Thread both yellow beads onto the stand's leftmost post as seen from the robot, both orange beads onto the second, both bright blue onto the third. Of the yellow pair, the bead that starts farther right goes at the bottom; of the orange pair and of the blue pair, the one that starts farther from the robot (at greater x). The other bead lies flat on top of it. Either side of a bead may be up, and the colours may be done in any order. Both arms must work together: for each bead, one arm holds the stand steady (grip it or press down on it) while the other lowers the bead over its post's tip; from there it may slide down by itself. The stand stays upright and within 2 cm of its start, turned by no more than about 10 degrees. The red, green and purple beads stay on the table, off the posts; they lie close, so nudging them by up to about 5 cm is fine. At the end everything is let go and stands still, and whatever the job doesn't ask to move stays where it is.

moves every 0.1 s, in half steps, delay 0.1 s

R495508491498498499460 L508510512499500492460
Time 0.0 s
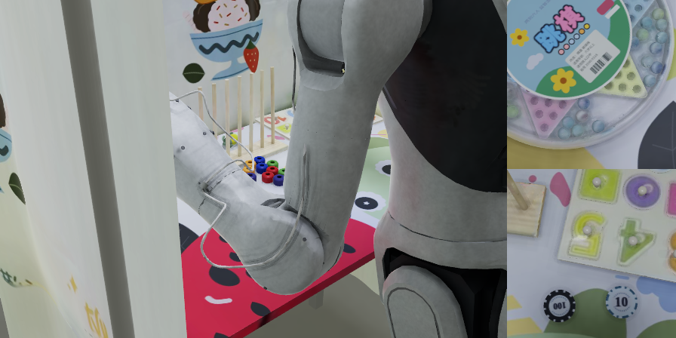C529 R549621586440556557567497574121e639617501 L434620491467560573591500541120e513611400

R489516481497494497460 L518518522495500483460
R481528466497492497460 L528528538495500481460
R478538457497494497460 L535532549498500480460
R477538456495494496464 L536534547498502480460e489500517
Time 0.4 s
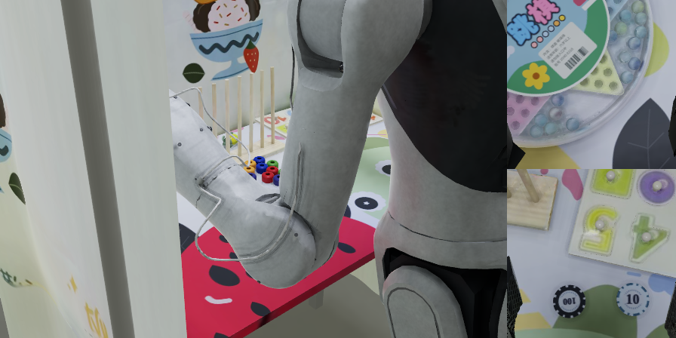C529 R546625581439558554565497576062e639617500 L439625497474566571590490542062e511611404

R475540454495494496479 L536534547497502482460e483498515
R474540453497492497493 L536538547495500481460
R473544447495492496500 L538540551495500478468
R485528467497496497500 L523522532497502487485
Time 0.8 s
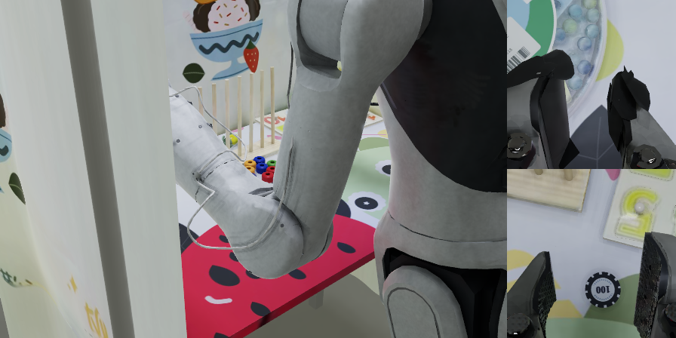C529 R542631574438560551561497579042e639617496 L446632505483570569588480542008e509611408

R482528468497494497500 L523522532499502486500e481496511
R480534461497494497500 L533532542496500479500e478494518
R475542449495492496500 L537540550493500477500
R484528466497494497500 L523522532496502486500
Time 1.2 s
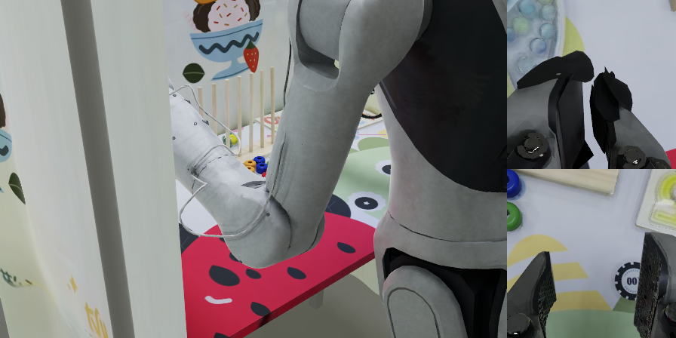C529 R538637567437562547558497581042e640617494 L451638513493574567585469543000e507611413

R482528468497494497500 L525522533499502486500
R479534460495494496500 L532532544496500479500e481494526
R473542447495492496500 L543538552495500475500e478492534
R484526469 L520522529496500489500
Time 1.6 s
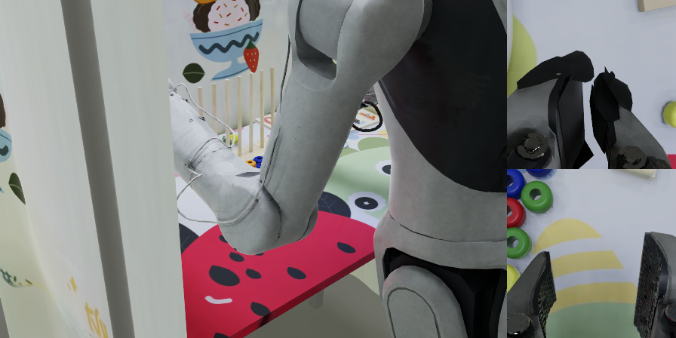C529 R534643559436564543554498584042e639617492 L458644521503576565580459544000e505610419

R485528467497496497500 L522522530497500487500
R479534460497494497500 L530532542497500482500
R473540447495492496500 L538536551496500476500e484490541
R485526467497496497500 L525520533499500486500e481490521
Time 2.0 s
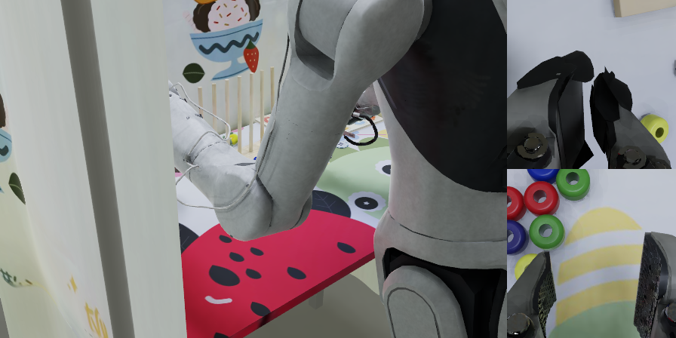C529 R530649552436566540551498586042e638617490 L464650528512577563575451545000e503609425

R487520474496496499500 L517518524496502492500
R486522476 L517522527496500489500
R486522473498496499500 L522520530497500487500
R489518478 L517516524499500489500
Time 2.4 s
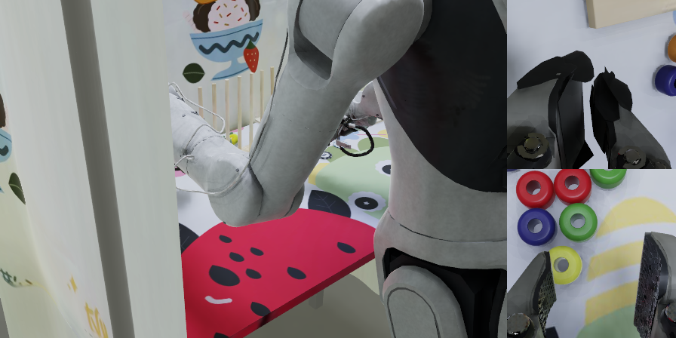C529 R527653547435567537549499587042e637618488 L468655534519577561570446546000e501608430

R491514482498496499500 L513512518499500492500
R493512484 L510508516
R494508488498498499500 L510506513499500494500e486492504
R493506489 L508506512499500492500e483490505
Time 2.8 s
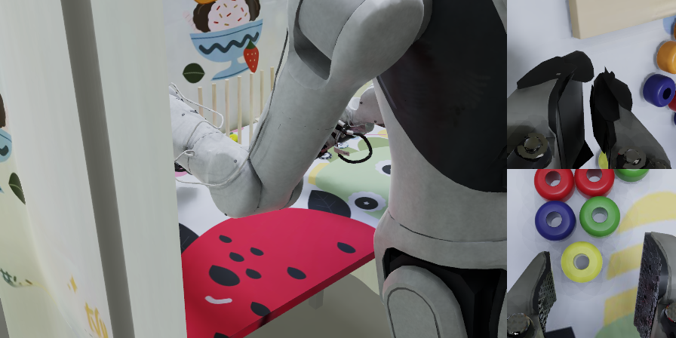C529 R525656544435568535547499588042e637618488 L471657538524576561567441546000e500606434

R495508491498498499500 L502510507498500493500
R495508491 L505508509498500493500
R495506491498496499500 L508506512498500493500
R493504492 L505502509
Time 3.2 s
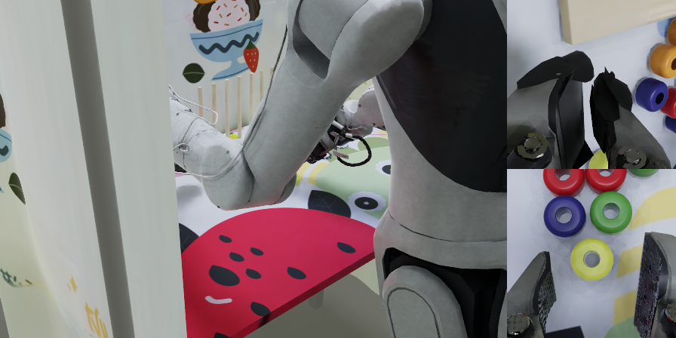C529 R525657542435569534546500589042e636618487 L472659539527576560564440548000e499605436

R495502496 L503500505
hold
hold
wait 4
R499504502 L502502504
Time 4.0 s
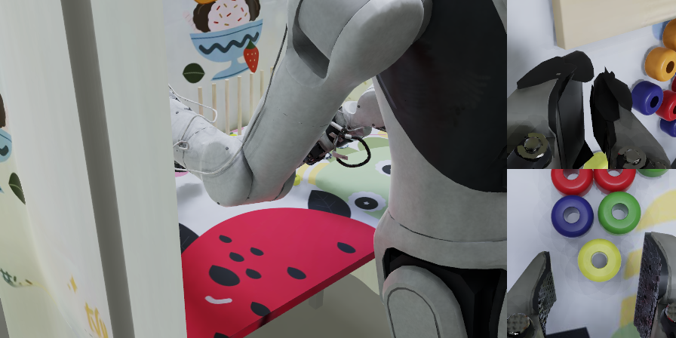C529 R524658542435569533545500589042e636618488 L472659540528575559563439548000e498605437

R499510502 L504504508
R499510502 L502504510
R499510502 L501504508
R497510503 L502506510
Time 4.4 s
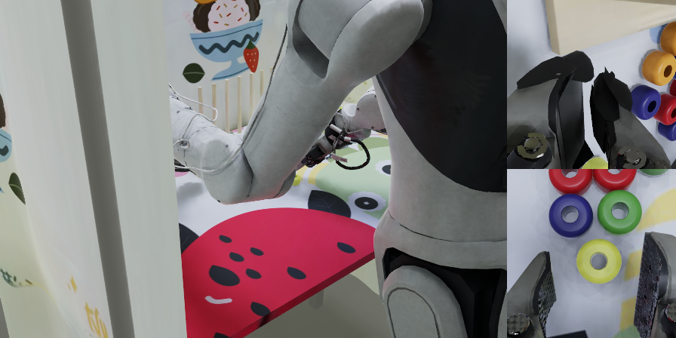C529 R524660542435569533545500589042e636618488 L473660541528575559563439548000e498604439

R499510502 L502506510
R499512502 L502506510
R499514502 L501506511
R499512502 L501506508e491494505
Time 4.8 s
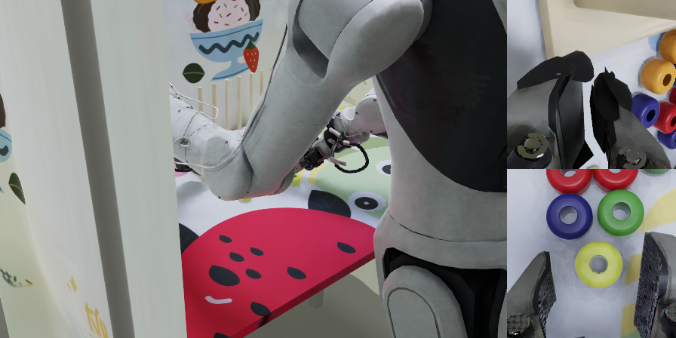C529 R524662542435569533545500589042e635618488 L474661543528575559563439548000e498603440

R499510502 L501506508e489494504
R499512502 L498510506
R500512503 L498508506500500500500
R500512503 L499508507
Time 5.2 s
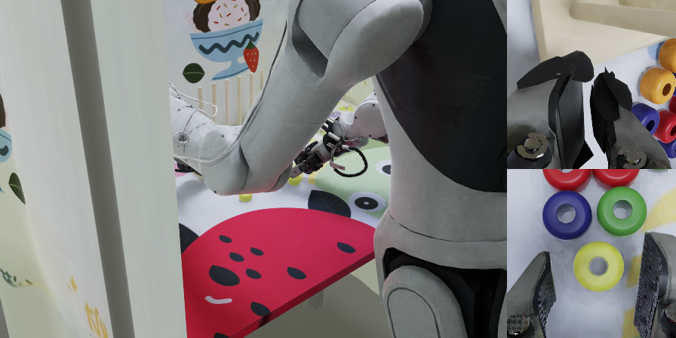C529 R523664542435569533545500589042e635618488 L474662545528575559563439547000e497603441

R500512503 L501510508
R502512501 L502510507
R497510503 L502510504
R495508503 L500512503
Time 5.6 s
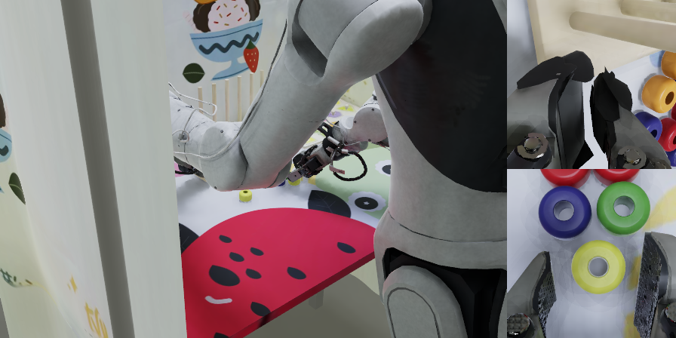C529 R523666542435569533545500589042e635618488 L475664546529575560563438547000e497602443

R496508505 L499508502
R499508502
R500508500
R500508500
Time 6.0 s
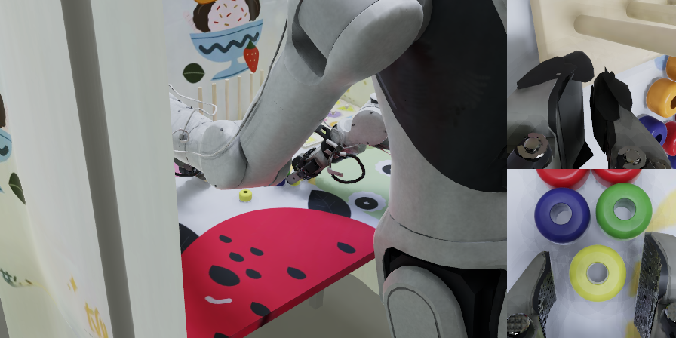C529 R523668543435569533545500589042e634618489 L475665546529575559563438547000e497602443

R502510501
R500500500
R500500500
hold
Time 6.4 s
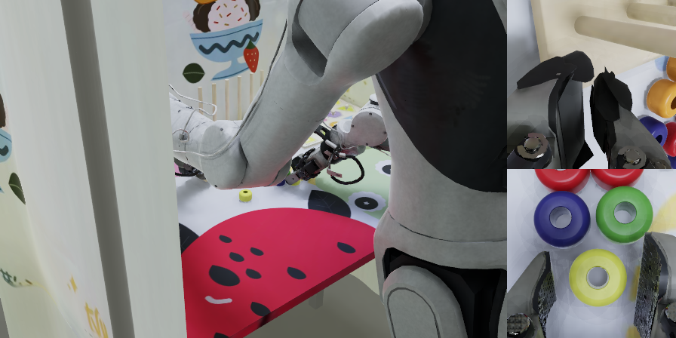C529 R522668543435569533545500589042e634618489 L475665547529575560563439547000e497602443

hold
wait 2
R503500500 L500504500
R504498498 L497508500
R504498498502500501469 L497510500
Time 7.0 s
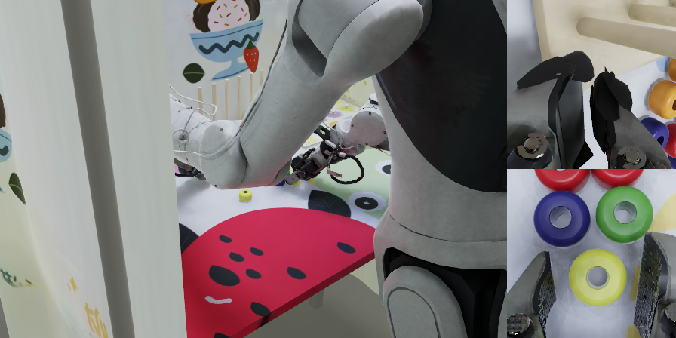C529 R522668543435569533545500589042e634618489 L474666546528575560563439547000e497601444

R503500500502500501469 L499510502
R503500500500500500481 L500510500
R503500500500500500484 L502510501
R503500500500500500474 L502506501
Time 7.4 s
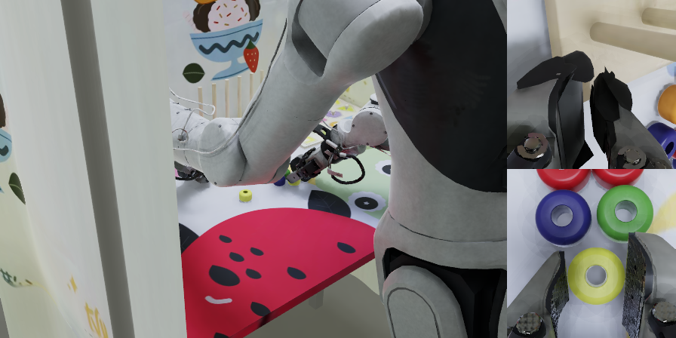C529 R522668543435568533545500589028e634618488 L474668547528575560563439547000e497601444

R502500501500500500474
R502500501500500500474
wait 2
R500484500
R500466500
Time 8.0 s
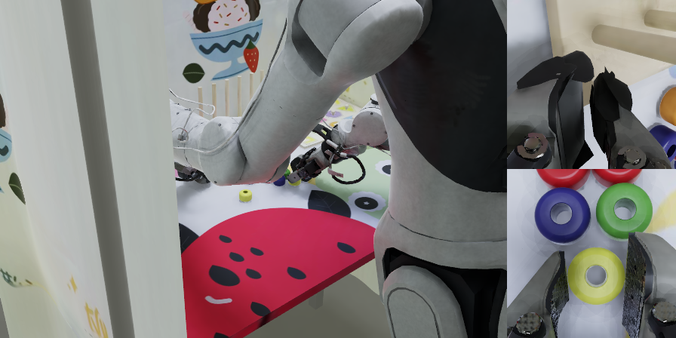C529 R523667543435569533545500590028e634618488 L474668547528575560563439547000e497601445

R492442504500502500490
R488430506502504501490
R482426506
R471432505500504503490
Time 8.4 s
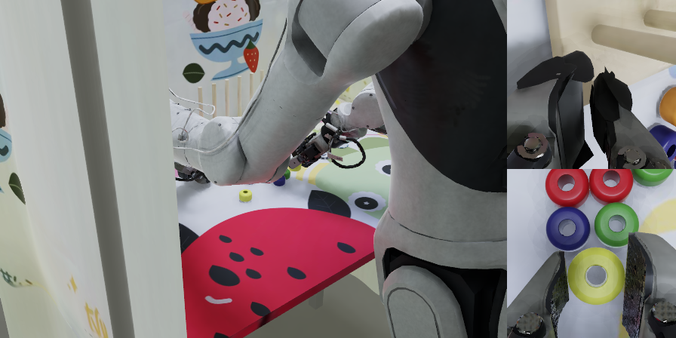C529 R522657543436569534546499589028e632618489 L474668547528575560563439547000e497601445

R460434509502506501490
R450428508500504503490
R465452505
R461458510502504504490
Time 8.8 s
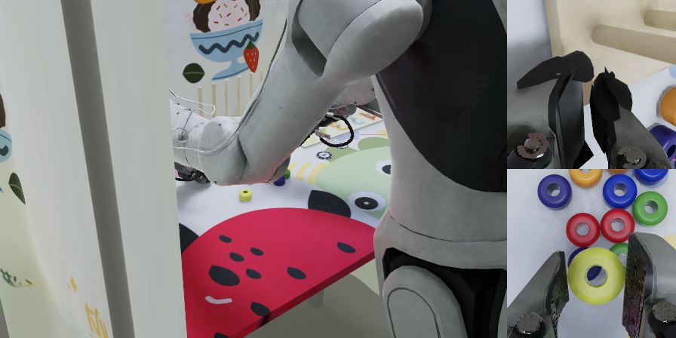C529 R516646544437569535549500587028e624619490 L474668547528575560563439547000e497601445

R453456511502506501490
R440446511502504501490
R458464507
R458464507502504501490
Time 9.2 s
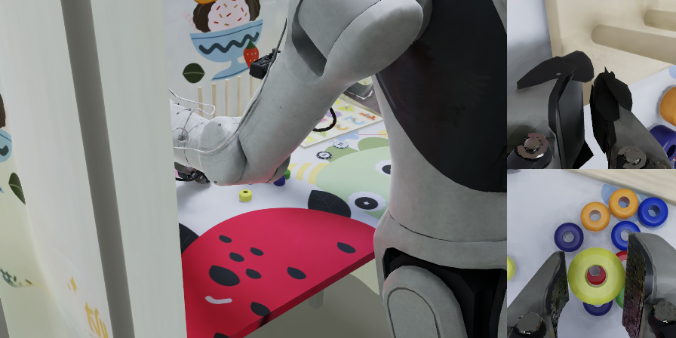C529 R507638546438569538552500586028e614619493 L474668547528575560563439547000e497601445

R451460509
R438446509500504503490
R460464509
R459464506500504500490
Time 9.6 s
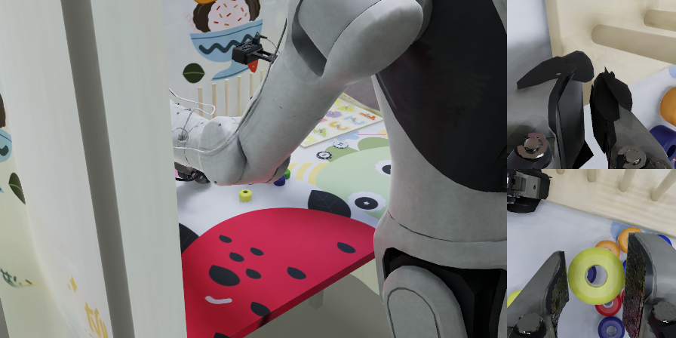C529 R498629548439568540554500584028e601616496 L474668547528575560563439547000e497601445

R451460509
R438446509502504501490
R461464510e464482532
R465468505e473484537
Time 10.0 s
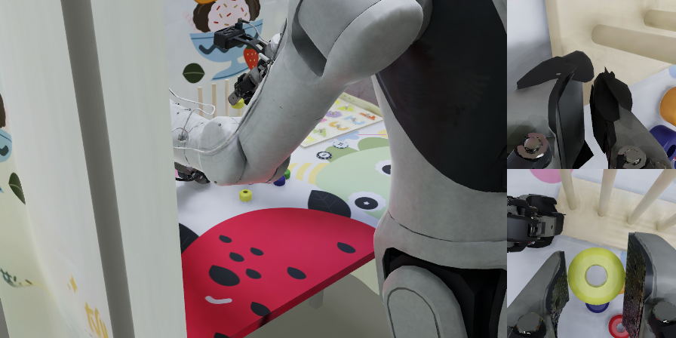C529 R490623550441569541557500582028e593613499 L474668547528575560563439547000e497601445

R467470509
R467468506502502501490
R472474503
R476480504e482484529
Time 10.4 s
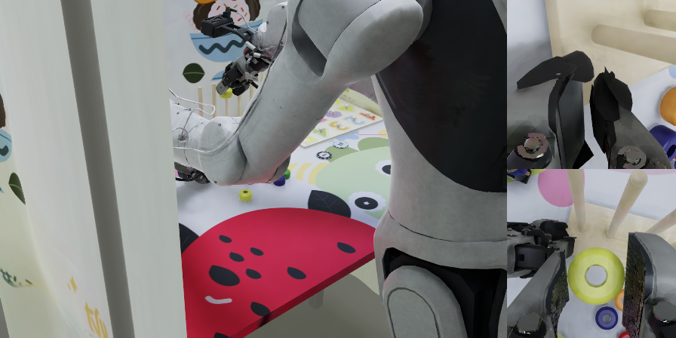C529 R484618551441569542558500581028e587609504 L474668547528575560563439547000e497601445

R482482503e488486534
R487486507
R487488503
R489488501
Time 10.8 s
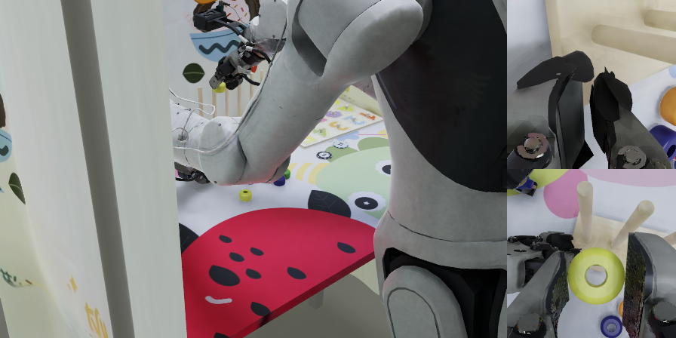C529 R481615552441569543558500581028e585607508 L474668547528575560563439547000e497601445

R487486500e491488524
R486488501e493488528
R491490505
R496494502
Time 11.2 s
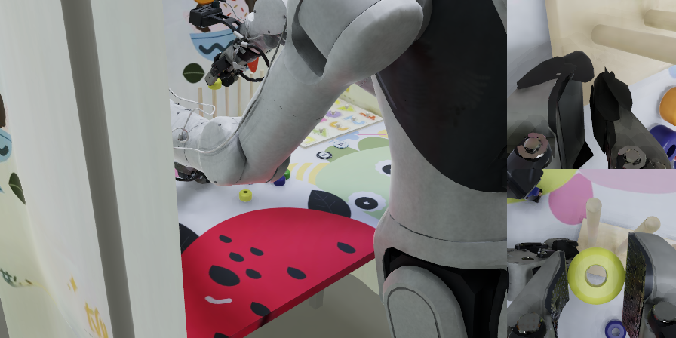C529 R479613552441569542558500581028e583605511 L474668547528575560563439547000e497601445

hold
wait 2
R487500507 L500502500
R477502515 L500504500
R484500510 L500504500
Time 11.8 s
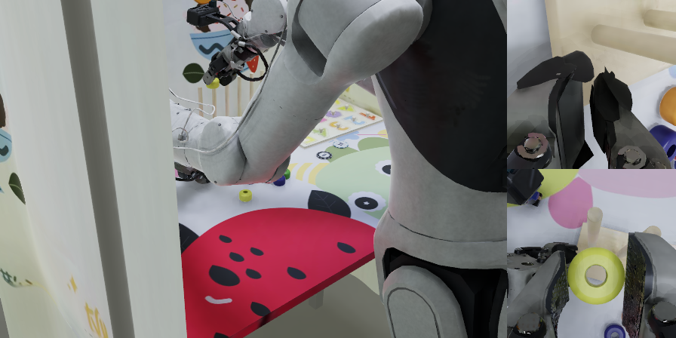C529 R476614554441569543558499581028e582604512 L474668547529575560563438547000e497601445

R487498510 L500504497
R483498512e494486526 L500504497
R483498512e495484532 L500504497
R487498516 L500504497
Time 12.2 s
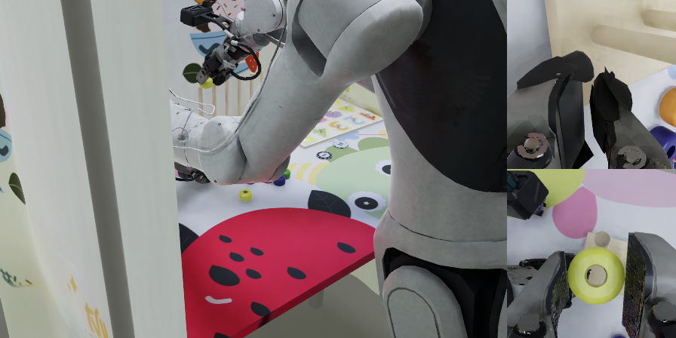C529 R474614555441569542558500581028e580602515 L474668547529575560563438547000e497601445

R487498510 L500504497
R491500505 L500504497
R491498505 L500504497
R489498507e496488520 L500504497
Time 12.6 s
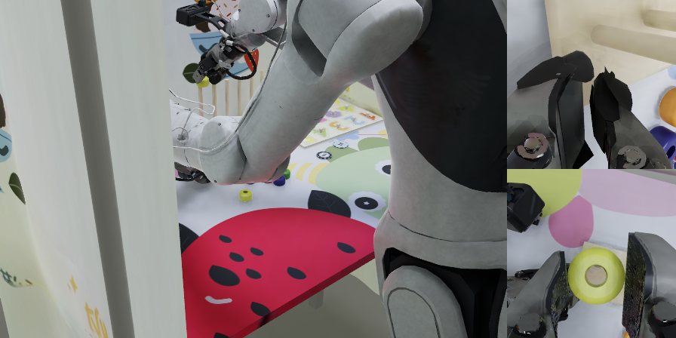C529 R472614557441569543558499581028e579600517 L474668547529575560563438547000e497601445

R489498507e498486524 L500504497
R497496507 L500504497
L500504497
L500504497
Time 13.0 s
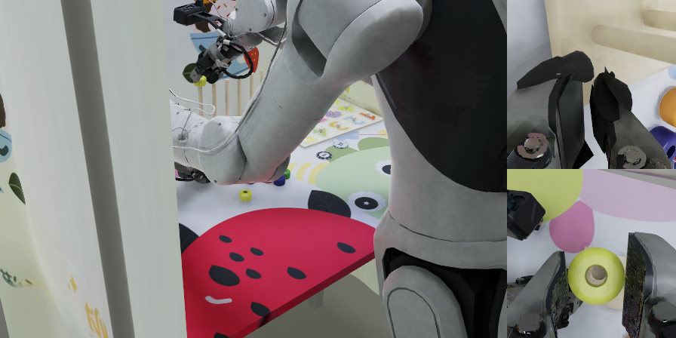C529 R471614558441569543558500581028e579599520 L474668547529575560563438547000e497601445

L500504497
L500504497
L500504497
L500504497
L500504497
R500504500 L500504497
R500508503 L500504497
R502512501 L500504497
R503516500 L500504497
R501518498e507500511 L500504497
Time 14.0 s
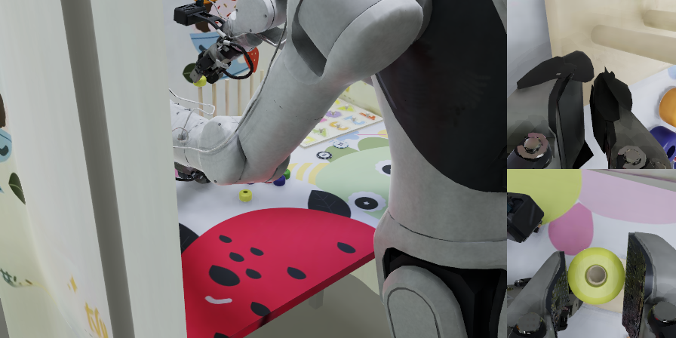C529 R471615558441568543558500581028e579599520 L474668547529575560563438547000e497601445

R500518500e507498513 L500504497
R500516503 L500504497
R502520501 L500504497
R500512500 L500504497
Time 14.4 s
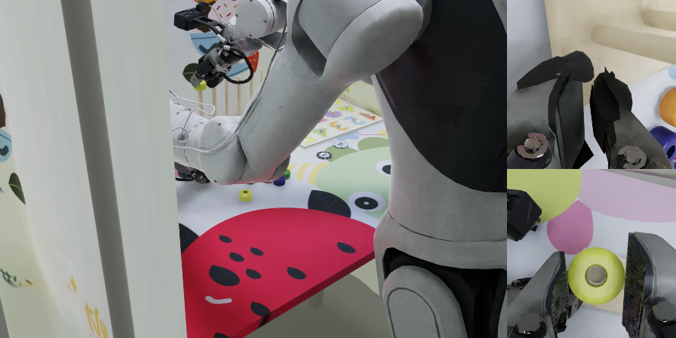C529 R470617558441568543558500581028e580599521 L474668547529575560563438547000e497601445

R501510498 L500504497
R501506498 L500504497
R501506498 L500504497
R501506498 L500504497
R501506498 L500504497
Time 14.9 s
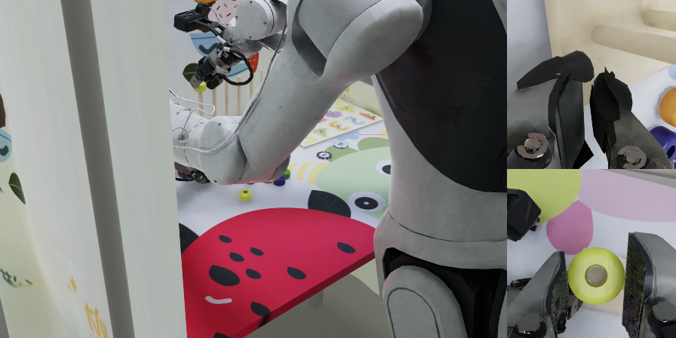C529 R470618558441568543558500581028e580599521 L474668547529575560563438547000e497601445

L500504497
L500504497
L500504497
R500502500500502500514 L500504497
R500502500500502500508 L500504497
R498500499500500500505 L500504497
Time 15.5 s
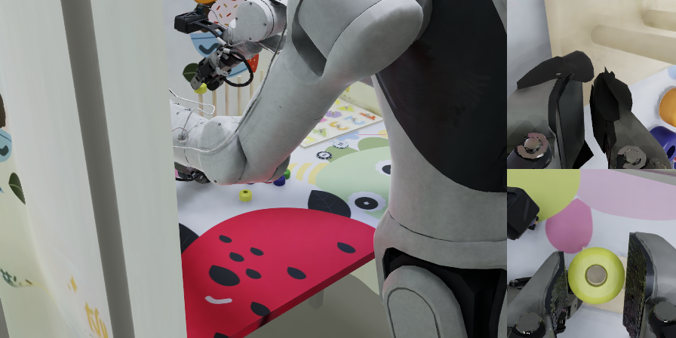C529 R471618558441568543559500581032e581599521 L474668547529575560563438547000e497601445

L500504497
R513496490 L500504497
R526494480e524512512 L500504497
R540508466e541524507 L500504497
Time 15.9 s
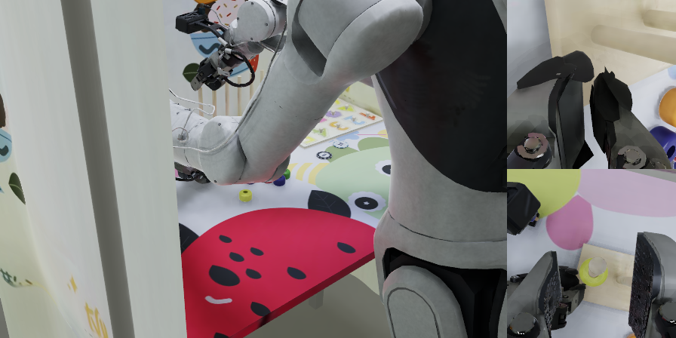C529 R473618556441569543559500581035e583601521 L474668547529575560563438547000e497601445

R547520458500496500500 L500504497
R546526455 L500504497
R539538462500496500500 L500504497
R531552458500494500500 L500504497
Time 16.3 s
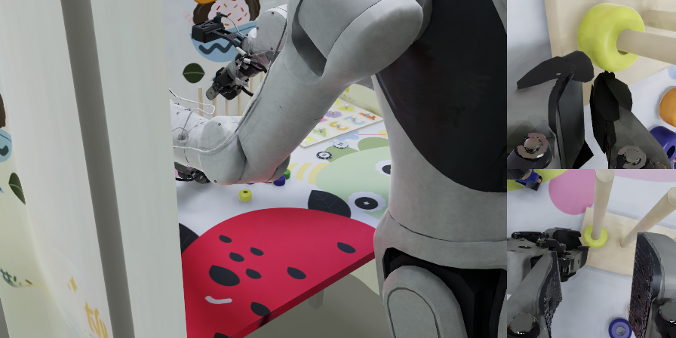C529 R481622549440568542557500582035e590606521 L474668547529575560563438547000e497601445

R531560458500494500500 L500504497
R519536474 L500504497
R517538475498496499505 L500504497
R518548471500494500505 L500504497
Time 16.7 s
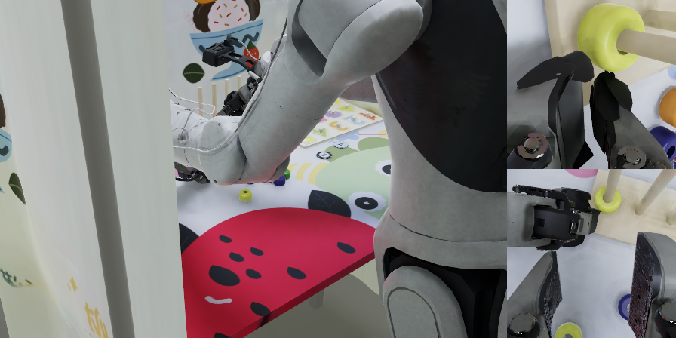C529 R485631542439568540554500584036e598611517 L474668547529575560563438547000e497601445

R525566463500494497500 L500504497
R517542475 L500504497
R514540476500496500500 L500504497
R517550473499494502500 L500504497
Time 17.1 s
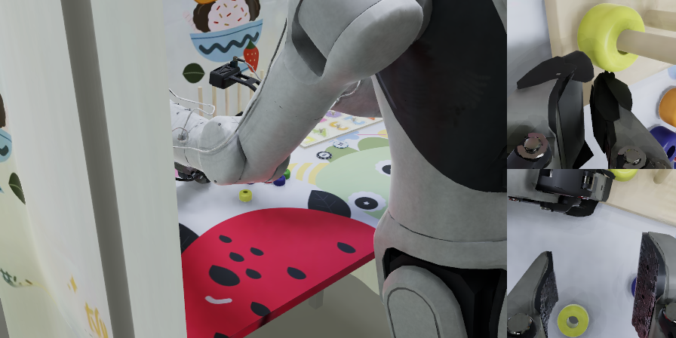C529 R488640537437568538551499586039e604614514 L474668547529575560563438547000e497601445

R525568463498494499500 L500504497
R518544478 L500504497
R515538481500496497500 L500504497
R511536483 L500504497
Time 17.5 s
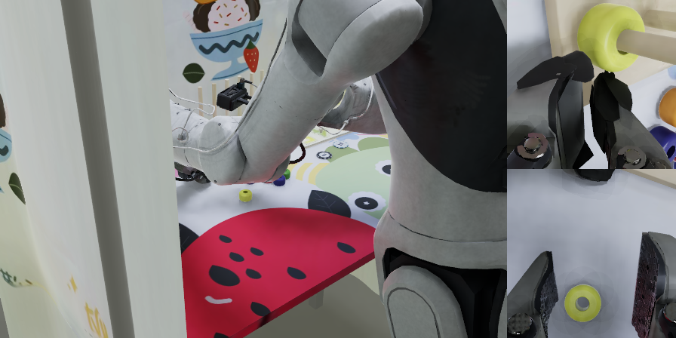C529 R491650531435568536548500588039e609616510 L474668547529575560563438547000e497601445

R514542480 L500504497
R513534484498498499500 L500504497
R509526489 L500504497
R508520493 L500504497
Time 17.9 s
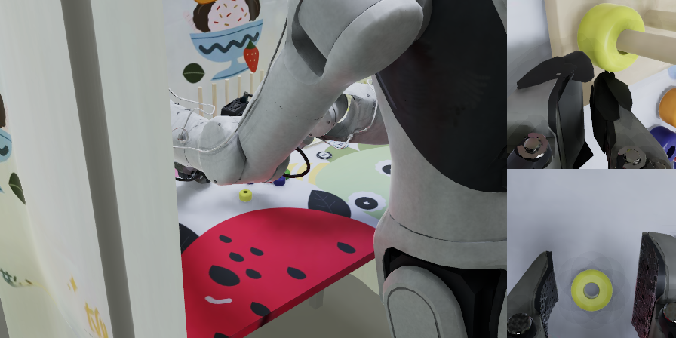C529 R493656528435568534547500588039e612617508 L474668547529575560563438547000e497601445

R506516492500498500500 L500504497
R506514492 L500504497
R508516493 L500504497
R505516494500498497500 L500504497
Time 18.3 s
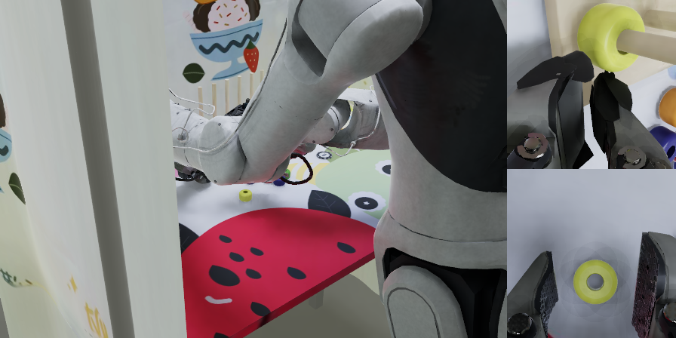C529 R494659527435568534546500589039e613617508 L474668547529575560563438547000e497601445

R505516494 L500504497
R504510498 L500504497
R503504500 L500504497
L500504497
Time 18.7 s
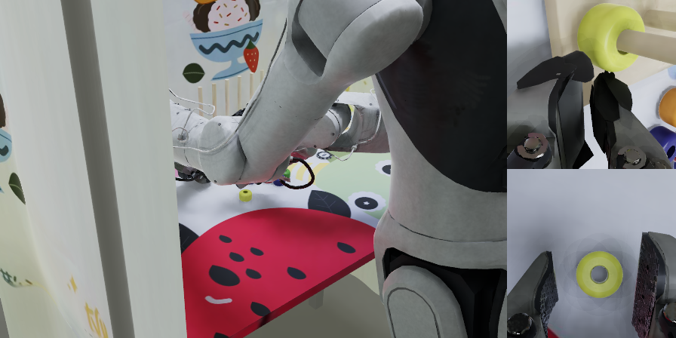C529 R495661526435568533545499589039e614617507 L474668547529575560563438547000e497601445

L500504497
L500504497
L500504497
L500504497
L500504497
R501510498 L500504497
R501518498 L500504497
R501524498 L500504497
R500524500 L500504497
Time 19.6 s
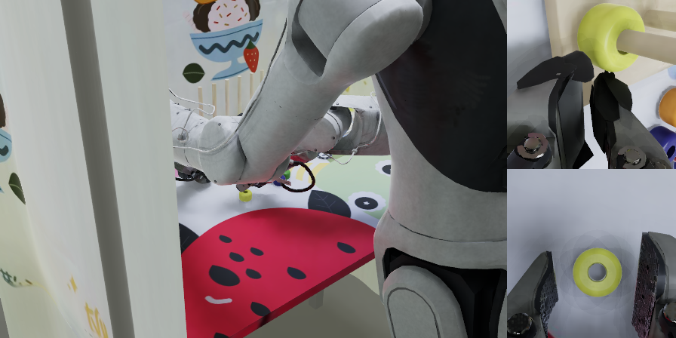C529 R495664526435569533545499589039e614618507 L474668547529575560563438547000e497601445

R500522500 L500504497
R499520502 L500504497
R499512502 L500504497
R499508502 L500504497
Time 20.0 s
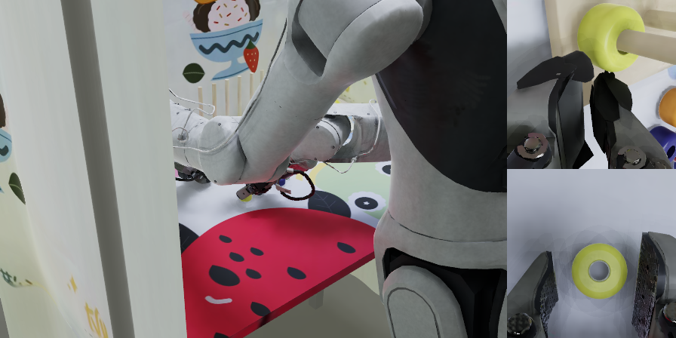C529 R495668526435569533545499589039e614618506 L474668547529575560563438547000e497601445

R499502502499500502461 L500504497
R499500502499500502461 L500504497
R499498504500500500474 L500504497
R499498504500500500474 L500504497
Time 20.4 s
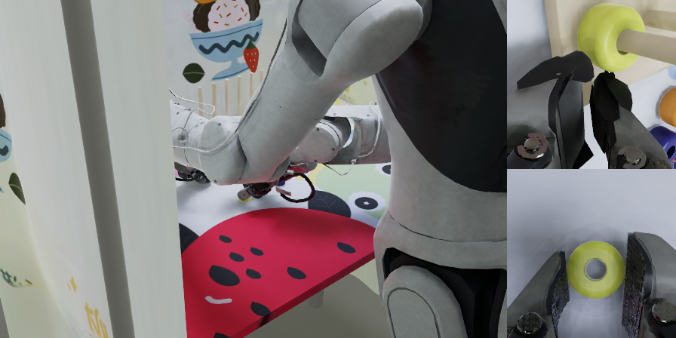C529 R495668525435569532545500590027e614618506 L474668547529575560563438547000e497601445

R499498504500502500474 L500504497
R499480504 L500504497
R499462504 L500504497
R492424509 L500504497
R490398512503504503490 L500504497
R479384526502506504490 L500504497
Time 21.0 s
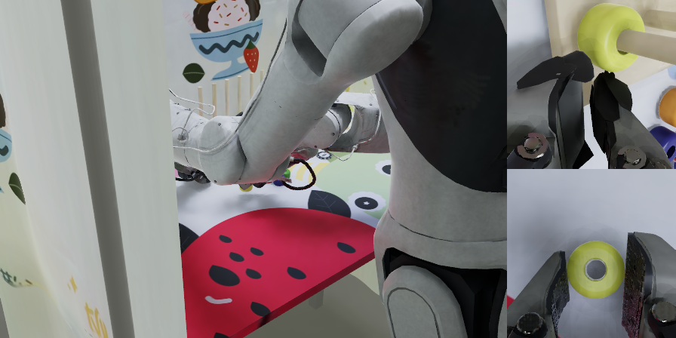C529 R496659527437570533546500589027e613617508 L474668547529575560563438547000e497601445

R471386533502506504490 L500504497
R464386551502508504490 L500504497
R462390557502510504490 L500504497
R460392563502510504490e434472524 L500504497
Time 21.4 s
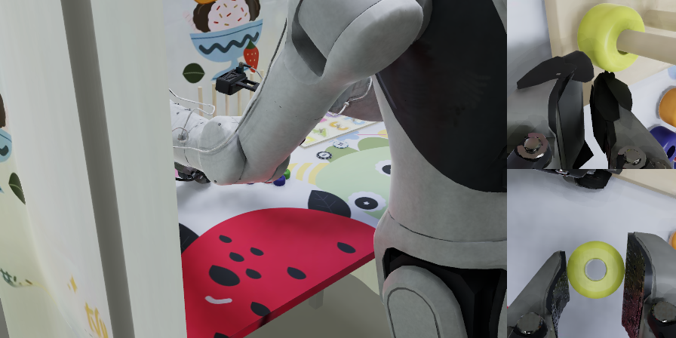C529 R491639534438570536550500586027e605614514 L474668547529575560563438547000e497601445

R459394560502510504490e431466524 L500504497
R457400563500510503490 L500504497
R454402566502508501490 L500504497
R455436556502506501490 L500504497
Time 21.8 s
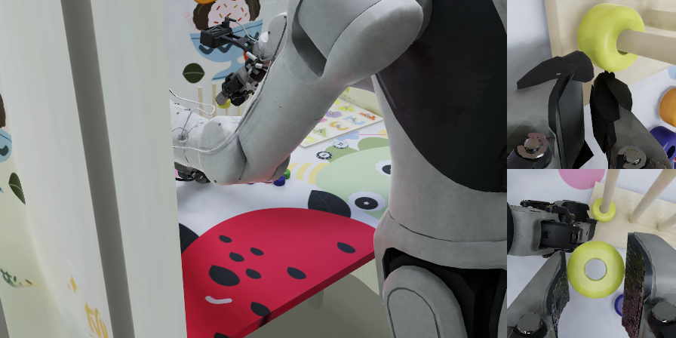C529 R483619545440569541556500583027e592607519 L474668547529575560563438547000e497601445

R459470541 L500504497
R469492529 L500504497
R476492524500502500490 L500504497
R479492519 L500504497
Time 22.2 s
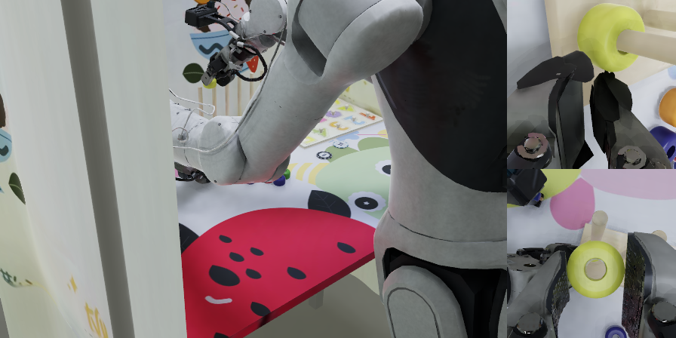C529 R476614553441569542558500582027e584601522 L474668547529575560563438547000e497601445

R484492513 L500504497
R487496510 L500504497
R485500509 L500504497
R487502510 L500504497
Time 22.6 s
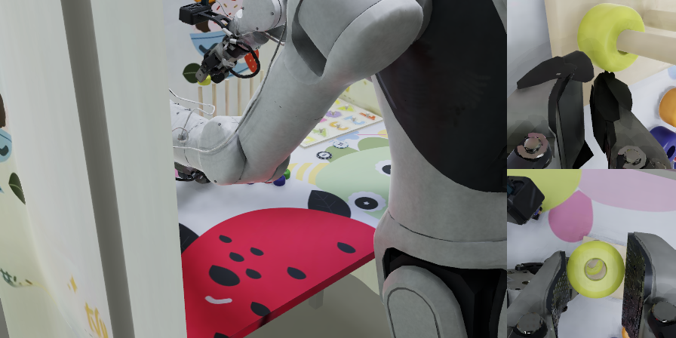C529 R473614556441569542558499581027e581599523 L474668547529575560563438547000e497601445

R488500508 L500504497
R488500508502502501490e494488513 L500504497
R491500505e497488516 L500504497
R496500505 L500504497
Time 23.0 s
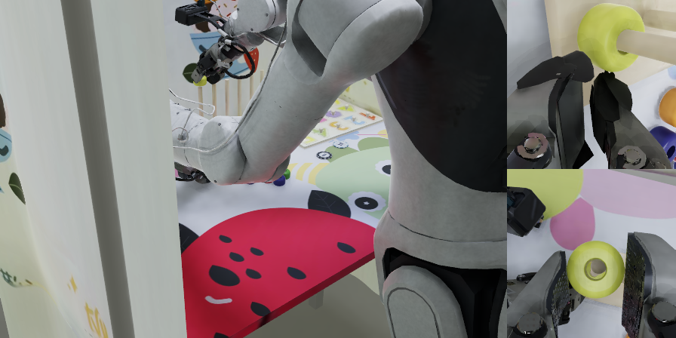C529 R471614557441569543559500581027e580598523 L474668547529575560563438547000e497601445

L500504497
L500504497
L500504497
L500504497
L500504497
L500504497
L500504497
R501500498 L500504497
R504502498 L500504497
R504504498 L500504497
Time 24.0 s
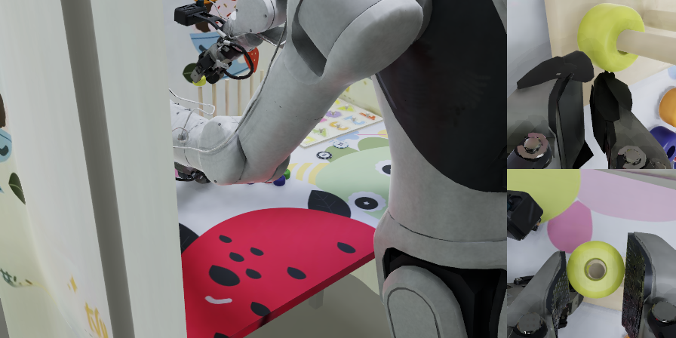C529 R471614558441568543559499581027e581597524 L474668547529575560563438547000e497601445

R503508497 L500504497
R501510498 L500504497
R501510498 L500504497
R501514498 L500504497
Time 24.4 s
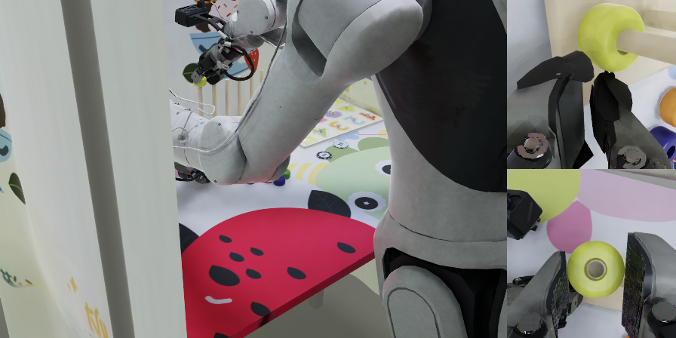C529 R471615558441568543559499581027e581598524 L474668547529575560563438547000e497601445

R500516497 L500504497
R500516497e505500507 L500504497
R500516497e505500509 L500504497
R502508501 L500504497
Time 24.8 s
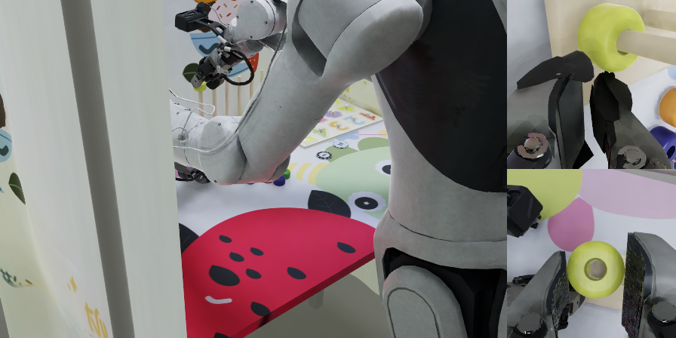C529 R471618557441568543559500581027e582598525 L474668547529575560563438547000e497601445

L500504497
L500504497
L500504497
L500504497
L500504497
L500504497
L500504497
R500502500500500500514 L500504497
R500502500500500500508 L500504497
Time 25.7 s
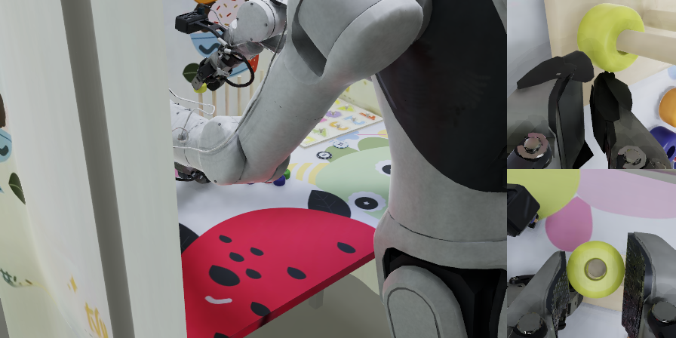C529 R471618557441568543559499581028e582598525 L474668547529575560563438547000e497601445

R500502500500500500506 L500504497
L500504497
R505500497 L500504497
R512500492 L500504497
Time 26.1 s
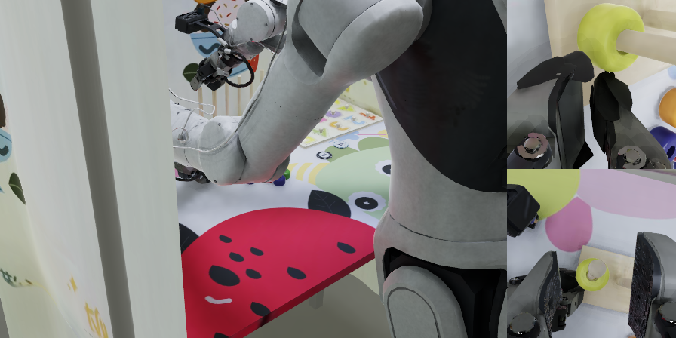C529 R471618557441568543559499581035e582598525 L474668547529575560563438547000e497601445

R523498485 L500504497
R530498478500498500500 L500504497
R543506476500488500500 L500504497
R554516477500480500500 L500504497
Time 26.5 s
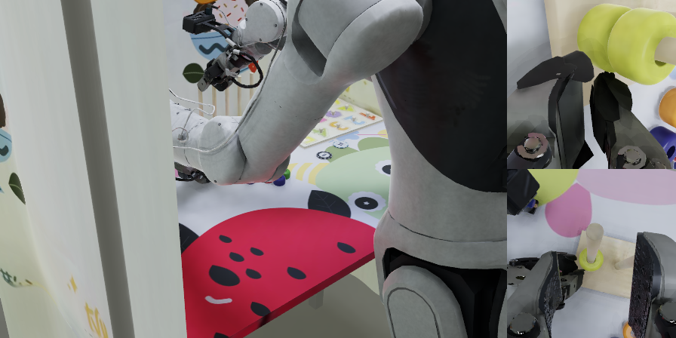C529 R477618553439568541556499583035e589602526 L474668547529575560563438547000e497601445

R561530485498476499540 L500504497
R559536491498474499540e584522524 L500504497
R557540502500472500537e585516525 L500504497
R555544506502470501518 L500504497
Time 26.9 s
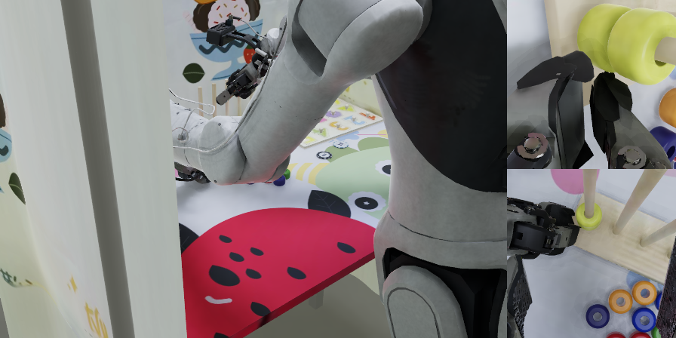C529 R487623551433569530540500592072e602606529 L474668547529575560563438547000e497601445

R555546508500468500508 L500504497
R554546510498466499500 L500504497
R553546514500468500500 L500504497
R550548515500468500500 L500504497
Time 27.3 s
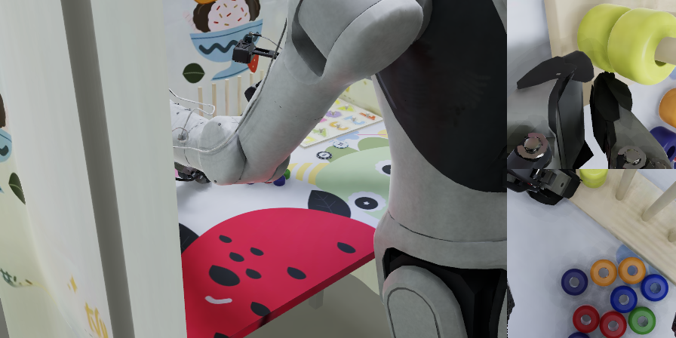C529 R498634551427568509512499599085e619607534 L474668547529575560563438547000e497601445

R551552513500466497500 L500504497
R551552516500466497500 L500504497
R549552516500468500500 L500504497
R544550515500472500500 L500504497
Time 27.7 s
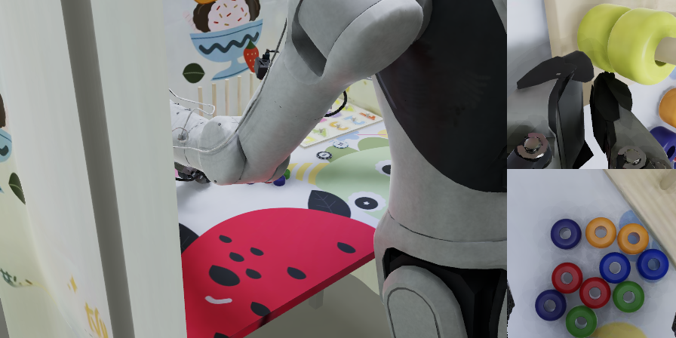C529 R506642552427568492488499599085e628604537 L474668547529575560563438547000e497601445

R530536511500484497500 L500504497
R523530506500486497500 L500504497
R520524504500484500500 L500504497
R522528510500486500500 L500504497
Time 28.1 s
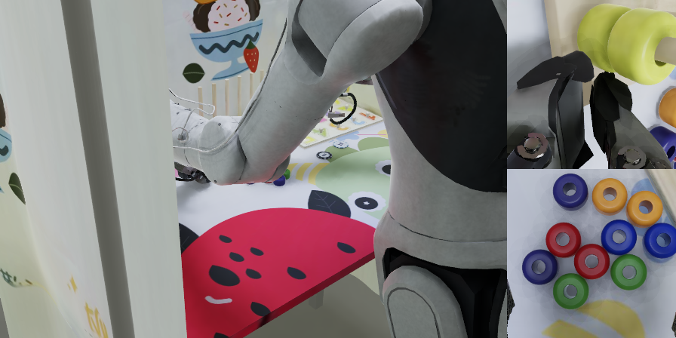C529 R513650553430568480472500596085e631602539 L474668547529575560563438547000e497601445

R514518509500490500500 L500504497
R512514507501492498500 L500504497
R509512505502490501500 L500504497
R511514506500490500500 L500504497
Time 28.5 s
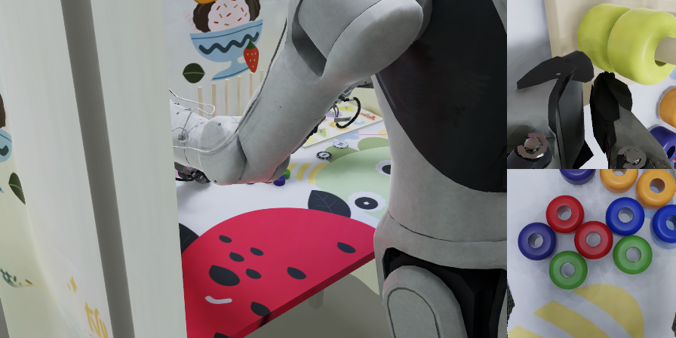C529 R516654553431568474464500593085e632601540 L474668547529575560563438547000e497601445

R511512506501492498500 L500504497
R506508505501494498500 L500504497
R506508505500494500500 L500504497
R506510505500494500500e501482518 L500504497
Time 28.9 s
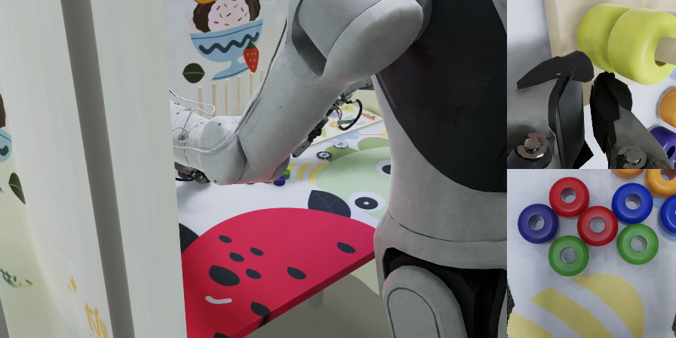C529 R517656553433568471460500592085e632600541 L474668547529575560563438547000e497601445

R505506504e504480521 L500504497
R503502505 L500504497
L500504497
L500504497
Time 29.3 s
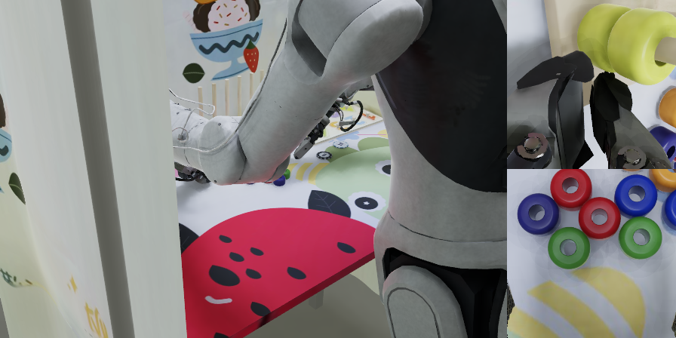C529 R518657553434569469458500591085e632598543 L474668547529575560563438547000e497601445

L500504497
L500504497
L500504497
L500504497
L500504497
R500506500500498500500 L500504497
R498512499 L500504497
R500512497500496500500 L500504497
R500512497 L500504497
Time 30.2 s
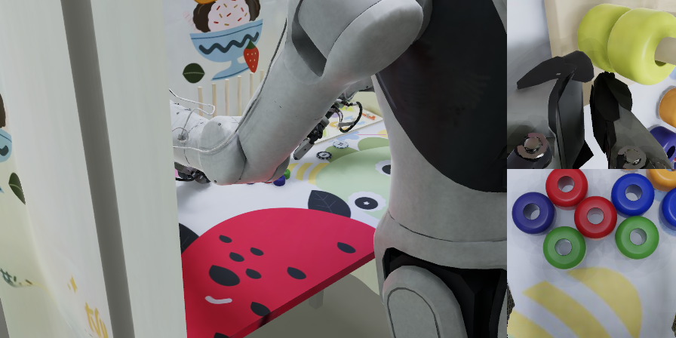C529 R518658554434568469457500590085e631598544 L474668547529575560563438547000e497601445

R500514500500494500500e493486515 L500504497
R500514497500494500500e493482518 L500504497
R503516503501494498500 L500504497
R502516501 L500504497
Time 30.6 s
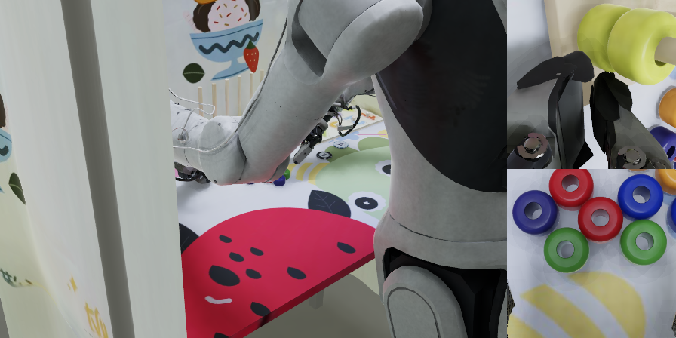C529 R518661553435568466454500589085e630597545 L474668547529575560563438547000e497601445

R500514500501496498500 L500504497
R500514497 L500504497
R500514497e496488512 L500504497
R500514497e496484515 L500504497
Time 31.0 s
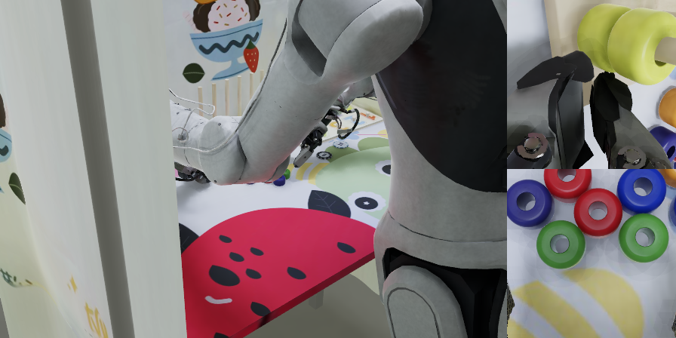C529 R517664553435568465452500588085e628596546 L474668547529575560563438547000e497601445

R504514501 L500504497
R503516503 L500504497
R502516501 L500504497
R501514496 L500504497
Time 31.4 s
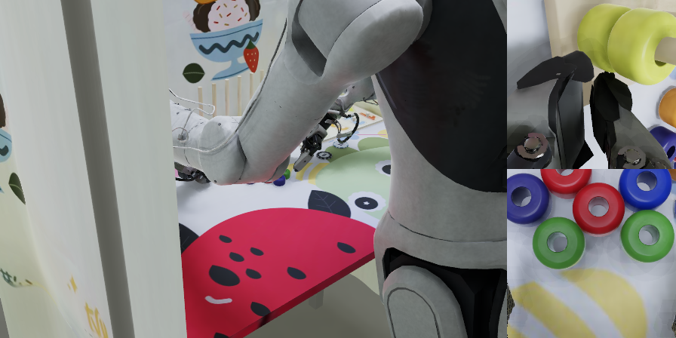C529 R518666554436568466452500588085e627595547 L474668547529575560563438547000e497601445

R501514493e494492508 L500504497
R501514493e494490511 L500504497
R499510494 L500504497
R495502491 L500504497
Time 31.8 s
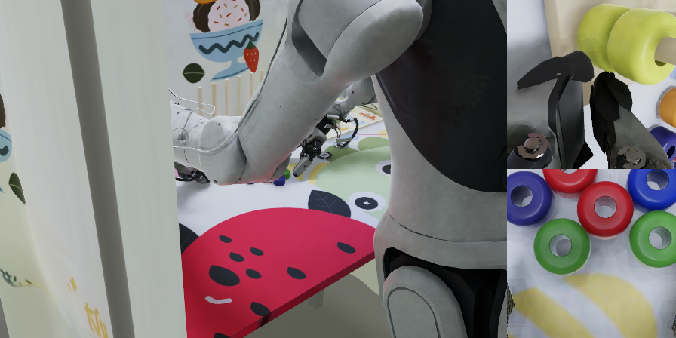C529 R517668553436568465452500588085e626594548 L474668547529575560563438547000e497601445

R493500487 L500504497
R493500484 L500504497
R494502482 L500504497
R494502482e495492506 L500504497
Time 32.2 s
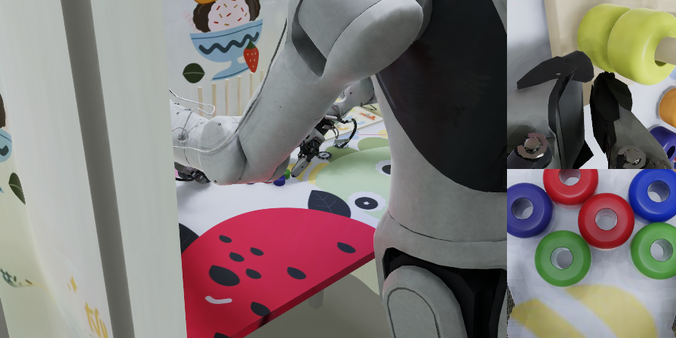C529 R516668552436569466452499588085e626594548 L474668547529575560563438547000e497601445

R494502482e494492508 L500504497
R493500487 L500504497
R492500488 L500504497
R491500485 L500504497
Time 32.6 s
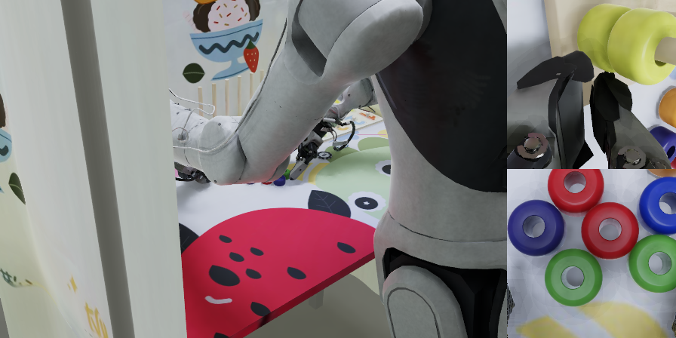C529 R514669549436569466452500588085e625593549 L474668547529575560563438547000e497601445

R491500482 L500504497
R493500484 L500504497
R491500482 L500504497
R491502482 L500504497
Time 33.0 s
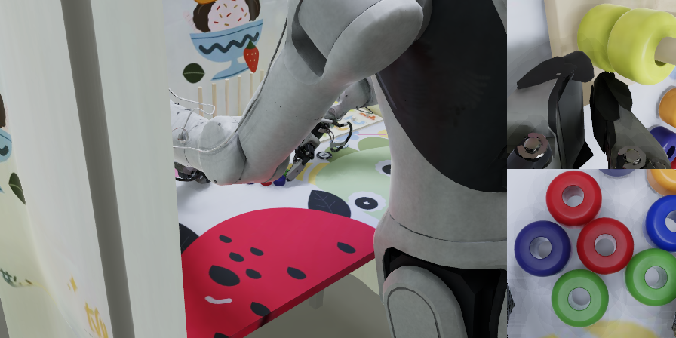C529 R513668547436569466452499588085e624594548 L474668547529575560563438547000e497601445

R491502482 L500504497
R493502484 L500504497
R493502484 L500504497
R493502484 L500504497
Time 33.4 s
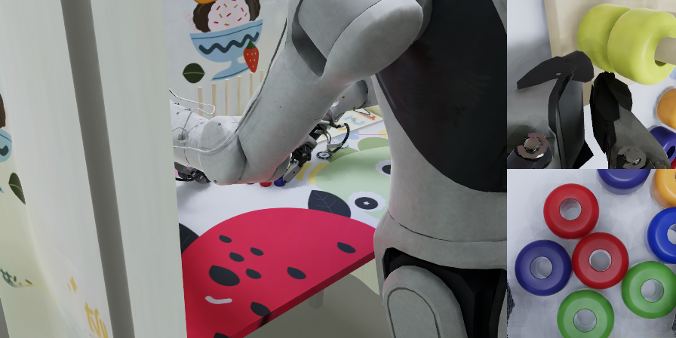C529 R511668546436569466452499588085e623594548 L474668547529575560563438547000e497601445

R491504482e492496504 L500504497
R491504482e490496502 L500504497
R492502488 L500504497
R489500491 L500504497
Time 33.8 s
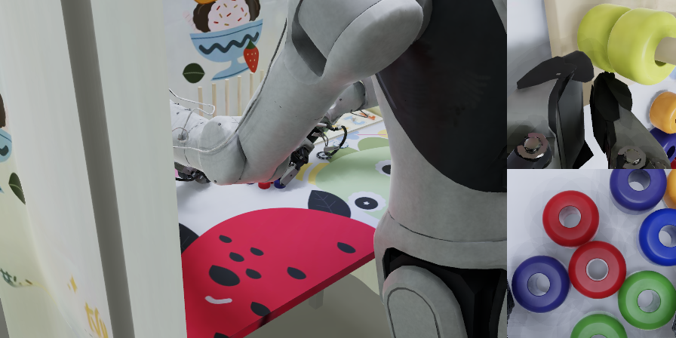C529 R509668543436568465452500588085e621594548 L474668547529575560563438547000e497601445

R489500491 L500504497
R490500490 L500504497
R490502490 L500504497
R488502490 L500504497
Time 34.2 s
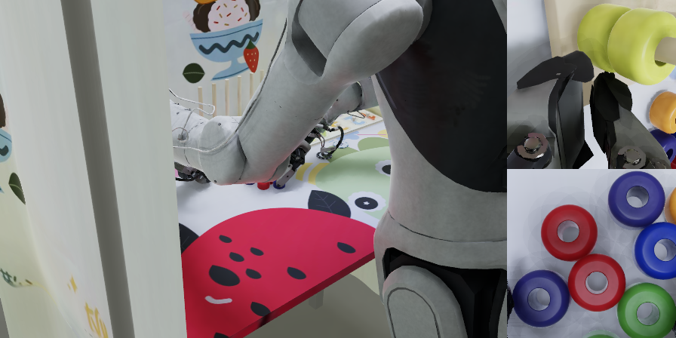C529 R507668541436568465452500588085e619595548 L474668547529575560563438547000e497601445

R489502491 L500504497
R489500491 L500504497
R489500491 L500504497
R493500492 L500504497
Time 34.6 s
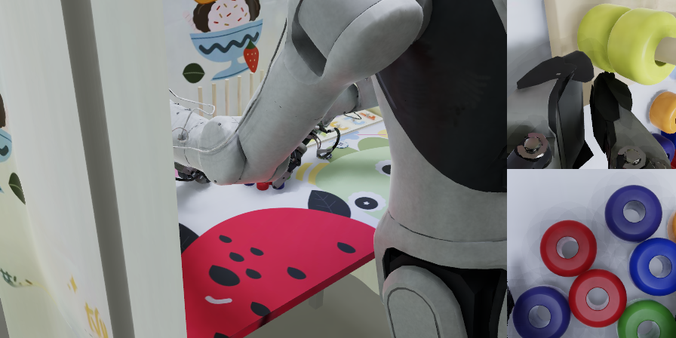C529 R505668540436568465452500588085e618595547 L474668547529575560563438547000e497601445

R498502496 L500504497
L500504497
L500504497
L500504497
L500504497
L500504497
L500504497
L500504497
R502490501 L500504497
R506482502 L500504497
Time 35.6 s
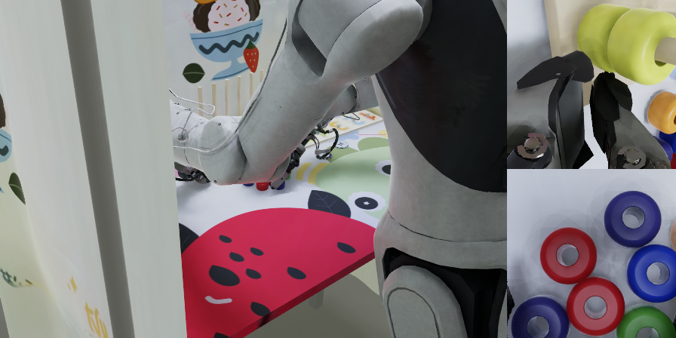C529 R504668539436569465452500588085e617595547 L474668547529575560563438547000e497601445

R502464504 L500504497
R498452506 L500504497
R495464506500508503460 L500504497
R498484509500518503460 L500504497
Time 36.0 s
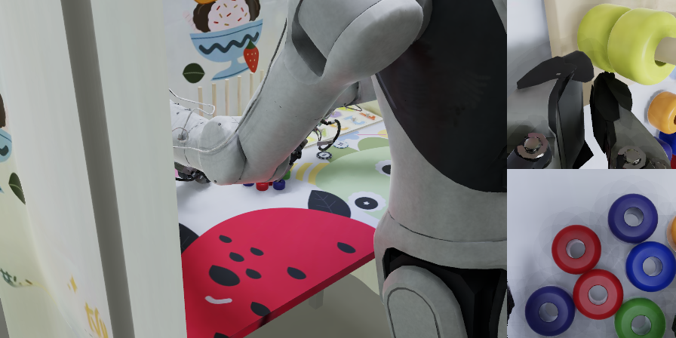C529 R504662540435569467454499589073e620594548 L474668547529575560563438547000e497601445

R504498508499524502462 L500504497
R504498508499526502481 L500504497
R504498514499530502492 L500504497
R505496517497532500500 L500504497
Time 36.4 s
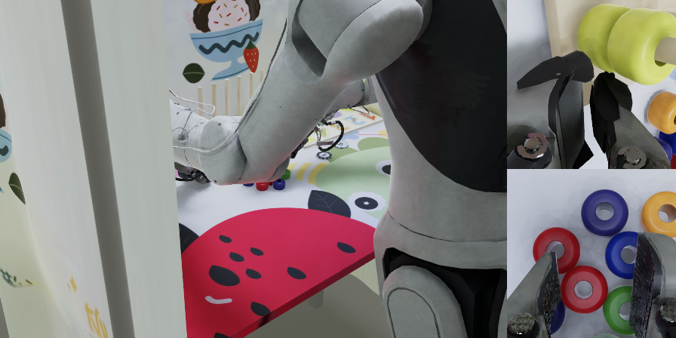C529 R505662543430568479470499595036e624595547 L474668547529575560563438547000e497601445

R507498523498534499500 L500504497
R504496527500536500500 L500504497
R507496529499536502500 L500504497
R509496530499536502500e516522477 L500504497
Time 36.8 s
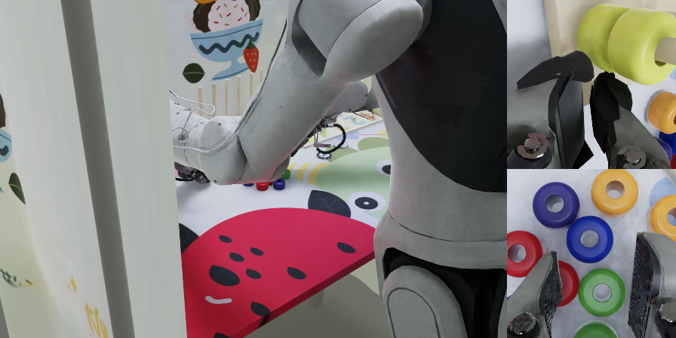C529 R506662549427569500499499600035e628598544 L474668547529575560563438547000e497601445

R509498533499538502500e511524473 L500504497
R506498528499538502500 L500504497
R501498514499522502500 L500504497
R500496510499520502500 L500504497
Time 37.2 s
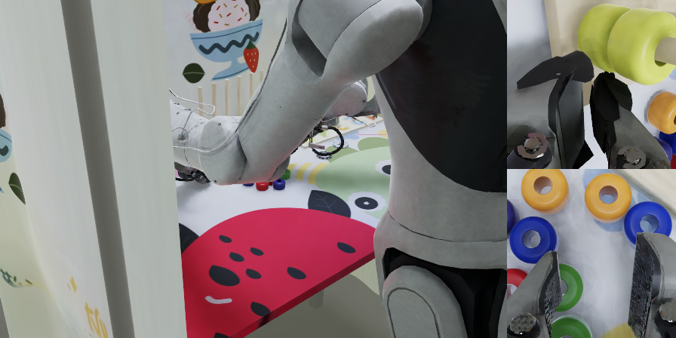C529 R508662555429569517522499597035e629601540 L474668547529575560563438547000e497601445

R502496520499528502500 L500504497
R501496511499522502500 L500504497
R501496508500520500500 L500504497
R501496511500522500500 L500504497
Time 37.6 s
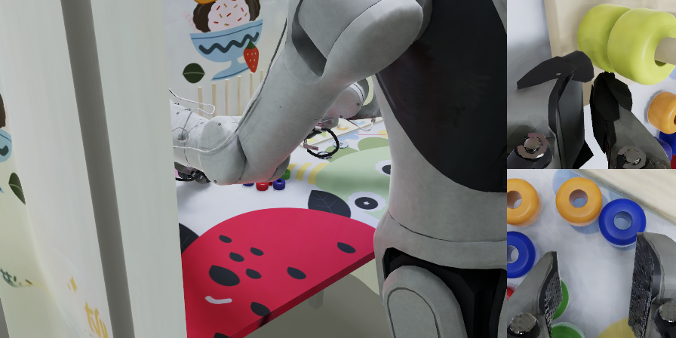C529 R509662559433569528538499593035e628603538 L474668547529575560563438547000e497601445

R498496509499520502500 L500504497
R500496510499522502500 L500504497
R503498513499526502500 L500504497
R501500508499524502500 L500504497
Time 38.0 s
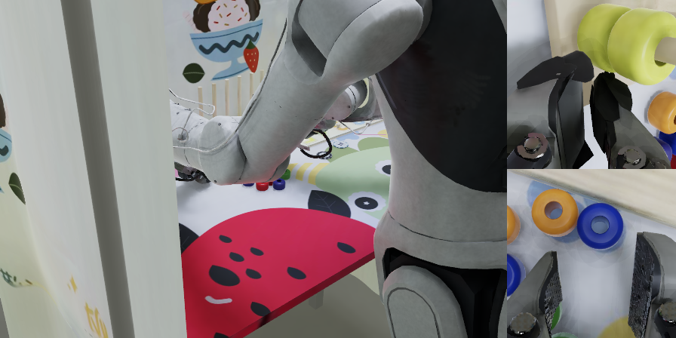C529 R509661561439568540555499584035e625606536 L474668547529575560563438547000e497601445

R502502504500522500500 L500504497
R500500503500512500500 L500504497
Re499508486 L500504497
Re502508488 L500504497
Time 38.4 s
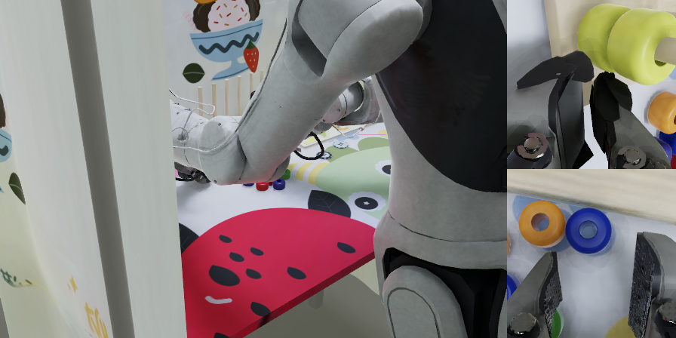C529 R509661562443568546562499578035e623607533 L474668547529575560563438547000e497601445

L500504497
L500504497
L500504497
L500504497
L500504497
L500504497
L500504497
R501506498 L500504497
R501512498 L500504497
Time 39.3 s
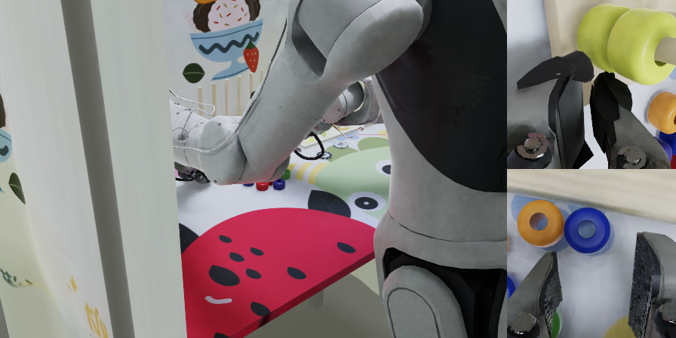C529 R510661562443568546562500578035e623608532 L474668547529575560563438547000e497601445

R501512498 L500504497
R500510500 L500504497
R498512499 L500504497
R498512499e499510482 L500504497
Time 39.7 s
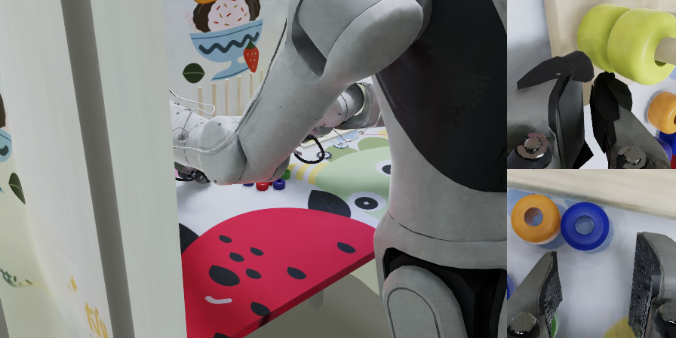C529 R510663562443568546562499578035e623609531 L474668547529575560563438547000e497601445

R500514497e498512480 L500504497
R501516498 L500504497
R500512500 L500504497
R495508503 L500504497
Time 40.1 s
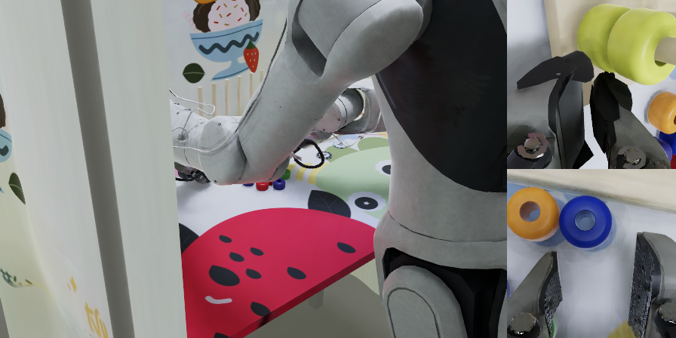C529 R510666562443568546562499578035e623610528 L474668547529575560563438547000e497601445

R489506504 L500504497
R490504502 L500504497
R488498506 L500504497
R485498509 L500504497
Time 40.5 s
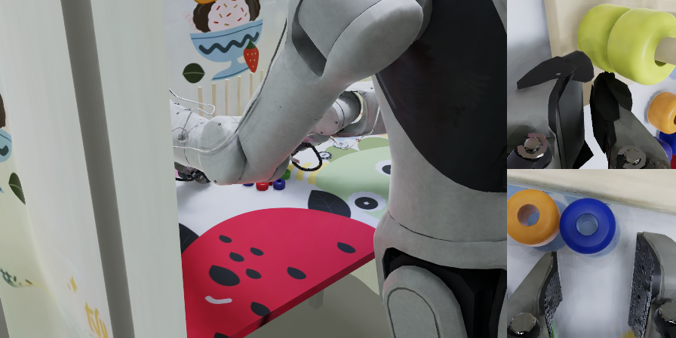C529 R509668562444569546562499578035e621611528 L474668547529575560563438547000e497601445

R485496509 L500504497
R485496509 L500504497
R485498509e486504491 L500504497
R487498507e486504491 L500504497
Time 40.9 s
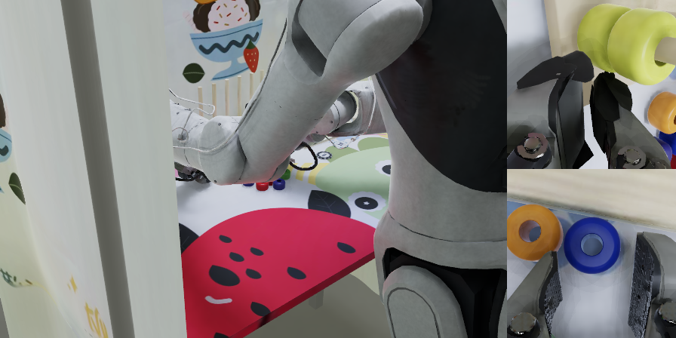C529 R506668564443568546562499578035e619610528 L474668547529575560563438547000e497601445

R488500506 L500504497
R488502506 L500504497
R491498505 L500504497
R496498502500500500466 L500504497
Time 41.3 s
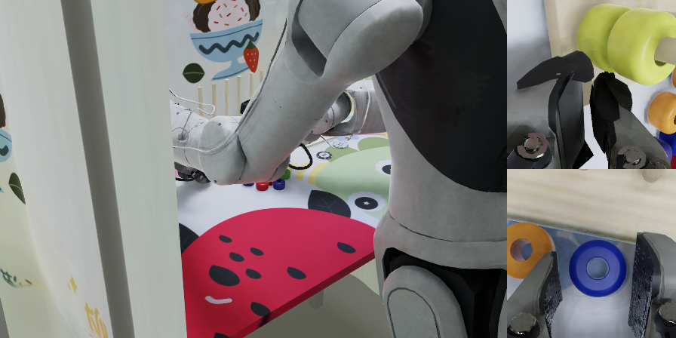C529 R504668565443568546562500578035e616611527 L474668547529575560563438547000e497601445

R499498502500500500466 L500504497
R499498502500500500474 L500504497
R499498502500500500474 L500504497
R497498500500500500474 L500504497
L500504497
L500504497
L500504497
L500504497
L500504497
L500504497
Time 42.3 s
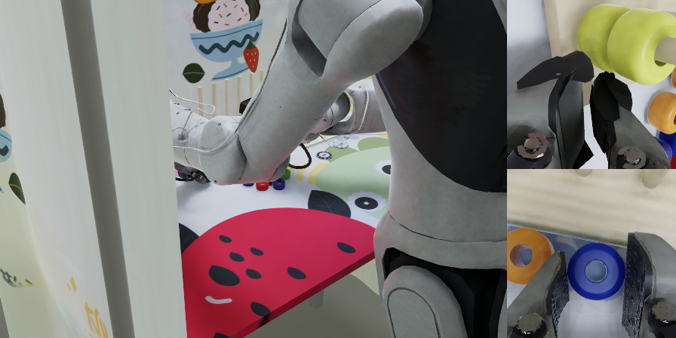C529 R504668565443568546563500578028e616610527 L474668547529575560563438547000e497601445

L500504497
L500504497
R500486500 L500504497
R500472500 L500504497
R499436502 L500504497
R497414500 L500504497
R489396501503496503490 L500504497
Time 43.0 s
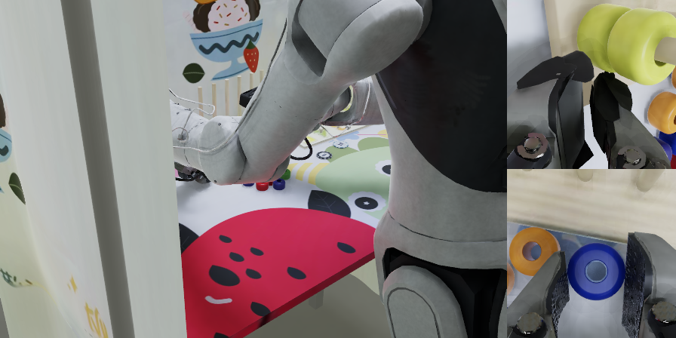C529 R504658564444569545563500578028e616609530 L474668547529575560563438547000e497601445

R486392499 L500504497
R482388501e482486519 L500504497
R477388497502496504490e474488513 L500504497
R475388495499496504490 L500504497
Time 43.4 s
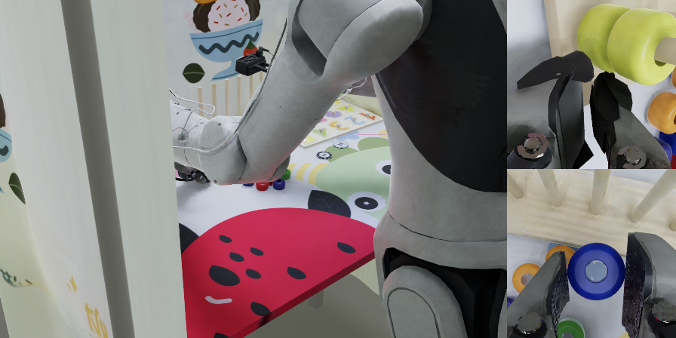C529 R502640564444570545561499579028e614605535 L474668547529575560563438547000e497601445

R476388498 L500504497
R469388503503498503490 L500504497
R463390504503496503490 L500504497
R460430514e454476509 L500504497
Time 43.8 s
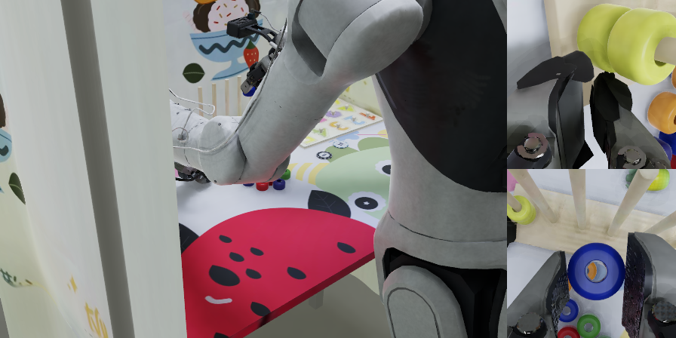C529 R496617563442570543559500581028e606599540 L474668547529575560563438547000e497601445

R462470521e466490498 L500504497
R474496520 L500504497
R476492517 L500504497
R480492515 L500504497
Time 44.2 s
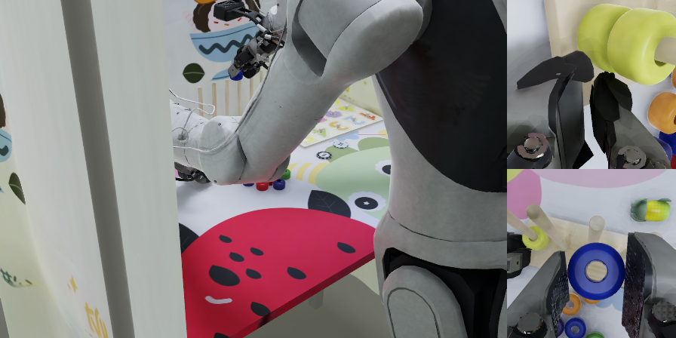C529 R490614566442569543559499581028e599596541 L474668547529575560563438547000e497601445

R487494510 L500504497
R490498510 L500504497
R488500511 L500504497
R488502511 L500504497
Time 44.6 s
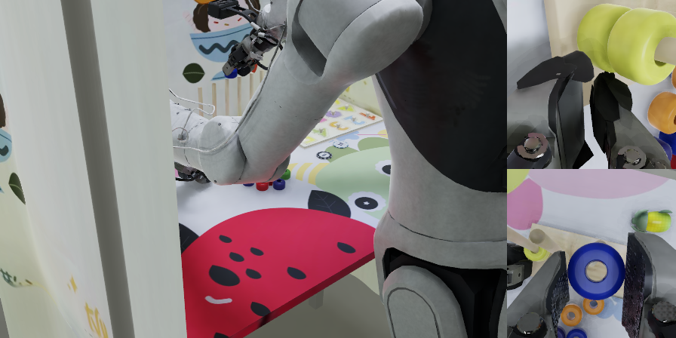C529 R487613567442569543559499581028e597595541 L474668547529575560563438547000e497601445

R488502511 L500504497
R492502509e499492507 L500504497
R498498506e504494508 L500504497
R501498506 L500504497
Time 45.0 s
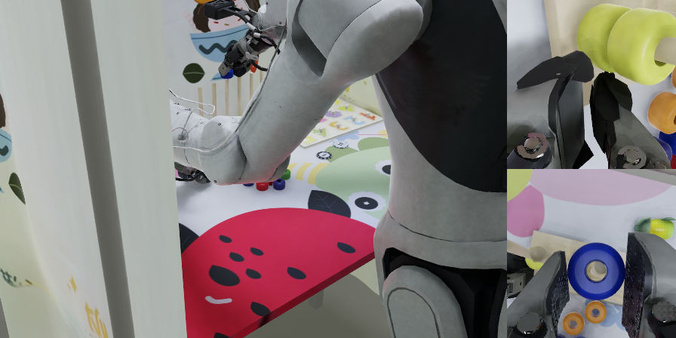C529 R485614569442569543559500581027e596595541 L474668547529575560563438547000e497601445

L500504497
L500504497
L500504497
L500504497
L500504497
L500504497
R500504500 L500504497
R502508501 L500504497
R502512501 L500504497
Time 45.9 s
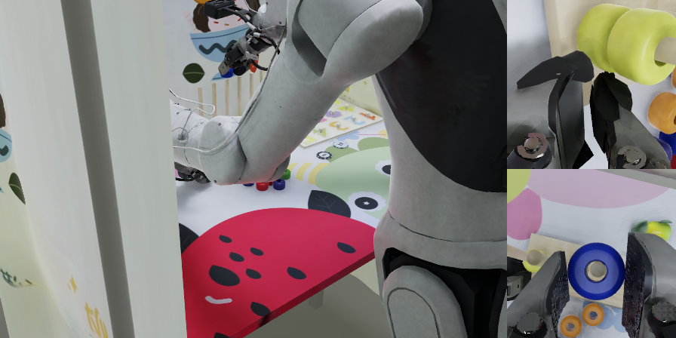C529 R485614569441568543559499581027e596594541 L474668547529575560563438547000e497601445

R501516498 L500504497
R500516497 L500504497
R501516496 L500504497
R499516494 L500504497
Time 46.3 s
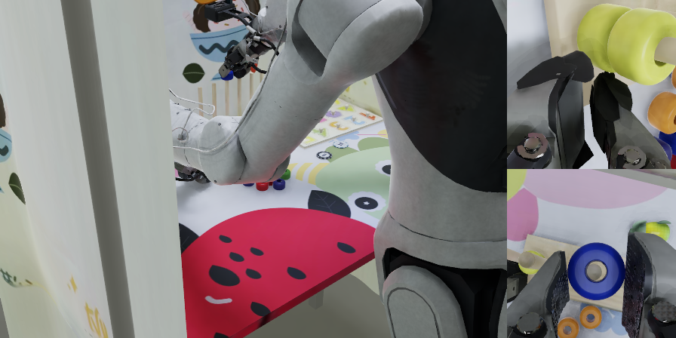C529 R485615570441568544559499581027e596595541 L474668547529575560563438547000e497601445

R499520494 L500504497
R501518496 L500504497
R501508496 L500504497
R501504496 L500504497
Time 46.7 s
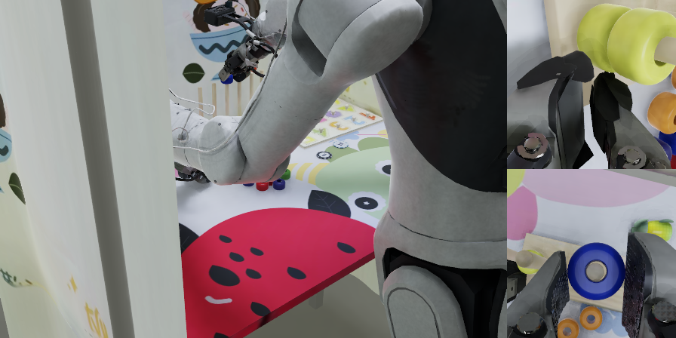C529 R485618570442568544559499581027e596596540 L474668547529575560563438547000e497601445

R501504496 L500504497
R500504497 L500504497
R500504497 L500504497
L500504497
L500504497
L500504497
L500504497
L500504497
L500504497
R500500500500500500514 L500504497
R500500500500500500508 L500504497
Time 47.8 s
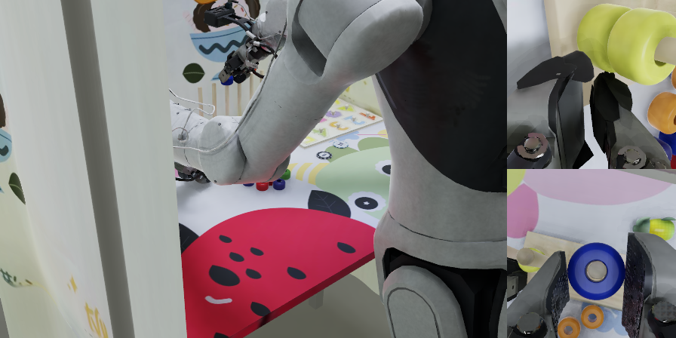C529 R485618569442569543559499581028e597596540 L474668547529575560563438547000e497601445

R500500500500500500505 L500504497
L500504497
R513498490 L500504497
R529496480 L500504497
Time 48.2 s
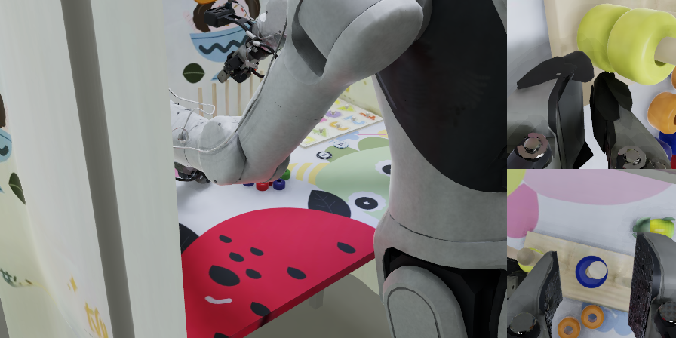C529 R486618569442569543559500581035e598597540 L474668547529575560563438547000e497601445

R540516470502504501500 L500504497
R543538466502508501500 L500504497
R539546465498508499500 L500504497
R523556478498510499500 L500504497
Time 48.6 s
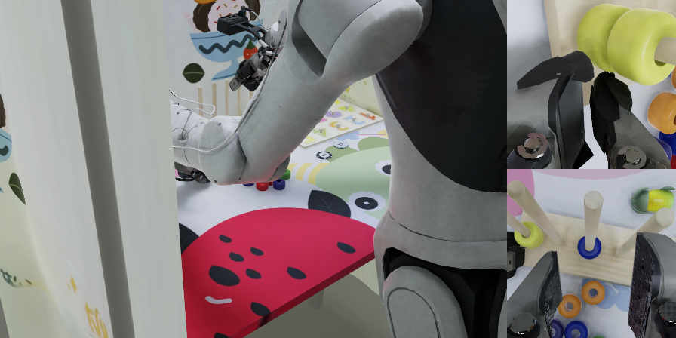C529 R494623563443568546563500578035e603601537 L474668547529575560563438547000e497601445

R510566488500512500500e508538452 L500504497
R509578486500512497500e503544438 L500504497
R506554489497508497500 L500504497
R504552495498508499528 L500504497
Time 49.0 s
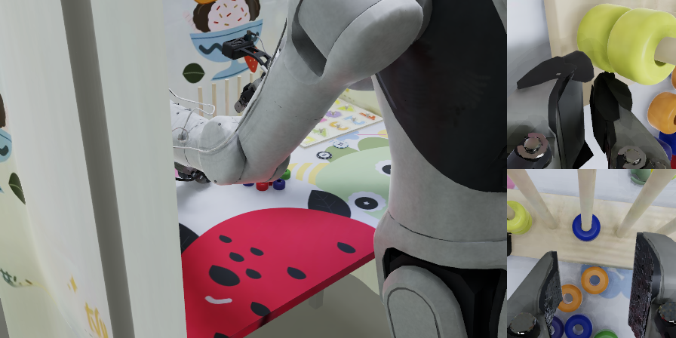C529 R495634561447568550568499573035e605607530 L474668547529575560563438547000e497601445

R502560501502512501528 L500504497
R504576495498514499517e491532431 L500504497
R502552494498510499500e489526437 L500504497
R502546494496510499500 L500504497
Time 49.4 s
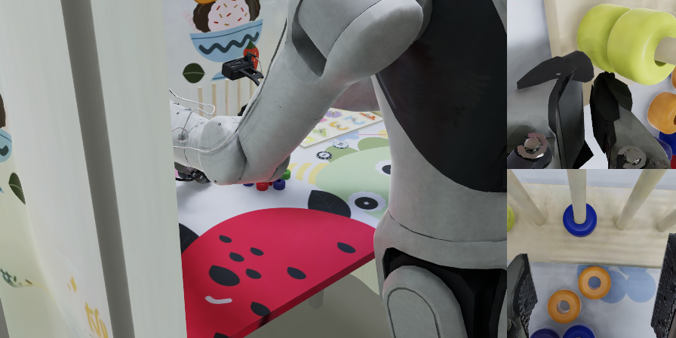C529 R495647560451568554574499567062e603611520 L474668547529575560563438547000e497601445

R502544501498508499500 L500504497
R502544501498508499500e490512456 L500504497
R500536500500508500500e488512452 L500504497
R501532496497506500500 L500504497
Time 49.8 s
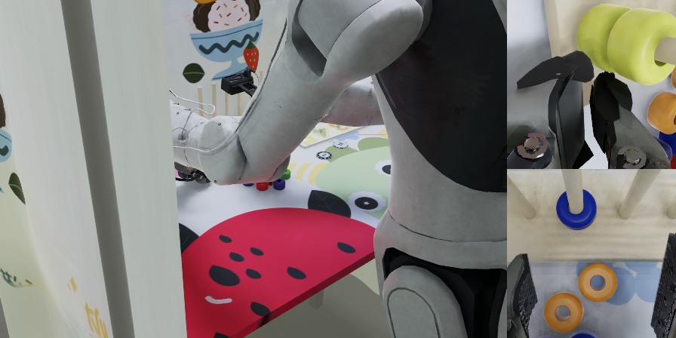C529 R495654560454568557577499563062e601613513 L474668547529575560563438547000e497601445

R504524498498504499500 L500504497
R503516503 L500504497
R500514503500504500500e490504471 L500504497
R500516503500506500500e488504464 L500504497
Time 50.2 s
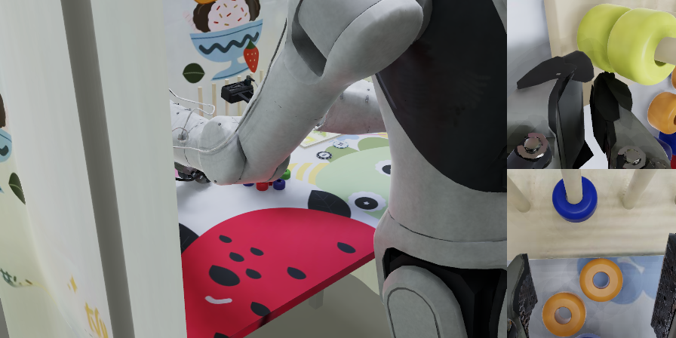C529 R495658561455568558579499562062e600614509 L474668547529575560563438547000e497601445

R501518496497506500500 L500504497
R503518500 L500504497
R502510501 L500504497
R502504501e496500486 L500504497
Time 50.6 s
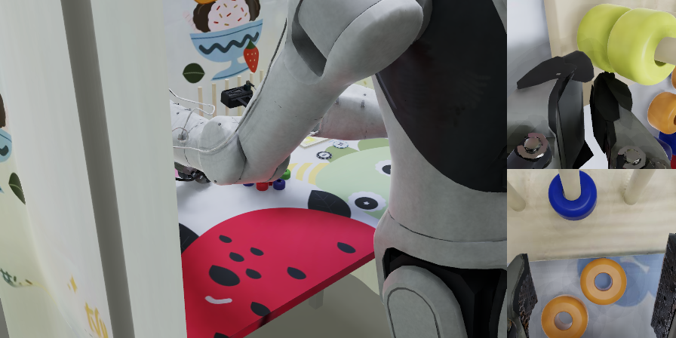C529 R495661560457568559580500560062e598614505 L474668547529575560563438547000e497601445

Re494500488 L500504497
L500504497
L500504497
L500504497
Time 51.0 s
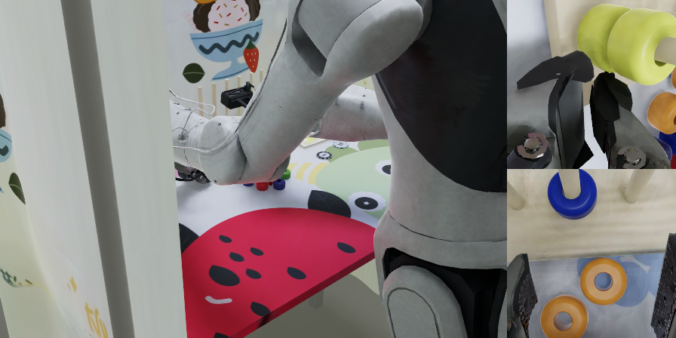C529 R495661560457569558580500560062e598614503 L474668547529575560563438547000e497601445

L500504497
L500504497
L500504497
R500508503 L500504497
R500518503 L500504497
R500526500 L500504497
R500528497 L500504497
R504526495 L500504497
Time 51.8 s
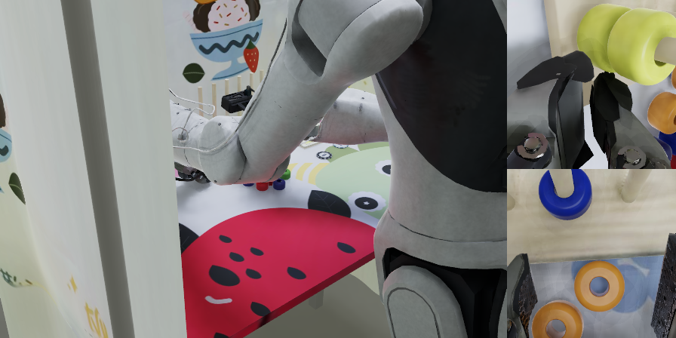C529 R495664561457568559580500560062e598614503 L474668547529575560563438547000e497601445

R506522492 L500504497
R506514492e501502483 L500504497
R505508494e500502484 L500504497
R502502494500502500460 L500504497
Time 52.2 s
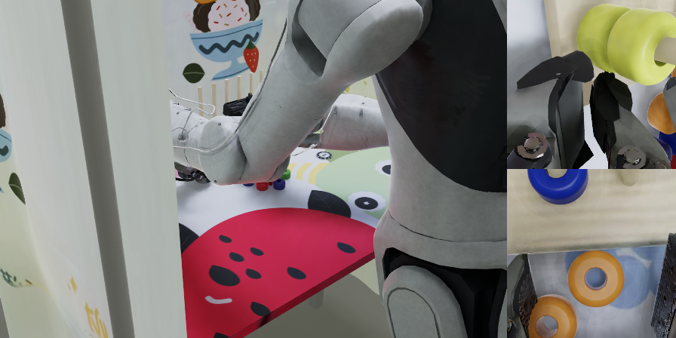C529 R497668560457569559580499560062e598615501 L474668547529575560563438547000e497601445

R500498497500502500460 L500504497
R498498499499500502460 L500504497
R498500499500500500471 L500504497
R498500499500500500474 L500504497
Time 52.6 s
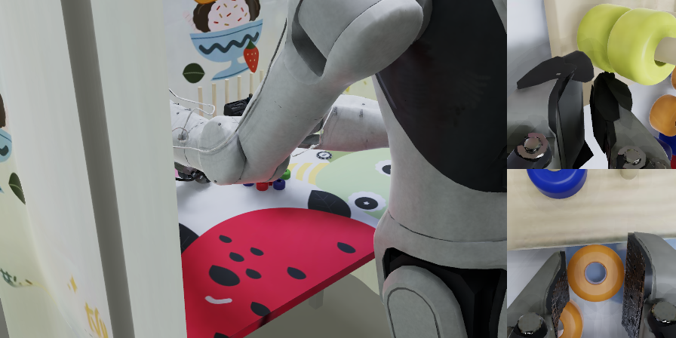C529 R497668560457569559581500559027e598615500 L474668547529575560563438547000e497601445

R498500499500500500474 L500504497
R498500499500498500474 L500504497
R497486500 L500504497
R497472503 L500504497
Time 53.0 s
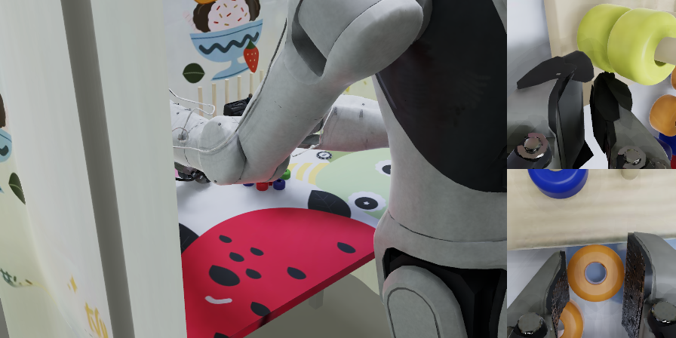C529 R497668559457569559581500559027e598615500 L474668547529575560563438547000e497601445

R495436506502496501490 L500504497
R491412508502492501490 L500504497
R485394506503488503490 L500504497
R483390502503486503490 L500504497
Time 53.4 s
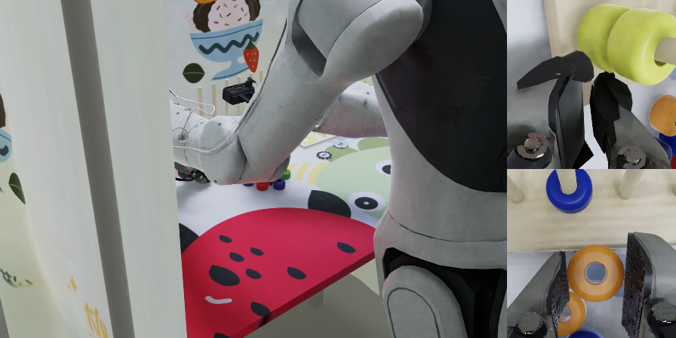C529 R496656560456570556578499562027e599615504 L474668547529575560563438547000e497601445

R481388498503484503490 L500504497
R480388496503482503490 L500504497
R478388495503482503490 L500504497
R478388495503484503490e472482521 L500504497
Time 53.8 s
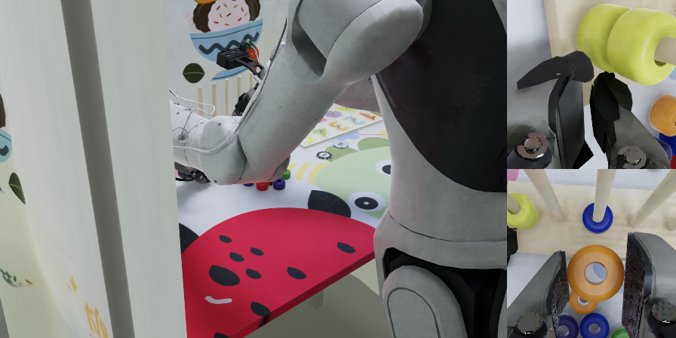C529 R492633558448570550569500572027e596612511 L474668547529575560563438547000e497601445

R474390497502484504490e461478520 L500504497
R468392498500486503490 L500504497
R464430512500490503490 L500504497
R464466519502494504490 L500504497
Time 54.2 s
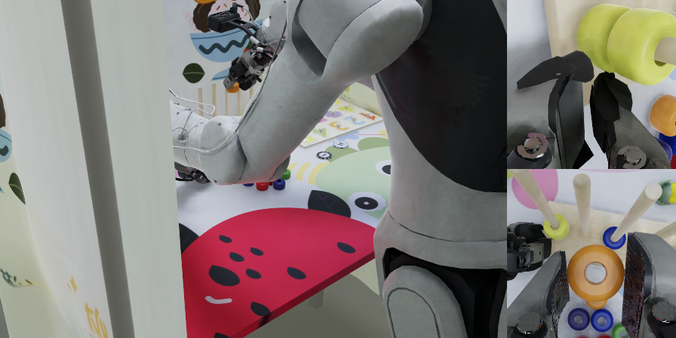C529 R486614557442568544561500579027e590608515 L474668547529575560563438547000e497601445

R474494523500496500490 L500504497
R477494515 L500504497
R482492513 L500504497
R485494509500498500490 L500504497
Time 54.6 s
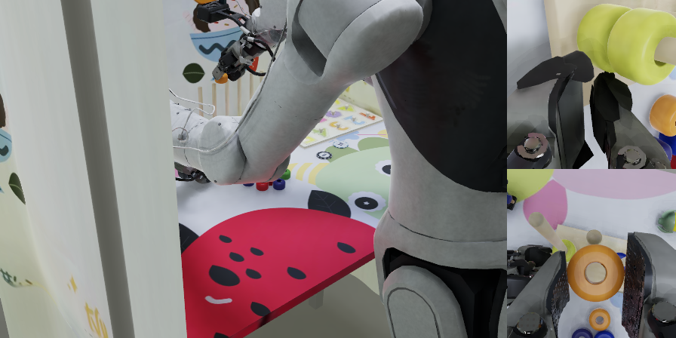C529 R482613560442569543559500580027e586605517 L474668547529575560563438547000e497601445

R488498508 L500504497
R490500510 L500504497
R490502510 L500504497
R488502511e499490517 L500504497
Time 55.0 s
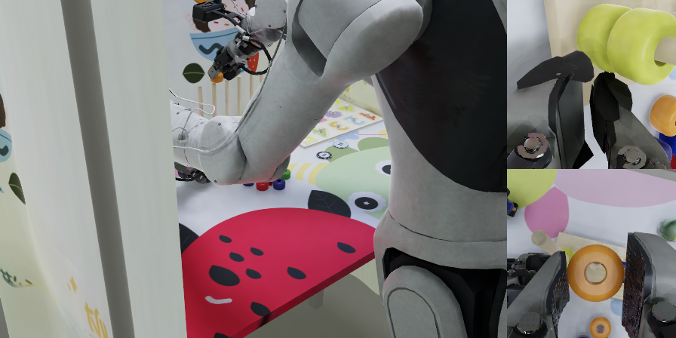C529 R479614562441569543559500581027e584603518 L474668547529575560563438547000e497601445

R491502508e501492518 L500504497
R497500507 L500504497
L500504497
L500504497
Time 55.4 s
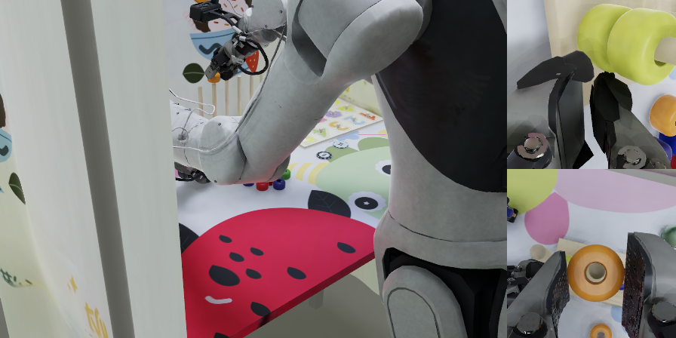C529 R478614563441569543559500581027e584602520 L474668547529575560563438547000e497601445

L500504497
L500504497
L500504497
L500504497
L500504497
R501504498 L500504497
R501508498 L500504497
R503510497 L500504497
R503512497 L500504497
R501512498 L500504497
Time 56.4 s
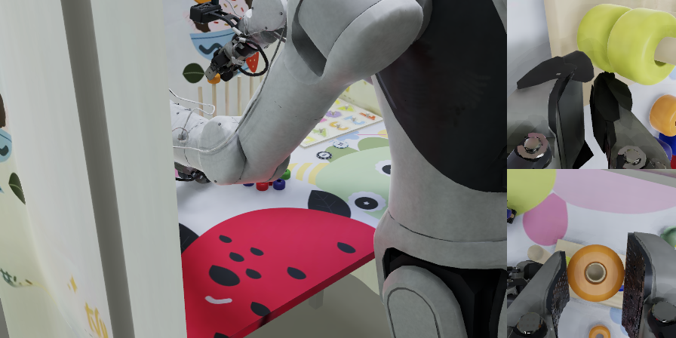C529 R478615563441568543559500581027e584602520 L474668547529575560563438547000e497601445

R501514498 L500504497
R501516498 L500504497
R501518498 L500504497
R500512497e507502508 L500504497
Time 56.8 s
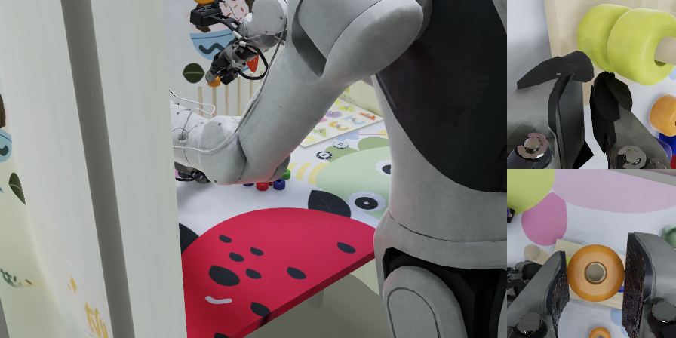C529 R478617563441568543559500581027e585603520 L474668547529575560563438547000e497601445

R501508498e507500508 L500504497
L500504497
L500504497
L500504497
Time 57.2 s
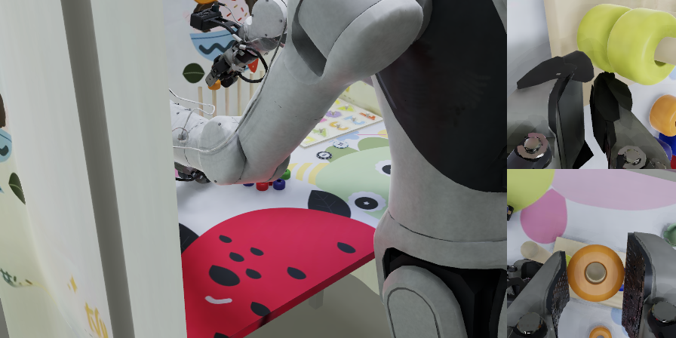C529 R478618563441569543559500581027e586603520 L474668547529575560563438547000e497601445

L500504497
L500504497
L500504497
R500500500502500501514 L500504497
R500500500502500501508 L500504497
R501502498500500500506 L500504497
L500504497
R514500489 L500504497
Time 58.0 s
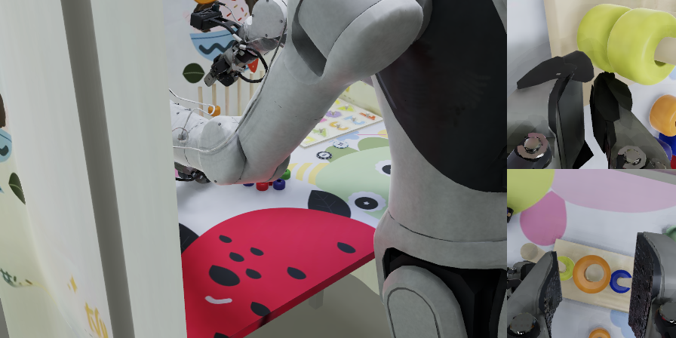C529 R478618563441568543559500581035e586604520 L474668547529575560563438547000e497601445

R529498477 L500504497
R538516469500496500500 L500504497
R543536466500492500500 L500504497
R543546466498492499500 L500504497
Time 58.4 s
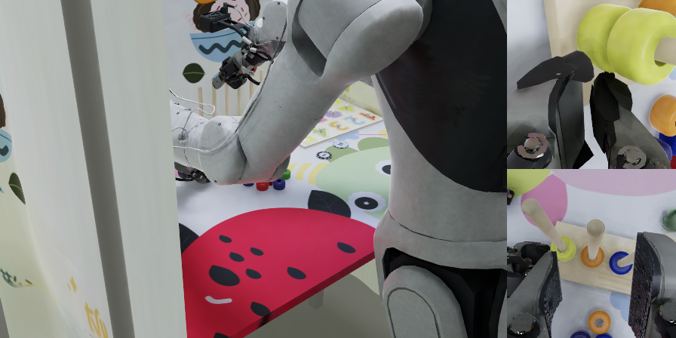C529 R484619559440568542557500582035e591607519 L474668547529575560563438547000e497601445

R529556474500492500500 L500504497
R517566483500492500500 L500504497
R514578486498492499500 L500504497
R509554492 L500504497
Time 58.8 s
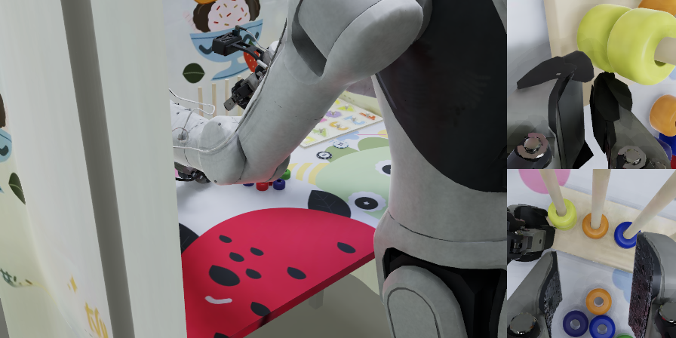C529 R489630554437568539552500585035e600612516 L474668547529575560563438547000e497601445

R509556492500494497505 L500504497
R506562492500492500505 L500504497
R512580492498492496500 L500504497
R508556493500494497500 L500504497
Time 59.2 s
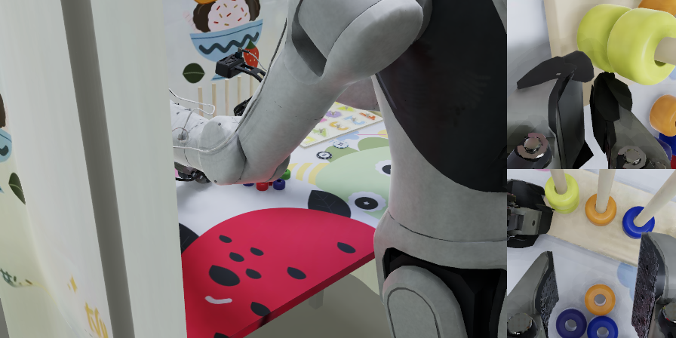C529 R490644553436568535547500588039e605614514 L474668547529575560563438547000e497601445

R507546495498494499500 L500504497
R504546495 L500504497
R507548498498496499500 L500504497
R505538497 L500504497
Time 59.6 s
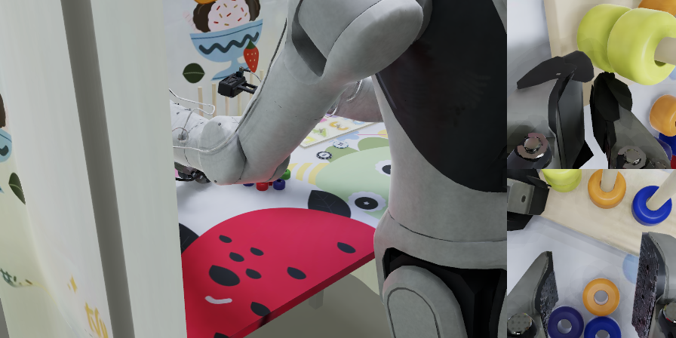C529 R491651552434568532544500590039e608615513 L474668547529575560563438547000e497601445

R506532499500498500500 L500504497
R504526498 L500504497
R504522498500498497500 L500504497
R503518497498496499500 L500504497
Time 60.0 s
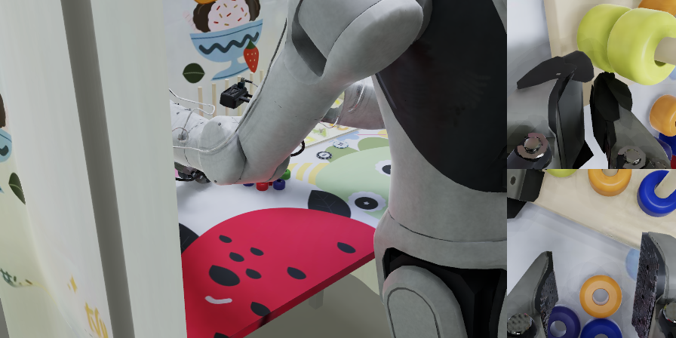C529 R492657552434568531542500591039e609615512 L474668547529575560563438547000e497601445

R501516498 L500504497
R502516501 L500504497
R503518500500498500500 L500504497
R501512498 L500504497
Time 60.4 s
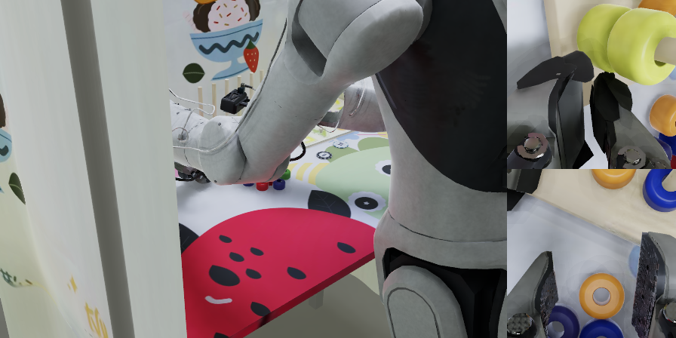C529 R491660551433568530540500591039e609615512 L474668547529575560563438547000e497601445

R503508500 L500504497
L500504497
L500504497
L500504497
L500504497
L500504497
L500504497
L500504497
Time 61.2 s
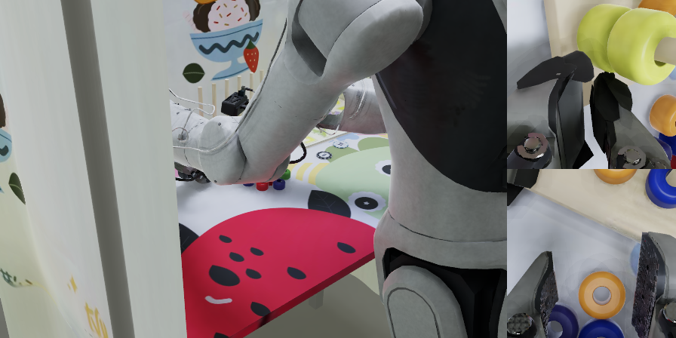C529 R492661551433568530540500592039e610616512 L474668547529575560563438547000e497601445

L500504497
R502506501 L500504497
R503510503 L500504497
R503510503 L500504497
R502512501 L500504497
R502514501 L500504497
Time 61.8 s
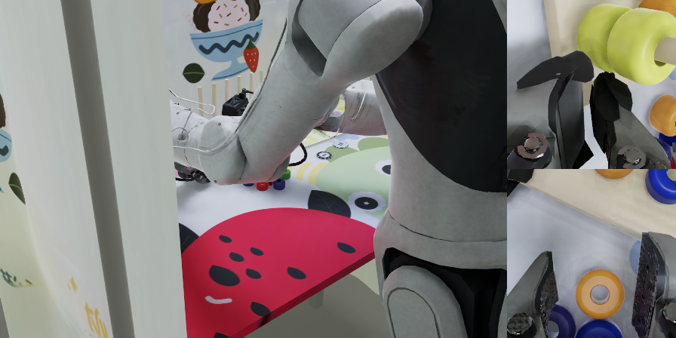C529 R492663552433568530540500592039e610616512 L474668547529575560563438547000e497601445

R502514501 L500504497
R500512500 L500504497
R498512499 L500504497
R498510499 L500504497
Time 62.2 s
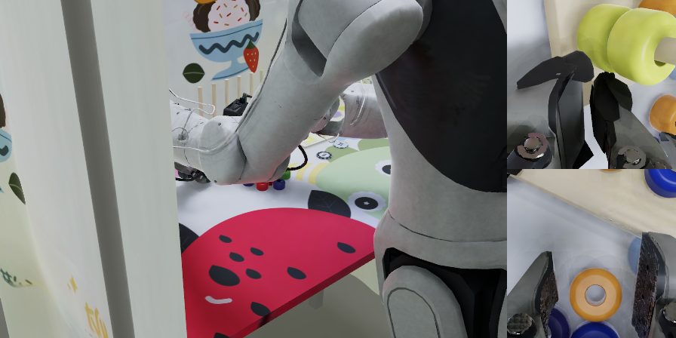C529 R492666552433568530540500591039e610616512 L474668547529575560563438547000e497601445

R504508495 L500504497
R508508493 L500504497
R508506496 L500504497
R508502496 L500504497
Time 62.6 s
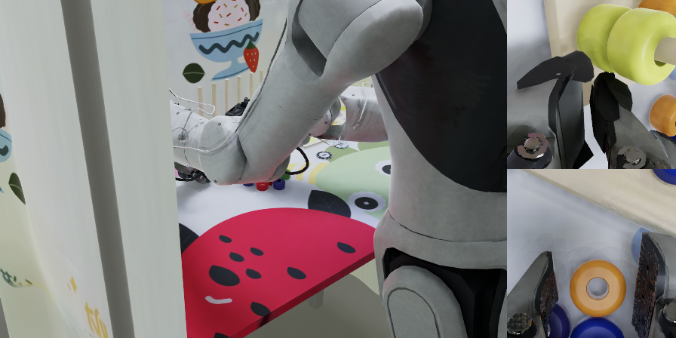C529 R494668551433569529540500591039e611616511 L474668547529575560563438547000e497601445

R509500495 L500504497
R507500495 L500504497
R503498500500500500461 L500504497
R500498500500500500461 L500504497
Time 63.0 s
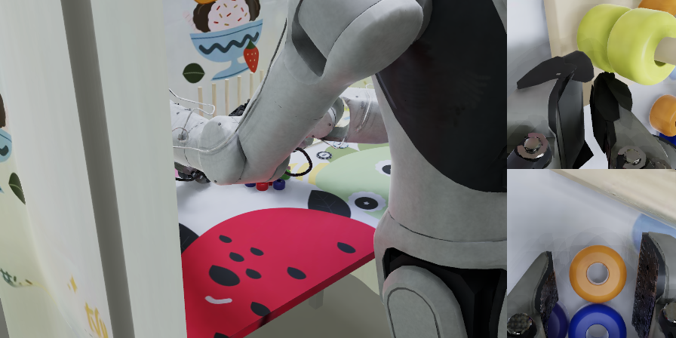C529 R495668550433568529540500592028e612616511 L474668547529575560563438547000e497601445

R500498500500500500474 L500504497
R500498500500500500474 L500504497
R500498500500500500474 L500504497
L500504497
L500504497
L500504497
L500504497
L500504497
L500504497
L500504497
L500504497
R497486503 L500504497
R498472506 L500504497
R493438515502504501490 L500504497
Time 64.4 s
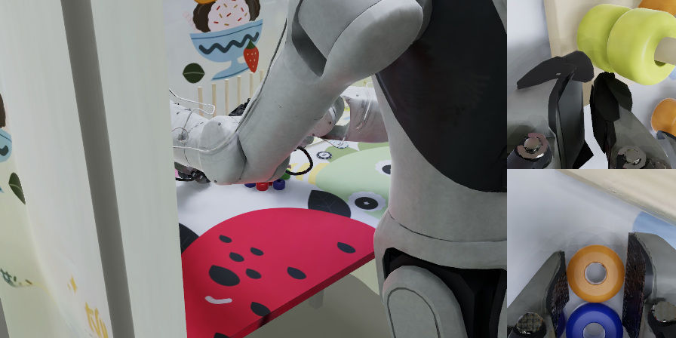C529 R495667550434569529540500592028e612616511 L474668547529575560563438547000e497601445

R492412522502506501490 L500504497
R486394524502508504490 L500504497
R484390523503510503490 L500504497
R480388515503512503490 L500504497
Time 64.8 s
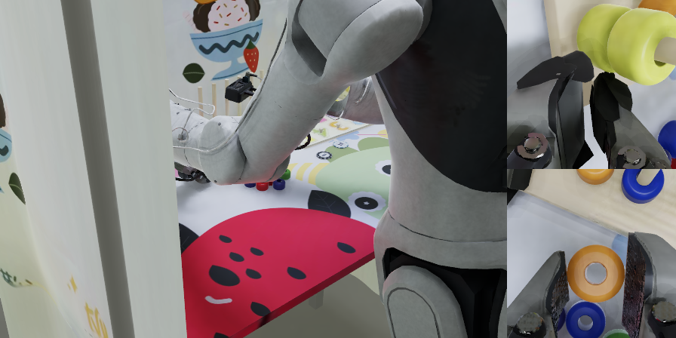C529 R495651553436570532544500590028e610615514 L474668547529575560563438547000e497601445

R478384511502512504490 L500504497
R477386507500510503490 L500504497
R477386507502510504490 L500504497
R471388510502510504490 L500504497
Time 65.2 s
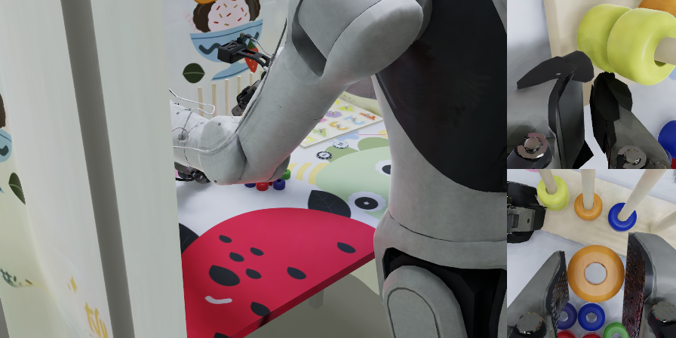C529 R491627555439569538553499585028e600611518 L474668547529575560563438547000e497601445

R467392512502510504490 L500504497
R462428521503508503490 L500504497
R463470524 L500504497
R471494523 L500504497
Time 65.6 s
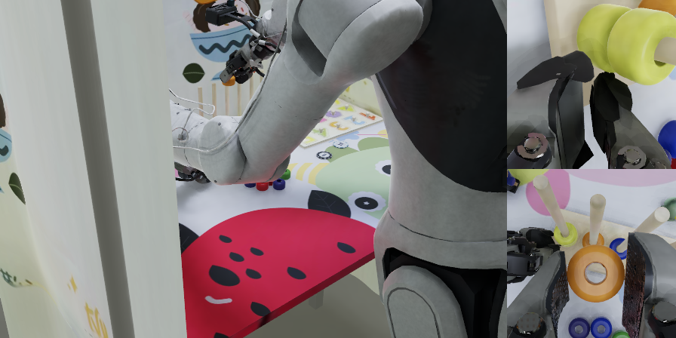C529 R486614557440568542557499582028e591606520 L474668547529575560563438547000e497601445

R476492520499504502490 L500504497
R480492515 L500504497
R486494511 L500504497
R487498510 L500504497
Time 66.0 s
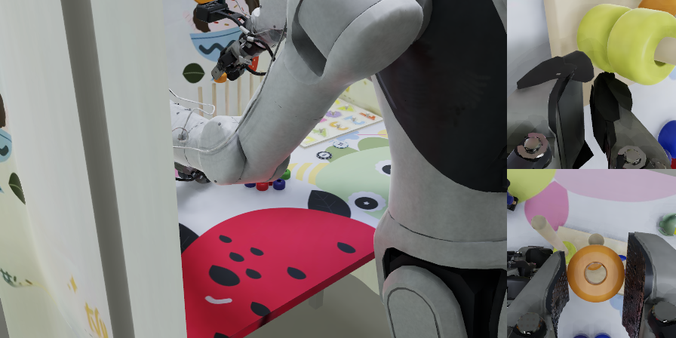C529 R481613561441569543558500581028e587604521 L474668547529575560563438547000e497601445

R487500510 L500504497
R487502510 L500504497
R487502510 L500504497
R490500510 L500504497
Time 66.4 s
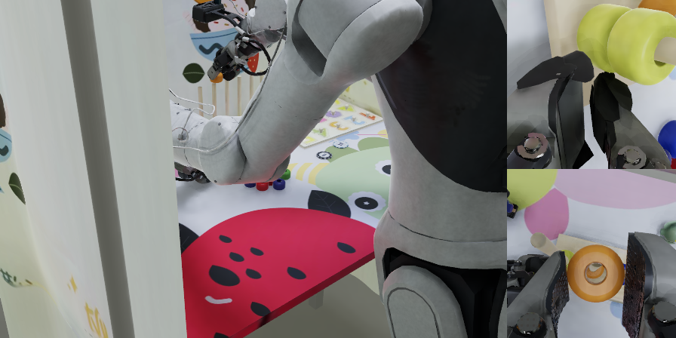C529 R479614562441568543559500581028e586603521 L474668547529575560563438547000e497601445

R495498506 L500504497
R497496503 L500504497
R499496502 L500504497
R499496502 L500504497
R497496503 L500504497
R499496502 L500504497
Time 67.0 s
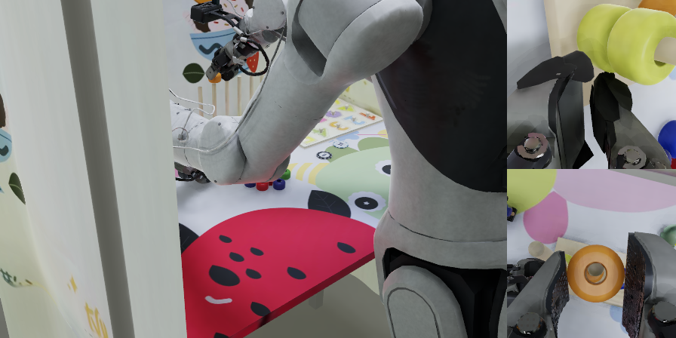C529 R479614563441568543559500581028e585602521 L474668547529575560563438547000e497601445

R499498502 L500504497
R500500500 L500504497
L500504497
R500504500 L500504497
R501508498 L500504497
R501512498 L500504497
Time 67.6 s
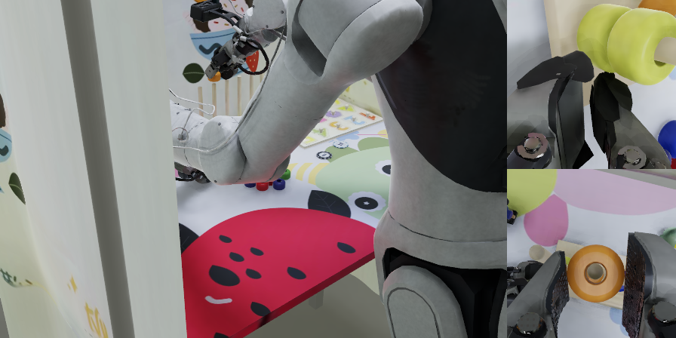C529 R478614563441568543559500581028e585602521 L474668547529575560563438547000e497601445

R501514498 L500504497
R501516498 L500504497
R501518498 L500504497
R501518498 L500504497
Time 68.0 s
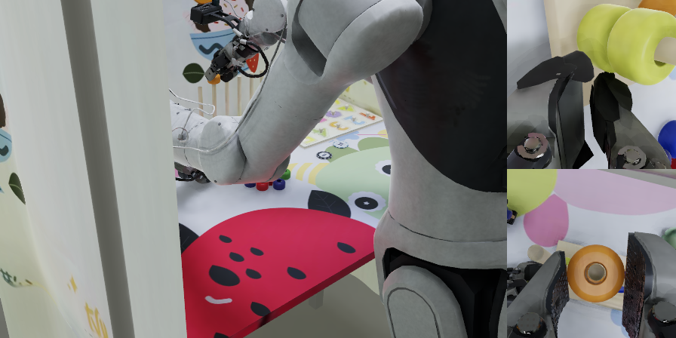C529 R478615563440568543559500581028e585603521 L474668547529575560563438547000e497601445

R501518498 L500504497
R501514498 L500504497
R501510498 L500504497
R501506498 L500504497
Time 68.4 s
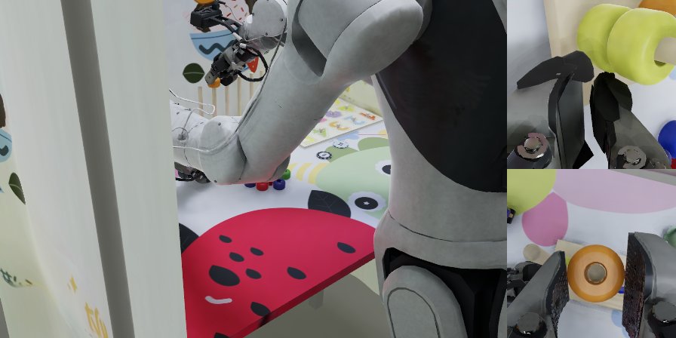C529 R478617563441568543559500581028e586603521 L474668547529575560563438547000e497601445

R501506498 L500504497
R501506498 L500504497
R501506498 L500504497
R501504498 L500504497
L500504497
L500504497
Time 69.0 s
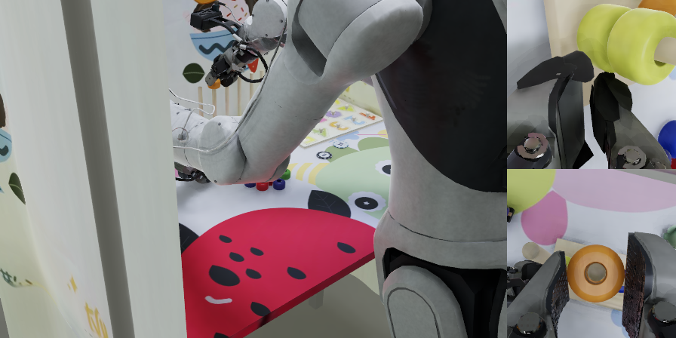C529 R478618563441568543559500581028e586603520 L474668547529575560563438547000e497601445

L500504497
R500502500500500500514 L500504497
R500502500500500500508 L500504497
R500500500500500500505 L500504497
L500504497
R513498490 L500504497
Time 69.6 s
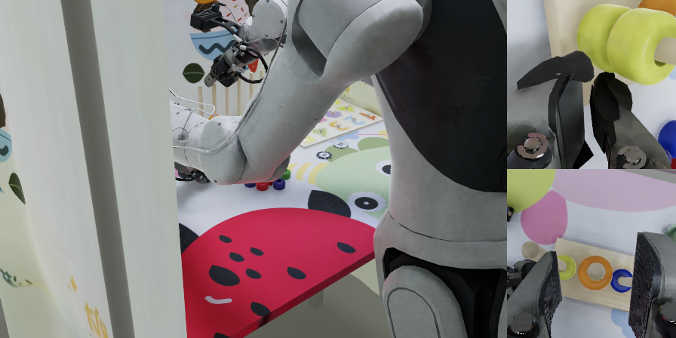C529 R478618563441568543559500581035e587604520 L474668547529575560563438547000e497601445

R526496480 L500504497
R541510471 L500504497
R550526466500496500500 L500504497
R549534468 L500504497
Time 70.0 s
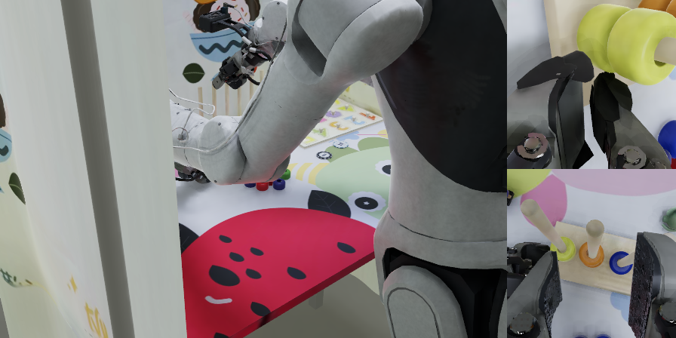C529 R484619559440568543558500581035e591607519 L474668547529575560563438547000e497601445

R537546476500496500500 L500504497
R529558483 L500504497
R529570483498496499500 L500504497
R517542488 L500504497
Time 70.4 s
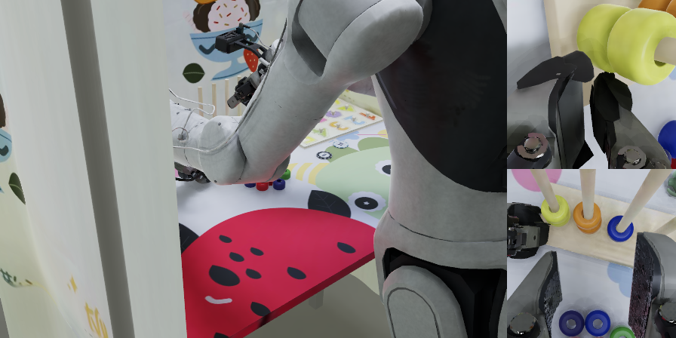C529 R491629555439568541556500583035e601612516 L474668547529575560563438547000e497601445

R516544493500496500500 L500504497
R513554493502496501500 L500504497
R523574490500496497500 L500504497
R515548491 L500504497
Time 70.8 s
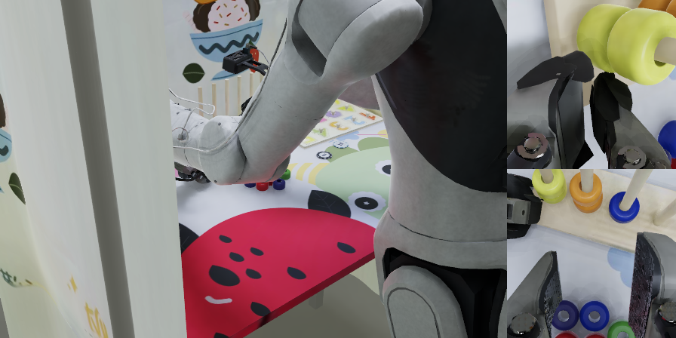C529 R494640553438568539553500585035e607615513 L474668547529575560563438547000e497601445

R512540494 L500504497
R508538496500498500500 L500504497
R512544494498496499500 L500504497
R510534498 L500504497
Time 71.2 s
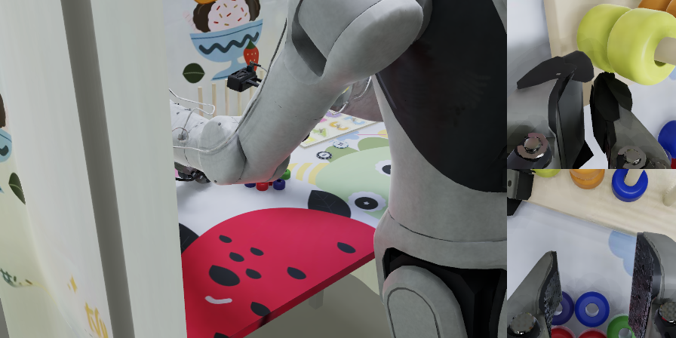C529 R497649551437568538551500586035e611616511 L474668547529575560563438547000e497601445

R508526499 L500504497
R507520501 L500504497
R504516501500498500500 L500504497
R504516501 L500504497
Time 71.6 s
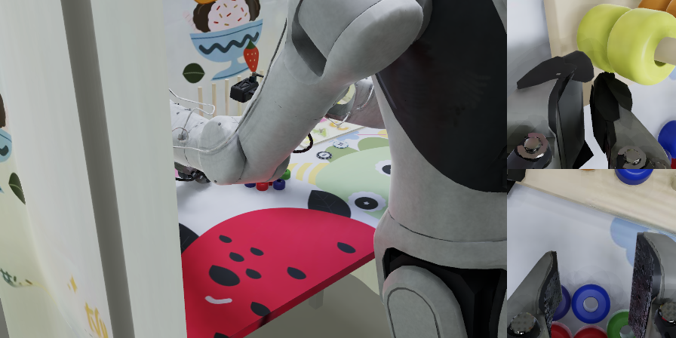C529 R498653551437568537550500587035e613617510 L474668547529575560563438547000e497601445

R506516502 L500504497
R506516502 L500504497
R503514503 L500504497
R503508503 L500504497
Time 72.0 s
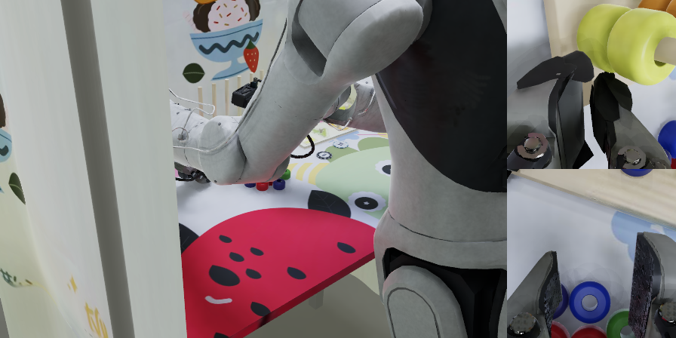C529 R498656551437568537550500587035e614617510 L474668547529575560563438547000e497601445

L500504497
L500504497
L500504497
L500504497
L500504497
L500504497
L500504497
L500504497
R497504503 L500504497
R493508505 L500504497
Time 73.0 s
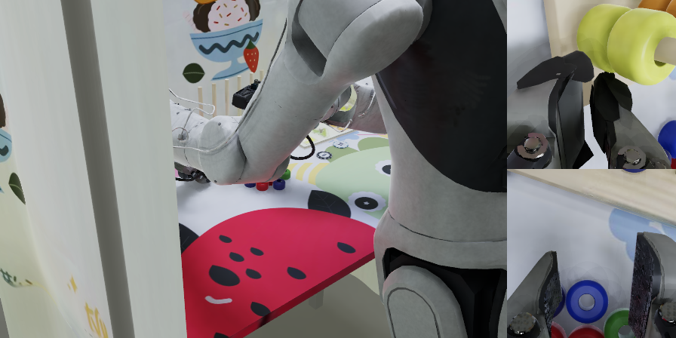C529 R499657551437568537550500587035e614617510 L474668547529575560563438547000e497601445

R496510505 L500504497
R493508505 L500504497
R492510507 L500504497
R492508507 L500504497
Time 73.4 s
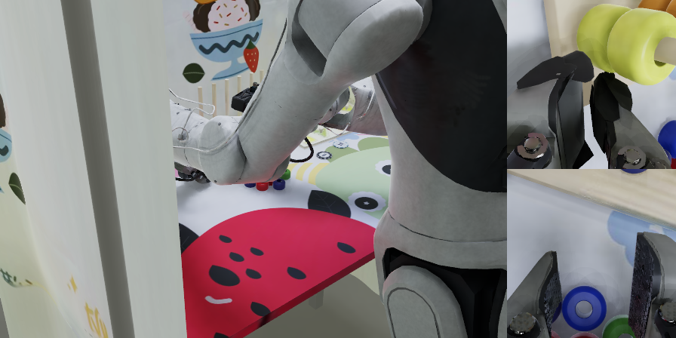C529 R498659552437568537550500587035e614617510 L474668547529575560563438547000e497601445

R492508507 L500504497
R492510507 L500504497
R493510505 L500504497
R493510505 L500504497
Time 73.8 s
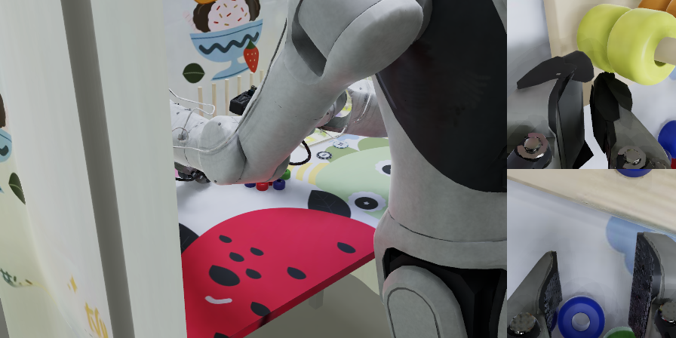C529 R497662553437568537550500587035e612617510 L474668547529575560563438547000e497601445

R492510507 L500504497
R493510505 L500504497
R495510503 L500504497
R496510502 L500504497
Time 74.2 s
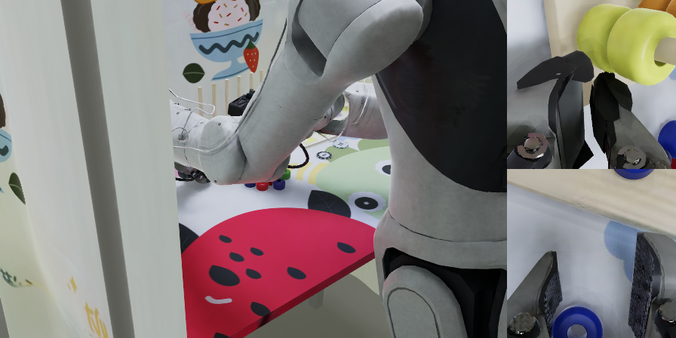C529 R496664554437568537550500587035e611617510 L474668547529575560563438547000e497601445

R496510502 L500504497
R496510502 L500504497
R497512500 L500504497
R500512500 L500504497
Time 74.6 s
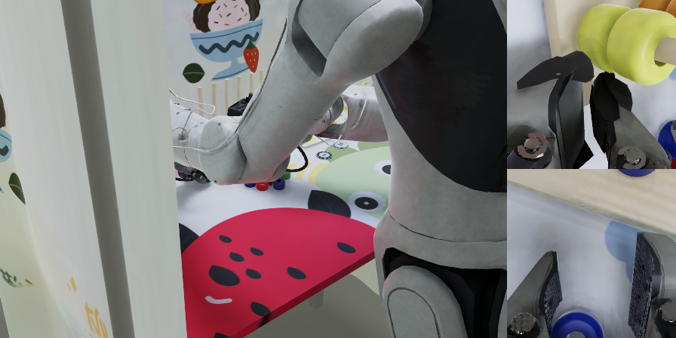C529 R496666554437568537550500587035e611617510 L474668547529575560563438547000e497601445

R504508495 L500504497
R508506491 L500504497
R508504491 L500504497
R508502491 L500504497
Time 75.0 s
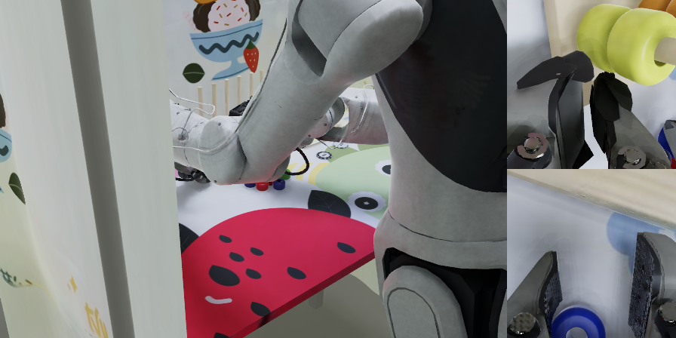C529 R497667553437568537550500587035e612617509 L474668547529575560563438547000e497601445

R509500486 L500504497
R509502486 L500504497
R509504486 L500504497
R510502488 L500504497
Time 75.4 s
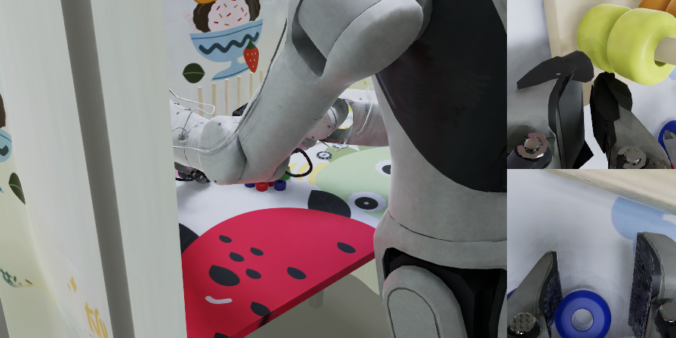C529 R499668551437568537550500586035e614617508 L474668547529575560563438547000e497601445

R507502488 L500504497
R509502486 L500504497
R511504486 L500504497
R510504488 L500504497
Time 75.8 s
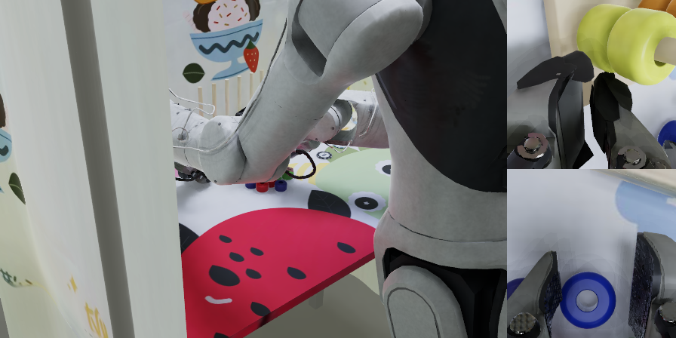C529 R500667549437568537550500586035e616618507 L474668547529575560563438547000e497601445

R509504486 L500504497
R509502486 L500504497
R506502489 L500504497
R502502494501498498466 L500504497
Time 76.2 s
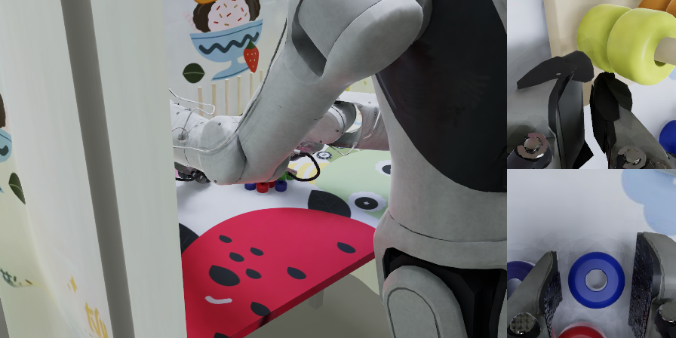C529 R502668547437568537550500586035e618618506 L474668547529575560563438547000e497601445

R500500497501498498466 L500504497
R500500497500498500474 L500504497
R500500497500498500474 L500504497
R498500499500500500474 L500504497
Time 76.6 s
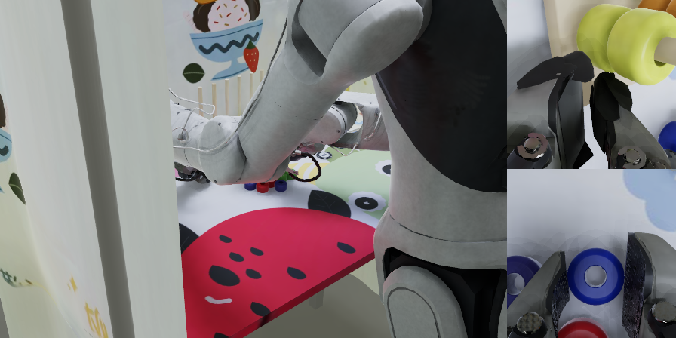C529 R502668547437568537550500587028e618618506 L474668547529575560563438547000e497601445

R498500499 L500504497
L500504497
L500504497
L500504497
L500504497
L500504497
L500504497
L500504497
R503486503 L500504497
R505470507 L500504497
R503436515 L500504497
R504410524500504500490 L500504497
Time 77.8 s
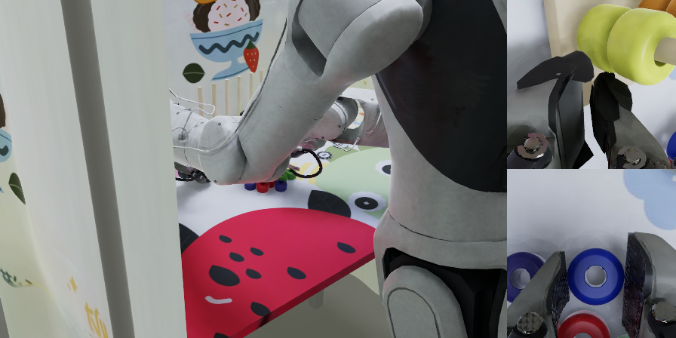C529 R503664547437569536549500587027e618618507 L474668547529575560563438547000e497601445

R498390532500506503490 L500504497
R491388534502506504490 L500504497
R484388536503506503490 L500504497
R478388536503506503490 L500504497
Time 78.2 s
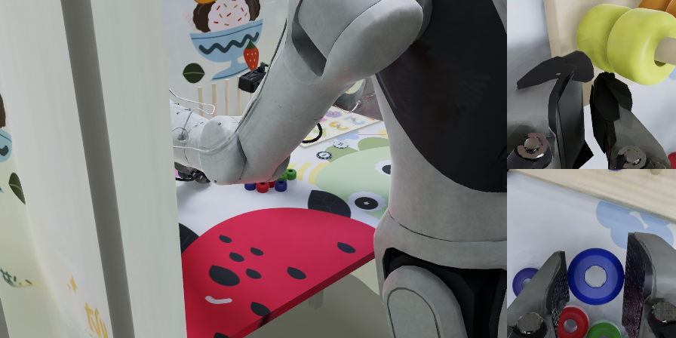C529 R503645552439570538552500585027e615616512 L474668547529575560563438547000e497601445

R474386535502506504490 L500504497
R474388535502506504490 L500504497
R469390539502506504490 L500504497
R463394542502506504490 L500504497
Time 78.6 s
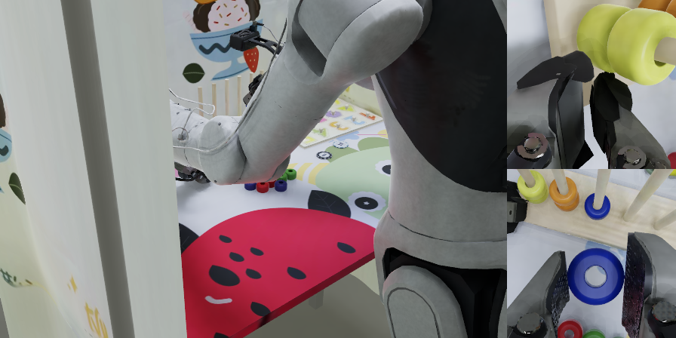C529 R497622559440569541556499583027e603612519 L474668547529575560563438547000e497601445

R462432541500506503490 L500504497
R464470535 L500504497
R471494526 L500504497
R478494521 L500504497
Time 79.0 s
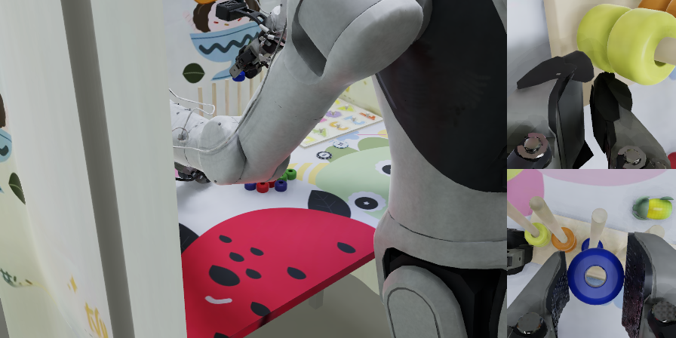C529 R490614565441569542558500582027e594606524 L474668547529575560563438547000e497601445

R483494517 L500504497
R487494513 L500504497
R488498511 L500504497
R488502511 L500504497
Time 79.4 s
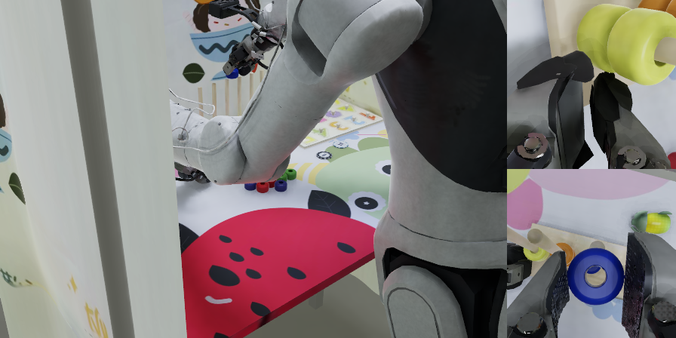C529 R488613568441569542558500582027e592605525 L474668547529575560563438547000e497601445

R490504510500502500490 L500504497
R490502510 L500504497
R490500510e498492512 L500504497
R495500506e501494511 L500504497
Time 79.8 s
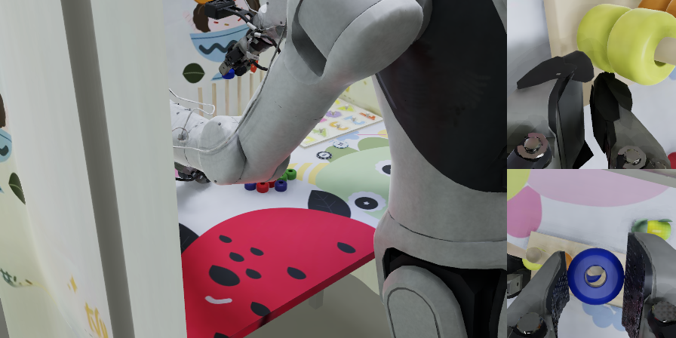C529 R485614569441569543559500581027e590604525 L474668547529575560563438547000e497601445

R499500504 L500504497
L500504497
L500504497
L500504497
L500504497
L500504497
L500504497
R502504501 L500504497
R503508500 L500504497
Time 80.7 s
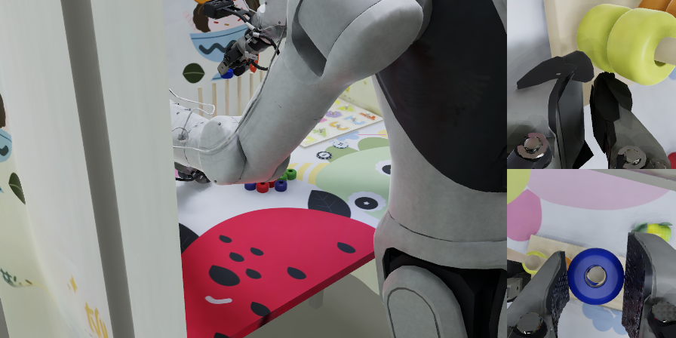C529 R485614570441568543559500581027e590603526 L474668547529575560563438547000e497601445

R501510498 L500504497
R503512497 L500504497
R501514498 L500504497
R501516498 L500504497
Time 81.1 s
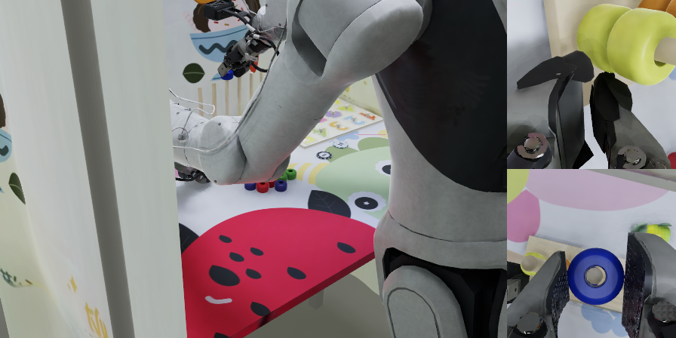C529 R485615570441568543559500581027e591603526 L474668547529575560563438547000e497601445

R500516497 L500504497
R500518497 L500504497
R500514497 L500504497
R503508497e507500508 L500504497
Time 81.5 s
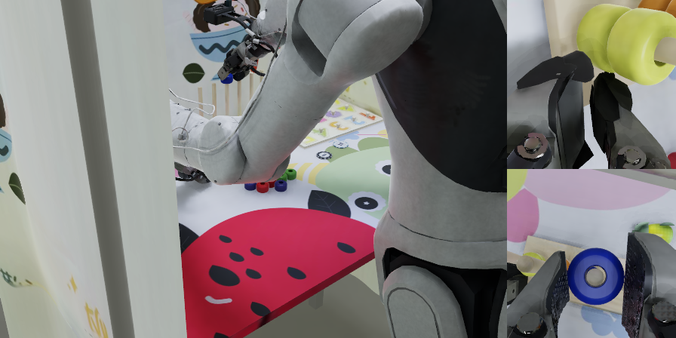C529 R485617570441568543559500581027e591604525 L474668547529575560563438547000e497601445

R501504498e507500508 L500504497
L500504497
L501504496
L501504496
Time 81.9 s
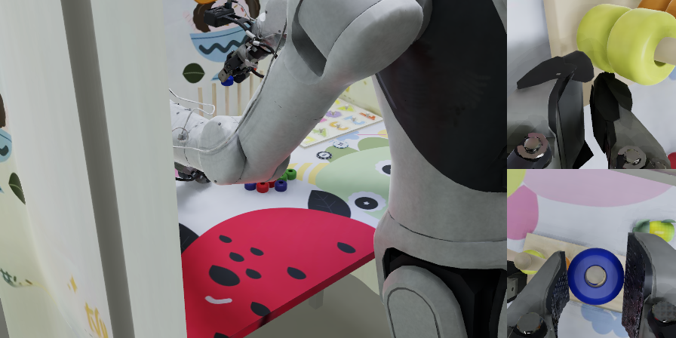C529 R485618570441569543559500581027e592604526 L474668547529575560563438547000e497601445

L500504497
L498504496
L498504496
R500500500500500500514 L498504496
R500500500500500500508 L498504496
R500500500500500500506 L498504496
L498504496
L498504496
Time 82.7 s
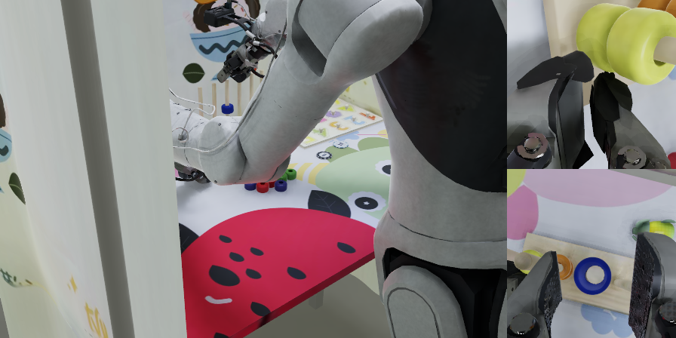C529 R485618570441569543559500581035e592604526 L474668547529575560563438547000e497601445

L498504496
R511494493 L498504496
R521490486 L498504496
R542482483 L496494492
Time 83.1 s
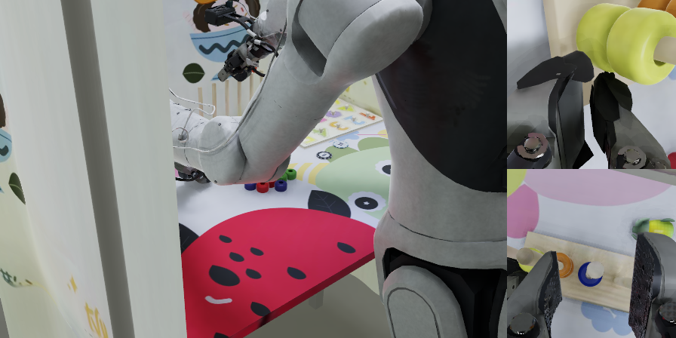C529 R487617569441568543559500581035e594604526 L474668547529575560563438547000e497601445

R559476481 L494486488
R550478486 L492484491
R558470501502500501525 L484460482
R576460510500500500525 L478440467
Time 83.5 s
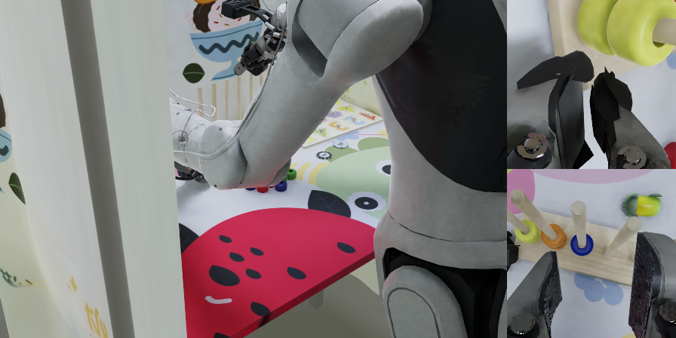C529 R496612566441569543558499581040e600606528 L474666545529575559563439547000e497602442

R579456517499502502516e558494539 L470434460
R569460517e567474564 L473442460
R556466517 L476454466502500501530
R546470514 L478462470502500501530
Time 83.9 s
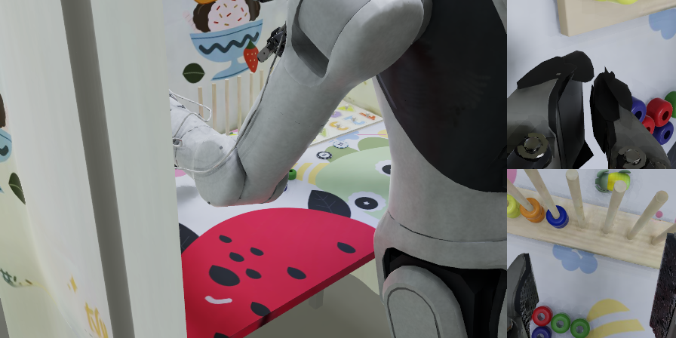C529 R510604569441569542559501581060e611604536 L470655537529575559563439547004e495604435

R531480507e542464547 L484472479502500501522e479496472
R522486508e532470536 L487480487502500501505e477492474
R509494505 L491492492
L496494499
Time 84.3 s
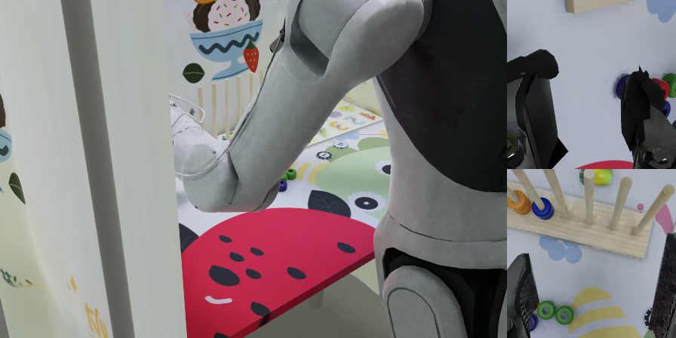C529 R516601570441568543559500581060e618598544 L468651533529575559563438547029e492603430

L496494502
L496494502
L496494502
L496494502
L497496500
L497496500
hold
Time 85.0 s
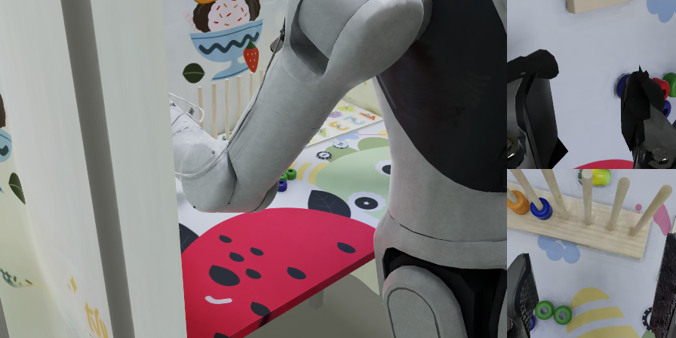C529 R516601570441568543559500581060e619598545 L468650533529575559564439547029e492603429

hold
hold
R502512494500500500460
R503526487500500500460
R507550475501500498462e528504497
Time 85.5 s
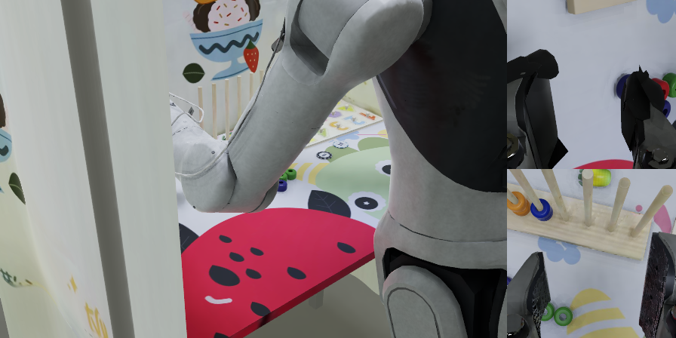C529 R516602569441568543559500581028e620598544 L467650533529575559564439547029e492603429

R509564466500500497481e535506492
R510560469500500497493
R507560469
R509566466
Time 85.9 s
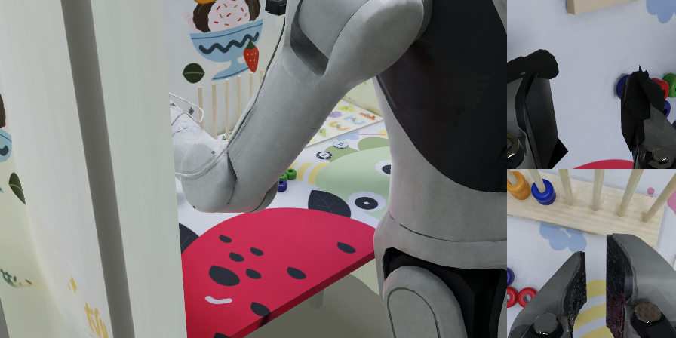C529 R517612565441568544560500580009e625600542 L467650533529575559564439547029e492603429

R512570463
R510568465
R509568464
R510568465
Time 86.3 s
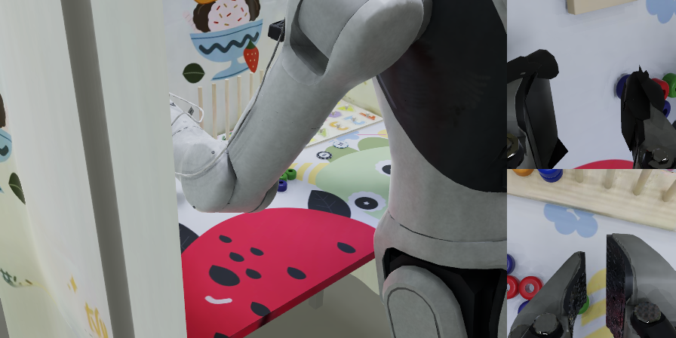C529 R519626558441567544560499580009e630605535 L467650533529575559564439547029e492603429

R510570465
R509572464497502497500e515532443
R509570464e512534438
R509570464
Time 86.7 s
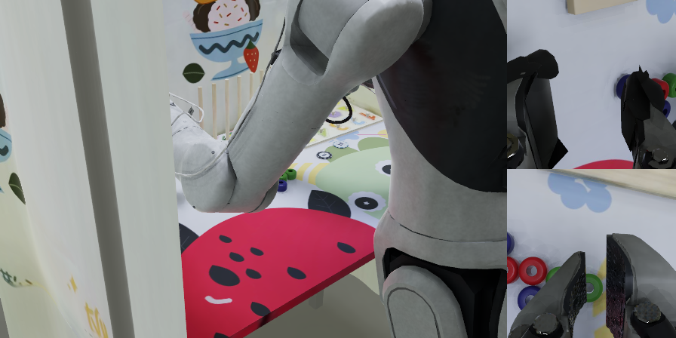C529 R520639551441568544560500580009e633610527 L467650533529575559564439547029e492603429

R511570468
R512568466
R509542476e507516457
R507534482e505516455
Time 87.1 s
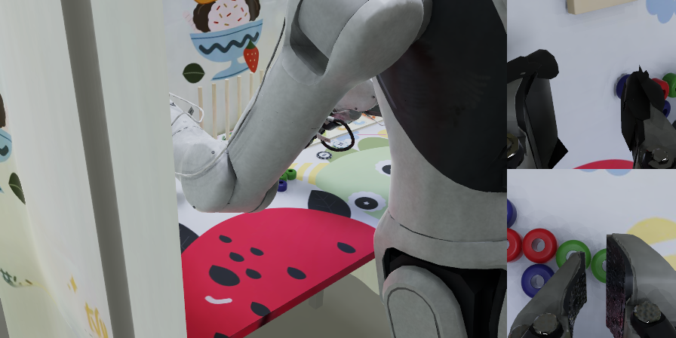C529 R521650546442568544559499580009e635613520 L467650533529575559564439547029e492603429

R505536484
R507540482498502499500
R505530484
R504526485
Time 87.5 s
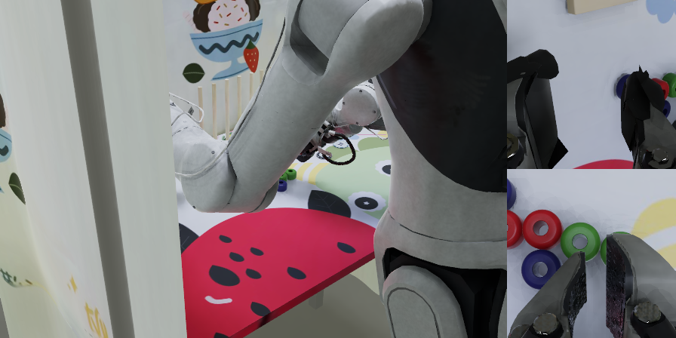C529 R522655543442568544560500580009e636615514 L467650533529575559564439547029e492603429

R504520488e501508473
R503518490e500508472
R503516493
R505516494
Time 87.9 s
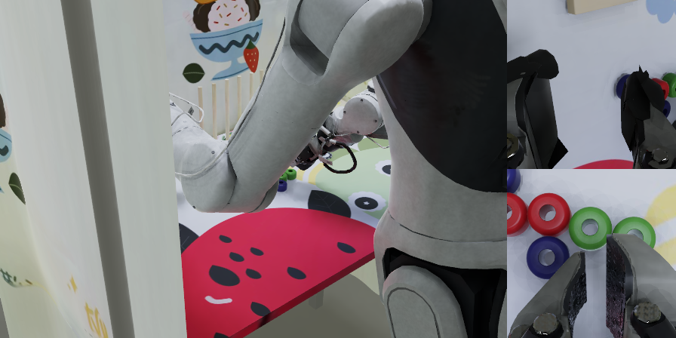C529 R522658541442568544560500580009e637616510 L467650533529575559564439547029e492603429

R505516494
R504514495
R501508496
R501504496e497504487
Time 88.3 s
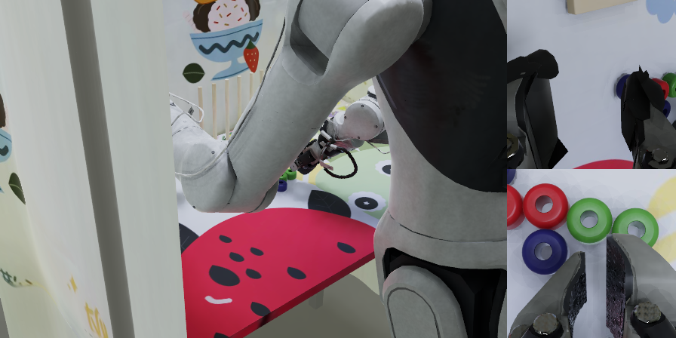C529 R523661541442568544561500580009e637616509 L467650533529575559564439547029e492603429

R501504496e497504487
R503504500
hold
hold
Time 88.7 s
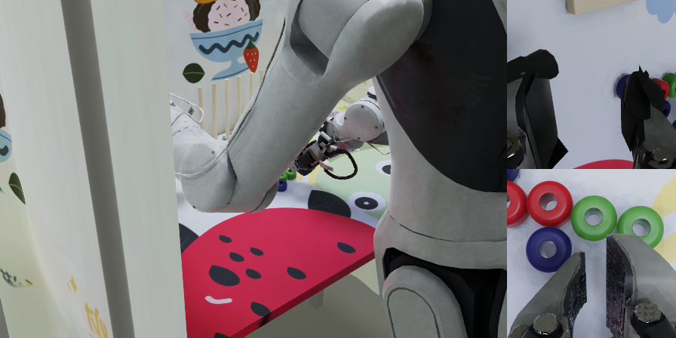C529 R523661540442568544560500580009e637616508 L467650533529575559564439547029e492603429

hold
hold
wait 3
R500506500
R498512499
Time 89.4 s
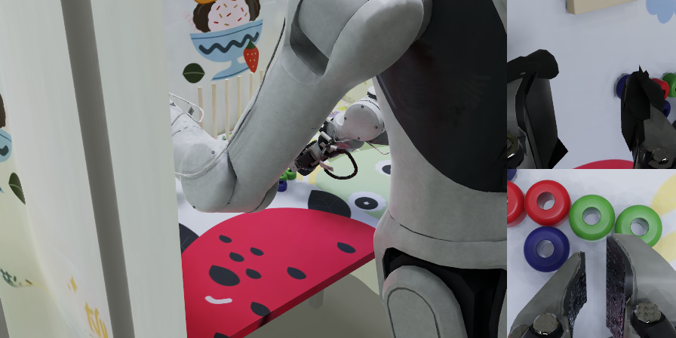C529 R523661540442568544560500580009e637616508 L467650533529575559564439547029e492603429

R498512499
R498512499
R498512499
R500512500
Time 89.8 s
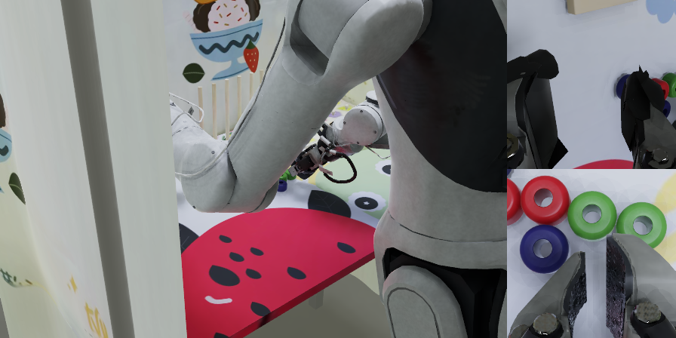C529 R523664540442568544560500580009e637617507 L467650533529575559564439547029e492603429

R498512499
R498514499
R498514499
R496510502
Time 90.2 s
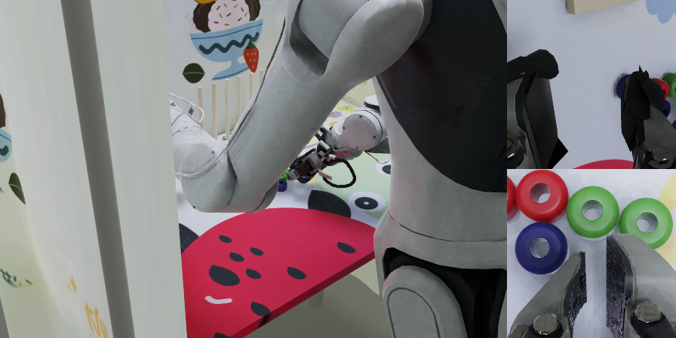C529 R522666540442568544560500580009e636617506 L467650533529575559564439547029e492603429

R492508504
R491504505
R488500508
R487498513
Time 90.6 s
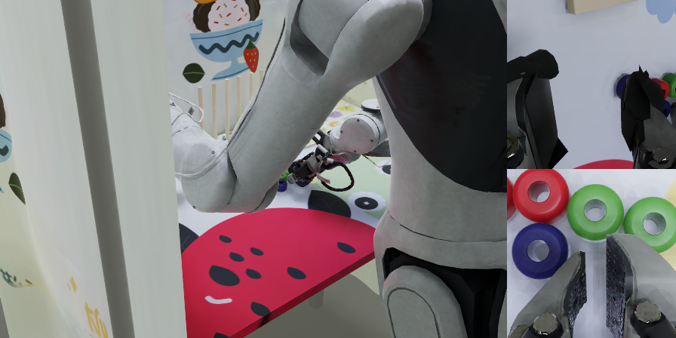C529 R521668540442569544560500580009e635617506 L467650533529575559564439547029e492603429

R487496513
R490496512
R488496511
R490496512
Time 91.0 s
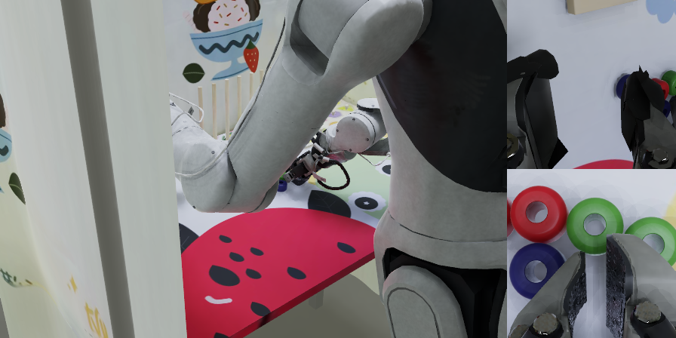C529 R520668542442569544560500580009e633617507 L467650533529575559564439547029e492603429

R489496514
R489498514e487502497
R490496512e487502497
R490498512
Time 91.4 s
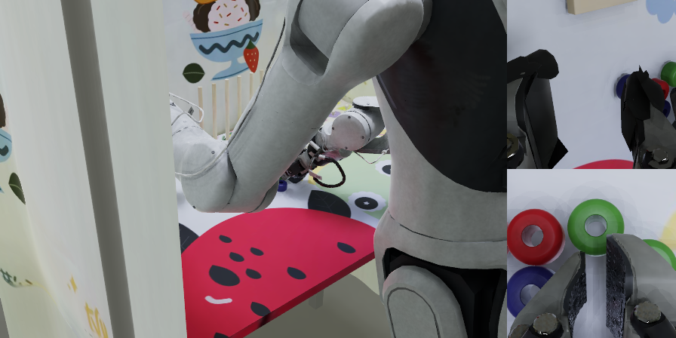C529 R518668544442569544560500580009e631617507 L467650533529575559564439547029e492603429

R490498512
R490496512
R490496512
R489498514
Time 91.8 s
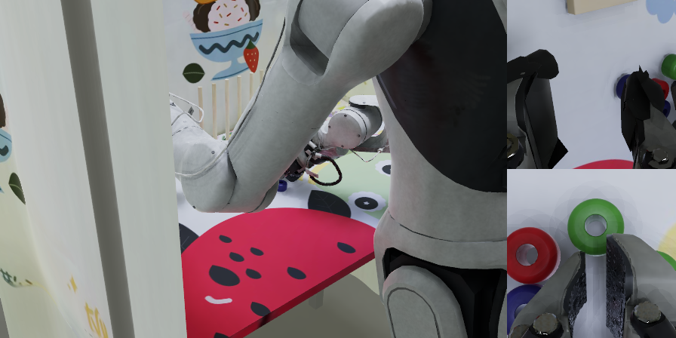C529 R516668546442569544560500580009e630618507 L467650533529575559564439547029e492603429

R491496511
R495496506
R496496502
R499498502
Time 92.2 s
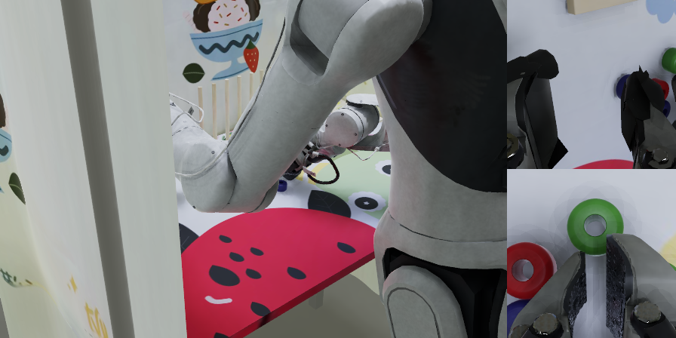C529 R515668548442569544560500580009e629618508 L467650533529575559564439547029e492603429

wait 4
R500490500
R501482498
R504464495
R508452491
R521436499
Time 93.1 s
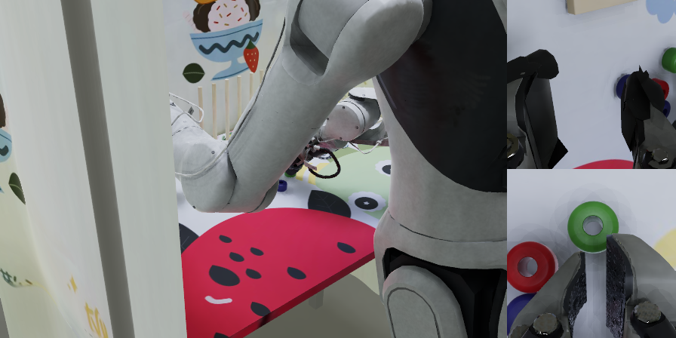C529 R516662547442569544561500579009e631617510 L467650533529575559564439547029e492603429

R536430509
R549428519502502501540
R552430522502502501540
R545442518500500500539
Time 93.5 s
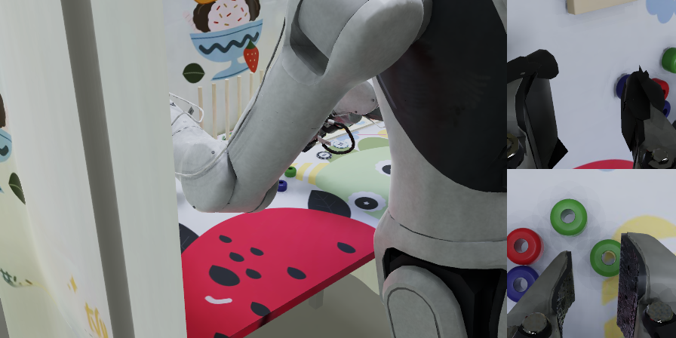C529 R525648550442568545561500579041e637615513 L467650533529575559564439547029e492603429

R536454513500500500519
R524470509500500500508
R516480505
R510492500
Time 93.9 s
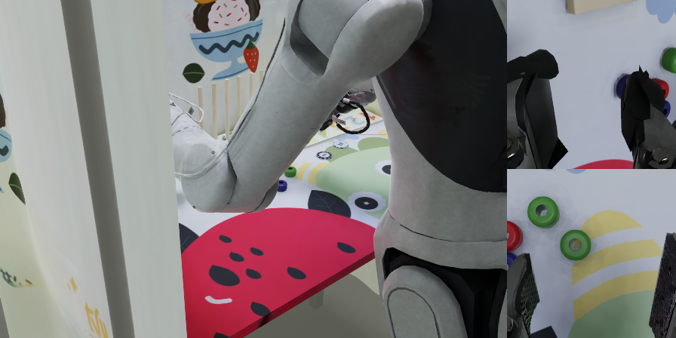C529 R530641553442568545561500579060e642613516 L467650533529575559564439547029e492603429

R504498498
R501502496
R501502496
hold
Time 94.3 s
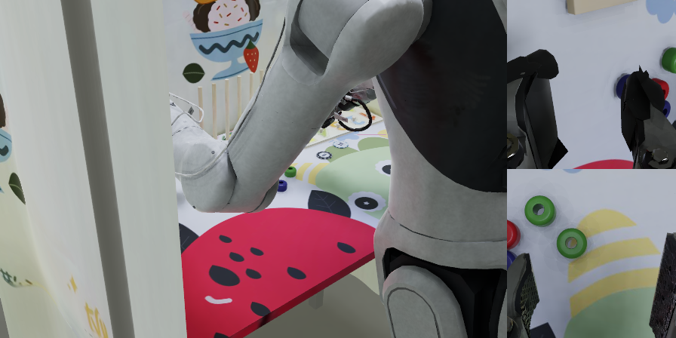C529 R530640553442568545561500579060e642613516 L467650533529575559564439547029e492603429

hold
hold
hold
hold
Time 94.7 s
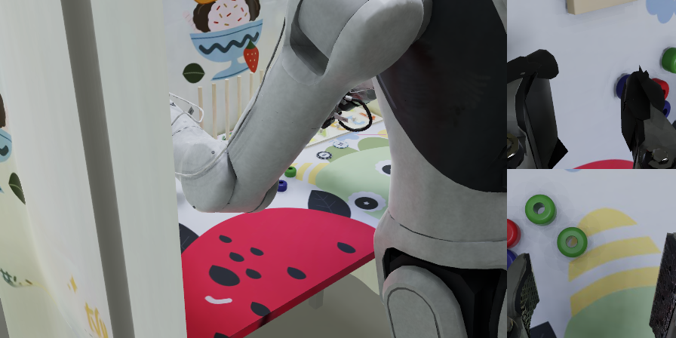C529 R531640553442568545561500579060e642613516 L467650533529575559564439547029e492603429

hold
hold
hold
hold
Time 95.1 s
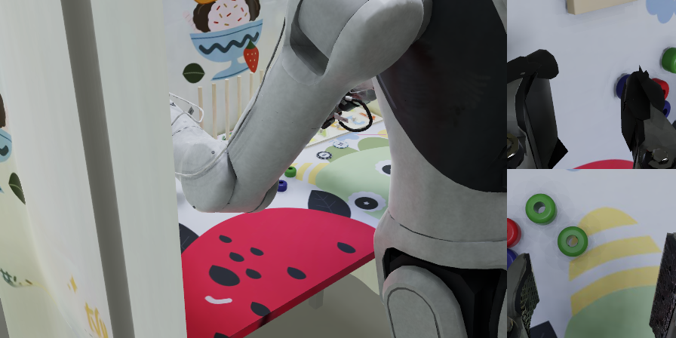C529 R531640552442569544561500579060e642613516 L467650533529575559564439547029e492603429

hold
hold
hold
hold
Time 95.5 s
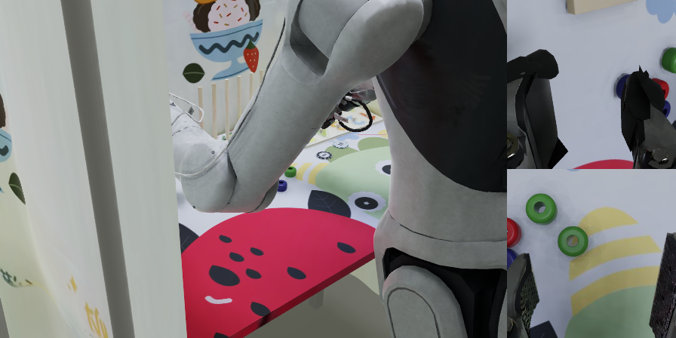C529 R531640552442569544561500579060e642613516 L467650533529575559564439547029e492603429

done
